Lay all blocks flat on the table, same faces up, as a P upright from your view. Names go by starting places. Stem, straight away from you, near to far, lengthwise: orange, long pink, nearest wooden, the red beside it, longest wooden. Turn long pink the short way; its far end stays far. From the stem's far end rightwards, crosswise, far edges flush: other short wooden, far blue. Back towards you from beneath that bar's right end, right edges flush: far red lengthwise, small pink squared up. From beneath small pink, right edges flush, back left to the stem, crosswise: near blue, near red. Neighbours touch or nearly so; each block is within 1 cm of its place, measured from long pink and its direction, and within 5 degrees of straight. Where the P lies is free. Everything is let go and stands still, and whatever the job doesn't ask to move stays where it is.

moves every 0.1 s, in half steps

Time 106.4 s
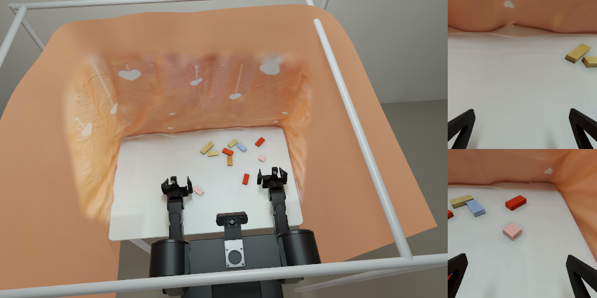C560 R554817402494533594600499507099e573817283 L438821392493536593600498509099e438817272

L515500515494500500468
L536500533488500499468
L554490554488500497482
L568496561484502495500
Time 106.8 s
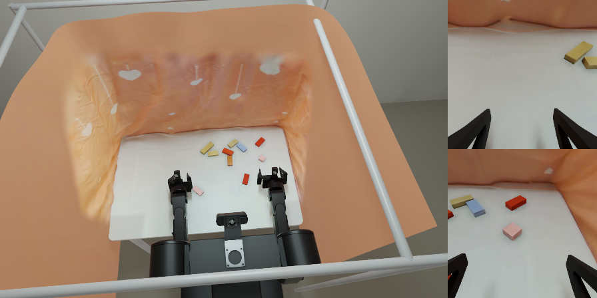C560 R554817402494533594600499507099e573817283 L443820398491545589599499511066e442818280

L566504559482502495500
L562504559482502497500
L564504559480502497500e518490586
L566504559482502497500e512486587
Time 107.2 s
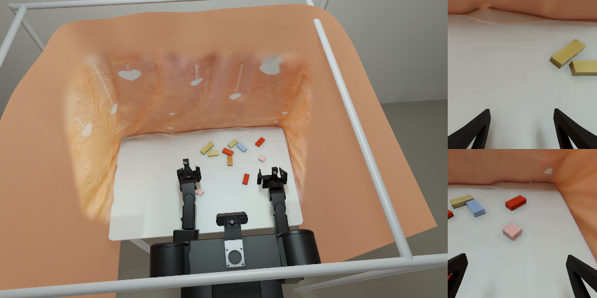C560 R554817402494533594600499507099e573817283 L453821408491558581599497513067e448817296

L564502561482504499500
L564508557480502497500
L566506559480502497500
L566508557480504499500e514468587
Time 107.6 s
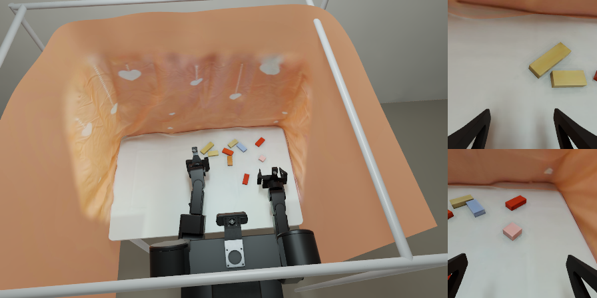C560 R554817402494533594600499507099e573817283 L464821419492569572599496514067e453813312

L562510557480502499500e506462589
L562514555480504499500
L538514535486504499500
L540516527488504497500
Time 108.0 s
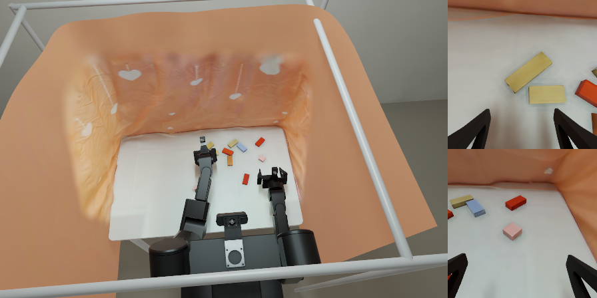C560 R554817402494533594600499507099e573817283 L472821428493576565599497514067e455806326

L536520527488500497500e498470548
L540522527486502497500e496466552
L530506530492506505500
L521510520492502501500
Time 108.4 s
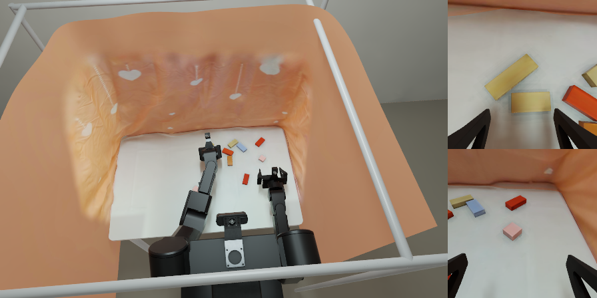C560 R554817402494533594600499507099e573817283 L478824433494580559599497514067e455802333

L515518511492500499500
L520516507e492484522
L519514509e486482521
L511510513498506506500
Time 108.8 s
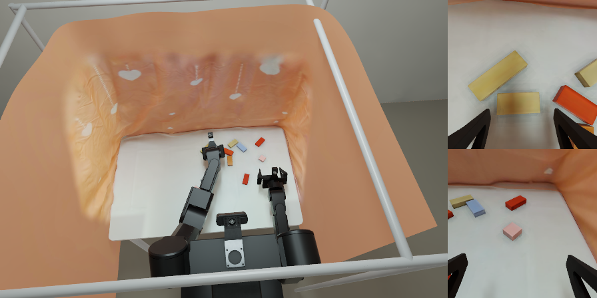C560 R554817402494533594600499507099e573817283 L483826434496583556599495514067e455799336

L501516510
L499516510
L504512506
L504506504e489488513
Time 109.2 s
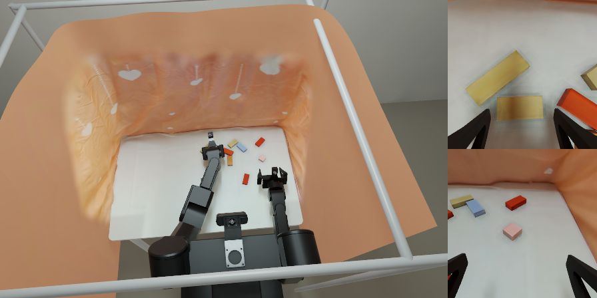C560 R554817402494533594600499507099e573817283 L483828434496584554599495514067e455798338

L502502504e487490511
L494498506
L494502504
L494502504
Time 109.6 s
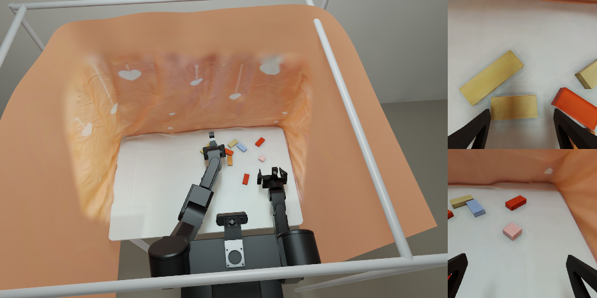C560 R554817402494533594600499507099e573817283 L484828435497584555599495513067e454797339

L496502502
L496500502
hold
hold
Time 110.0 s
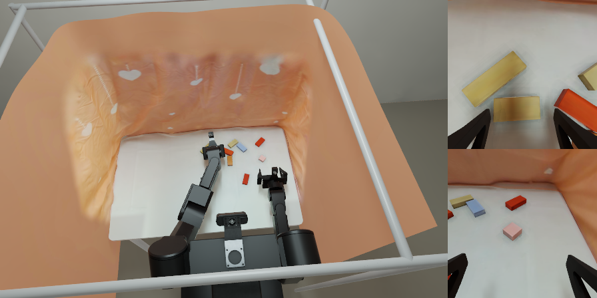C560 R554817402494533594600499507099e573817283 L483828435496584555599496514067e454797339

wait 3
L494510500496498502500
L490518499494496504500
L492514499496496502500
L498514498496498502500
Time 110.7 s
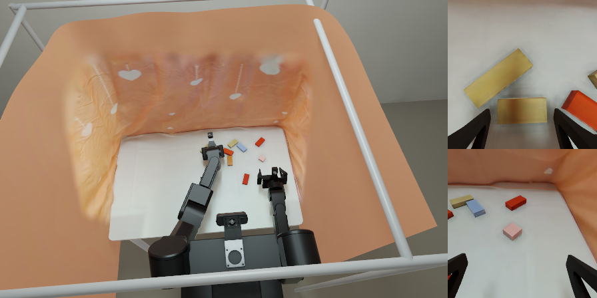C560 R554817402494533594600499507099e573817283 L481831435494585552599498516067e454796340

L502514498494500502500e491488513
L504510500e489486513
L502506502
L500512500496500502500
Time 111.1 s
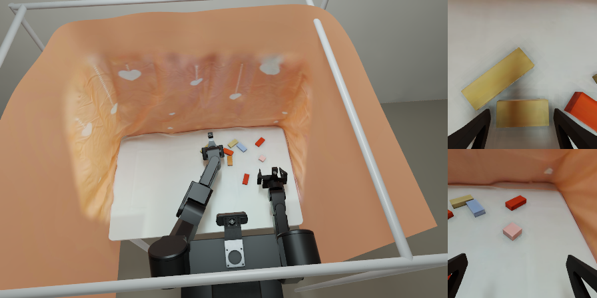C560 R554817402494533594600499507099e573817283 L481833435493586550599499516067e452794342

L502516496
L504512498496502502500
L508512499496502500500e495488512
L510508499e495488512
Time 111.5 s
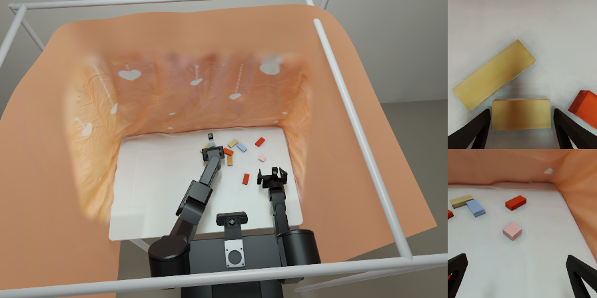C560 R554817402494533594600499507099e573817283 L482835435494588548599499516067e452793343

hold
hold
hold
hold
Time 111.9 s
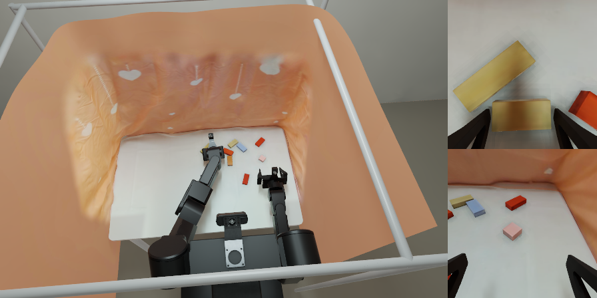C560 R554817402494533594600499507099e573817283 L481835435493588548599500515067e452793344

L500502498500500502481
L500502500500500502481
L502502500500500500491
L500500498498500500493
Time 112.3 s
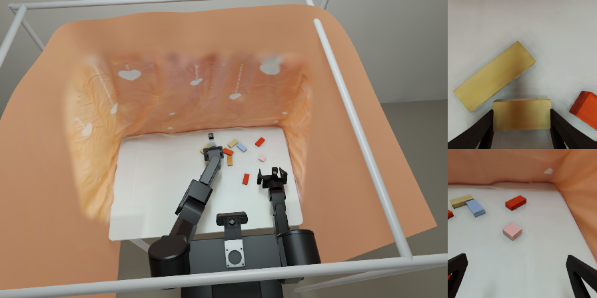C560 R554817402494533594600499507099e573817283 L481835435492588548599500515055e452793344

L502500498498500500493
L502500500500500500493
L502490500504500498490
L502480500506500496490
L502464500512500495490
L502450502516500495490
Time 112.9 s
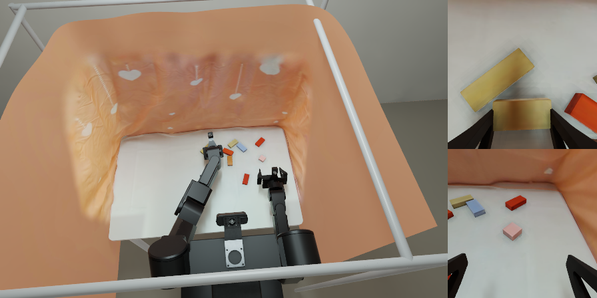C560 R554817402494533594600499507099e573817283 L481831436493585552599498516055e450793343

L505452490510508497490
L505450484506514498490e460502493
L504460474506522500490e449506486
L511472463504532500490
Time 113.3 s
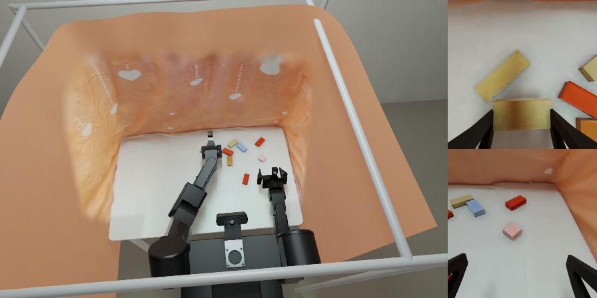C560 R554817402494533594600499507099e573817283 L481825432499584554600499505055e443794341

L514484451502536498490
L516492445502538498490
L514490447502538500490
L514488447502540500490
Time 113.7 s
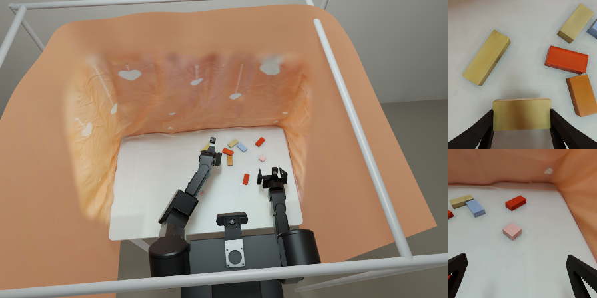C560 R554817402494533594600499507099e573817283 L483825423513585551597499477055e433797335

L516486447504540498490
L512490445504538500490
L512492443502538500490
L514492443502540500490
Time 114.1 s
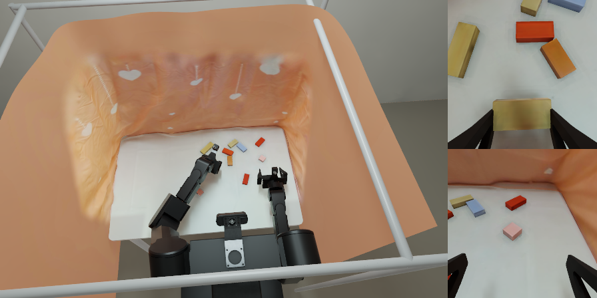C560 R554817402494533594600499507099e573817283 L485824413526585547587500451055e423796330

L512490443502540500490
L510492443502538500490
L512494443502538500490
L514494441502538500490
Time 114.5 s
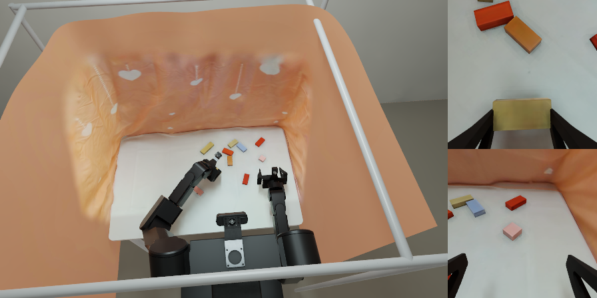C560 R554817402494533594600499507099e573817283 L486824402536585538571502429055e415794327

L512494441502538500490
L513494439502540500490
L510496441502540502490
L512492443502538500490
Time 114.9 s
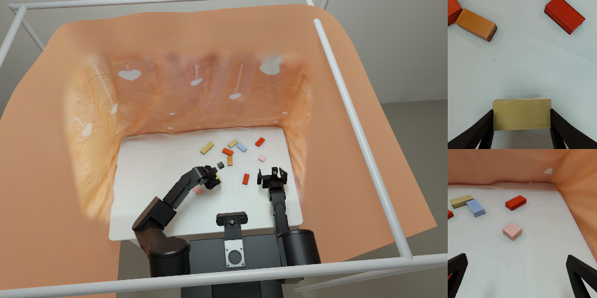C560 R554817402494533594600499507099e573817283 L488825391544586526548502412055e409791326

L514490445504538500490
L512486449504540500490
L512494451504538500490
L509504455504534500490
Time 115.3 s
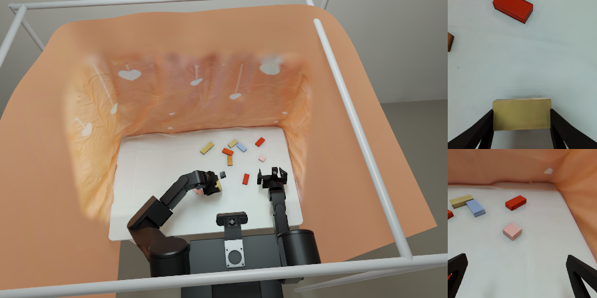C560 R554817402494533594600499507099e573817283 L489826381549586515523504403055e405788326

L507516460502526500490
L504522474502516500490
L499516488502508502490
L497520492498504504490
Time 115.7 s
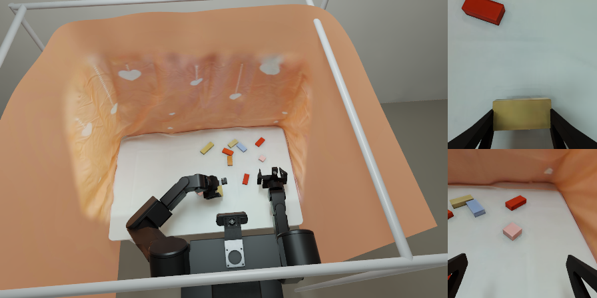C560 R554817402494533594600499507099e573817283 L491828376551585510512505401055e404787326

L496524498496502506490
L496526498496500506490
L500520498
L500518498498500504490
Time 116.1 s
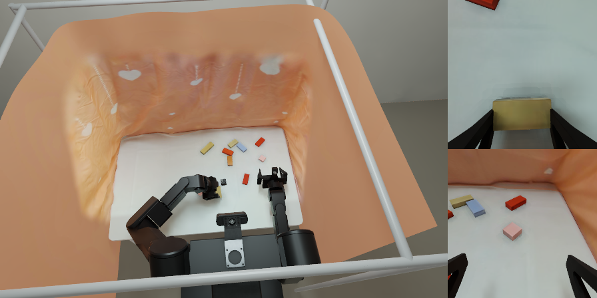C560 R554817402494533594600499507099e573817283 L489832377549587509512503401055e405787326

L502518496496500504490
L504518496496500504490
L508512495
L508506495
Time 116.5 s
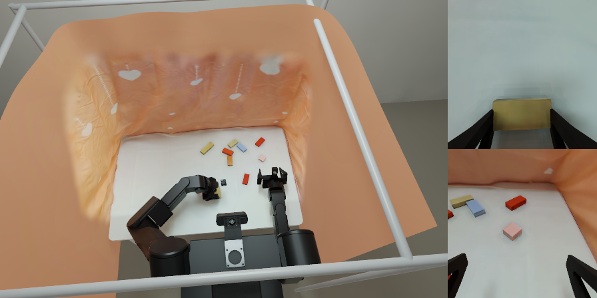C560 R554817402494533594600499507099e573817283 L489835376547588507513501401055e405788327

L508502497
L506502498
L508502497
L506500498
hold
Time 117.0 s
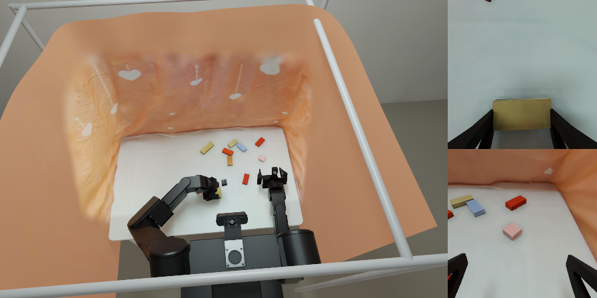C560 R554817402494533594600499507099e573817283 L489835376547588507512501401055e406788327

hold
hold
hold
R500500500500500500460 L500498498500502500525
R500500500500500500460 L500498500500502500525
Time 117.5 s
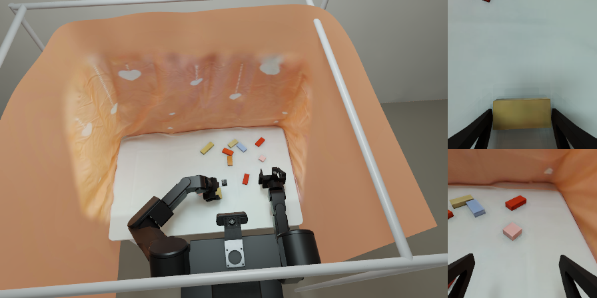C560 R554817402494533594600499507074e573817283 L490835376547588507512501401069e406788327

R500500500500500500466 L500488500502500496517
R500500500500500500487 L500480500504500494500
R478504494498496500500 L498466500509500493500
R457508491496492500500 L502452500513502491500
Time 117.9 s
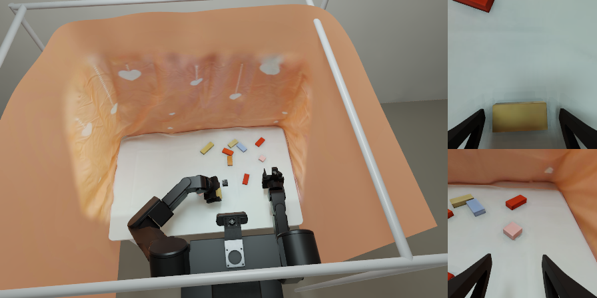C560 R554818402494534594600498507050e573817283 L491832376550586508511503401078e405788327

R433510487494488500500 L491454509511498493500
R417508484494484502500 L481462517504492496500
R415504484494484502500 L480464523502492498500
R419504482494484500500 L478466532502488496500
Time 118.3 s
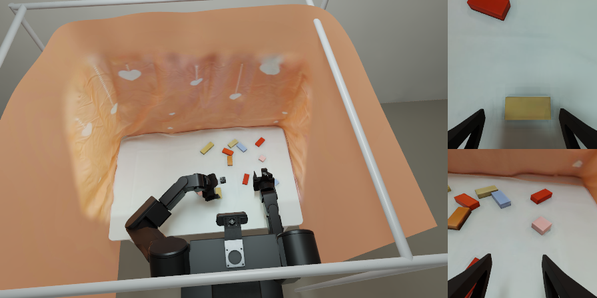C560 R540820400485539591599498517050e569818283 L489827379551585512516505401078e403787326

R417502482494482502500 L470466548502484494500
R419502480494484502500 L464472554500482496500
R421502482494484500500 L455474561500478498500
R417502482492482499500e489502517 L453472563498476498500
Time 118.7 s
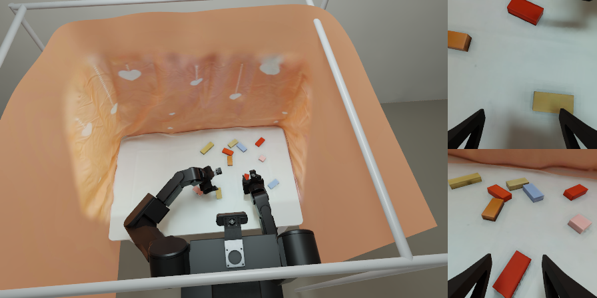C560 R525822396475545586596499528050e566819284 L485822388552583519527505404078e402785328

R419502484494482500500e492502522 L451470563498476496500
R419500484494480498500 L451476565500476496500
R423494488494482498500 L451482565500476496500
R418490492494482500500 L451484563500476496500
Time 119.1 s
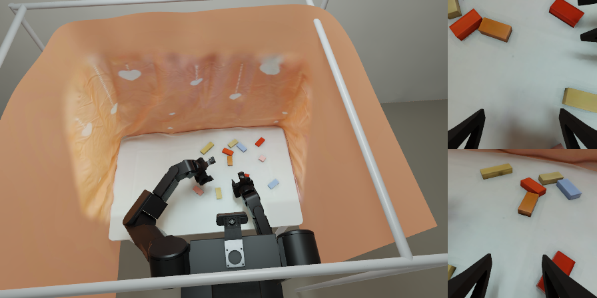C560 R510823391466550579592500540050e564819287 L477819399549583526542504409078e402782329

R417494488492480497500e485500539 L453486565500476496500
R419494490494480498500e491498543 L455490563500478496500
R421496488494480496500 L455494563498478496500
R425500486492480495500 L453498563498476496500
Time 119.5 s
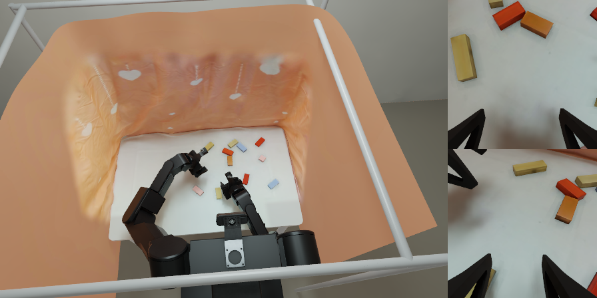C560 R496823388458556571586499551050e561819294 L469818411546582533555503417078e402780331

R417496486492478497500 L457500565500476496500e513500513
R417492490492480497500e482494553 L463502561502478496500e517502515
R419496490492480497500e486492559 L468504556500478494500
R419502486494476494500 L464506552500482496500
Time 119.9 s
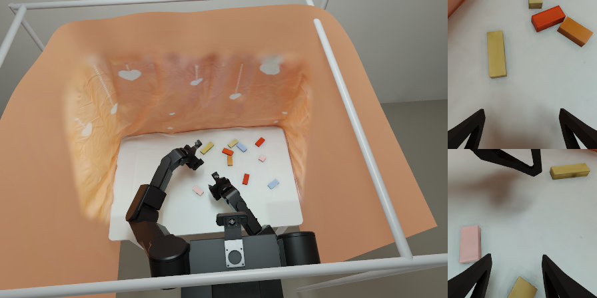C560 R481823385450561561578500563050e557818302 L463820421544581540566501425078e404780334

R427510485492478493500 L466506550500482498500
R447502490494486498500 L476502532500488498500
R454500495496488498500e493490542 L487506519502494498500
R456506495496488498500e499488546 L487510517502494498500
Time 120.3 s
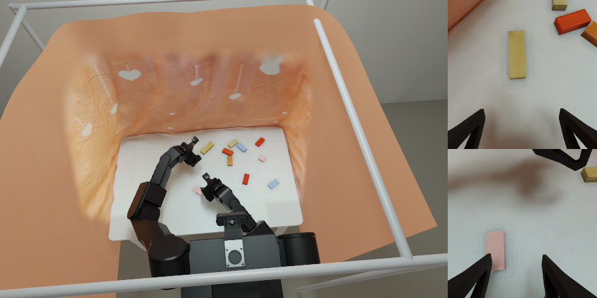C560 R470823383445565553571502571050e554817308 L459822427541580544571501430078e406779336

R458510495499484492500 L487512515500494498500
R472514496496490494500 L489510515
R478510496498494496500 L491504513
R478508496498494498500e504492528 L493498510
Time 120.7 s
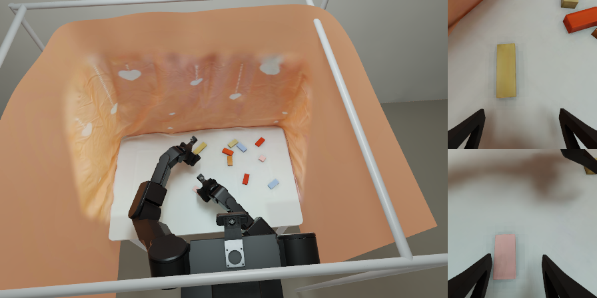C560 R466826382445568549567501574050e553815313 L458824428541580544573501432078e407779337

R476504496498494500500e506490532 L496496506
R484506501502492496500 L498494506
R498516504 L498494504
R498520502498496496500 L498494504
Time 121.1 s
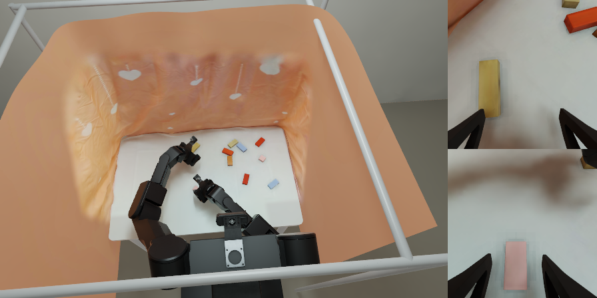C560 R462827381443568546564502576050e553814317 L457824429541580544573501432078e407779337

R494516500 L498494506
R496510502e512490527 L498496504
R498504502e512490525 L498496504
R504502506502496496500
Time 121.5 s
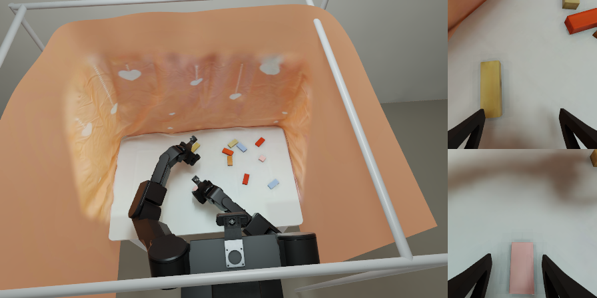C560 R461828380442568545563502578050e554813319 L457824429541580544573501432078e407779337

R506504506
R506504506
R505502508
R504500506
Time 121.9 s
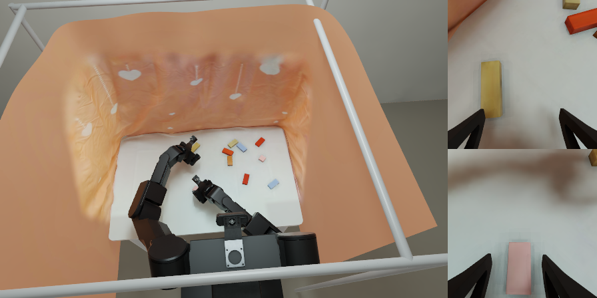C560 R461829381443569545563502578050e554813319 L457824429541580545573501432078e407779337

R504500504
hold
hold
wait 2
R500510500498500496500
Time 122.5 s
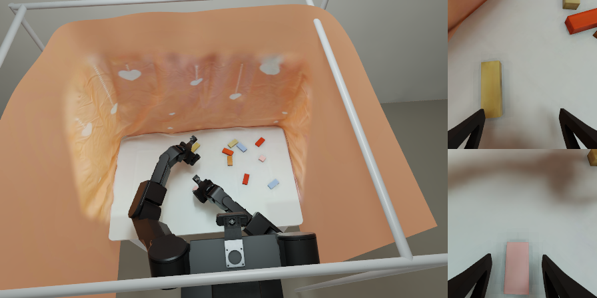C560 R461829381443569545563501578050e554813320 L457824429541580545573501432078e407779337

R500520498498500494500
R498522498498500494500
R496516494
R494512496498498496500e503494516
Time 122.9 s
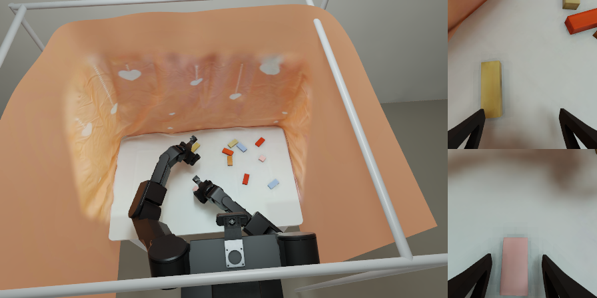C560 R462833381445572544563501577050e554813320 L457824429541580545573501432078e407779337

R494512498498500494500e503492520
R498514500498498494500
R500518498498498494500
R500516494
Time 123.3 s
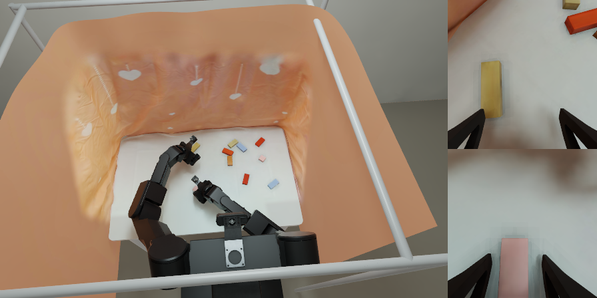C560 R462835381448574543563500577050e554812323 L457824429541580545573501432078e407779337

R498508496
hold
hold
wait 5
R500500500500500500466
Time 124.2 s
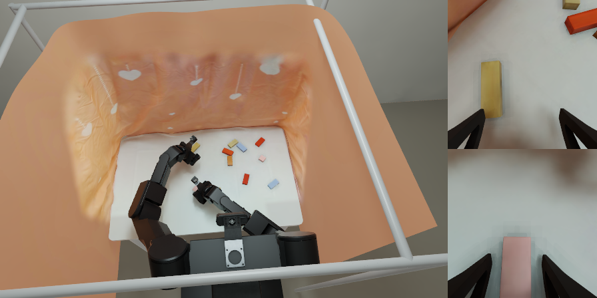C560 R461836381448574542563500578043e554812323 L457824429541580545573501432078e407779337

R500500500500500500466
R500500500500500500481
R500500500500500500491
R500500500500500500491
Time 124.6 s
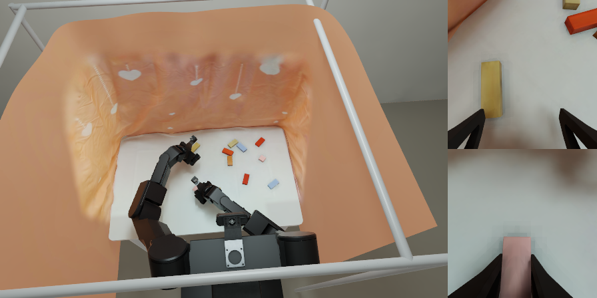C560 R461836381448574542563500578027e554812323 L457824429541580545573501432078e407779337

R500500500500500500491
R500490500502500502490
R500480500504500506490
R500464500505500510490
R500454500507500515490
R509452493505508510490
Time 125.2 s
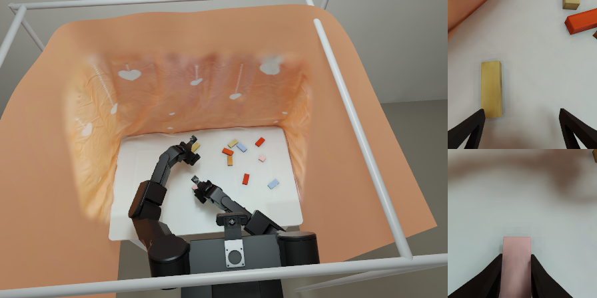C560 R461830381445570545563500578027e555812323 L457824429541580545573501432078e407779337

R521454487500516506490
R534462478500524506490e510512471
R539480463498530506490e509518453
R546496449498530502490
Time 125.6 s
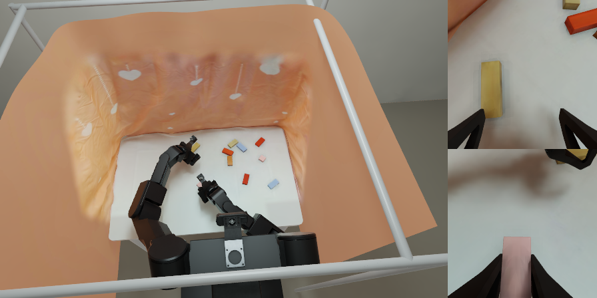C560 R469823380454569556577500563027e556814318 L457824429541580545573501432078e407779337

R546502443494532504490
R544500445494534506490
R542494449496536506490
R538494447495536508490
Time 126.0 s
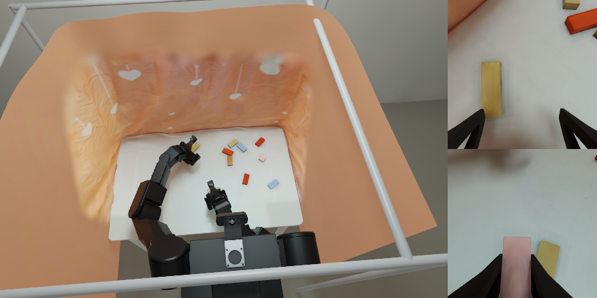C560 R482824372472570566592500540027e557818304 L457824429541580545573501432078e407779337

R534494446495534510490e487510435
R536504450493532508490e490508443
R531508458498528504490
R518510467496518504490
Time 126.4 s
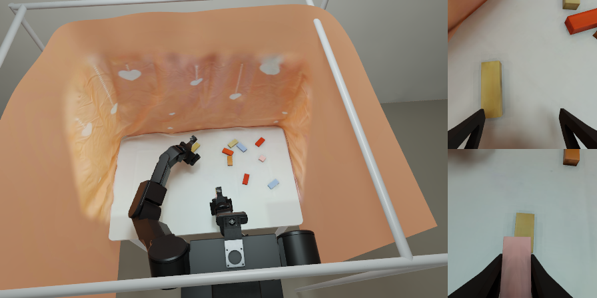C560 R490825365485570570598502519027e556819294 L457824429541580545573501432078e407779337

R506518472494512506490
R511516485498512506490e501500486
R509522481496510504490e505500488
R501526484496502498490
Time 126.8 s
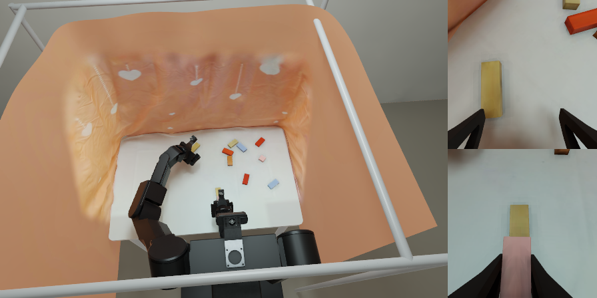C560 R491826364488570571599505512026e555819292 L457824429541580545573501432078e407779337

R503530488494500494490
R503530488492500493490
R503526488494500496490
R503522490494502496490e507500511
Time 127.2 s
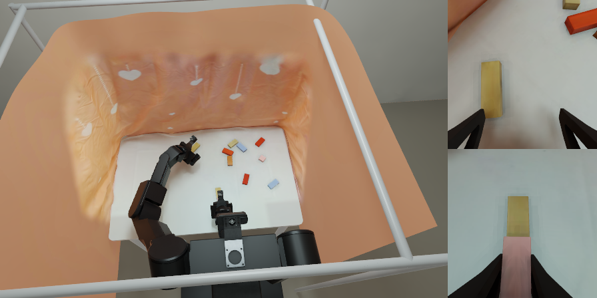C560 R491831362491572568599502511026e555819292 L457824429541580545573501432078e407779337

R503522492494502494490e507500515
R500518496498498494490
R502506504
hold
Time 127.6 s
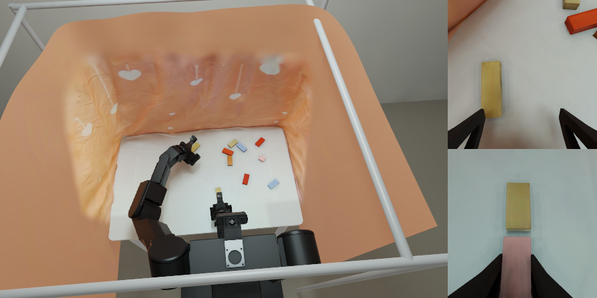C560 R491834361492574567599499512026e556819293 L457824429541580545573501432078e407779337

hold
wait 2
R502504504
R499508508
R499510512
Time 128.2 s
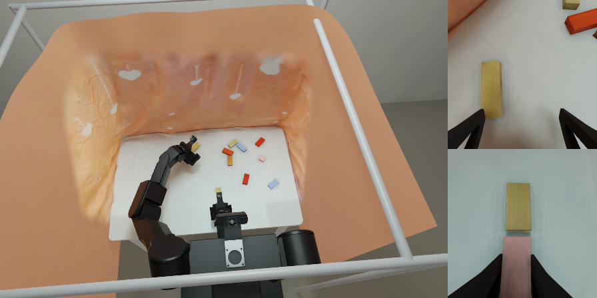C560 R491835362492574567599499512026e556819293 L457824429541580545573501432078e407779337

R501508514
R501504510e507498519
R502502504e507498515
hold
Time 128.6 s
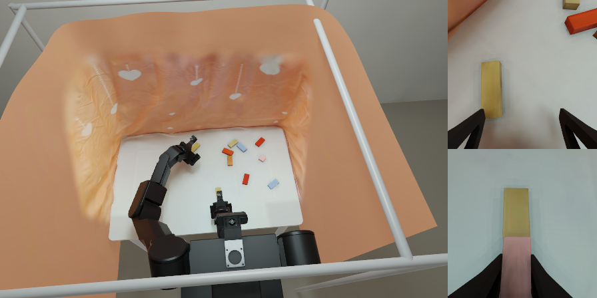C560 R491835364493573568599499511026e556819296 L457824429541580545573501432078e407779337

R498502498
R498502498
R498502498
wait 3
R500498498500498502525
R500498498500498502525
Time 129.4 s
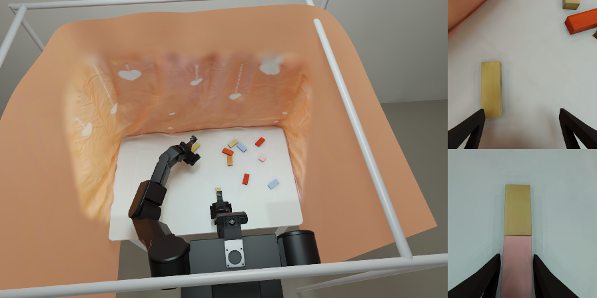C560 R491836363492574567599500512040e556819296 L457824429541580545573501432078e407779337

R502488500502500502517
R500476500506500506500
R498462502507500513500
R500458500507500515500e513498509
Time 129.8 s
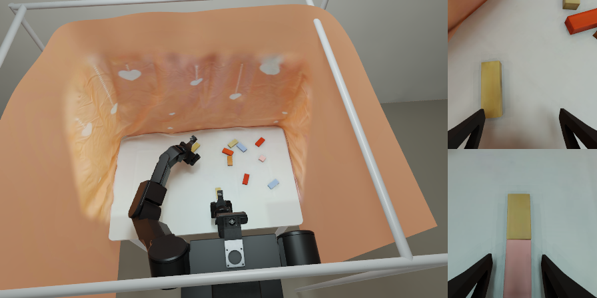C560 R491832364489572569599504511049e557819297 L457824429541580545573501432078e407779337

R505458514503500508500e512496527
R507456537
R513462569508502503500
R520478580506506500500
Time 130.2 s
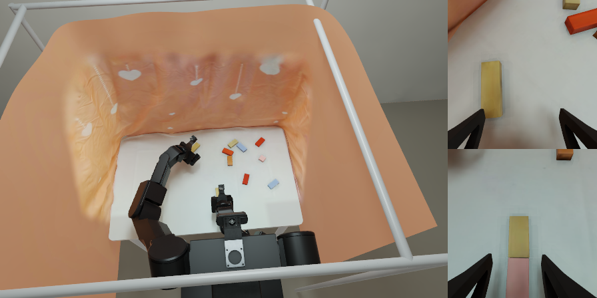C560 R491825371487570570599507512049e558818304 L457824429541580545573501432078e407779337

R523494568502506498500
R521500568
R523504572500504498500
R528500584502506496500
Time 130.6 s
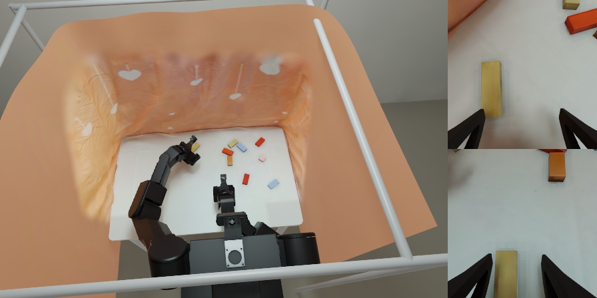C560 R494825383488570570599506511049e559815312 L457824429541580545573501432078e407779337

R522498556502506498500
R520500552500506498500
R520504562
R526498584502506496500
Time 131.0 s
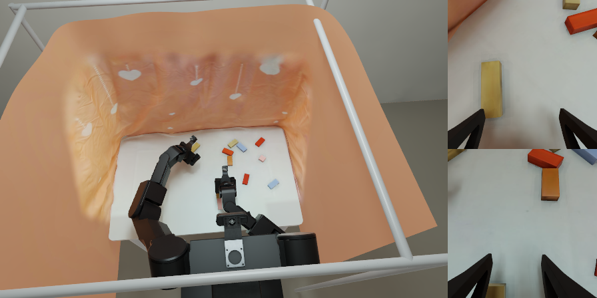C560 R496825394490571570599505509049e559813319 L457824429541580545573501432078e407779337

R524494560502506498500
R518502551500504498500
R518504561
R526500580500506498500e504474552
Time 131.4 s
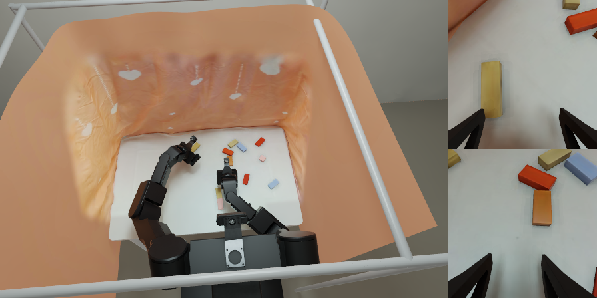C560 R498825406491571570600505509049e559810326 L457824429541580545573501432078e407779337

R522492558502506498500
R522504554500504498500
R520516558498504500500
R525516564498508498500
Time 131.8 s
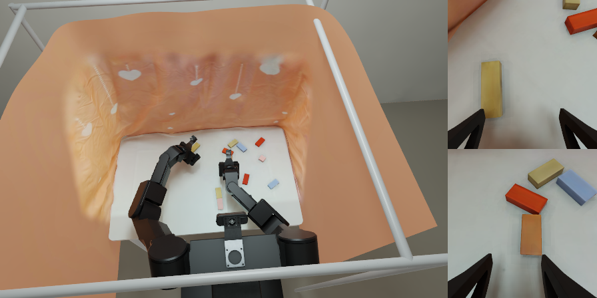C560 R502827417494570571600503506049e559807333 L457824429541580545573501432078e407779337

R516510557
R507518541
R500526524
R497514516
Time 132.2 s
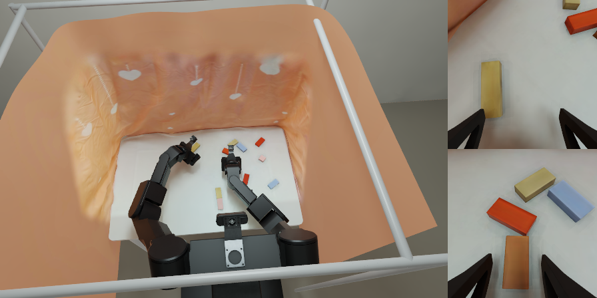C560 R505831424496570571600501505049e559804336 L457824429541580545573501432078e407779337

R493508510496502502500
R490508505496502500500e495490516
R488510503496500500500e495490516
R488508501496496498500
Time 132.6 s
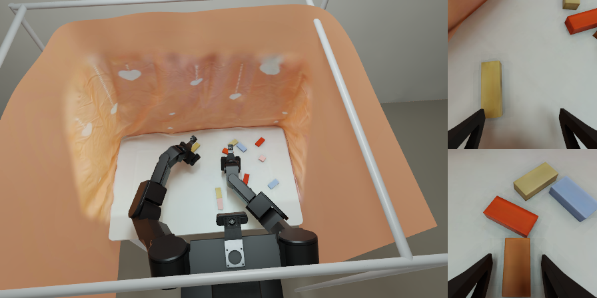C560 R505833425497572569600501503049e558803338 L457824429541580545573501432078e407779337

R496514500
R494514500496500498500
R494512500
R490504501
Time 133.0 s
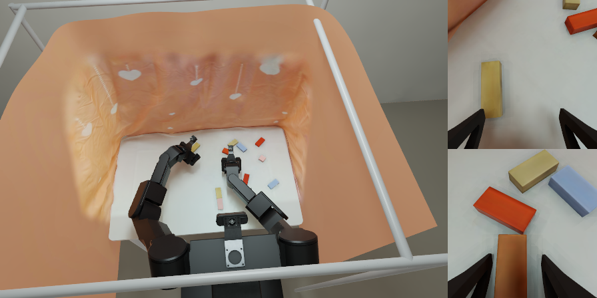C560 R506836425499574567600499503049e558803339 L457824429541580545573501432078e407779337

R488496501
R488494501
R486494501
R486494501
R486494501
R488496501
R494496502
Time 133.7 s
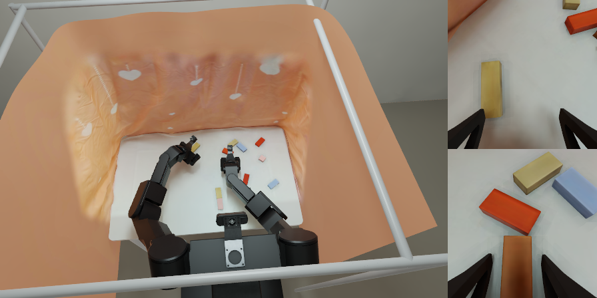C560 R504836425498574567600500503049e557803339 L457824429541580545573501432078e407779337

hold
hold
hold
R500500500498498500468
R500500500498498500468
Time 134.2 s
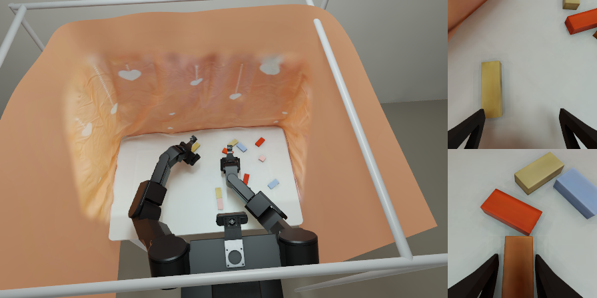C560 R504836425498574567600500504031e557803339 L457824429541580545573501432078e407779337

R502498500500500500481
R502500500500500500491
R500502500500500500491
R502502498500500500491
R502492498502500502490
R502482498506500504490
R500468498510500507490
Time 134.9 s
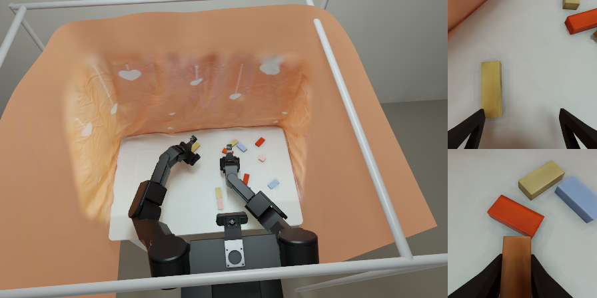C560 R503832425496572569600501505027e557803339 L457824429541580545573501432078e407779337

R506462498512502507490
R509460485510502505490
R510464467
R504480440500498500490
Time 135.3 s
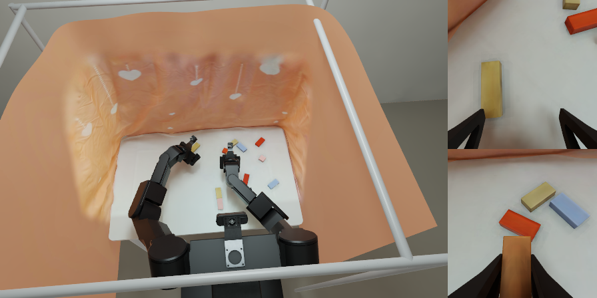C560 R502823422494569573600505504027e559803338 L457824429541580545573501432078e407779337

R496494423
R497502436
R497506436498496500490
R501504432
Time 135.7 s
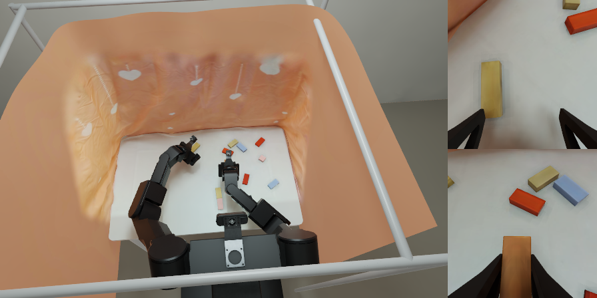C560 R501821410493569572600504505027e561807332 L457824429541580545573501432078e407779337

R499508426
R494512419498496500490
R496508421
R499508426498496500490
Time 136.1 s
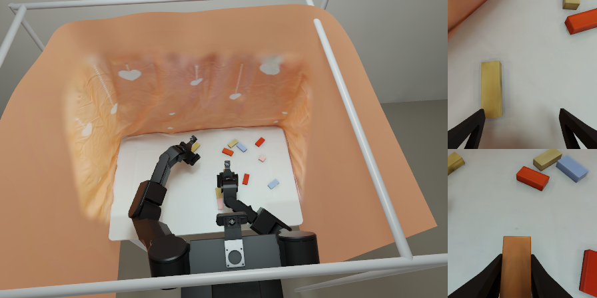C560 R498822396492569572600505507027e562811325 L457824429541580545573501432078e407779337

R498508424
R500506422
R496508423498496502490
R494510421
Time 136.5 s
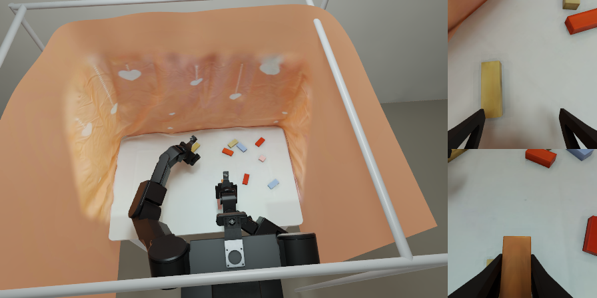C560 R497822383490570571600505509027e562814317 L457824429541580545573501432078e407779337

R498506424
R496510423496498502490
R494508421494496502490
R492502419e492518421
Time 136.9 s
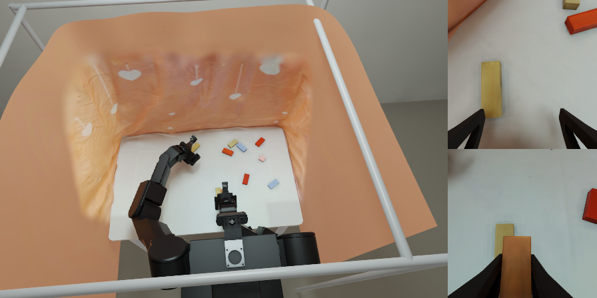C560 R496822369490570571599504510027e562816308 L457824429541580545573501432078e407779337

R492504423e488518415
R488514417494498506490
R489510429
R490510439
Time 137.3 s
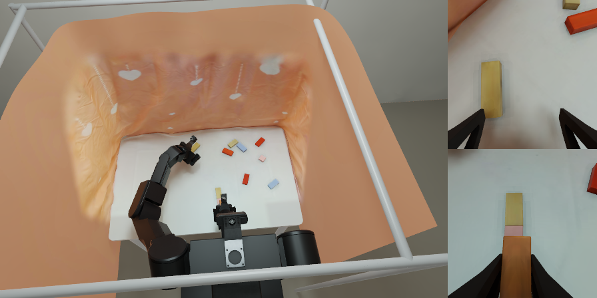C560 R494824356488571570599505512027e561819295 L457824429541580545573501432078e407779337

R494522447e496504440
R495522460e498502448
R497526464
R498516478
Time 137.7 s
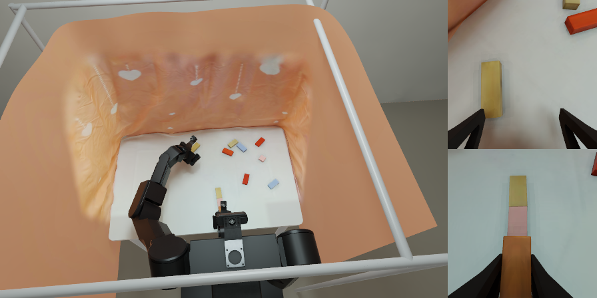C560 R493827350488570571599506511027e561819288 L457824429541580545573501432078e407779337

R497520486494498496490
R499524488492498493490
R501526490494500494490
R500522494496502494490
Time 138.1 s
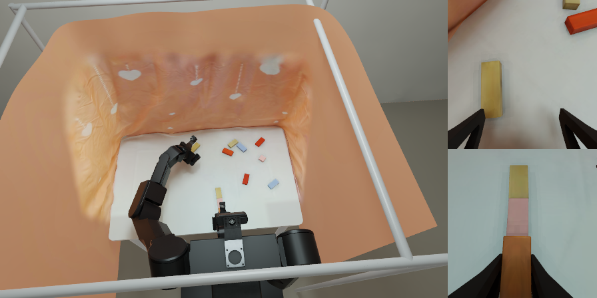C560 R493830349489572569599503512027e561819288 L457824429541580545573501432078e407779337

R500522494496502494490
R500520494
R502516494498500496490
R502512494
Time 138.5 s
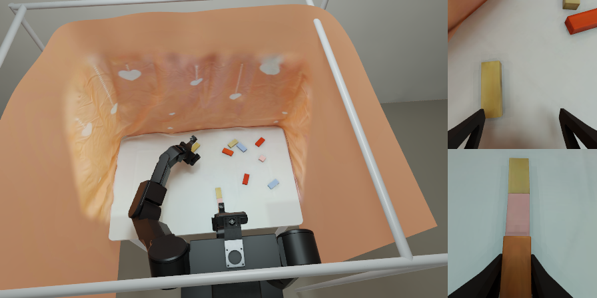C560 R493833349491572568599500512027e561819288 L457824429541580545573501432078e407779337

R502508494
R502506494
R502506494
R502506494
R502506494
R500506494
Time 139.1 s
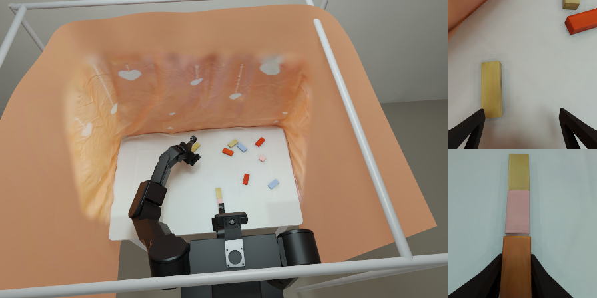C560 R493833348492573568599500512027e561819287 L457824429541580545573501432078e407779337

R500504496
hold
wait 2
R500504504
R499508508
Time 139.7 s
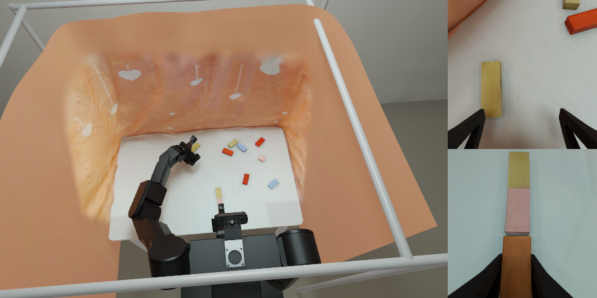C560 R493834348492573568599500513027e561819287 L457824429541580545573501432078e407779337

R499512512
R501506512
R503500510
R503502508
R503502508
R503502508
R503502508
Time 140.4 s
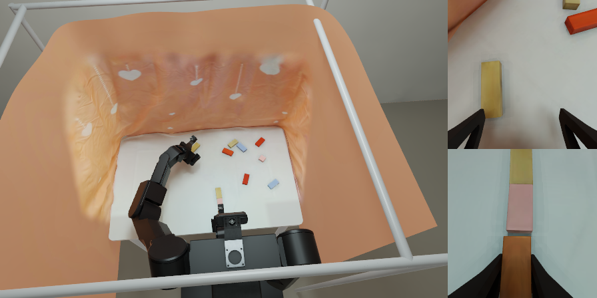C560 R493835348491573567599500513027e561819287 L457824429541580545573501432078e407779337

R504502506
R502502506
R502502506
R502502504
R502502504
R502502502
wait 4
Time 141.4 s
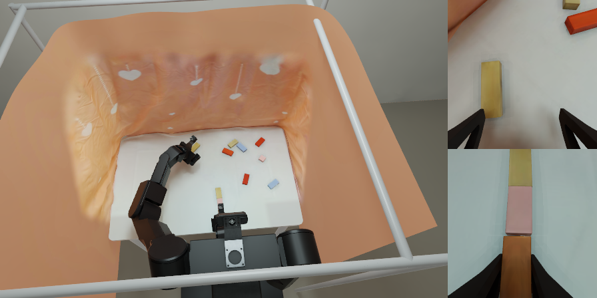C560 R493835349491573568599500513027e560819287 L457824429541580545573501432078e407779337

R502500500498500500540
R502498500498500500540
R500482502504500504530
R498474502503500508511
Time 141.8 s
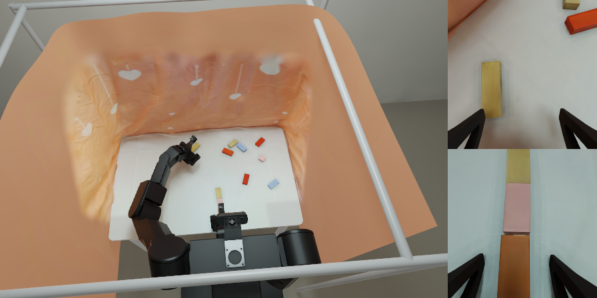C560 R493836349492575566599500512066e561819287 L457824429541580545573501432078e407779337

R496460500505500512500
R498446500507500517500
R503442518507496513500
R506446532504492506500
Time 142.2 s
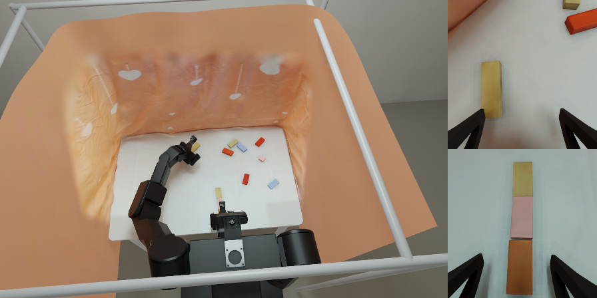C560 R492830350486573566599506514067e561819289 L457824429541580545573501432078e407779337

R513452563506492500500
R514456577506492502500
R515466567506492500500
R517474565506492498500e521490546
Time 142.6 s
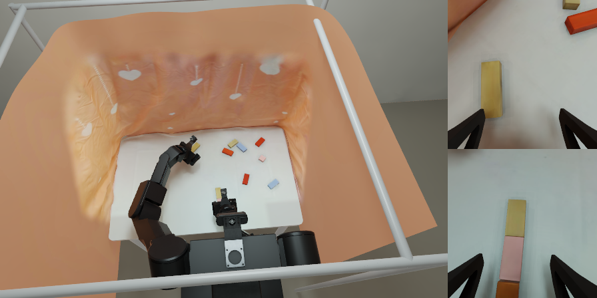C560 R494825363482573566598506520067e564817302 L457824429541580545573501432078e407779337

R515486565502488500500e523488544
R521486576504490498500
R520486554506496496500
R514490549504496498500
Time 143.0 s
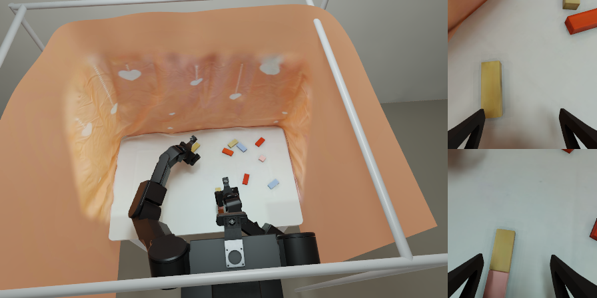C560 R496823375478573564596506526067e568815311 L457824429541580545573501432078e407779337

R508496555500488498500
R520492578504490494500
R522484560508498497500
R515492547504494496500
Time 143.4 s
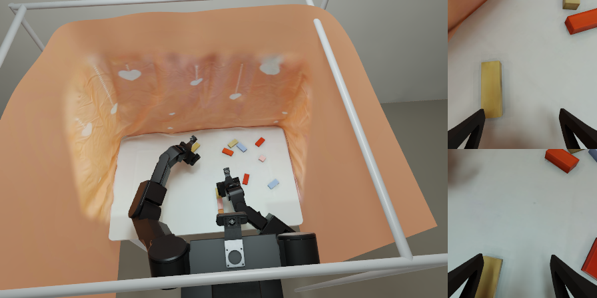C560 R497823387474574563594505533067e571811320 L457824429541580545573501432078e407779337

R508496553500488498500
R522494578502490494500
R520484560506496496500
R516492549504496496500e508486525
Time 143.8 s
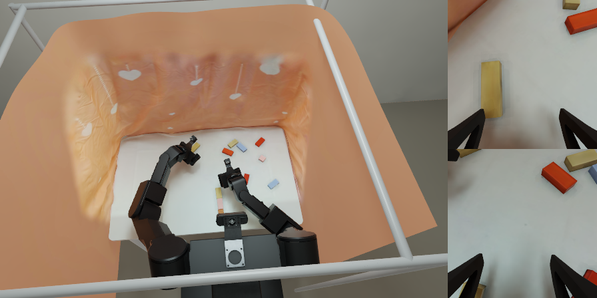C560 R499822398471574561592504539067e574807328 L457824429541580545573501432078e407779337

R510498553502490496500
R519504570500490496500
R516488555504494496500
R522490554504498494500
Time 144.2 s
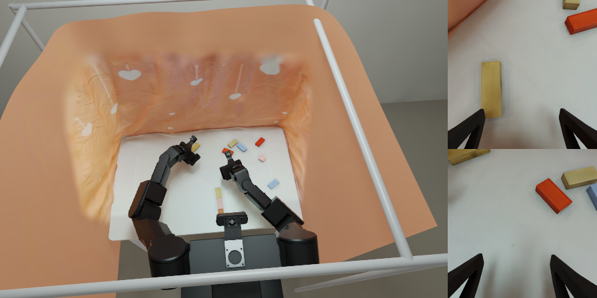C560 R500823409468574559590503544067e575803334 L457824429541580545573501432078e407779337

R510498555502490496500
R517500573500490496500
R522488558504496496500
R522494552502496494500
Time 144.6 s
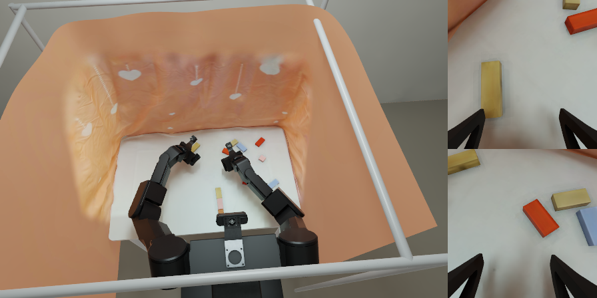C560 R502822420466575557587502550067e575798342 L457824429541580545573501432078e407779337

R512502555500488496500
R519502576500490494500
R520490556504496494500
R518498549502496496500
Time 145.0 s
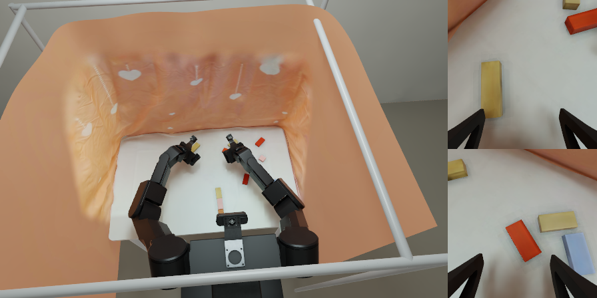C560 R503822432463575555583500556067e575791349 L457824429541580545573501432078e407779337

R512506555502490496500
R521516570498492494500
R508498549500494496500
R501502538500494496500
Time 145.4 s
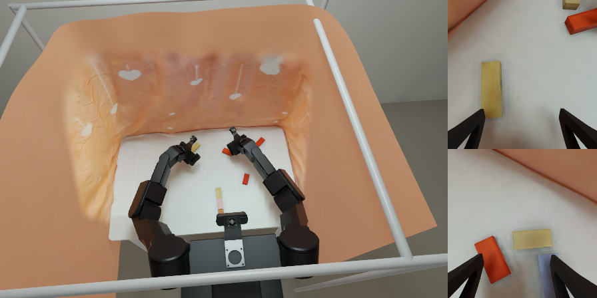C560 R508823443462575553581499559067e574784356 L457824429541580545573501432078e407779337

R486512529502490498500
R494520530498492496500e472476524
R496506528500492496500
R492500523
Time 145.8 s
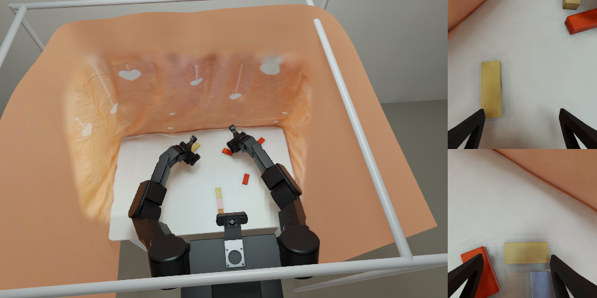C560 R508826449460576551578499563067e571780360 L457824429541580545573501432078e407779337

R493504516
R489508509502494496500
R487508507502494496500
R487506507502494496500
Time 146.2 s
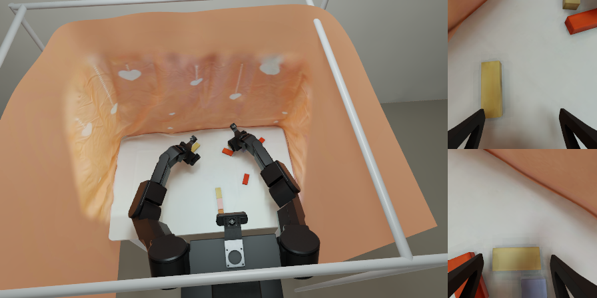C560 R509828452460576551578500563067e569777362 L457824429541580545573501432078e407779337

R485506507502494496500
R485508507502494496500
R486504503502494496500
R486500499502494496500
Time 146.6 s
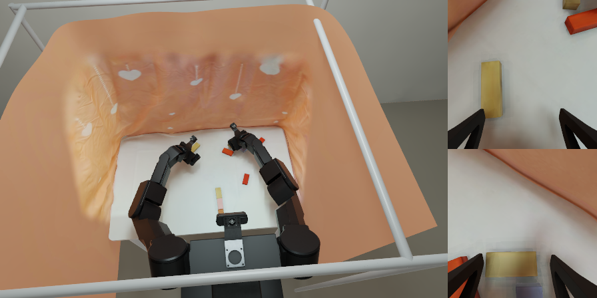C560 R510830453460576550578500563067e567775364 L457824429541580545573501432078e407779337

R484496497502494496500
R484494497502494496500
R482492497504494498500
R482494497502494498500
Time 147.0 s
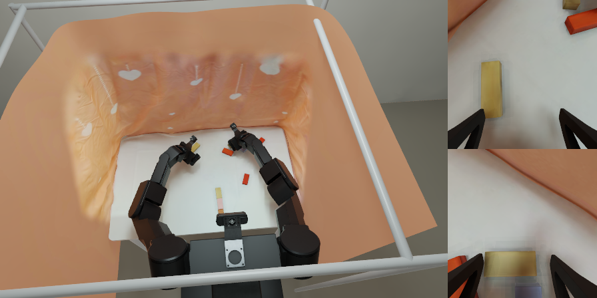C560 R510830453460577550577499564067e567775364 L457824429541580545573501432078e407779337

R484496495
R488494499
R496496500
hold
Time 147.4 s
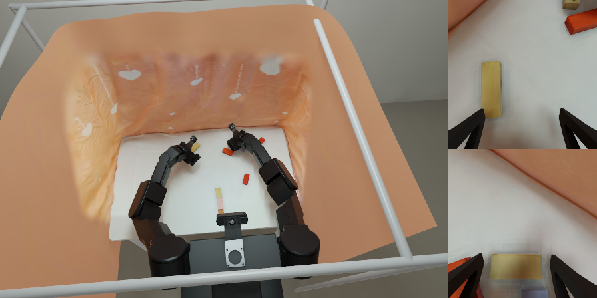C560 R508830453459577550576498565067e566775364 L457824429541580545573501432078e407779337

hold
hold
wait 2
R500504500500500498500
R500510500498498496500
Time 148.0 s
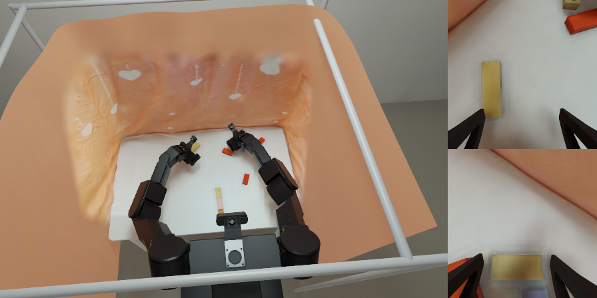C560 R507830453459577550575498566067e566775364 L457824429541580545573501432078e407779337

R500512500
R500512502496502498500
R500516500494502498500
R498518498494500500500
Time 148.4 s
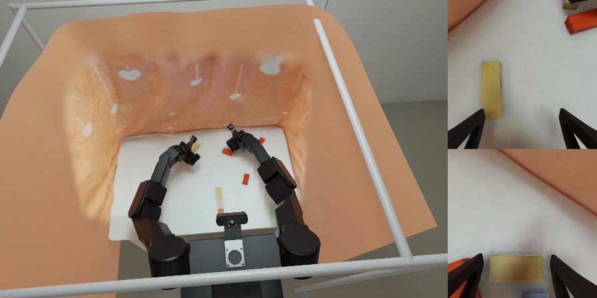C560 R507831453460578548575498566067e564773365 L457824429541580545573501432078e407779337

R498516498
R502516500494502498500
R500516498494502498500
R498512500
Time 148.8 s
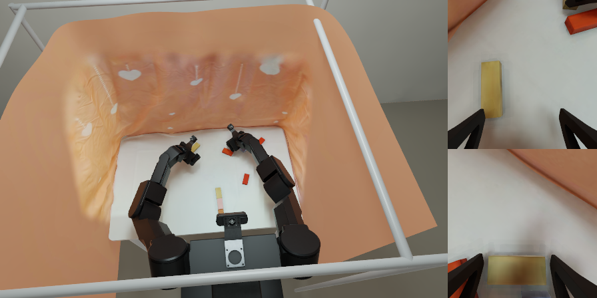C560 R507833453461580546575499566067e562772366 L457824429541580545573501432078e407779337

R500514498496500500500
R502516498494502498500
R500510500
R496504500
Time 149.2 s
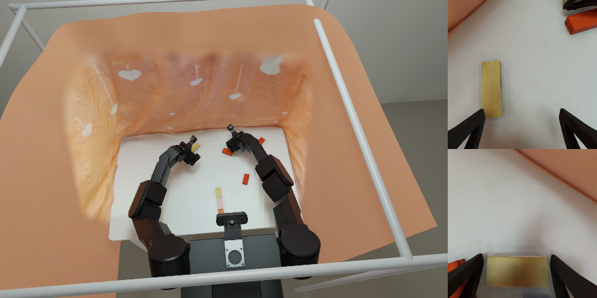C560 R507835453461581545575500566067e561771367 L457824429541580545573501432078e407779337

R500504498
R502504498
hold
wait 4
R500502500500500500480
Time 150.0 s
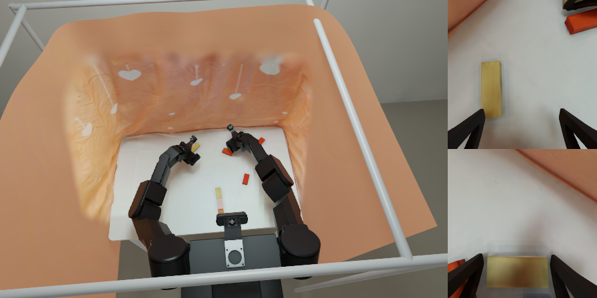C560 R507835453462581545575500566062e561771367 L457824429541580545573501432078e407779337

R498502500500500500480
R498502498500500500491
R498502498500500500492
R498502498500498500492
R498500500500498500492
R500498500
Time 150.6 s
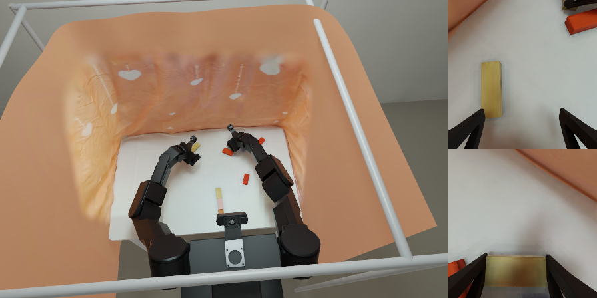C560 R507835453462581545575500566057e561771367 L457824429541580545573501432078e407779337

R500494500502500500490
R500488500506500502490
R500482500506500504490
R508482499506500502490
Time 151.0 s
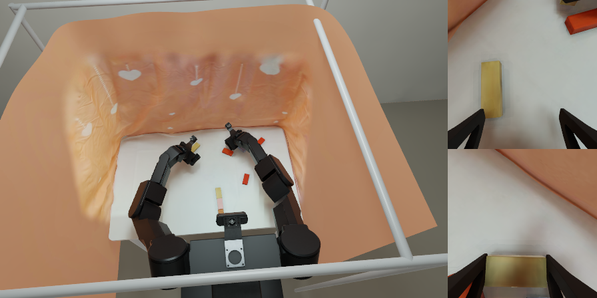C560 R504831454460579547575498566057e562771366 L457824429541580545573501432078e407779337

R520492497504502502490
R518488497506502504490
R516480501508502505490
R507470488506506504490
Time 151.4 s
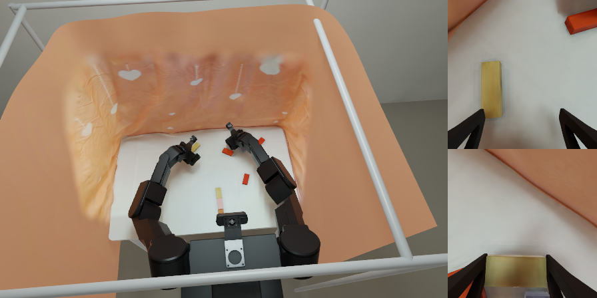C560 R506827453461577551576496565057e565775364 L457824429541580545573501432078e407779337

R506464476502512504490
R489470455502518506490
R482478443500526506490
R469486428499526508490
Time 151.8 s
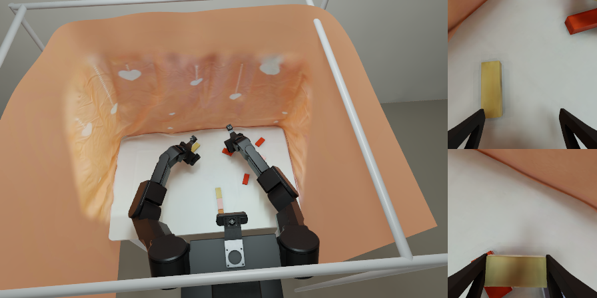C560 R506824445471578556587496550057e568784357 L457824429541580545573501432078e407779337

R465490425501526508490
R464488449501512508490
R460488447501514510490
R476490442500528506490
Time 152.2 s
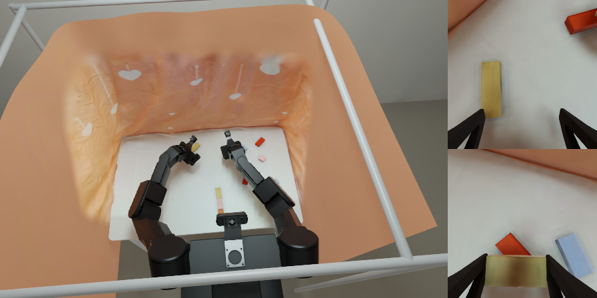C560 R502822435481577561595498532057e564793350 L457824429541580545573501432078e407779337

R468496448499514508490
R462512445497512508490
R482510451500522504490
R475512454498512504490
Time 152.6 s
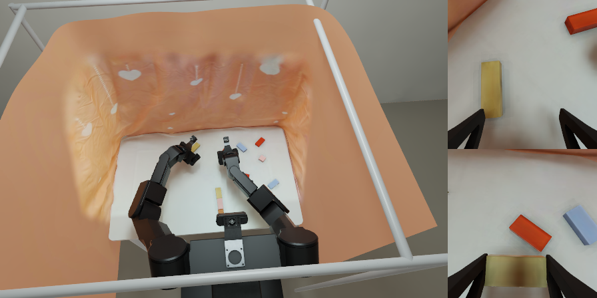C560 R498823426487577563598501519057e559799344 L457824429541580545573501432078e407779337

R473526458498506504490
R490524475500508502490
R492526475498506502490
R493526483496502500490
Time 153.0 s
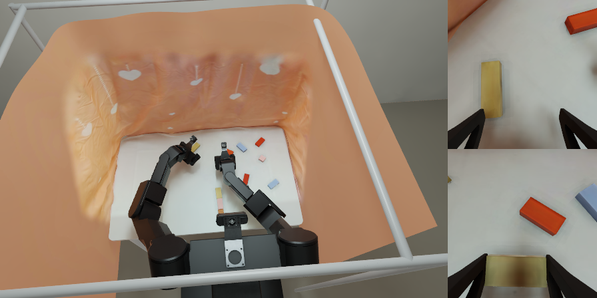C560 R496827422489577563599503514057e555801341 L457824429541580545573501432078e407779337

R495526490494500498490
R500528494494500496490
R498526496494498498490
R500522496494500498490
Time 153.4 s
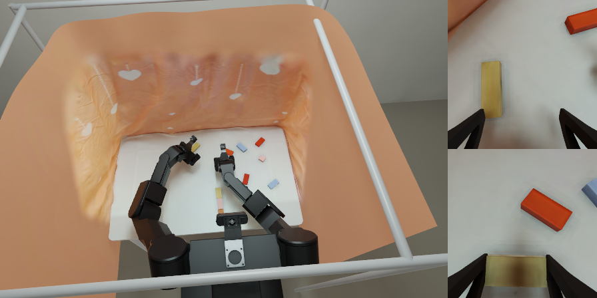C560 R495831421491579561599501514057e554802340 L457824429541580545573501432078e407779337

R500520498e503492512
R498518498496500498490e505490512
R504516498496498494490
R511500511
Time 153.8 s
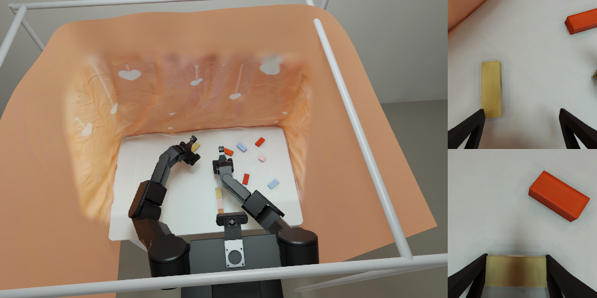C560 R494835419491581558599501514057e554801341 L457824429541580545573501432078e407779337

R511500509
R510500507
R510498507
R510500505
R508498505
R508498505
R508498505
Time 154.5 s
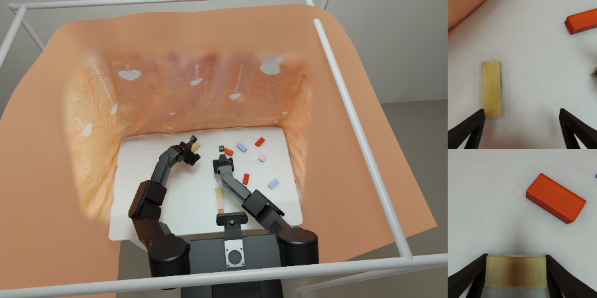C560 R494835420492581558599500514057e554801342 L457824429541580545573501432078e407779337

R506500502
hold
hold
hold
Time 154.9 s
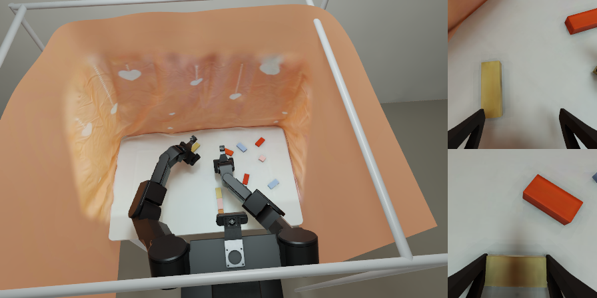C560 R495835420492581558599500514057e554801342 L457824429541580545573501432078e407779337

R500498500500500500523
R500498500500500500523
R500488500504498504517
R500478500508498507500
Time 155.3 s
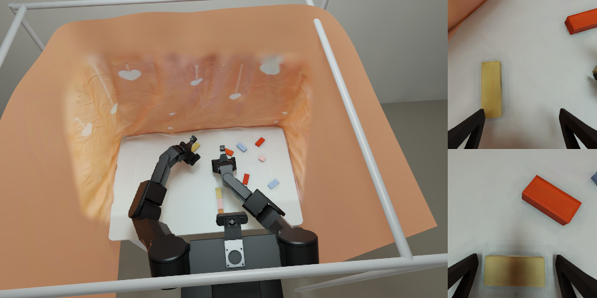C560 R495834420492580559599500514078e555801342 L457824429541580545573501432078e407779337

R500466500510500507500
R496462496509500509500
R506464506504494506500
R519468515498490502500
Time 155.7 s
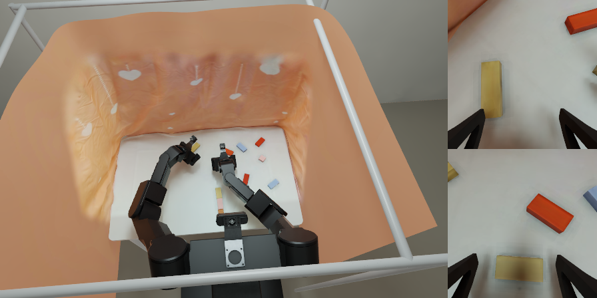C560 R495828420487578562598502518078e558800343 L457824429541580545573501432078e407779337

R540484535492484497500
R548482558492476497500e557454546
R561484571492476493500e558444552
R571498569491476487500
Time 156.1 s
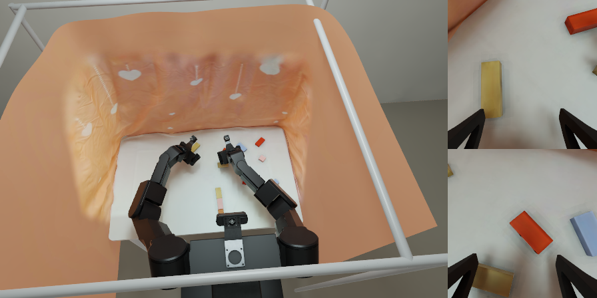C560 R502825430477582553592501538078e568792350 L457824429541580545573501432078e407779337

R547506544490484493500
R545506543493484491500
R543506545489474491500
R549500548493486491500
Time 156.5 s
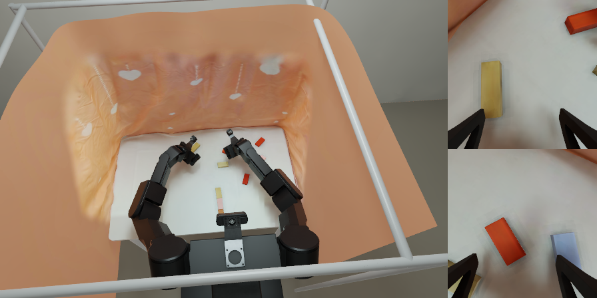C560 R509825438473586543584499554078e573783357 L457824429541580545573501432078e407779337

R554504550495488492500
R537522537491480491500
R540524533491490489500
R530522528494494494500
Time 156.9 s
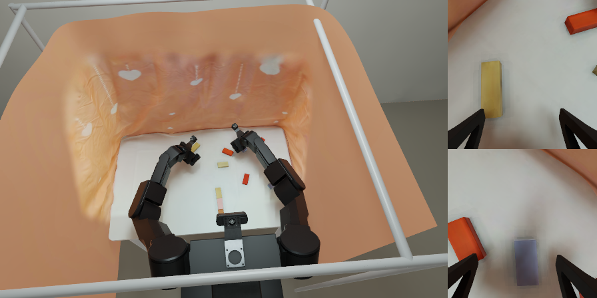C560 R517827446473589537577496563078e573773364 L457824429541580545573501432078e407779337

R513530515494490496500
R511534511492494495500
R496526504494498498500
R484520499494498500500
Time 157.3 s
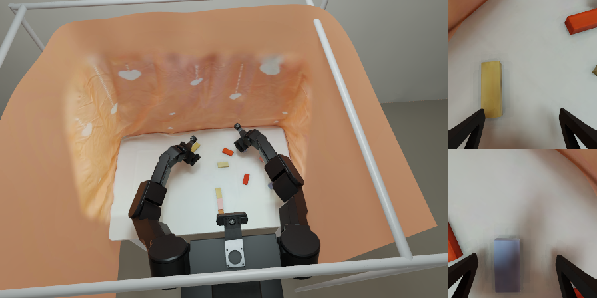C560 R521832448475591533575497566078e571769366 L457824429541580545573501432078e407779337

R480520495494498500500
R484518497492500497500
R482514497494498500500
R482512499494498500500
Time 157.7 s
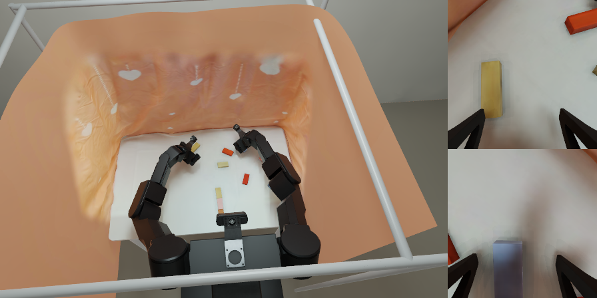C560 R521835448476592530575499566078e568768368 L457824429541580545573501432078e407779337

R484512497
R484508497
R482504497
R482500497
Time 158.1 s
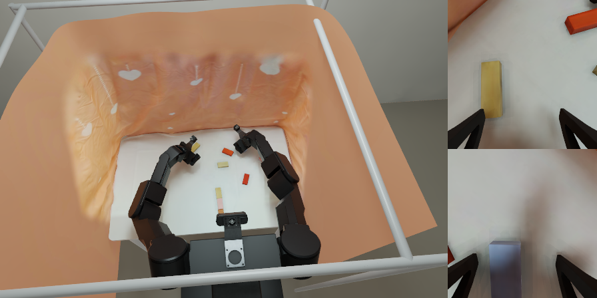C560 R521836448476593528575499566078e566767368 L457824429541580545573501432078e407779337

R480498497
R478498496
R480498499
R482498499
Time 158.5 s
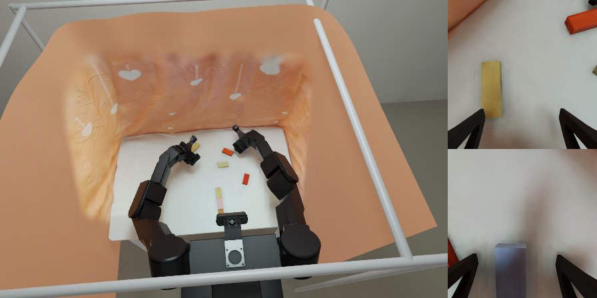C560 R519836448475593528575500567078e565767369 L457824429541580545573501432078e407779337

R490498499
hold
hold
hold
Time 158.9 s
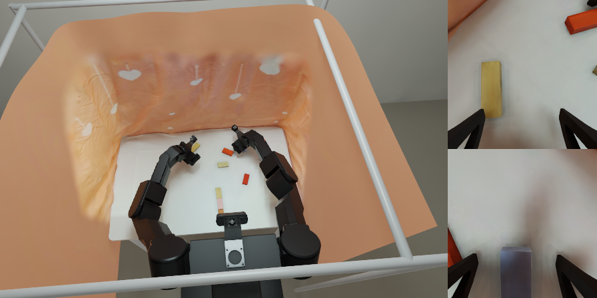C560 R519836448475593528574500567078e564766369 L457824429541580545573501432078e407779337

R502500500500500500460
R502500500500500500460
R502500500500500500460
R502500500500500500475
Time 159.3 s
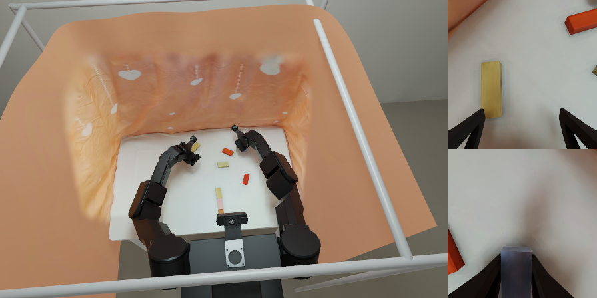C560 R519836448475593528574500567027e565766369 L457824429541580545573501432078e407779337

R502500500500500500491
R502500500500500500492
R502500500500500500493
R502500500500500500493
R500490500504500500490
R500480500506500502490
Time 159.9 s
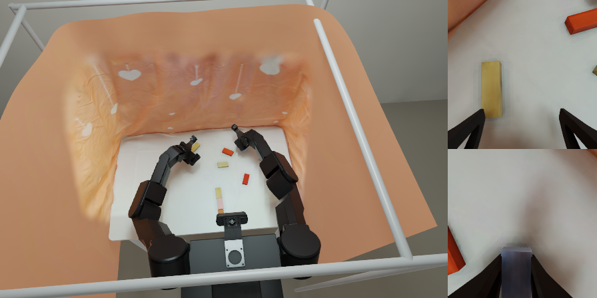C560 R518834449475592530574499567026e566767368 L457824429541580545573501432078e407779337

R500468498512498505490
R506466496514500505490
R501472482506494504490
R494472473500488502490
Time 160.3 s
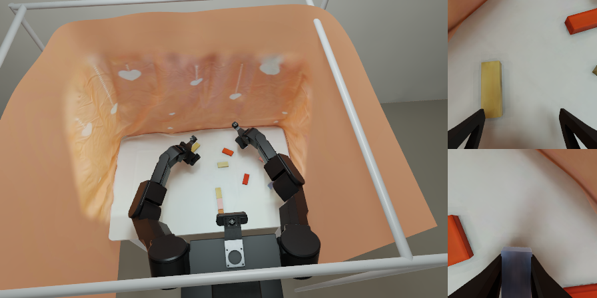C560 R519826448474590535572494569026e572769366 L457824429541580545573501432078e407779337

R486476469500480504490
R485486459500474504490
R492504451498472500490
R492512447496468500490
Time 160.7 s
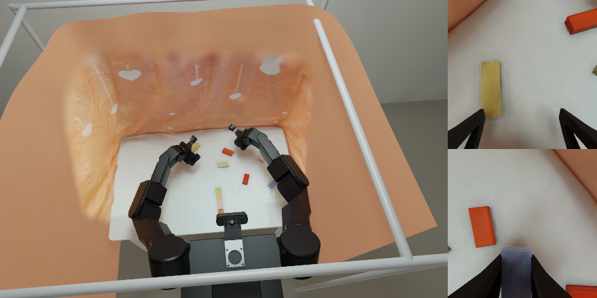C560 R515821441467590530557494582026e577769365 L457824429541580545573501432078e407779337

R490516447496466498490
R490514449498466498490
R492514451498468498490
R493512455498468498490
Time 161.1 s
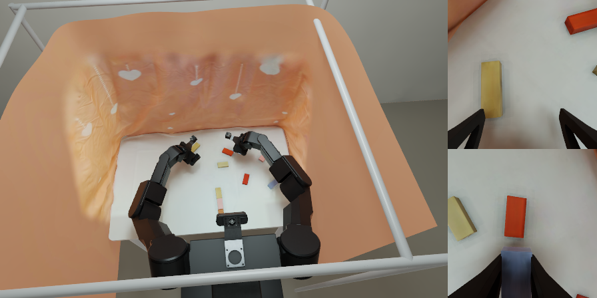C560 R512822432463591520534493594026e579768365 L457824429541580545573501432078e407779337

R493510457498466498490
R495506462498468498490
R497508466498468498490
R496500474502468498490
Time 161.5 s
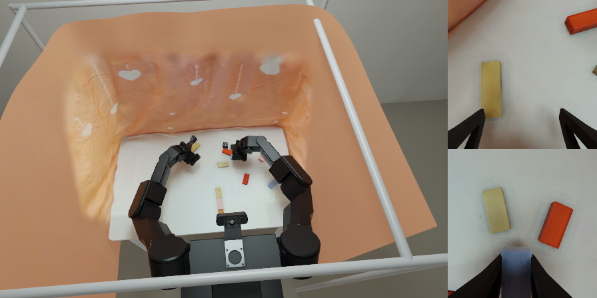C560 R508824422459591508508495600026e579767365 L457824429541580545573501432078e407779337

R499502482502472496490
R497512482500472498490
R499528486500480496490
R495530490500488498490e482506503
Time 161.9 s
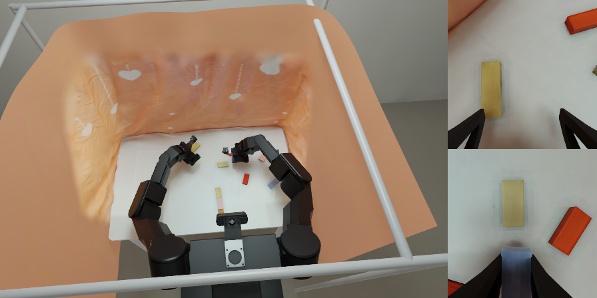C560 R509827420461592503490493599026e577764367 L457824429541580545573501432078e407779337

R489520491498492500490
R488520493494498502490
R490520495494500500490
R496520498494502498490
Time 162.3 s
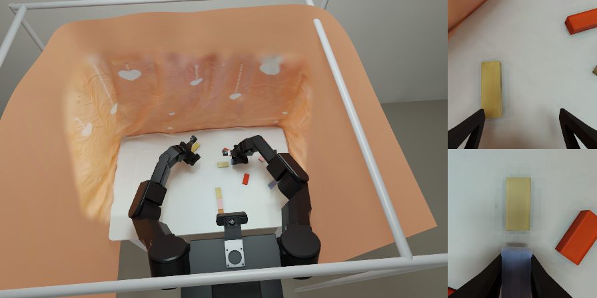C560 R509831419461592500488495599026e575765368 L457824429541580545573501432078e407779337

R494518498494500498490
R496518498494500496490
R494514500494500498490
R492510501
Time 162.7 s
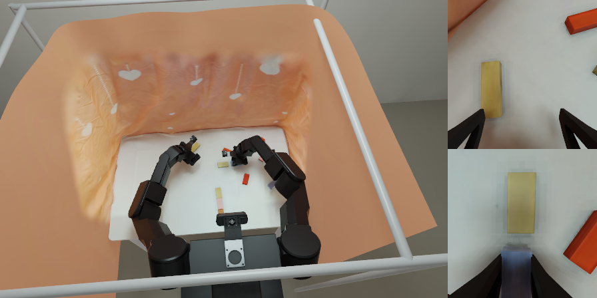C560 R509834418462593496487499599026e572764368 L457824429541580545573501432078e407779337

R494506502
R494502500
R494500500
R494500500
R494498500
R494498500
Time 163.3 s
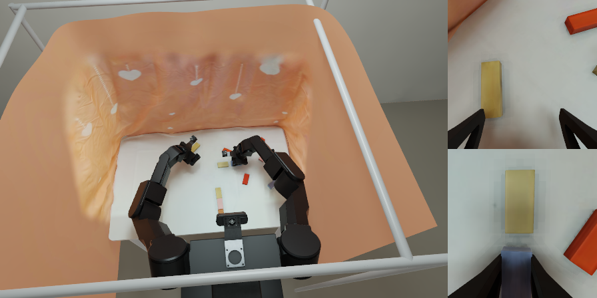C560 R509835418463593496488499599026e571764369 L457824429541580545573501432078e407779337

R494498500
R496498500
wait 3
R494504498
R490508497
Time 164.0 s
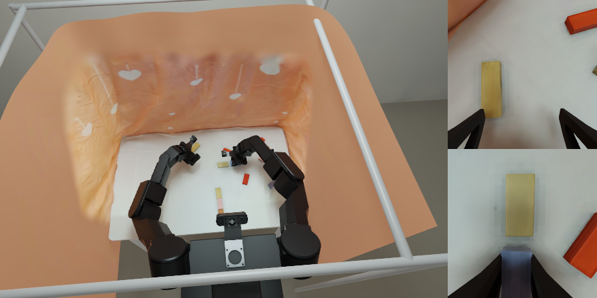C560 R508835418463593496487499599026e570764369 L457824429541580545573501432078e407779337

R488512493498502500490
R490514493
R495514492
R496512494
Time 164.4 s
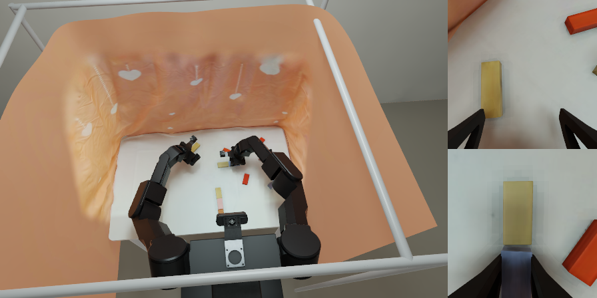C560 R506835419463593496488499599026e569764369 L457824429541580545573501432078e407779337

R498510494
R500510494
R501510492
R501510492
R500504496
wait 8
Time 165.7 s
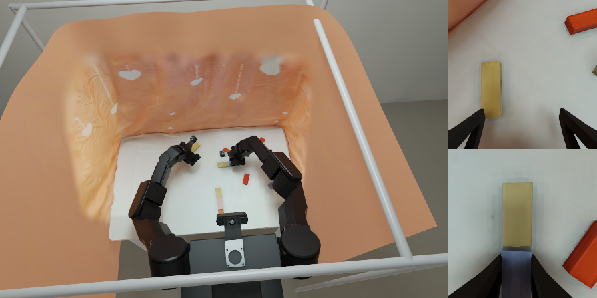C560 R506836418463593496488499599026e568764369 L457824429541580545573501432078e407779337

hold
hold
hold
hold
R502500500500500500526
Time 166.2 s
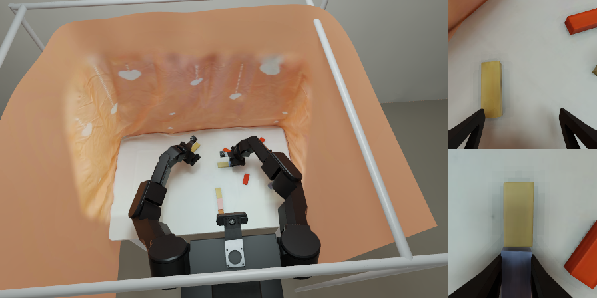C560 R506836418463593496488499599029e568765369 L457824429541580545573501432078e407779337

R500498500500500500526
R500488500502500502519
R498480502506500504500
R500464502511500509500
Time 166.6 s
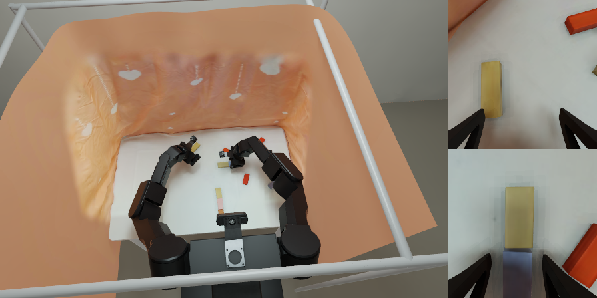C560 R505834418462593498488497599051e570765368 L457824429541580545573501432078e407779337

R506456504513500509500
R501454510508504507500
R495454516502510506500
R490466527501520508500
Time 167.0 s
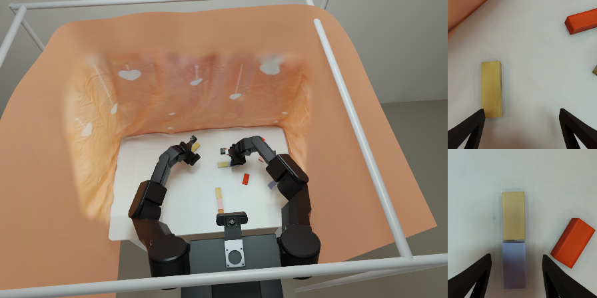C560 R505827420459591504494493600051e575766367 L457824429541580545573501432078e407779337

R489478537501526510500
R489490539499530510500
R487498539497534510500
R479500535497532512500
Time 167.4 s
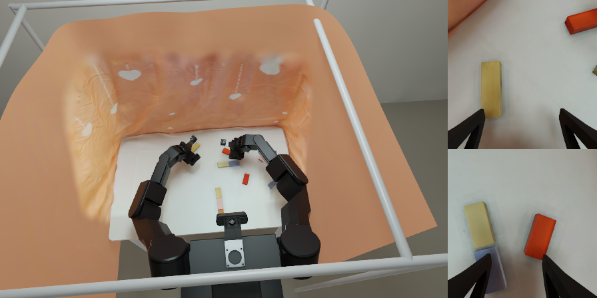C560 R504825429456588515518492598051e574768366 L457824429541580545573501432078e407779337

R477498534497532512500
R479504535497530510500
R482510533499528510500
R484522523499520508500
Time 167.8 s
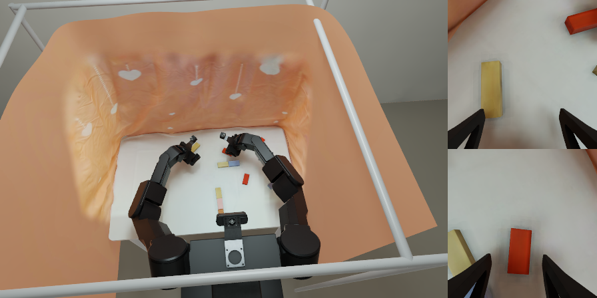C560 R501826436454585524539494592051e571770366 L457824429541580545573501432078e407779337

R491530513500512504500
R495526508498510502500
R496520502496504500500
R494518500494500498500
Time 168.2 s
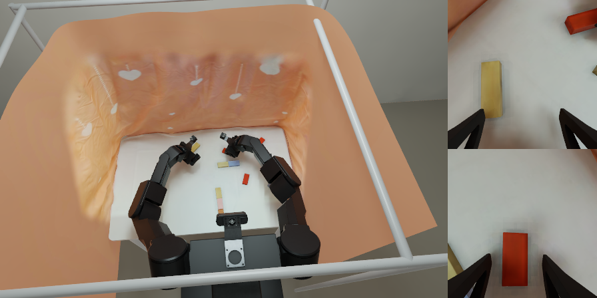C560 R501831438454585525544497590051e568771366 L457824429541580545573501432078e407779337

R494516500494500496500
R494510506
R496510504496498498500
R498510504494498496500
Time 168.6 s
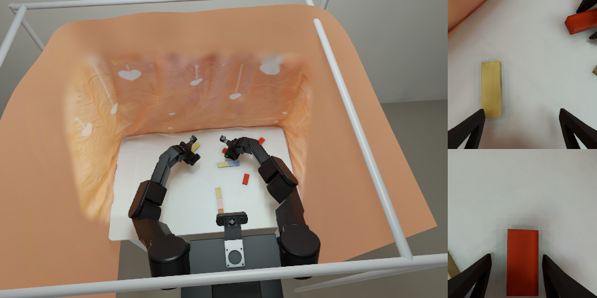C560 R501836436455587521543501590051e565771366 L457824429541580545573501432078e407779337

R497498510
R495496508
R496496506
R496496506
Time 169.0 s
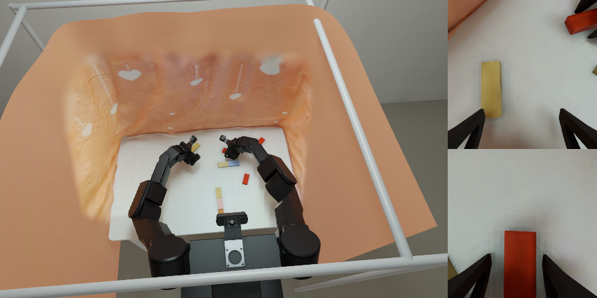C560 R501837436455587520544501590051e564770367 L457824429541580545573501432078e407779337

R496496504
R496496504
R496494504
R496496504
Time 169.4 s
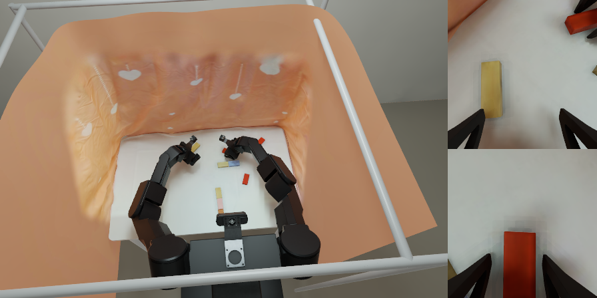C560 R501837437456587520543501590051e563769367 L457824429541580545573501432078e407779337

R496496504
R498496502
R498494502
R500494502
R500496502
R500496502
R500496502
R500496502
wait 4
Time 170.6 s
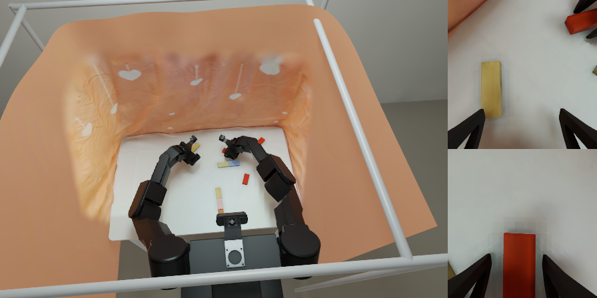C560 R501837437456588520543501590051e563769368 L457824429541580545573501432078e407779337

R502498502500500500467
R502498500500500500467
R502500502500502500481
R502502500500500500493
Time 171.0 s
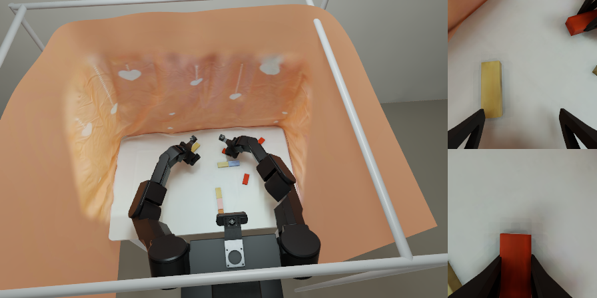C560 R501836437456588521543500590026e563769368 L457824429541580545573501432078e407779337

R500502498500500500493
R502502500500502500493
R500492498502500502490
R500484496506500504490
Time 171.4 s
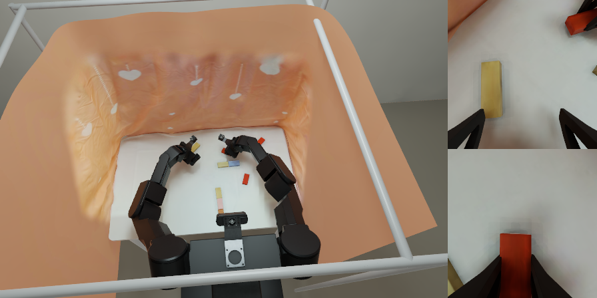C560 R500834438456587522543498590026e564769367 L457824429541580545573501432078e407779337

R504468500510500507504
R508466497511502509500
R503472482506508504490
R496472470500510502490
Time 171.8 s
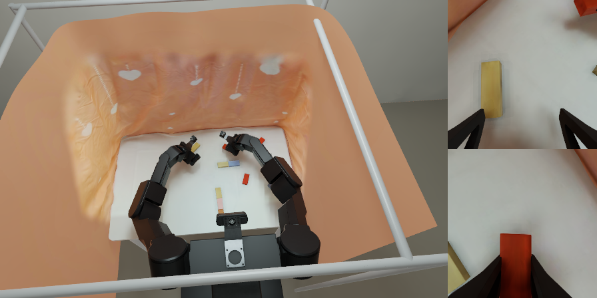C560 R501826438456585530547494588026e570773364 L457824429541580545573501432078e407779337

R483476457500518506504
R482484449498526506500
R479500432495528508490
R477504430498530506490
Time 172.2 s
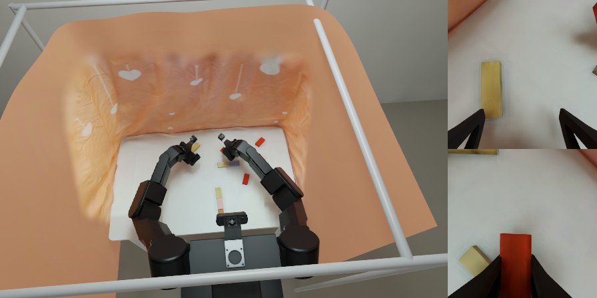C560 R499824429463585537566496575026e572784356 L457824429541580545573501432078e407779337

R473500432500530506504
R465496429499530508500
R457496427497530508490
R457498427497530508490
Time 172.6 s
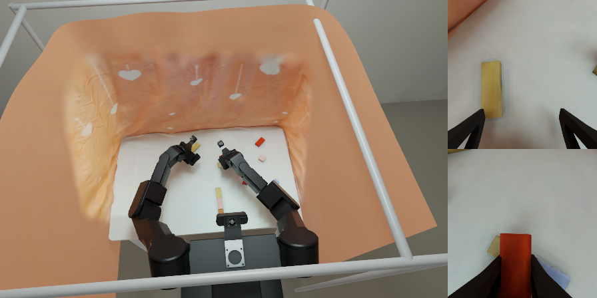C560 R496824418473585546583497555026e569795347 L457824429541580545573501432078e407779337

R463498429497530508504
R465500429497530508500
R463502429497530508490
R461506425495530508490
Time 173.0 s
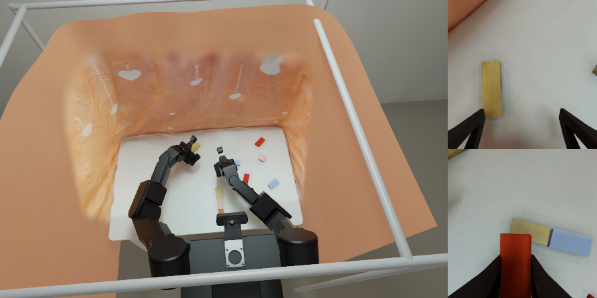C560 R493823408483584552595500531026e561803339 L457824429541580545573501432078e407779337

R461514427496528506504
R465522433496524506500
R475520454496512504490
R482526467496506504490e491506489
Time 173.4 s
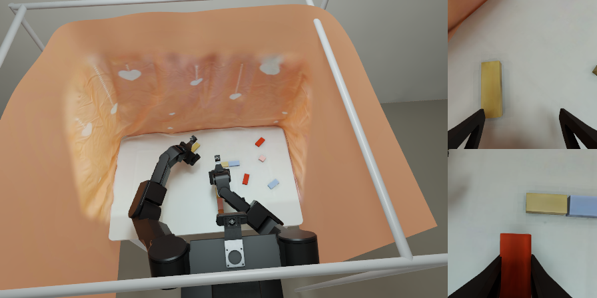C560 R489825398489584553599504515026e553807332 L457824429541580545573501432078e407779337

R492528475498510502504e496502496
R490528477498506498500
R497530486494502496490
R497534486492500495490
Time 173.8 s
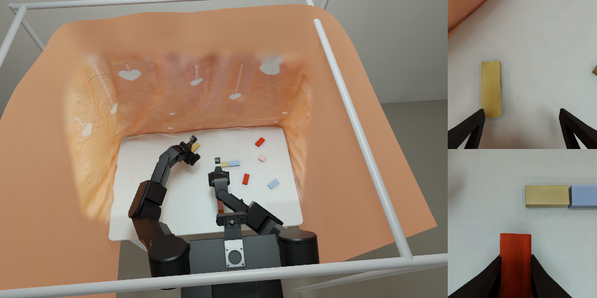C560 R488828397491584553599503511026e552807332 L457824429541580545573501432078e407779337

R495532486492500495504
R493530485492500495500e499494510
R491528485492498495490e501492514
R497526492494496494490
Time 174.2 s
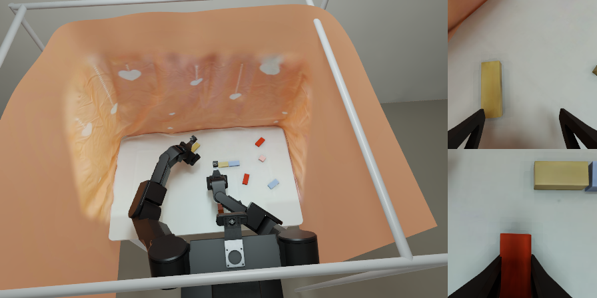C560 R486833393493587549599502512026e551807332 L457824429541580545573501432078e407779337

R508514507498500496504
R508510505
R506506502498502498490
R506504502e505494510
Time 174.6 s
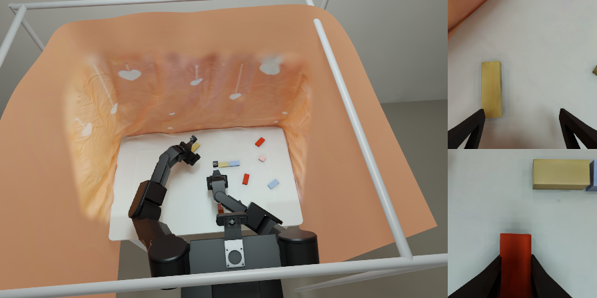C560 R487834394493587548599501511026e551807333 L457824429541580545573501432078e407779337

R506504502500500498504
R506502504
R508506503498502498490
R504504500
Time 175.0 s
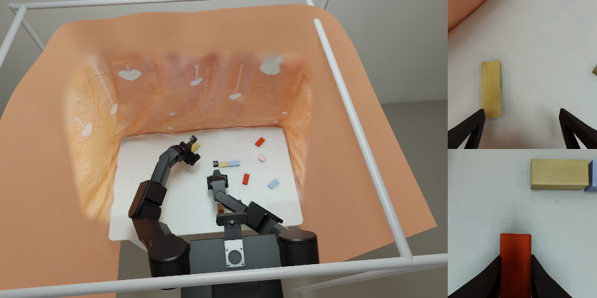C560 R487835394494587548599500512026e552806334 L457824429541580545573501432078e407779337

hold
R500498502502500500504
hold
R500500498500500500490
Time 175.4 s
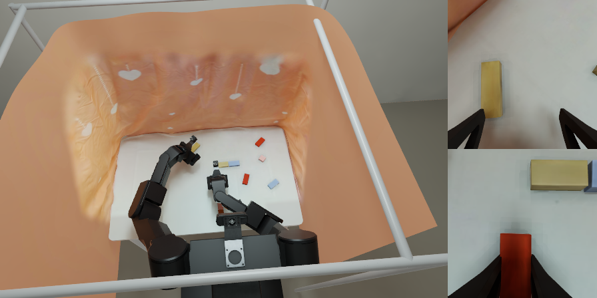C560 R487835394494587548599500511026e552806334 L457824429541580545573501432078e407779337

hold
hold
R500504494498500500504
R503508490
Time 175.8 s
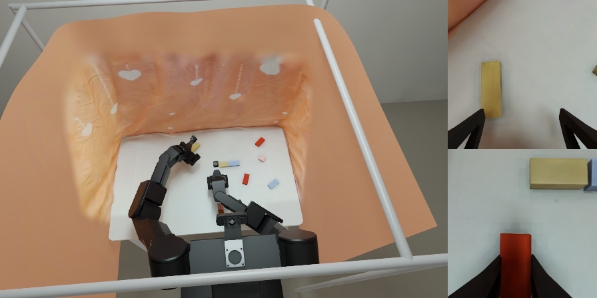C560 R487835394495587548599500511026e552806334 L457824429541580545573501432078e407779337

R503510486498500500490
R505514482
R503512482e512498503
R501510484498500500504e512496507
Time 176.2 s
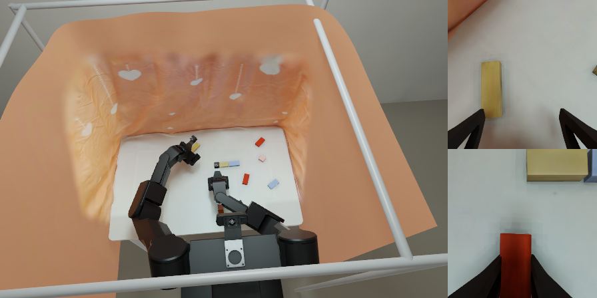C560 R488836392495588548599501510026e553806334 L457824429541580545573501432078e407779337

R501506492
R498504494498498500490
R500506496
R500506496498500500504
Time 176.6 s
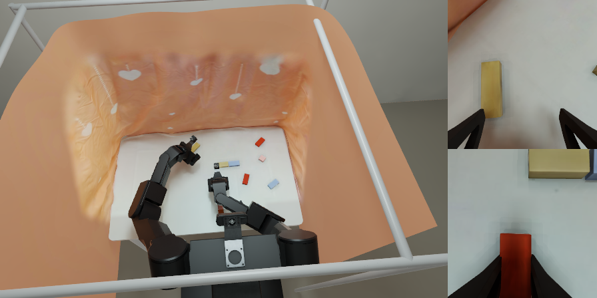C560 R488836392494588548599500511026e554806335 L457824429541580545573501432078e407779337

R500506496
R500504496498500500490
R500504496
R500504496498500500504
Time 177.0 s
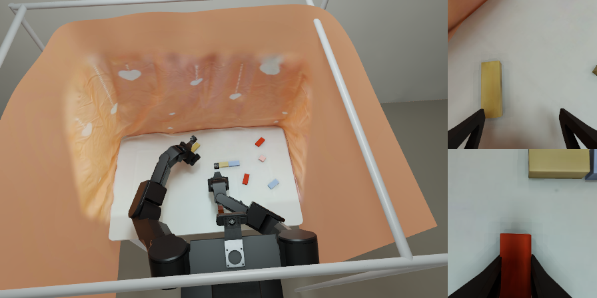C560 R488836392494588548599500511026e554806335 L457824429541580545573501432078e407779337

R500504498
R500502498500500500490
hold
R500502500500500500504
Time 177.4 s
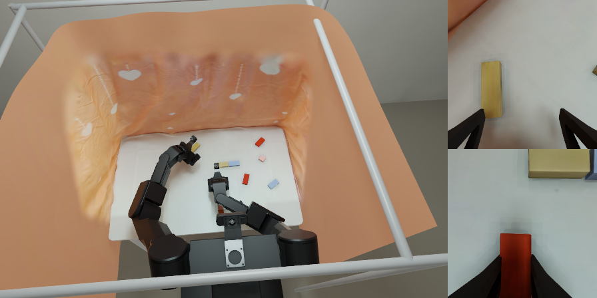C560 R488836392494588548599500511026e554806335 L457824429541580545573501432078e407779337

hold
R500500500500500500526 L500502502500498500472
R500498500500500500526 L498502504498498502472
R500486502504500502517 L498504506498498502485
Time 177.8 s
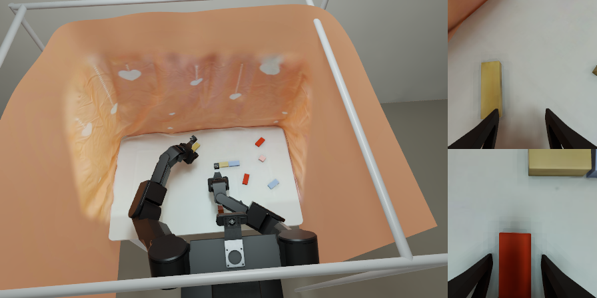C560 R488837392494588547599500511049e554806335 L457824429541580545573501432049e407779337

R500476502508500507500 L497502512
R500464502509500509500e517494511 L493504514500496504500
R498452504511500513500e519490513 L489506513498496504500
R509448513512502507500 L493504514
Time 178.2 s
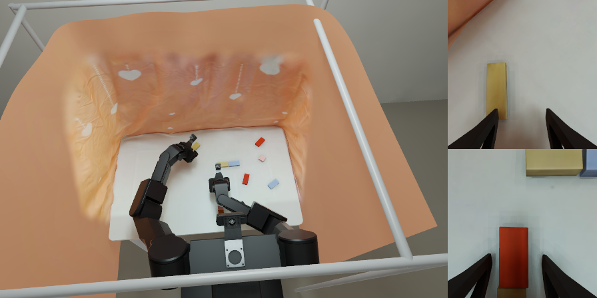C560 R489833390491587549599504510050e557805335 L456824431539580545574501433050e408778339

R520438528510508505500 L491504513498496504500
R537444545512512501500 L491504513
R552456552512516501500 L495504512
R547470542508514501500 L491506507
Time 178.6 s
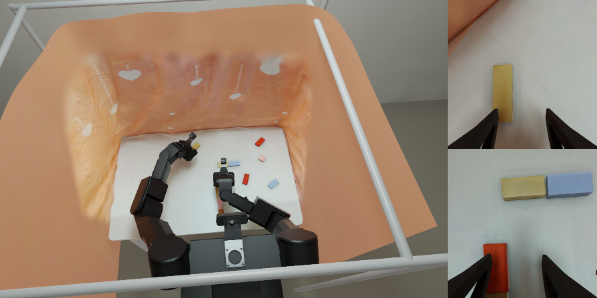C560 R496827396495585552600504503050e561802339 L455824433538581545575501434050e409777340

R549466544508514501500 L491504507498498504500
R549458548510514501500e528474532 L493504508
R556454554512516501500e532468534 L495502510500498504500
R558458556510514499500 L493504510
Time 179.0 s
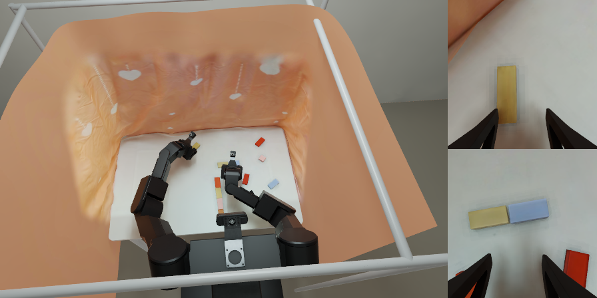C560 R507822405502583556600503492050e566798343 L455824435537581545576502435050e409776341

R551466546506512500500 L493506508498498504500
R551470544506514500500 L491506507498498504500
R560476553506514498500 L495502510498498504500
R562484553506514498500 L493506510
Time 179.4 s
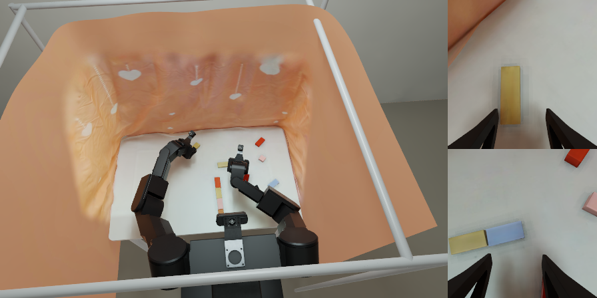C560 R517819412507582557599502485050e571795346 L454824436536582545576502435050e410775342

R559488548506514498500 L495504510
R559490546504512500500e529478514 L493506508498498504500
R560488551504510500500e529476516 L491506507498498506500
R564480553506510496500 L493504508
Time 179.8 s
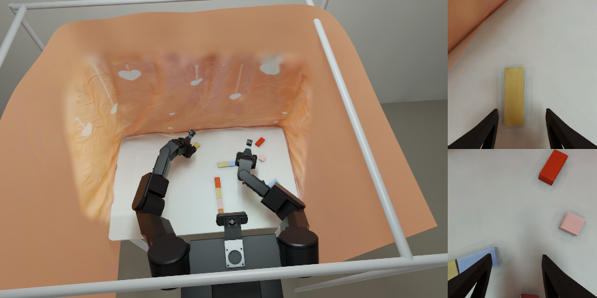C560 R528820420511581557598502479050e576793347 L453824437534583544577503436050e411774344

R561484549504510498500 L493502508
R559488548504510498500 L491504507498498504500
R559486548504510498500 L493504508
R563488549504508498500 L497508510
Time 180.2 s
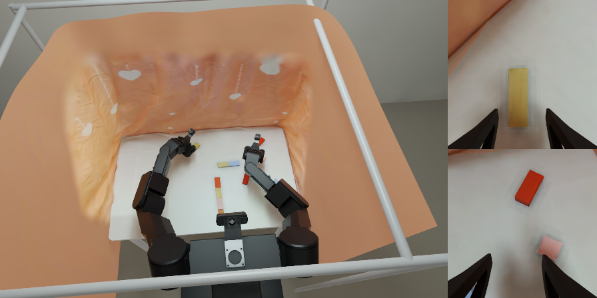C560 R538820428515581557597500474050e579790348 L453824439533583544577503436050e411773345

R562492551504508500500 L493514508498498504500
R563494547504510500500 L492518505498496504500
R553496542504508498500 L494522506
R539496537 L496526504
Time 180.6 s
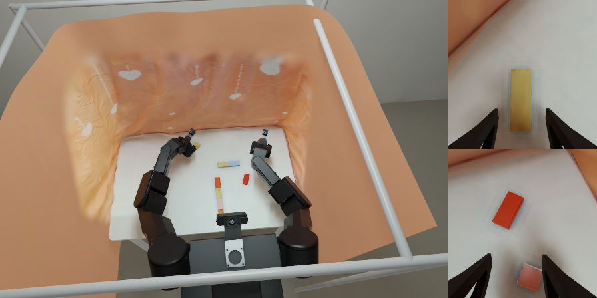C560 R548822436517580557596500471050e582789349 L452827440532584544578504437050e413773346

R532498530 L494526502
R528494526 L494520502
R523496520 L494520502496500504500
R517496515 L498520500494500504500
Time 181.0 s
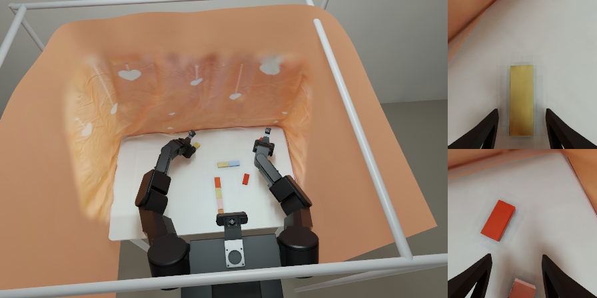C560 R552824439518580557596499471050e582788350 L452830440532585543578503437050e414773347

R515496513 L498520502492498503500
R515498513 L496520500492498503500
R515498511 L494518502494498504500
R515500509 L494518502494500502500
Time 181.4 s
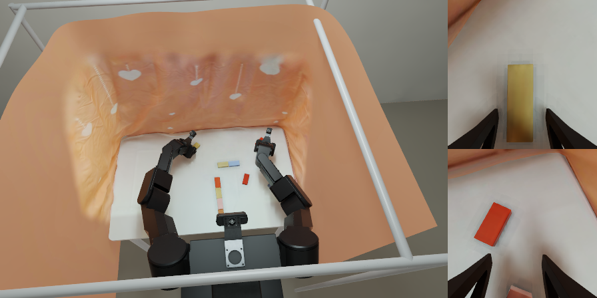C560 R554825440518580557596499471050e583788349 L452833440531586539578501437050e417772349

R511498509 L494518500494500504500
R510496507 L494512502
R506492504 L494506500
R504490504 L494504500
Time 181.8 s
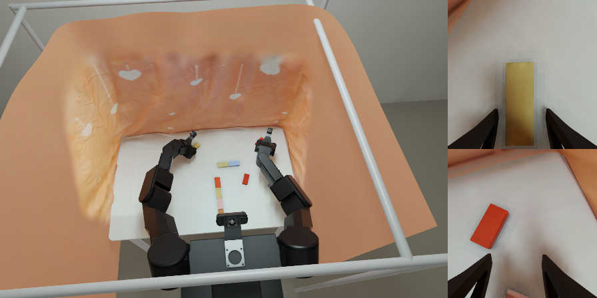C560 R554826441518580557596499471050e583788349 L452835440531587538578500437050e418771350

R504490506 L494502502
R504490506 L496502502
R504492504 L494502502
R502492504
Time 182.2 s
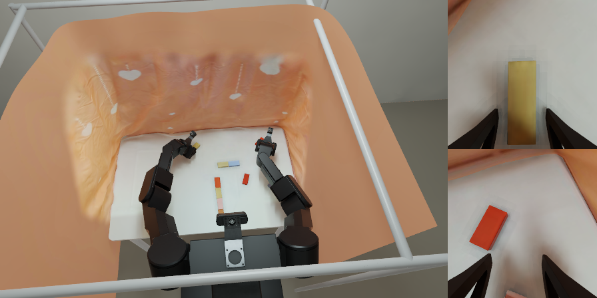C560 R555826441518580558595500470050e583788349 L452835440530588538578500437050e418771351

R500494504
R498494502
R498494502
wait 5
L500500500500500500468
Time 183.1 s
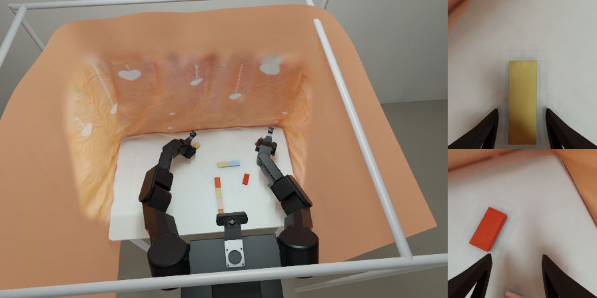C560 R555825441518580558595500470050e583788349 L451835440530588538578501437043e418771351

L500500500500500500468
L500500500500500500481
L500500500500500500492
L500500500500500500492
L502500500500500500492
L502490500504500498490
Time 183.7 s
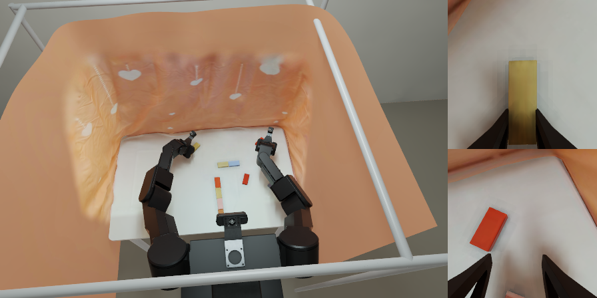C560 R555825441518579558595500470050e583788349 L451835440530588538578501437026e418771350

L500480500508500499490
L502464498514502497490
L502458496516502497490
L501456486510494497490
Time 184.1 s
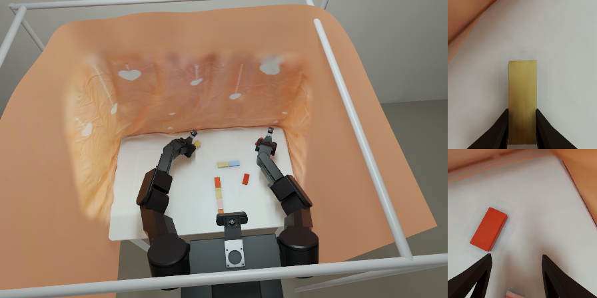C560 R555825441518579558595500470050e583788349 L453830440529585544578506438026e415773347

L515450481504490496490
L544456469503484492490
L553466462505478492490
L566482449503478490490
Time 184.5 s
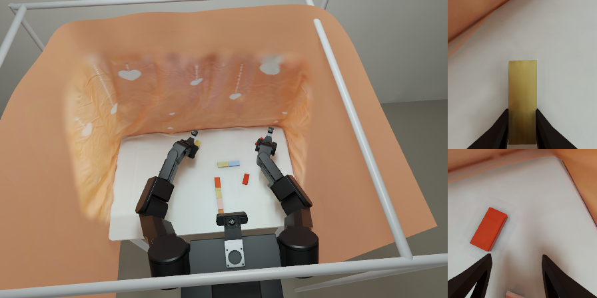C560 R555825441518579558595500470050e583788349 L456825435521586547588505453026e414781341

L566488445503474492490
L570484447505474492490
L582482446505476490490
L574484445503474492490
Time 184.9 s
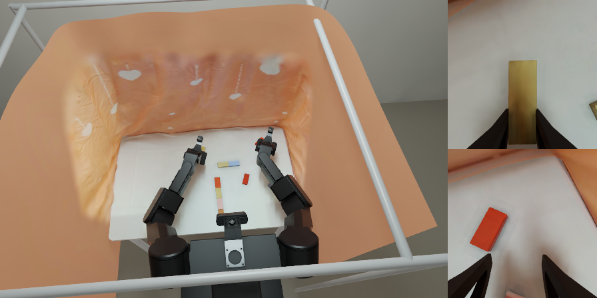C560 R555825441518579558595500470050e583788349 L466825425509586551597504476026e420792334

L568486445503472490490
L568488445503472490490
L568490443501474490490
L564498449503476492490
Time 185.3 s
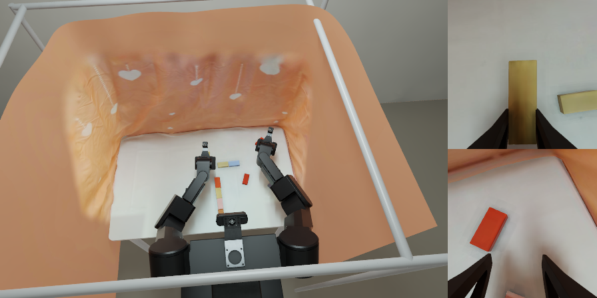C560 R555825441518579558595500470050e583788349 L475823415499585553600500501026e431800330

L558506454503478492490
L541510465498488494490
L528516474500494496490
L515518483502492498490
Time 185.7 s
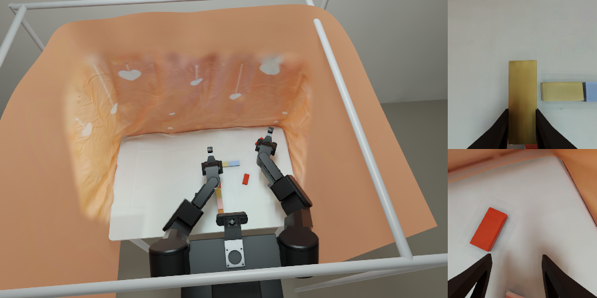C560 R555825441518579558595500470050e583788349 L482826410495584553599498512026e439804328

L518524479498494496490
L513524485496498498490
L503524492494498502490
L496526494492498503490
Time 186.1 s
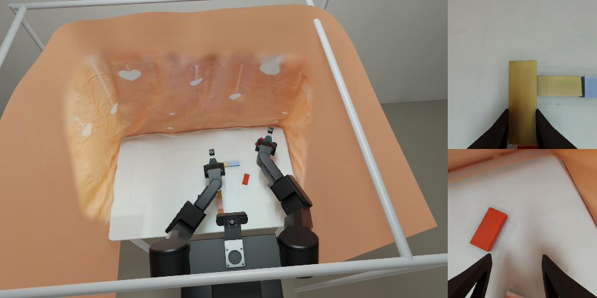C560 R555825441518579558595500470050e583788349 L484829409495585552599498514026e441805326

L498524494492500503490e493494508
L500520496494500502490e491492509
L498518498494500502490
L494514500
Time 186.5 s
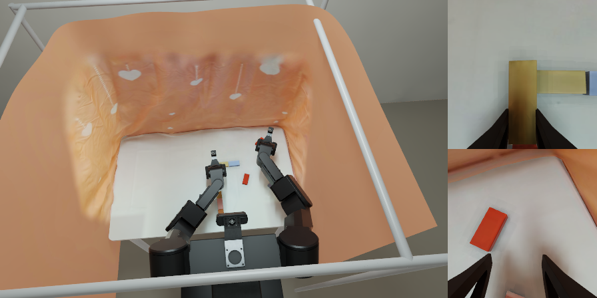C560 R555825441518579558595500470050e583788349 L485832408494587549599500514026e442804328

L494512498
L496508496
L498506496
L496506496
L496506496
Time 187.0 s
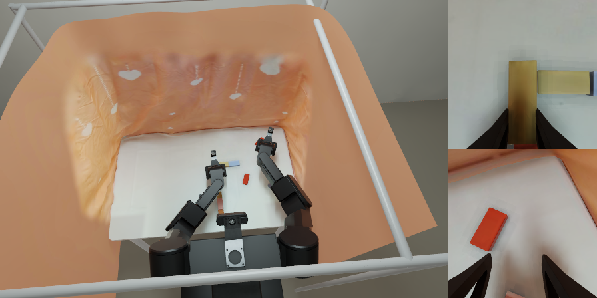C560 R555825441518579558595500470050e583788349 L485833408493587548599500514026e442804328

L496506496
L498504498
L500504498
hold
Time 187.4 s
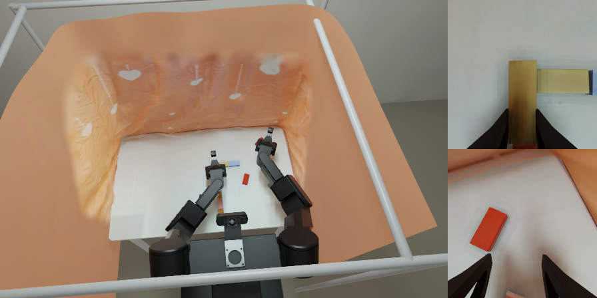C560 R555825441518579558595500470050e583788349 L485833408494588548599499514026e442804328

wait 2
L500506496
L501510492
L501512488498500502490
L503516484
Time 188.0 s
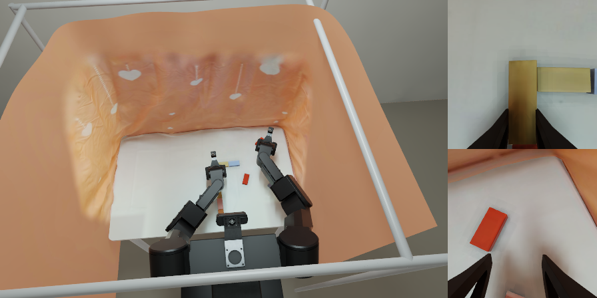C560 R555825441518579558595500470050e583788349 L485834407494588548599499514026e442804327

L503510490
L500506494
hold
Le494496504
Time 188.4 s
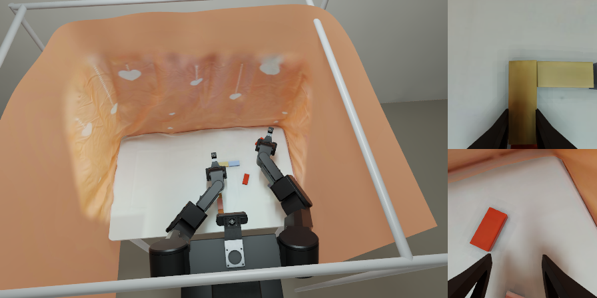C560 R555825441518579558595500470050e583788349 L486835406494588548599500514026e442805327

Le494496506
hold
hold
hold
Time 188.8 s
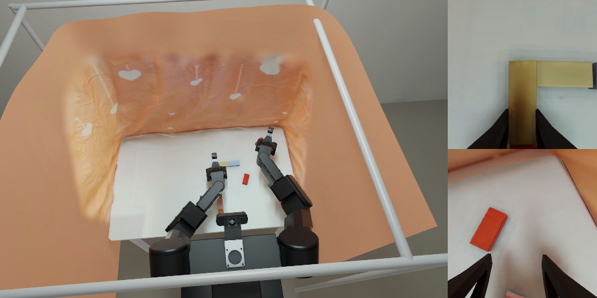C560 R555825441518579558595500470050e583788349 L486835406493587548599500514026e441805327

hold
hold
hold
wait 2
L500498500500500500525
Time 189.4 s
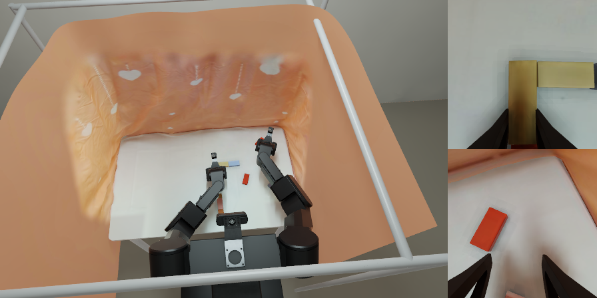C560 R555825441518579558595500470050e583788349 L485835406493588548599500514029e441804327

L500496500500500500525
L502488500504500498517
L506478502508500497500
L506462502513500493500
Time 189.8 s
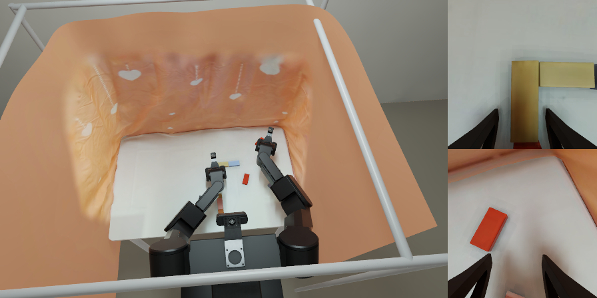C560 R555825441518579558595500470050e583788349 L485834406494587549599499514049e440804327

L504454500515500493500
L522456496510506495500
L541460491508512499500
L561470490508518501500e515494513
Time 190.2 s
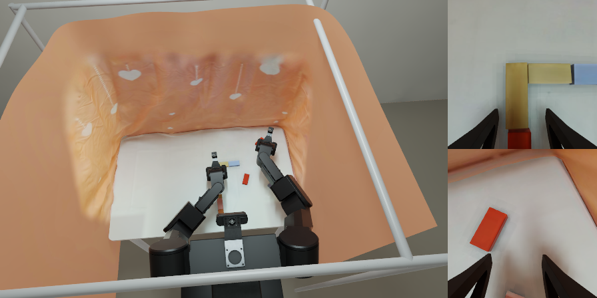C560 R555825441518579558595500470050e583788349 L488828404497584554599497510049e440804327

L579482488508522499500e521496512
L573486487508520499500
L579482488508520499500
L585484486508522497500
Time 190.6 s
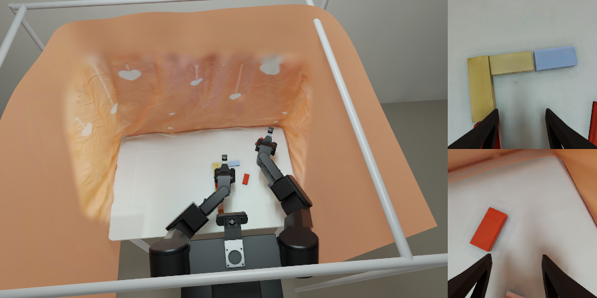C560 R555825441518579558595500470050e583788349 L500828402504582557600498497049e443804328

L590486482508522497500
L561492486504514498500
L561500486502514498500
L567504487504516498500
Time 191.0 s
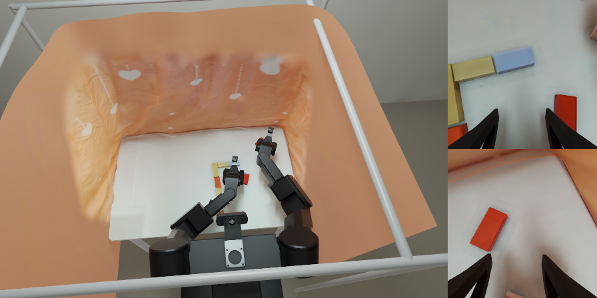C560 R555825441518579558595500470050e583788349 L512826400511579561599498485049e448804329

L576510481502518498500
L549512484500510498500e520496507
L531520488498506500500e512496507
L531520494502508502500
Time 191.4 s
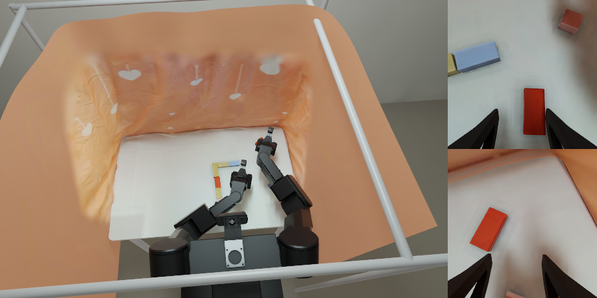C560 R555825441518579558595500470050e583788349 L522828397517578560597497477049e452804329

L528520496502506500500
L525516494
L521516493496502502500
L513520493494502504500e509492511
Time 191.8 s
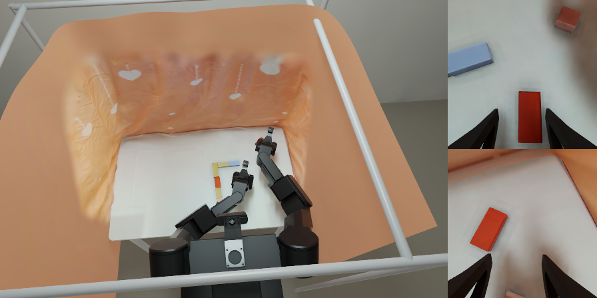C560 R555825441518579558595500470050e583788349 L524831397518578560597497475049e453804329

L510520497494502504500e507490515
L506516502498502506500
L503510508498498506500
L502514504496498506500
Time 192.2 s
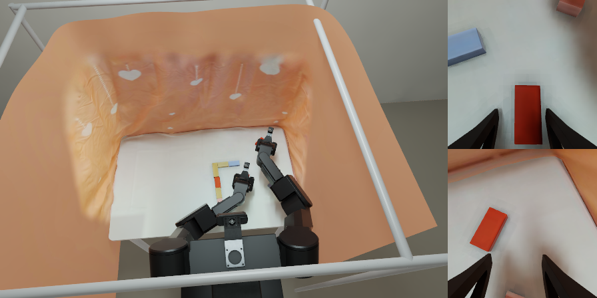C560 R555825441518579558595500470050e583788349 L524836396515581557597500475049e453804330

L508508503
L510500503
L510496503e505492510
L510496503e505492510
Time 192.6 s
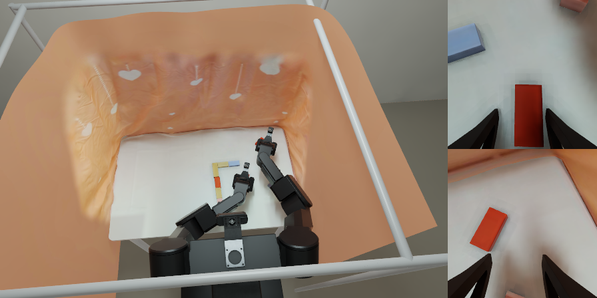C560 R555825441518579558595500470050e583788349 L524836396515581556597500475049e454803331

L508498503
L506500502
L504498502
L506498500
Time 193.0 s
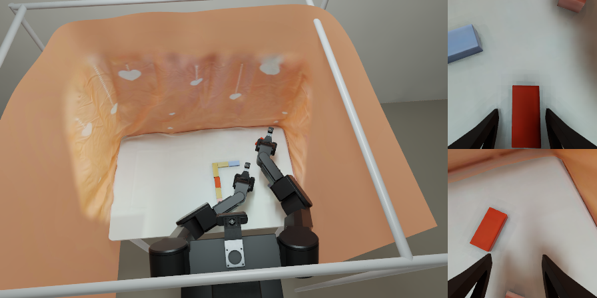C560 R555825441518579558595500470050e583788349 L525836396514581556597500475049e454803331

hold
hold
hold
hold
L500498502500502500468
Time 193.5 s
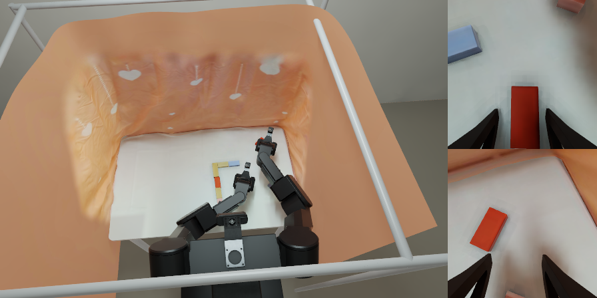C560 R555825441518579558595500470050e583788349 L525836396514581556597500475043e454803332

L500498500500502500468
L498500502500500500481
L498502500500500500492
L498502498500500500492
L498502498500500500492
L500492498502500498490
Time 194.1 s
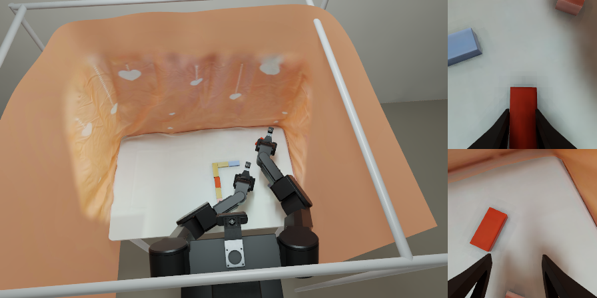C560 R555825441518579558595500470050e583788349 L525836397515581557597500475026e454803332

L500480498504500494490
L502466498509500491490
L506450498511502487490
L496450498509508493490
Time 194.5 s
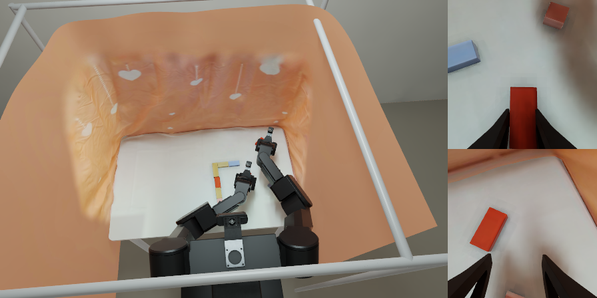C560 R555825441518579558595500470050e583788349 L527830396520578559596497473026e453802332

L486454495504512498490
L478464496502522500490
L478464500506530498490
L468476498506532498490
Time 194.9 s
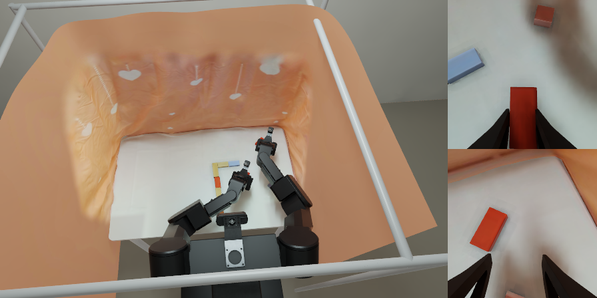C560 R555825441518579558595500470050e583788349 L524826394529578555590497456026e443800334

L469486492502536500490
L466486494504536502490
L466482498506534500490
L468486496504534500490
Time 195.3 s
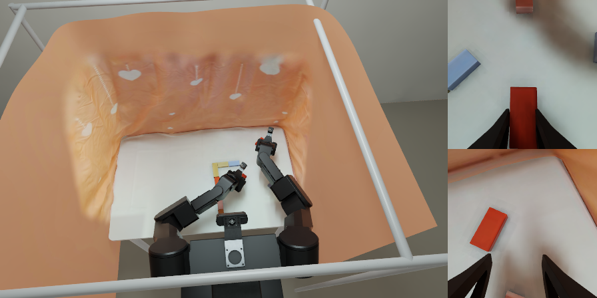C560 R555825441518579558595500470050e583788349 L518826392542579545574499433026e429795335

L466490496504536502490
L466488496506536502490
L464490497504534502490
L464496493502534502490
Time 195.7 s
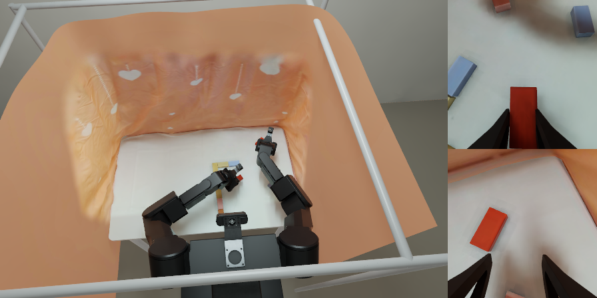C560 R555825441518579558595500470050e583788349 L514824390554577533552501415026e419788337

L466498498504534504490
L458506501502532506490
L458506501502532504490
L460514503502530504490
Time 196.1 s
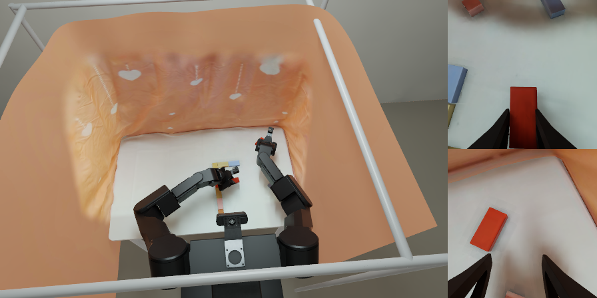C560 R555825441518579558595500470050e583788349 L508823388560577519526504404026e412780340

L462520503502528504490
L470532504500520504490
L473536506500510504490
L479530507502504504490
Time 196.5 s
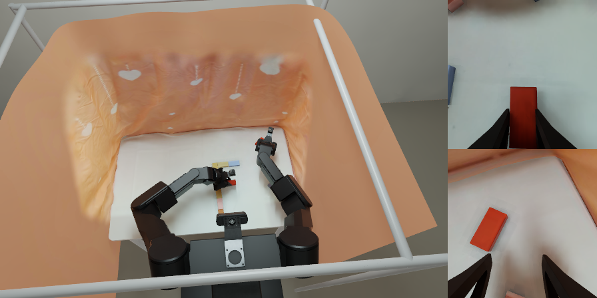C560 R555825441518579558595500470050e583788349 L505828387562577511512504401026e411776342

L486524505498500506490
L490520503496500506490
L496520504496500506490
L496516506
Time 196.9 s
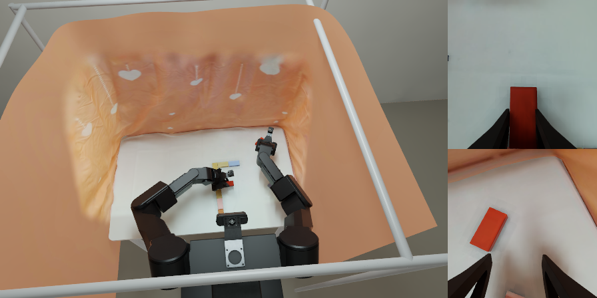C560 R555825441518579558595500470050e583788349 L502832388559580510512503401026e411776343

L500514504496500504490
L504514500
L508510501496500502490e512510501
L504506502
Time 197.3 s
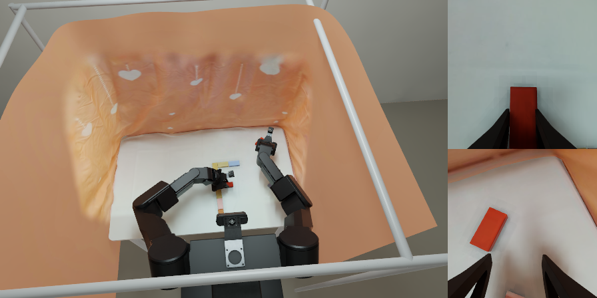C560 R555825441518579558595500470050e583788349 L502835388557582507511501401026e412776343

L504502502
hold
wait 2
L496504500
L492508499500498498490
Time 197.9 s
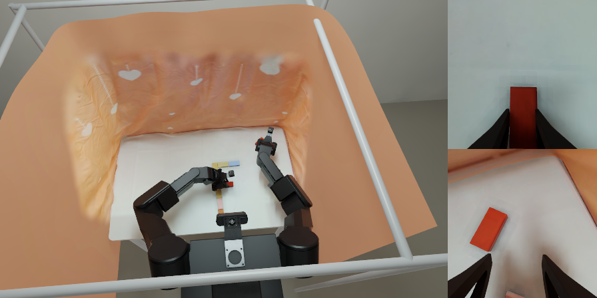C560 R555825441518579558595500470050e583788349 L502835388557582507511501401026e413777343

L486512499498496500490
L482512499
L488508501
L488506503
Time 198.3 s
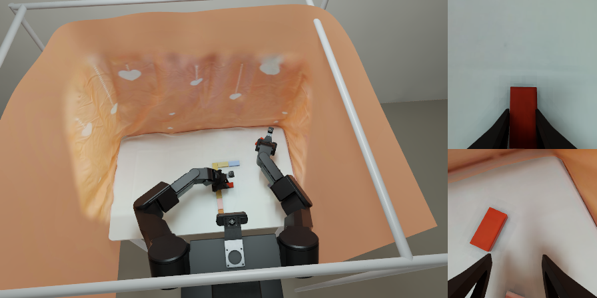C560 R555825441518579558595500470050e583788349 L502836387558581506511500401026e413777343

L488506501
L490506501
L490504501
L492504501
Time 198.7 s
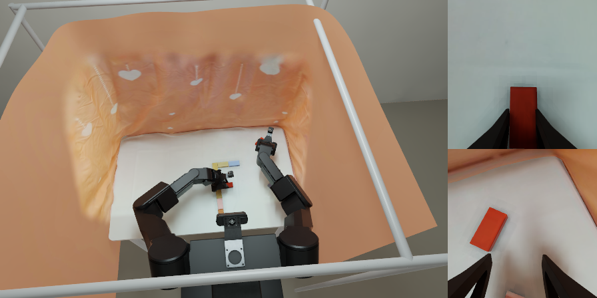C560 R555825441518579558595500470050e583788349 L501836388558581507512500401026e412777343

L494504502
L496504500
hold
hold
L496502500500498500490
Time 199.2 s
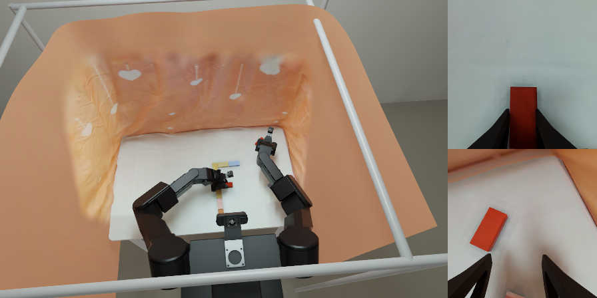C560 R555825441518579558595500470050e583788349 L501836388558581507512500401026e412777343

L494500502502496500490
L496500500
L498500496
L502498496
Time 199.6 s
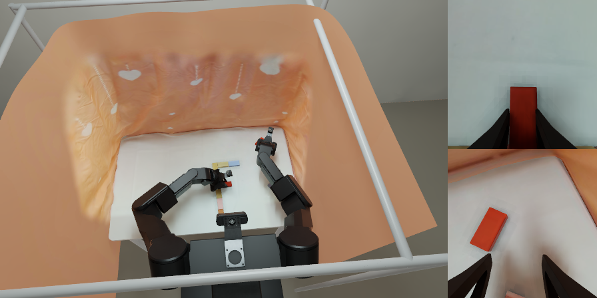C560 R555825441518579558595500470050e583788349 L500836389558581509514501401026e411778342

L504498496
L504498496
L502498496
hold
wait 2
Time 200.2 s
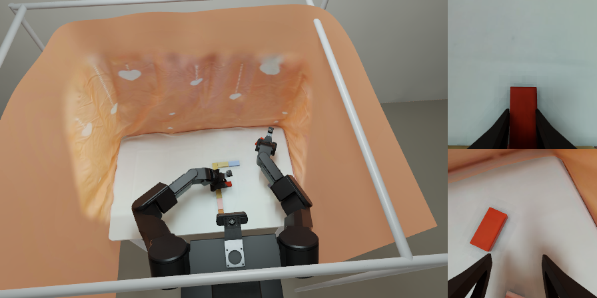C560 R555825441518579558595500470050e583788350 L500836389558581509514501401026e411778342

R498502504500504500507 L502496498500502500527
R497502508500506500507 L502496498500502500527
R489502515500506502500 L504484502502500496519
R484498523502508502500 L504474502506500494500
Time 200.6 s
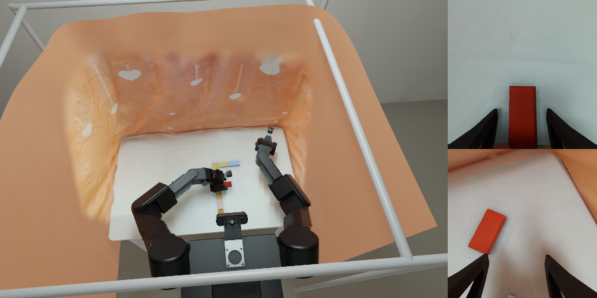C560 R555826443520579557594500467056e581788351 L499835388558581509514501401051e410778341

R484496525502512502500 L504464500509502493500
R484500523502512502500 L504458498511502491500
R486500521502510502500 L491452511509498493500
R489502519500510502500 L475452518502496496500
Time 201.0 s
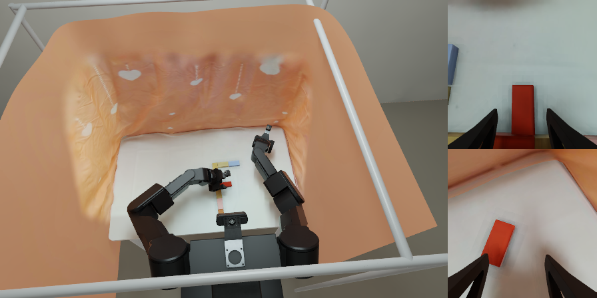C560 R553826447524578557592501460056e574786354 L498830388561578513515505401051e407776340

R491500519500510502500 L456458531498492498500
R487498519500510502500 L445462544500490500500
R489498515500508502500 L451468543500490500500
R489498513500506504500 L449472542500488498500
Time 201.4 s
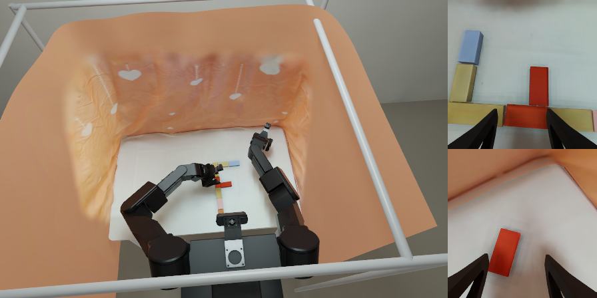C560 R551826450527578556589502455056e569784357 L489824393560578515520504402051e401772338

R491498513500506504500 L443474544498488500500
R489498513500508502500 L430470551498486500500
R485502513500508502500 L430472557498484500500
R483508513500506504500 L428482555498484500500
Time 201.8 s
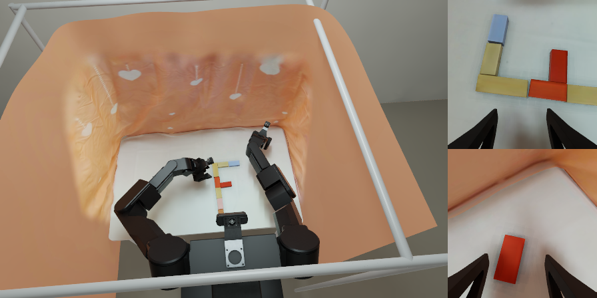C560 R550826452529578556587503451056e565783359 L477821400559579518526502404051e397767337

R489512511500506502500 L432488549498486500500e488486497
R493518508 L439494546496486500500e492492497
R490520505498504504500 L451500543498486498500
R490518503 L459504533498488498500
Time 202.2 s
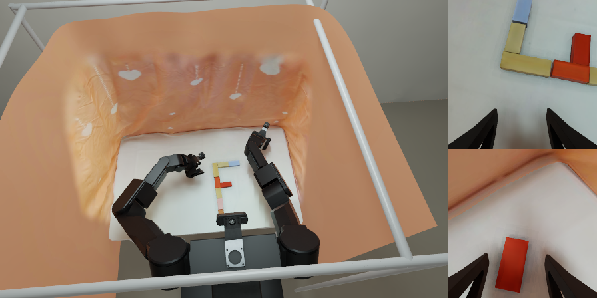C560 R550829453531578555585503448056e562782360 L467822405557580520533500405051e396766337

R492514503 L464500529498492498500
R492506503 L472496526500494500500
R492510501496502502500 L478498524500492500500
R490512503 L485500519
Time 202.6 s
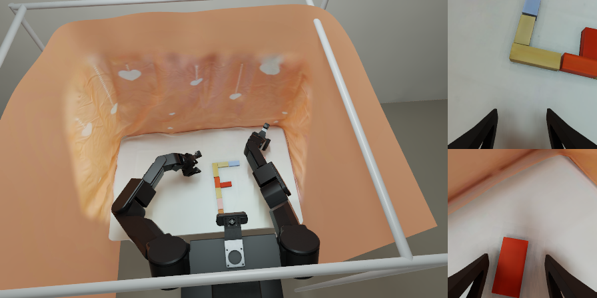C560 R550832454531578554585503447056e560781361 L464823407557579521535499406051e396766337

R490512503494500502500 L483504519
R492514499494500502500 L485506517
R494514502494500500500 L489504517
R490516501494500502500 L491504517500496500500
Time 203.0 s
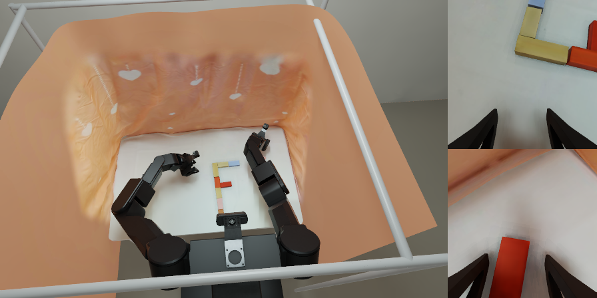C560 R550835454532580551585500447056e558779362 L461825409557580521536499407051e396766337

R490510501 L491502515
R492502501 L493498514
R492500499 L497496512
R492498501 L499496512
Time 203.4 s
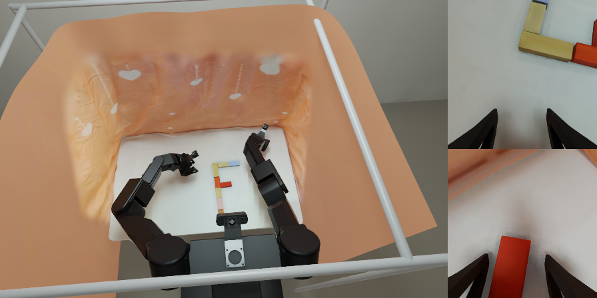C560 R550836454532581550585500447056e557778363 L460826409556580522537499407051e396765337

R490498501 L499494510
R492498501 L497494510
R494498502 L499494510
L500496506
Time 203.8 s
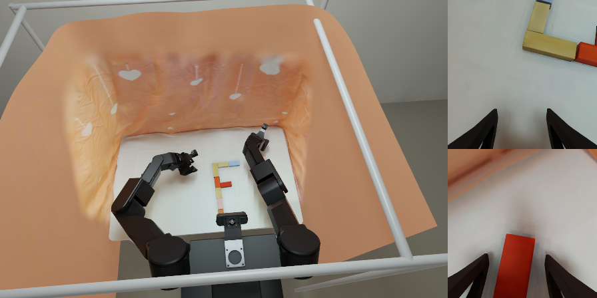C560 R549836454531581550585501447056e557778363 L459825410556580522538499408051e396765337

L502498502
L504500500
L504498500
L504500500
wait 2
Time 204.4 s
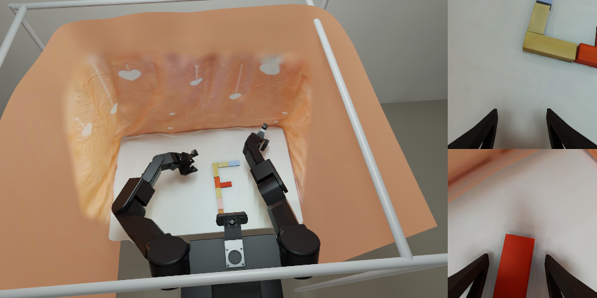C560 R549836454531581550585500447056e557778363 L459825410556580522538499407051e396765337

hold
hold
R500500500498500500461
R500500500498500500461
R500498500500500500476
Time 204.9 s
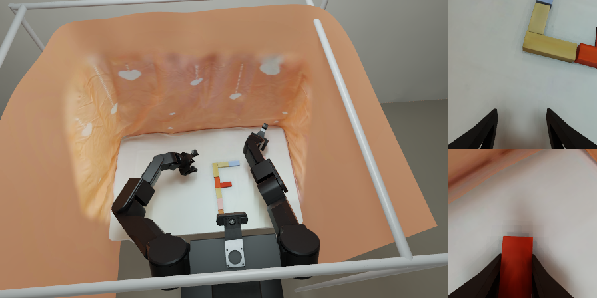C560 R549836454531581550585500447027e557778363 L459825410556580522538499407051e396765337

R498500500500500500491
R500502498500500500491
R498504498500500500491
R500492498504498500490
R500484498506500500490
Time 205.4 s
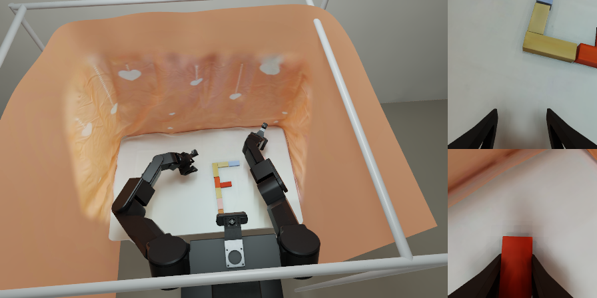C560 R547833455529581551585503447027e557778363 L459825410556580522538499407051e396765337

R504464504514498499490
R516468495514500497490
R513470481508494497490
R498466470502488496490
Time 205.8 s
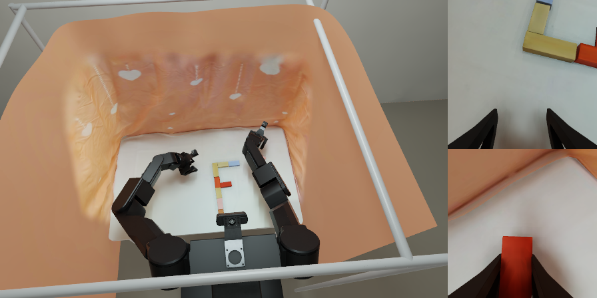C560 R546826453527579555586507449027e561782359 L459825410556580522538499407051e396765337

R481468458506480494490
R470480448506476494490
R478496450502480494490
R478502450502480494490
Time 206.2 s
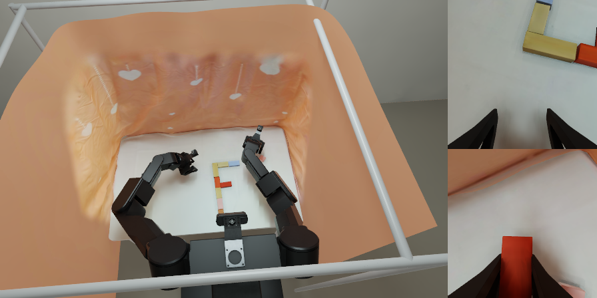C560 R539823444519578559592506462027e568788354 L459825410556580522538499407051e396765337

R476496446504478494490
R474502440502476496490
R471508436500476496490
R470502438502474494490
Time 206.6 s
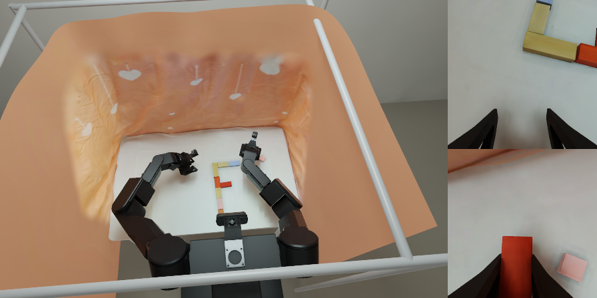C560 R531822433510578562597506477027e573792348 L459825410556580522538499407051e396765337

R470502442502476496490
R472504438502476496490
R471506436502474496490
R472506438500476496490
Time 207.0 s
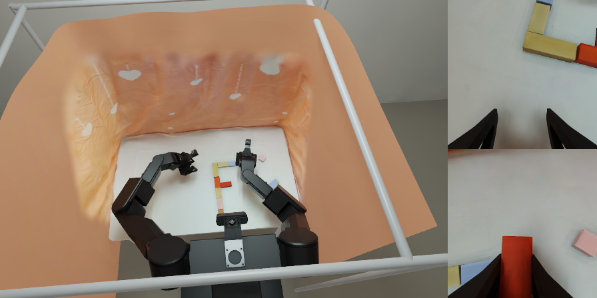C560 R523822422500577563600505494027e577796343 L459825410556580522538499407051e396765337

R472514438500478494490
R472516442502476494490e515522465
R478522446500480496490e515522465
R489530455498488498490
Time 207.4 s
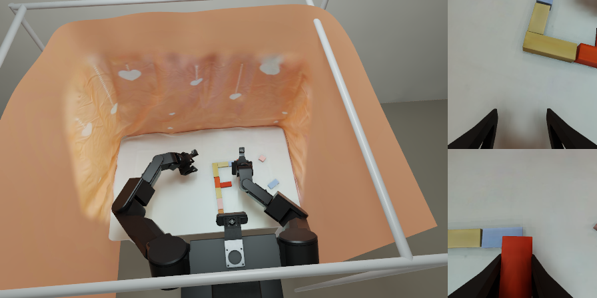C560 R516824412492577563600504508027e579799339 L459825410556580522538499407051e396765337

R494528469500490498490
R498528472500492496490
R504528476498494496490
R507526484496496496490
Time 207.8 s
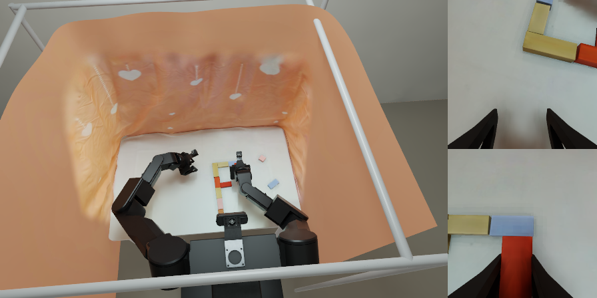C560 R514827409489577563599504513027e579801336 L459825410556580522538499407051e396765337

R513526491494500494490
R515528493492500493490
R512530495492500493490
R512528497494500494490
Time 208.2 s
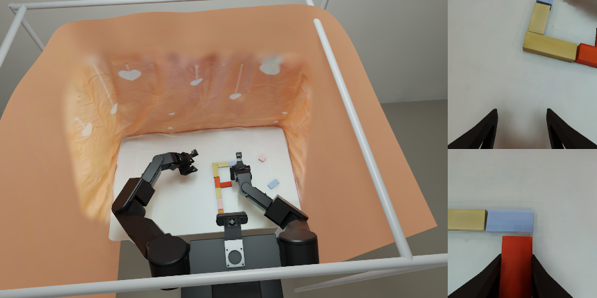C560 R514830409490579561599503513027e579801336 L459825410556580522538499407051e396765337

R510528497494500494490
R506524496494500494490
R504516494
R502510494
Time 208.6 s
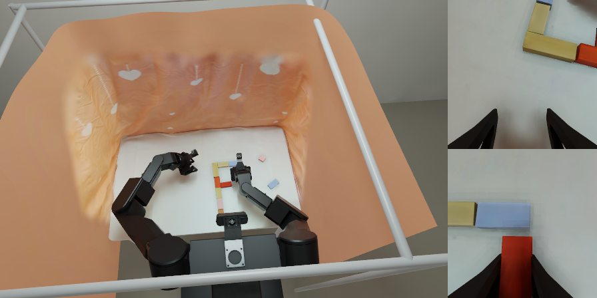C560 R516833408492581558599501513027e579801336 L459825410556580522538499407051e396765337

R500508496
R500506496
R500508496
R500506496
R502504498
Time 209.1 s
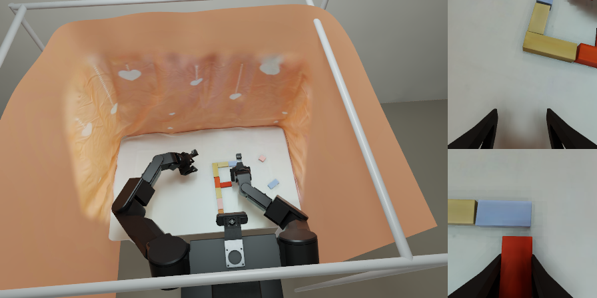C560 R515834408492581558599500513027e579801336 L459825410556580522538499407051e396765337

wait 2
R502504506
R501506510
R501508512
R499508512
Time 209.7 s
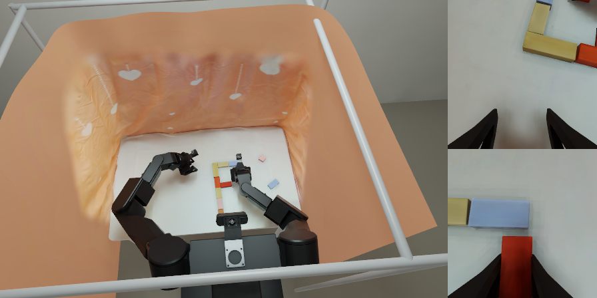C560 R516836409493581558599499513027e579801337 L459825410556580522538499407051e396765337

R497504512
R497502508
R502502506
R502504504
R502502504
R502502504
R502502504
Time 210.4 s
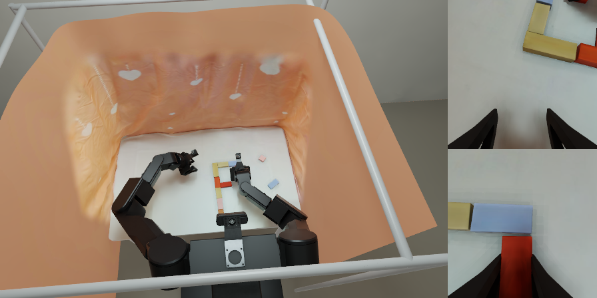C560 R515836410493581558599499514027e578800337 L459825410556580522538499407051e396765337

hold
hold
hold
R502500500500500502526
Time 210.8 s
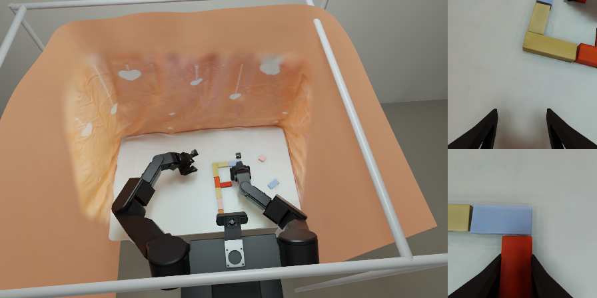C560 R515836410492581558599500514030e578800337 L459825410556580522538499407051e396765337

R502500500500500500526
R502488500504500502518
R504478500508500505500
R502462500514500507500
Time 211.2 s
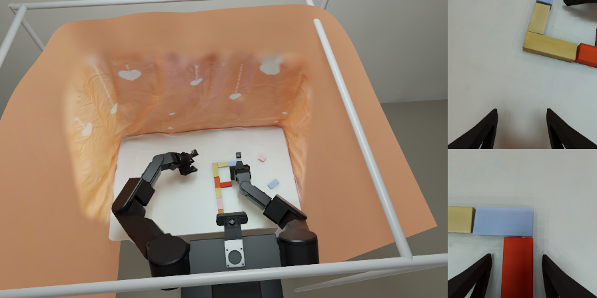C560 R515834410491580559599502513050e578800337 L459825410556580522538499407051e396765337

R502448502516500507500
R508450501512506503500
R512452501506512502500
R514464507506520502500
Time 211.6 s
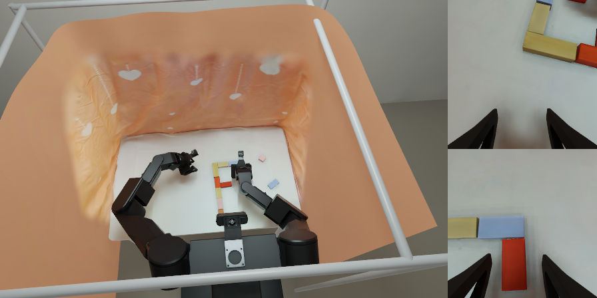C560 R518828410495577563600502505050e578800337 L459825410556580522538499407051e396765337

R517474513510526503500
R519484517508530503500
R528490522506536502500
R544492529504538502500
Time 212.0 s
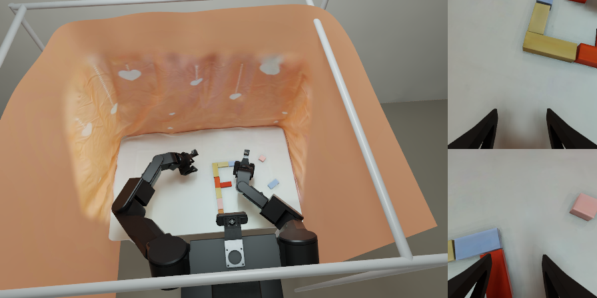C560 R524827413510575565598504480050e574801337 L459825410556580522538499407051e396765337

R553486538506538500500
R559482542508534499500
R561486543506532498500e481498507
R546488531506524500500e482502503
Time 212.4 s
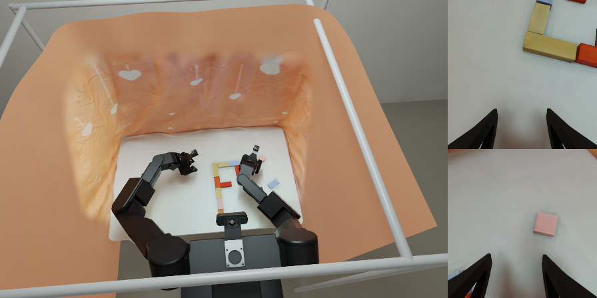C560 R537826420527573563590503457050e571801339 L459825410556580522538499407051e396765337

R542498529504522502500
R548502532504522500500
R546500533504522500500
R534504527504516502500
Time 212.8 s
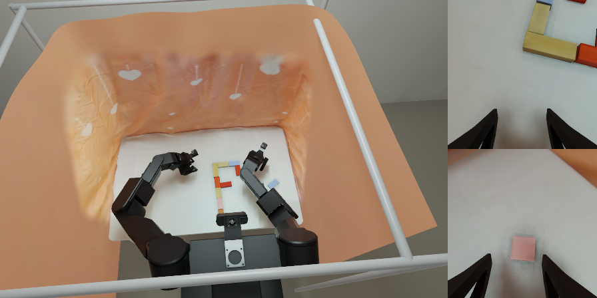C560 R547828425537571559583503444050e569801340 L459825410556580522538499407051e396765337

R521510520502510502500
R519512515502508502500e478508494
R509504513502506502500e480508495
R500508502498504502500
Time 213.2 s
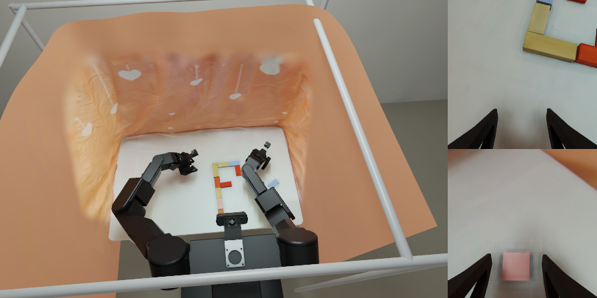C560 R550831427539572557579504439050e566802339 L459825410556580522538499407051e396765337

R496512502
R498510502498500498500
R496510500496500500500
R494510502496498500500
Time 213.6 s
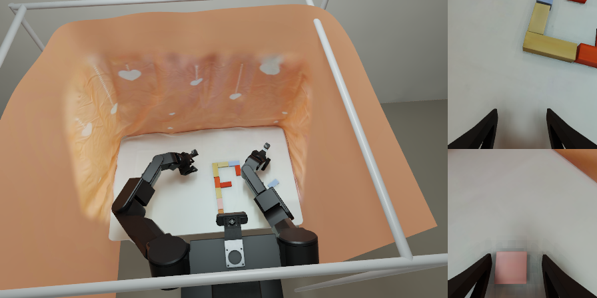C560 R551835427541573554579501439050e565802340 L459825410556580522538499407051e396765337

R494506506496498500500
R490502505
R489496507
R490496505
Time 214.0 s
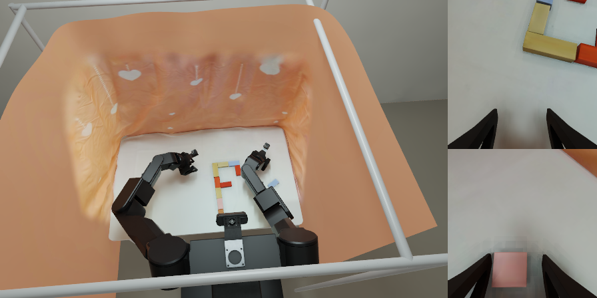C560 R551836427542574553579499439050e565801340 L459825410556580522538499407051e396765337

R490496503
R492496503
R492496503
R492496503
R492496503
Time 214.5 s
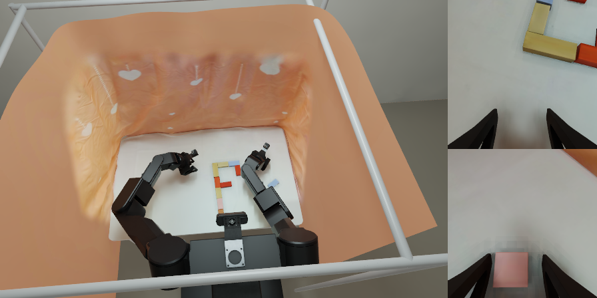C560 R551836427541574553579499439050e564801340 L459825410556580522538499407051e396765337

R494496504
R496496502
R500496502
R502496502
R500496502
R500496502
R502496502
R502496502
hold
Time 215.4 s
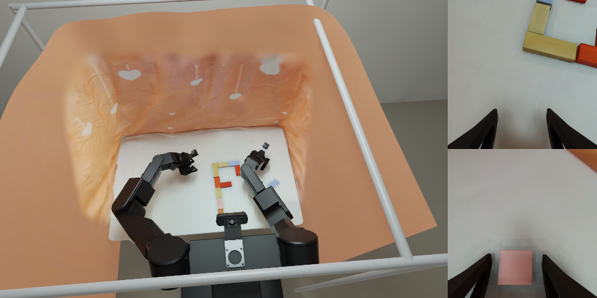C560 R550836427541574553580500440050e564801340 L459825410556580522538499407051e396765337

R502498500500500500468
R502500500500500500468
R502500500500500500481
R502500500500500500492
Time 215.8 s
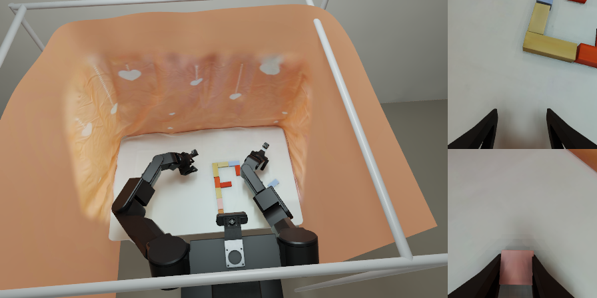C560 R550836427540574553580500440028e564801340 L459825410556580522538499407051e396765337

R502500500500500500492
R502500500500500500492
R502490500504500500490
R502480500506500500490
R502466498512500501490
R506460498514500501490
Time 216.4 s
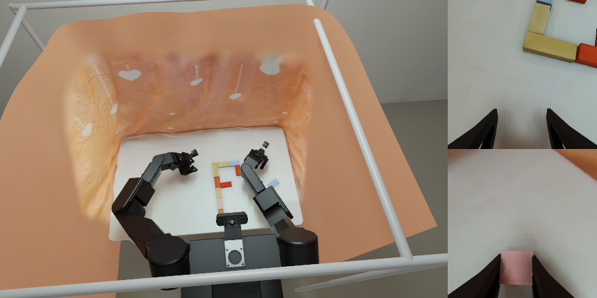C560 R549830429539572557580505440028e565801340 L459825410556580522538499407051e396765337

R495460484510494499490
R482462471504488496490
R461482453500478496490
R450498442498472496490
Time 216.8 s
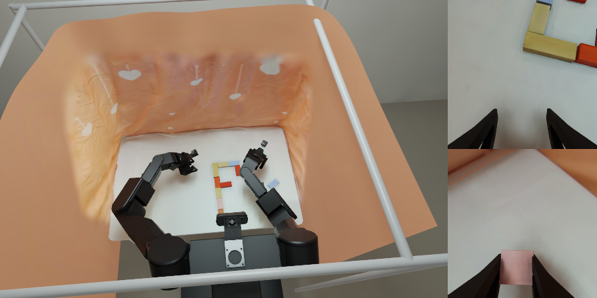C560 R543822424533570563585507448028e568801339 L459825410556580522538499407051e396765337

R458508447498476496490e513526459
R460508449500476496490e511526457
R450512442498472500490
R454510446498474498490
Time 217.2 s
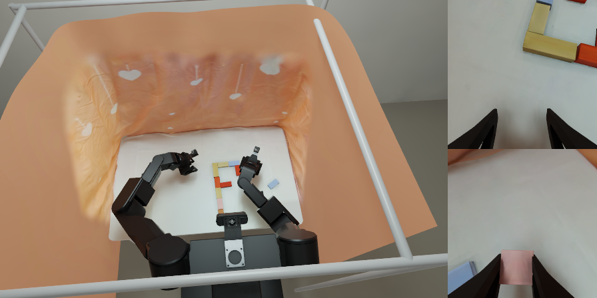C560 R534822416522570568593506464028e570805333 L459825410556580522538499407051e396765337

R458510445500472498490
R454508442500466496490
R468512449498476498490
R467514451496474498490
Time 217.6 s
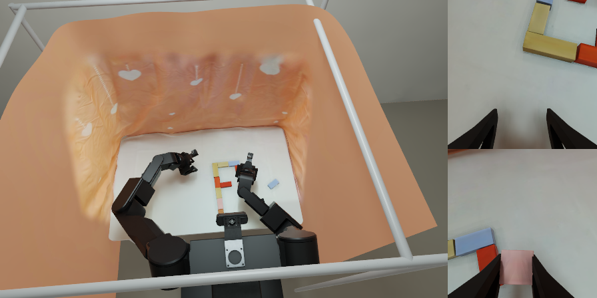C560 R526821408510569572598505482028e574807328 L459825410556580522538499407051e396765337

R460512449496464498490
R462520445498462496490
R470530448498466496490
R485526465496480498490
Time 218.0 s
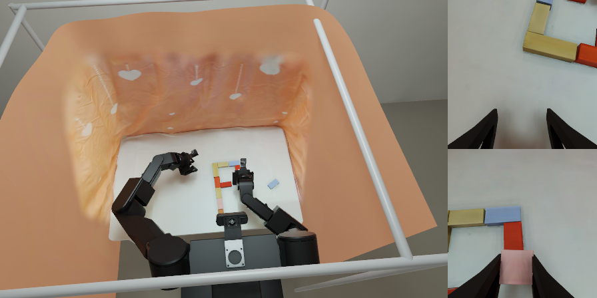C560 R518823401494569572600504505028e579807325 L459825410556580522538499407051e396765337

R494530473496488498490
R491534479498488498490
R498538476496490498490
R502542476492496495490
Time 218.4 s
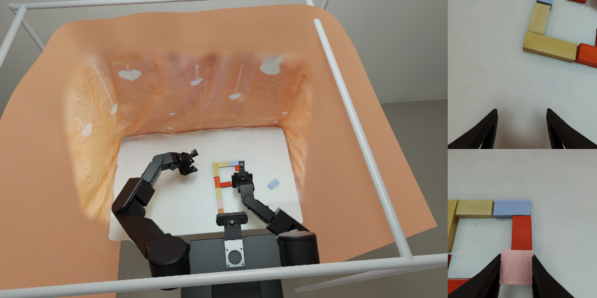C560 R516826400488568572599504512028e580808323 L459825410556580522538499407051e396765337

R505538482490498493490e499508484
R503538486490498493490
R505536486492502495490
R501532488492502495490
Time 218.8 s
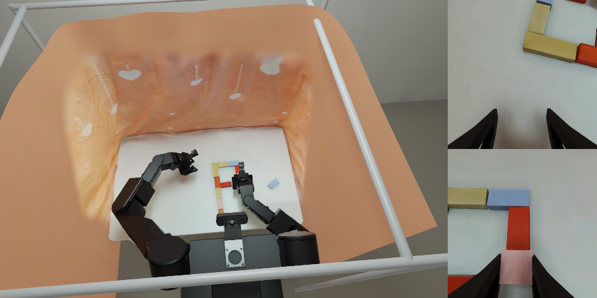C560 R517830399490571569599501513028e581808323 L459825410556580522538499407051e396765337

R497530488492500497490
R497528490494500498490
R497522490
R497516488
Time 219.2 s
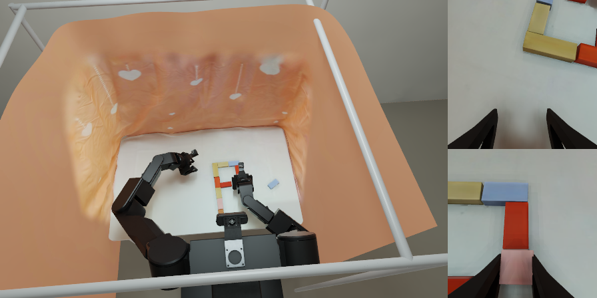C560 R517832399491573568599500512028e580808322 L459825410556580522538499407051e396765337

R495514488
R495514488
R495514488
R495514488
R497512490
R498508494
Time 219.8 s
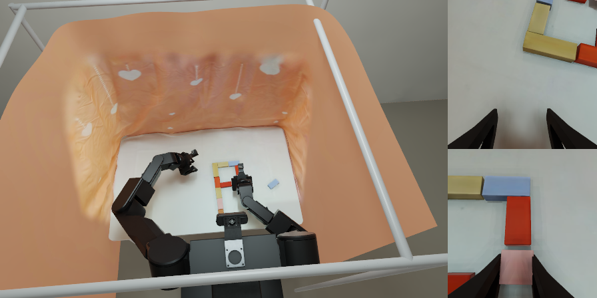C560 R517833398491574567599500512028e580809322 L459825410556580522538499407051e396765337

R498504496
hold
hold
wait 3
R500504506
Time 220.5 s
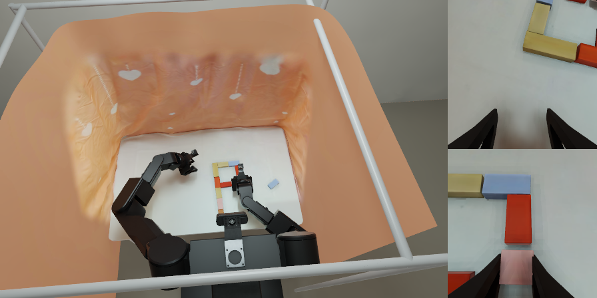C560 R517834398491574567599500512028e580809321 L459825410556580522538499407051e396765337

R499508510
R501510512498500500490
R501504510
R503496510
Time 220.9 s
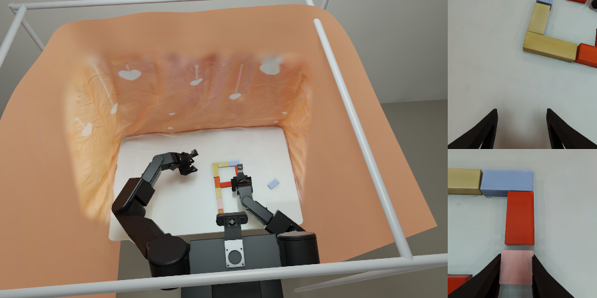C560 R516836398491574566599500513028e579809321 L459825410556580522538499407051e396765337

R503496508
R503496508
R502498506
R502500504
hold
R502500500498500498532
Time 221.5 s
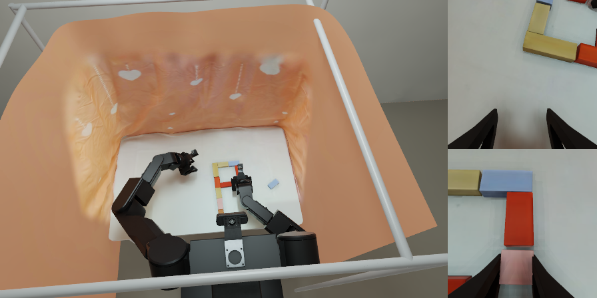C560 R516836398491575566599501513032e579809321 L459825410556580522538499407051e396765337

R504496500500500498532
R506488500504500500522
R506482498508500503500
R506466500512500505500
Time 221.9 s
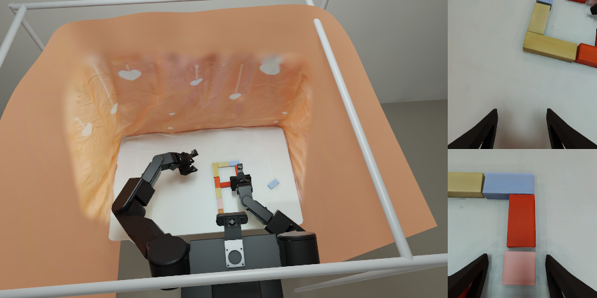C560 R515835399490573567599502513057e579809322 L459825410556580522538499407051e396765337

R508450503514500507500
R514450505510496505500
R520458507504490500500
R518472507502492498500
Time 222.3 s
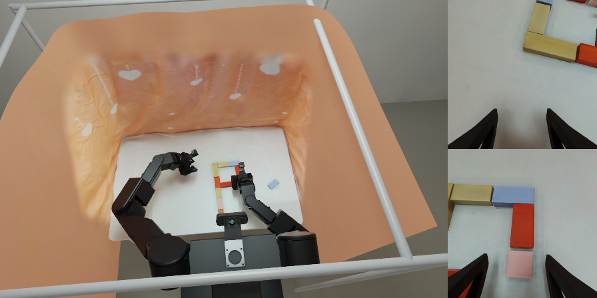C560 R517830398486572568599504517057e582808321 L459825410556580522538499407051e396765337

R515478509
R505478508
R504480506
R506482506
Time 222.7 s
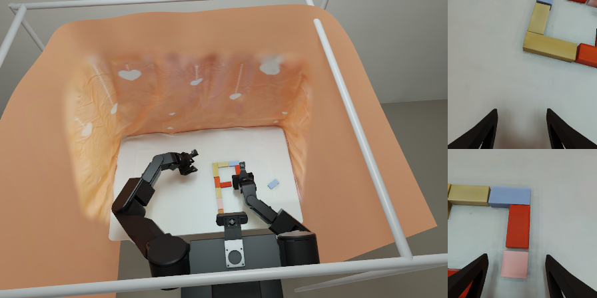C560 R517829398486572568598503517057e583807322 L459825410556580522538499407051e396765337

R506482506
R506486504
R504494502
hold
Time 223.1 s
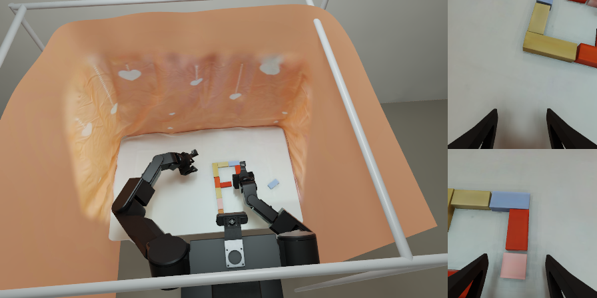C560 R518827399485571569598503518057e584807322 L459825410556580522538499407051e396765337

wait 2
R502498502e500500500
R500494504e496502498
R501490510500496502500e494506494
R499484514500494504500e491508487
R501482514498496506500e485512481
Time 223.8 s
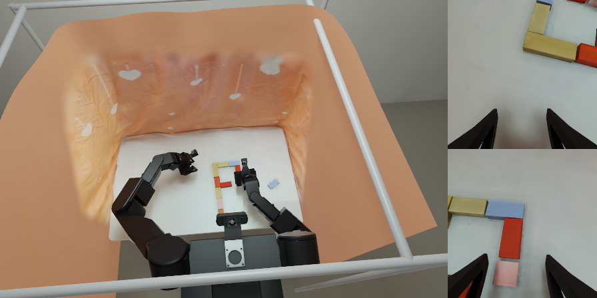C560 R520824402483570569598503521057e584807321 L459825410556580522538499407051e396765337

R495482510497492508500e480518476
R499480512499490510500e476520472
R512486507497492508500e477522464
R522496502494494506500e475524460
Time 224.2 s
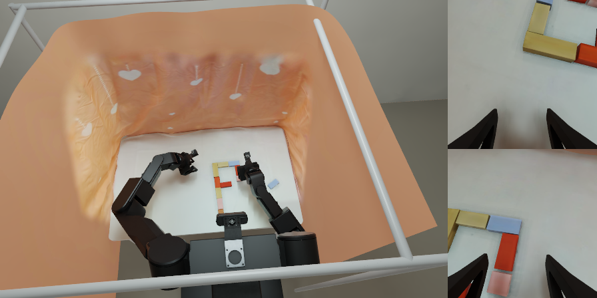C560 R522818407476569568596505529057e581810318 L459825410556580522538499407051e396765337

R524494500496492506500e471524458
R534494498498492506500e469524456
R545502493498494504500e467524451
R549510486496494502500e465522451
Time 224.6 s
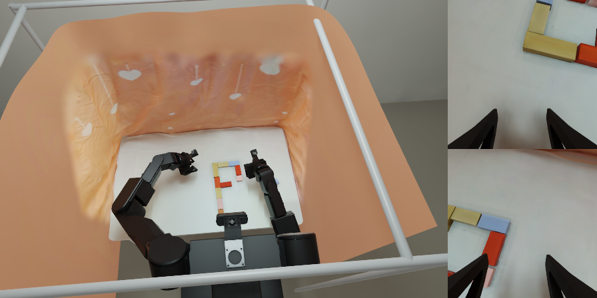C560 R530815408470569566593504537057e577813311 L459825410556580522538499407051e396765337

R554516480494494502500e463522451
R558520476496496500500e463520451
R562526468494498498500e463518451
R559532460492498497500e463516451
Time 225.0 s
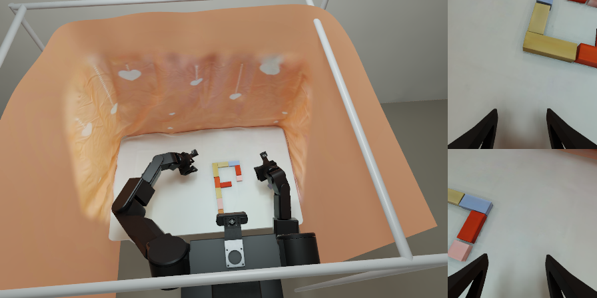C560 R543816404469571563590501543057e571816304 L459825410556580522538499407051e396765337

R555534458494498498500e461514453
R552536454494498498500e463512455
R548540451492500497500e465510455
R542540451492500497500e467508459
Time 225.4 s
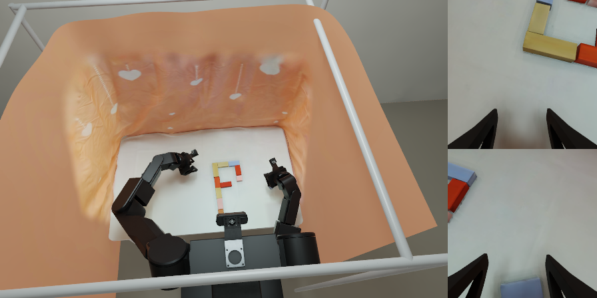C560 R555821397471573561589497546057e566818298 L459825410556580522538499407051e396765337

R531536454492500497500e470506466
R523532460492500497500e472506470
R512528467e478504474
R504522474e482504479
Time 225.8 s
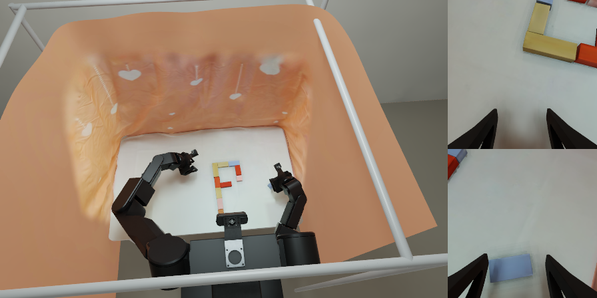C560 R561824392473575560589495546057e563819295 L459825410556580522538499407051e396765337

R495520480e487502483
R489518485
R487516487
R487516487
R487516487
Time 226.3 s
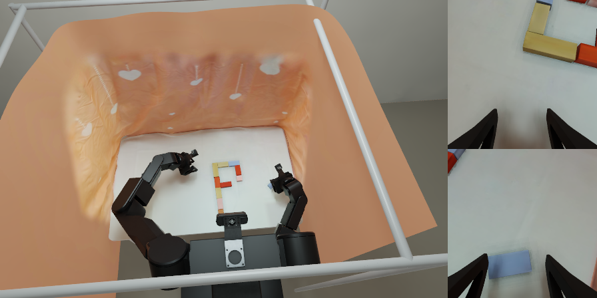C560 R562824392473576560589495546057e563819294 L459825410556580522538499407051e396765337

R487516487
R491512489
R496506494
R498504498
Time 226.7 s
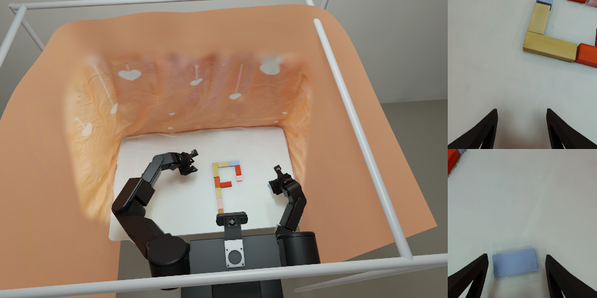C560 R561826390472576559589497546057e562819293 L459825410556580522538499407051e396765337

hold
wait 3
R498500502500500498529
R494498502500500498529
R496514502498500500516e523498492
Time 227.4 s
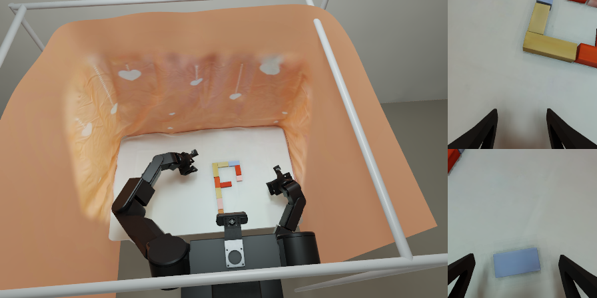C560 R560826391472576559589498545085e561819292 L459825410556580522538499407051e396765337

R500524500e533498486
R506534494494496496500
R512526497492500495500
R508516503494500496500
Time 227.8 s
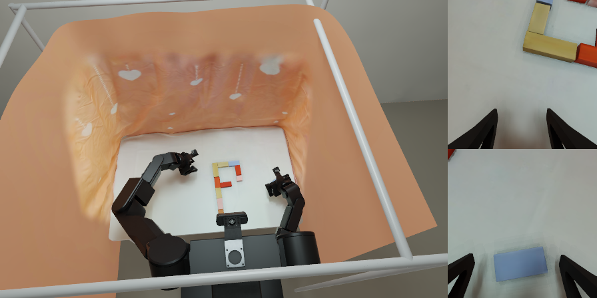C560 R560831390472577557589499545085e564819290 L459825410556580522538499407051e396765337

R506514504496498496500e528496502
R504516504494498498500e532496502
R508512501494498496500
R506512500
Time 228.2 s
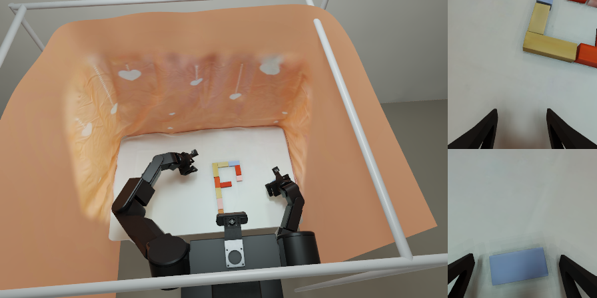C560 R560833390472579555589500545085e567818290 L459825410556580522538499407051e396765337

R504512500496498498500
R504518498492498497500
R506512500e524496502
R506504504e524496502
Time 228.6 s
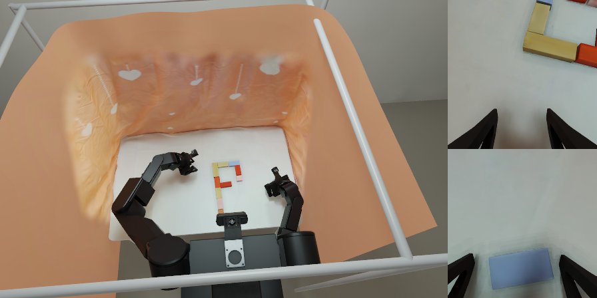C560 R559835390472581552589501545085e567818291 L459825410556580522538499407051e396765337

R508500501
R506502500
R506502500
R506500500
R504500500
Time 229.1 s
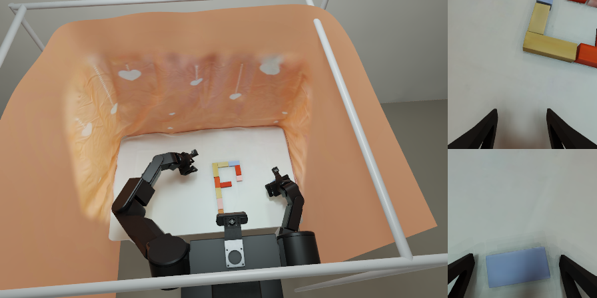C560 R560836390473581552589500546085e569818291 L459825410556580522538499407051e396765337

hold
hold
hold
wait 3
R500500500500500500461
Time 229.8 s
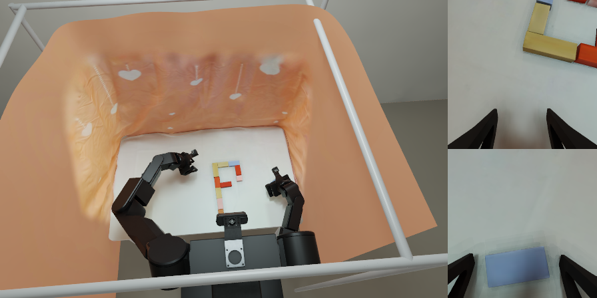C560 R560836390473581552589500546078e570818291 L459825410556580522538499407051e396765337

R500500500500500500461
R500500500500500500476
R500500500500500500489
R502500500500500500489
R500500500500500500489
R500490500504500500490
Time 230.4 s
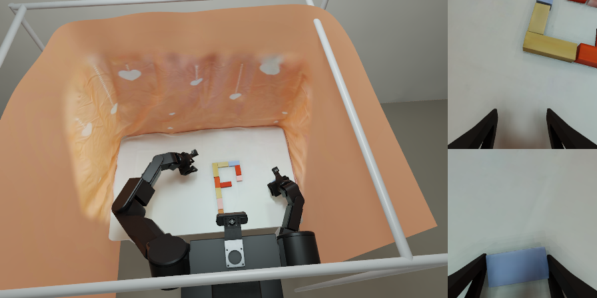C560 R560836390473581552589500546059e570818291 L459825410556580522538499407051e396765337

R500480500508500501490
R500464500512500501490
R502450502516500499490
R486456503512506499490
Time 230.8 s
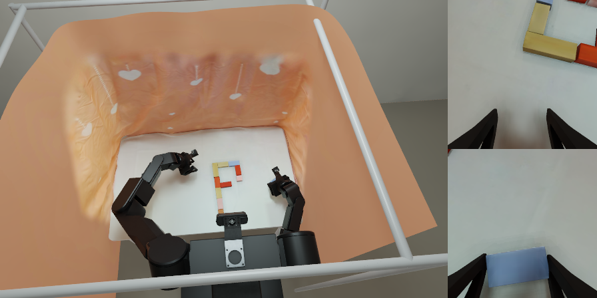C560 R560830390473577557589497546059e569818289 L459825410556580522538499407051e396765337

R474472500506512500490
R460482497502512504490e467504492
R468488496502506504490e489502491
R476490494502502500490
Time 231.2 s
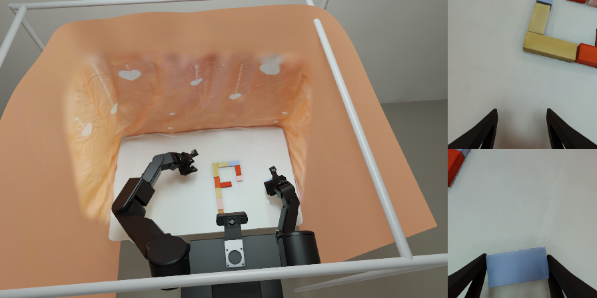C560 R555828389475577559592499540059e566819288 L459825410556580522538499407051e396765337

R484490499
R478488500502504500490
R472490500500504502490e492500497
R472490498502504502490e498500496
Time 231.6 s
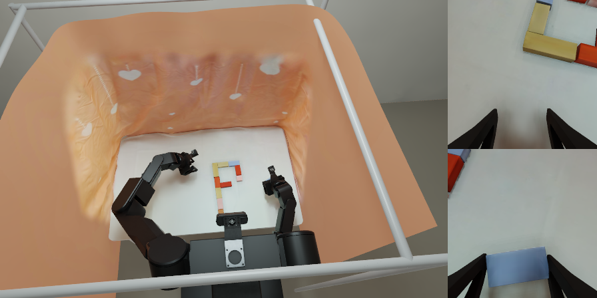C560 R552827389477577560593499536059e564819288 L459825410556580522538499407051e396765337

R478490496502502498490
R490492497
R490488501
R488490501e498500500
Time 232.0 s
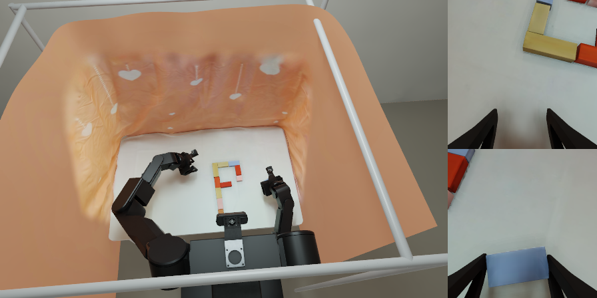C560 R551827389479577560594498535059e564819287 L459825410556580522538499407051e396765337

R490492501e500500500
R492494499
R500494500
R500494500
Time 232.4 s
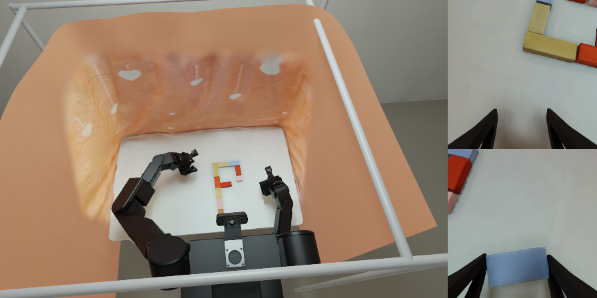C560 R550827389478577560594499535059e564819287 L459825410556580522538499407051e396765337

R500494502
hold
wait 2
R498498502500502502490e498500502
R492498505500504502490e500500506
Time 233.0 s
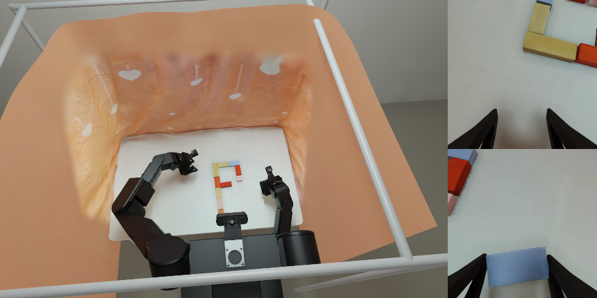C560 R550826389479577561594499534059e564819287 L459825410556580522538499407051e396765337

R479496511498506502490e503500512
R467494516498506500490e507498521
R458492519498506500490e510498527
R455492517498508502490e516496531
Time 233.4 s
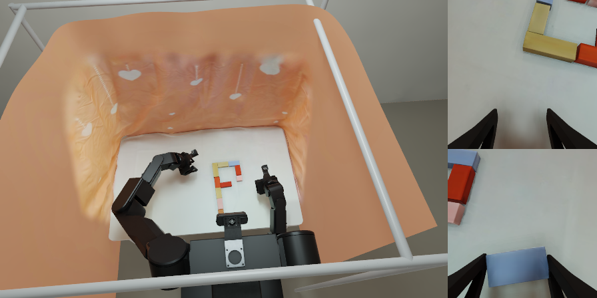C560 R544827390482578559596502526059e565819289 L459825410556580522538499407051e396765337

R452488521500508500490e519496540
R449486518500508498490e517494543
R447488514500510498490e517494545
R445490508500512498490e517492545
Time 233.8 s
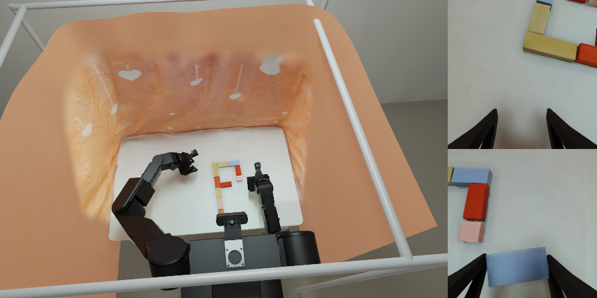C560 R534825392488579561599503516059e568818295 L459825410556580522538499407051e396765337

R446494500500510498490e515492545
R448496496500508500490e513492543
R456500493500510498490e513492541
R463500491502510496490e513490539
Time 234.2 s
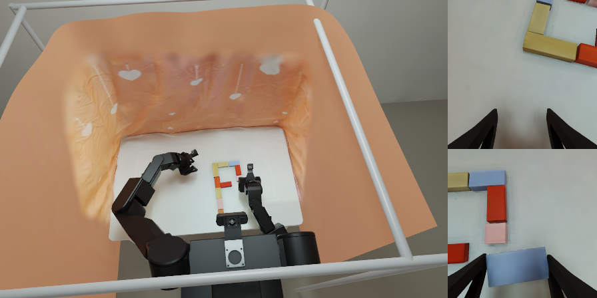C560 R525824389493579561600505505059e569817302 L459825410556580522538499407051e396765337

R465500487504508498490e511492535
R473502488504506498490e510492531
R481502491502506498490e508492527
R488500495e506494525
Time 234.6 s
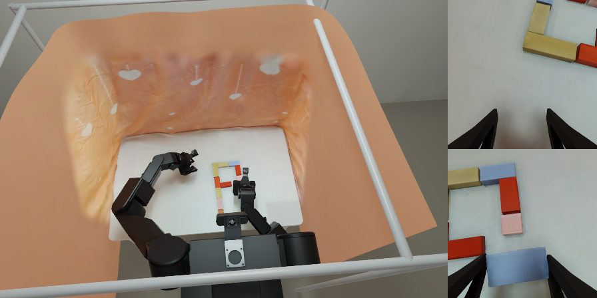C560 R519825385496578563600506499059e570816306 L459825410556580522538499407051e396765337

R494498502e505494518
R502498506e505496512
R505496510
R505498510
R505498508
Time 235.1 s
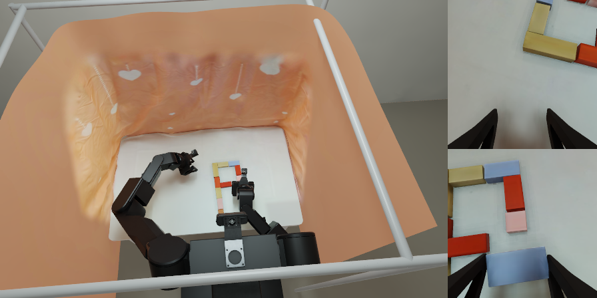C560 R518825385496578563600506500059e571816307 L459825410556580522538499407051e396765337

R505498508
R503498508
R502500504
hold
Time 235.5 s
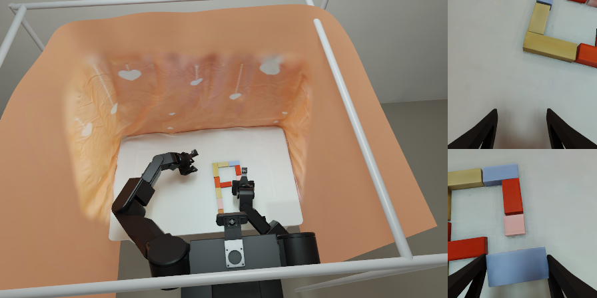C560 R519824386497577563600505499059e571815308 L459825410556580522538499407051e396765337

hold
R502510498498504500490
R502520496498508500490
R496532496496506500490
R490536493494502500490
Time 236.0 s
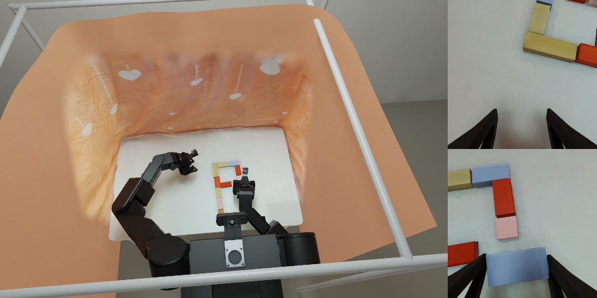C560 R521827387501577564600502496059e571815308 L459825410556580522538499407051e396765337

R487534491492500501490
R487530489494498502490
R486522495494498502490
R486520497492500501490
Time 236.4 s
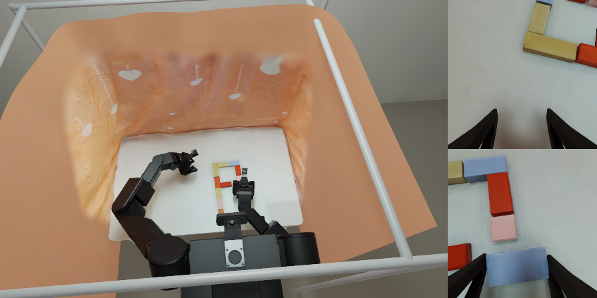C560 R521831388503578563600500495059e571815308 L459825410556580522538499407051e396765337

R486514503492500501490
R484512505492500503490
R485506511496500502490
R485500511
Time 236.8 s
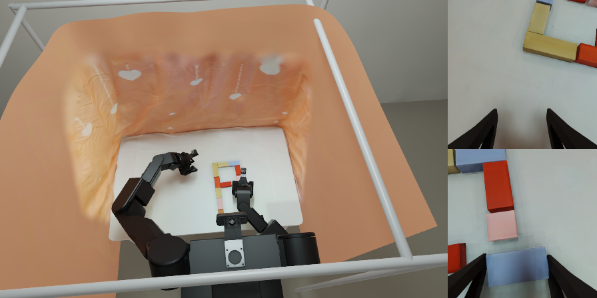C560 R520834389504580559600499495059e570815309 L459825410556580522538499407051e396765337

R486498505
R488498501
R486498499
R488496499
R488496499
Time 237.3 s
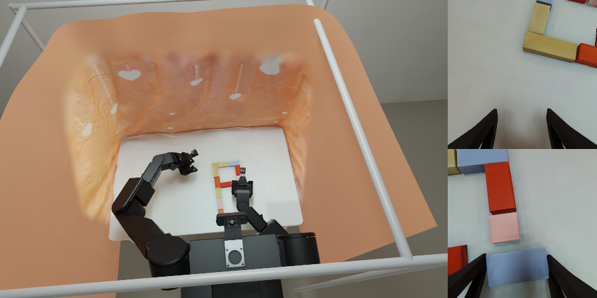C560 R519834389504581559600499496059e569815310 L459825410556580522538499407051e396765337

R490498499
R496498500
hold
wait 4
R498504506
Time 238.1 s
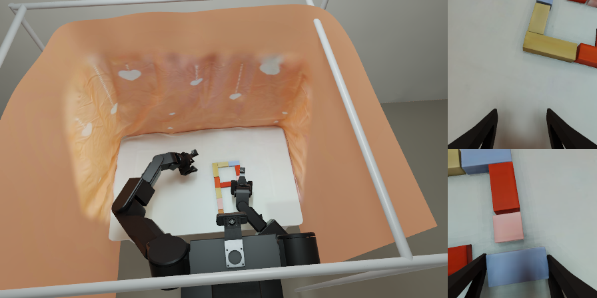C560 R518834389503581559600500496059e568815310 L459825410556580522538499407051e396765337

R497506510498498502490
R497506514
R501504516
R501506508
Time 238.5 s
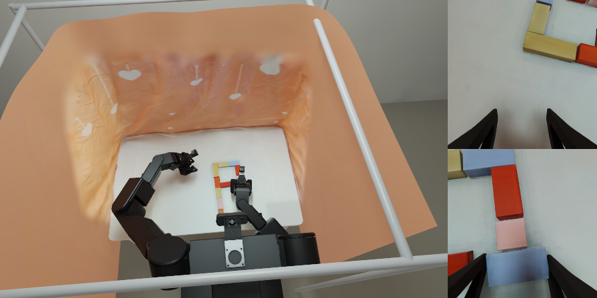C560 R518835391501581558600501497059e568815311 L459825410556580522538499407051e396765337

R500504502
hold
hold
R502500500500500498514
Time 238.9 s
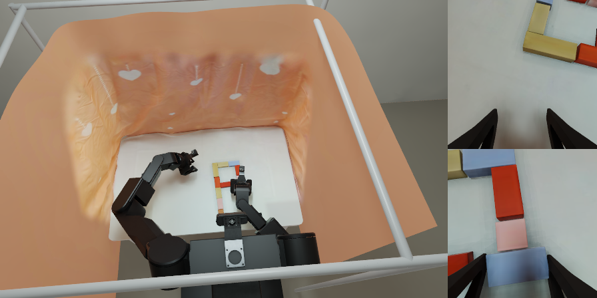C560 R518835391501581558600501497059e568815311 L459825410556580522538499407051e396765337

R502498500500500498507
R500490502
R500482502
R500472502504490506500
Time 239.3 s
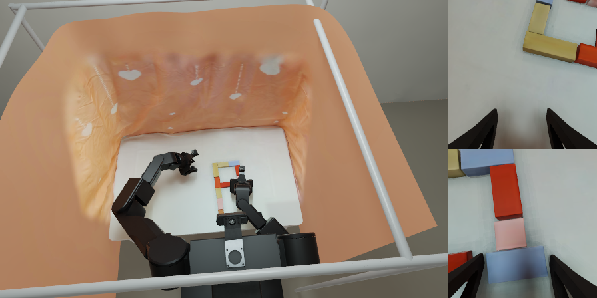C560 R517834390500582557600502498065e569815312 L459825410556580522538499407051e396765337

R498470498505482512500
R521478493505476516500
R537494489501470518500
R543500491503474514500
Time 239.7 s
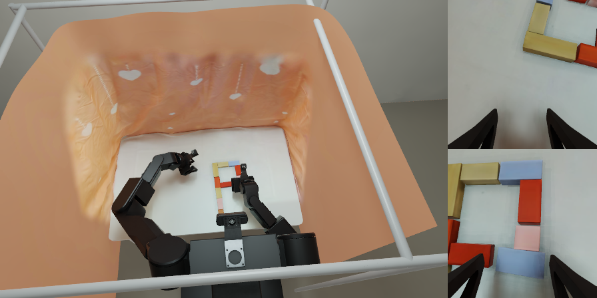C560 R516829391475579556597517519065e578813311 L459825410556580522538499407051e396765337

R533512484499476514500
R519522483498486506500
R519522491
R501520488
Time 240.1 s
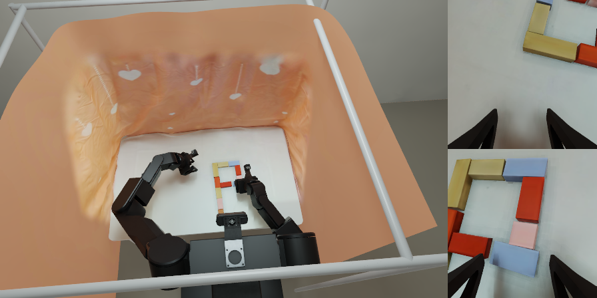C560 R518830390466577554594522528065e585811309 L459825410556580522538499407051e396765337

R493518485
R485518485
R479516482
R483516483
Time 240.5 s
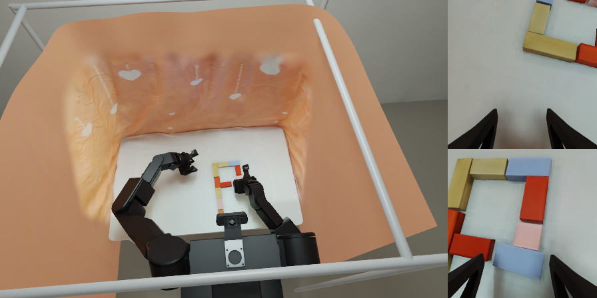C560 R516831390466577555594522527065e583812309 L459825410556580522538499407051e396765337

R487514485
R487514487
R485514487
R489512487
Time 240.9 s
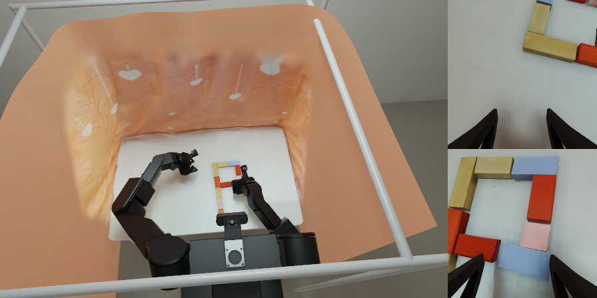C560 R514831390466577554594522527065e581812309 L459825410556580522538499407051e396765337

R495512488
R497512490
R497512490
R497512490
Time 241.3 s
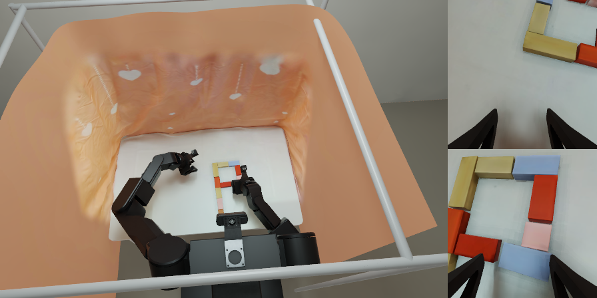C560 R514831390467577555594521527065e581813309 L459825410556580522538499407051e396765337

R499512490
R499510490
R499510490
R499510492
R501510492
R501508492
R501508492
R501508492
R501508492
R501510492
R501508492
R501508492
R501508492
R496508494
R492506493
R492506493
R494506496
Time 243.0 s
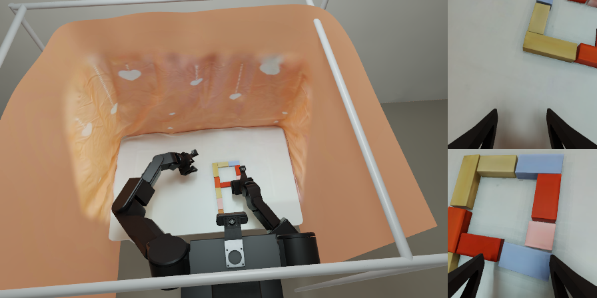C560 R513831389467577555594521527065e580813309 L459825410556580522538499407051e396765337

R498506496
R498506496
R498506498
R498506496
R498506498
R498506498
R498506498
R500506498
R500506498
R500506498
R500506498
R506502498498500500512
R512500499498500500512
R518492501502502502508
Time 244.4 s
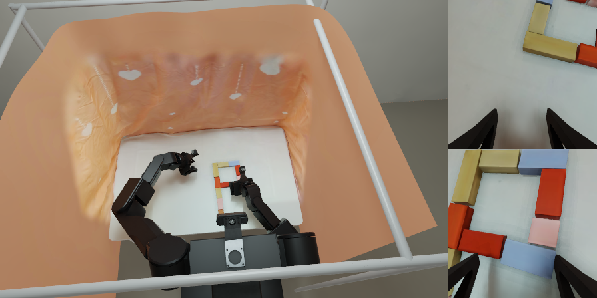C560 R512833387466578552594522528075e580813309 L459825410556580522538499407051e396765337

R522480508508502505500
R521452520516502507500
R520434526520504507500
R526426524516506501500
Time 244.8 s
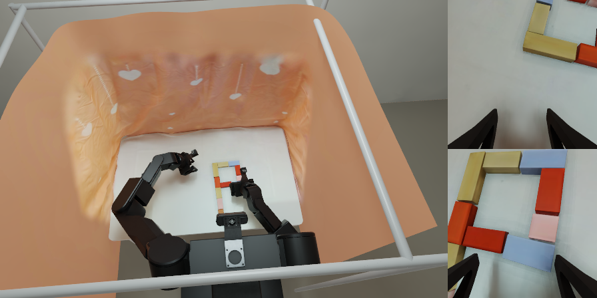C560 R513830386464576554593523528076e582813307 L459825410556580522538499407051e396765337

R535428521512508495500
R548430530515514485500
R552438530513516481500
R532446528513508489500
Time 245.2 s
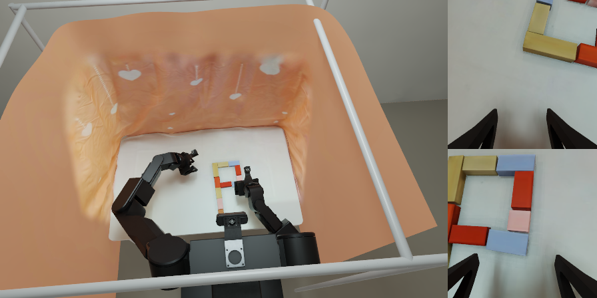C560 R520826386477579556597513520076e582812308 L459825410556580522538499407051e396765337

R534436533515508487500
R548430532513514481500
R536440533515510487500
R522458530514504495500
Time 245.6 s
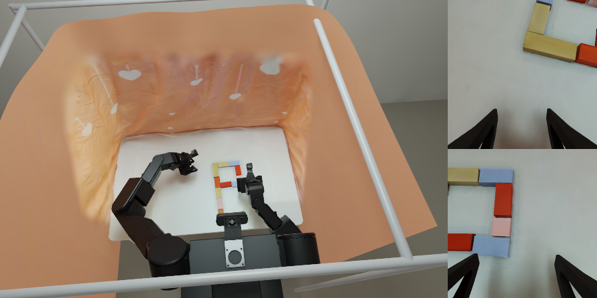C560 R525821388489580559599503514076e583811312 L459825410556580522538499407051e396765337

R520476522510504495500e521486520
R522476522510504495500e521486520
R516472523512500497500
R514468525512502499500
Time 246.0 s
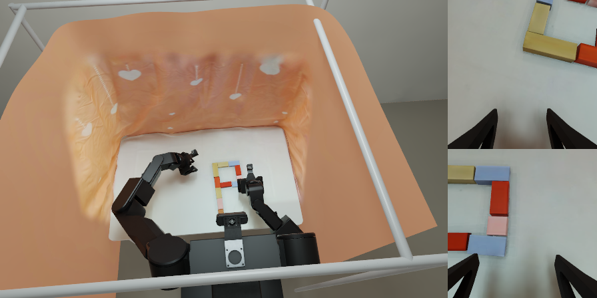C560 R526822388491580560599501513076e584811312 L459825410556580522538499407051e396765337

R512468523510502499500
R512468523510502499500
R512468523510502501500
R511474519508502501500
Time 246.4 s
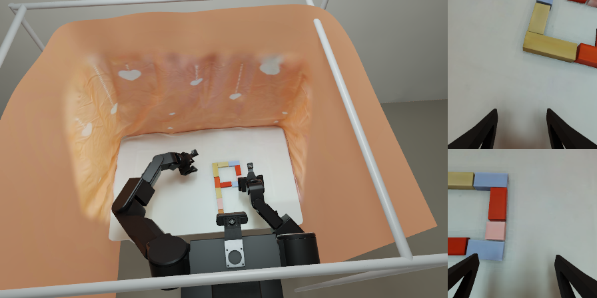C560 R527820389492579561599500513076e585810313 L459825410556580522538499407051e396765337

R507484511
R504488506
R504490504
R504494502
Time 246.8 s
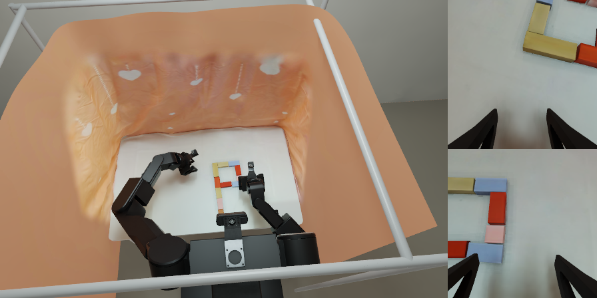C560 R528818390492578563599500513076e585810314 L459825410556580522538499407051e396765337

R502498502
hold
hold
hold
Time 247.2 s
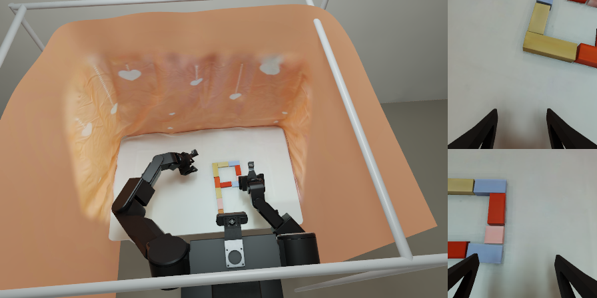C560 R528818390492577563599500512076e585810314 L459825410556580522538499407051e396765337

hold
hold
hold
hold
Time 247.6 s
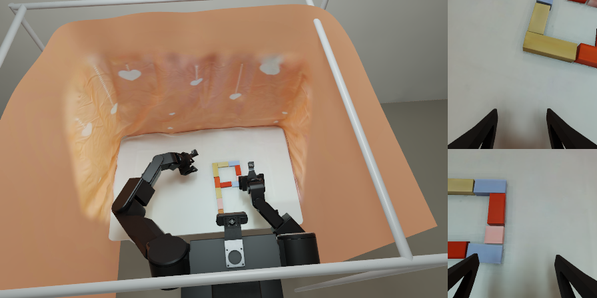C560 R528818390492577563599500512076e585810314 L459825410556580522538499407051e396765337

hold
hold
hold
hold
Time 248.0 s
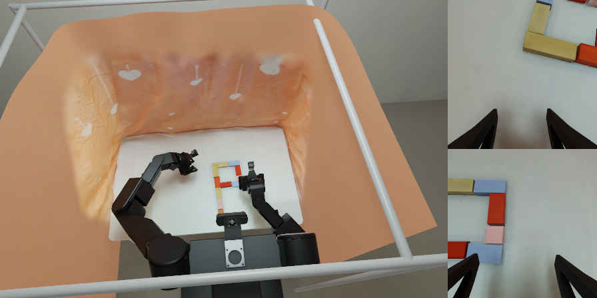C560 R528818390492577563599500512076e585810314 L459825410556580522538499407051e396765337

done
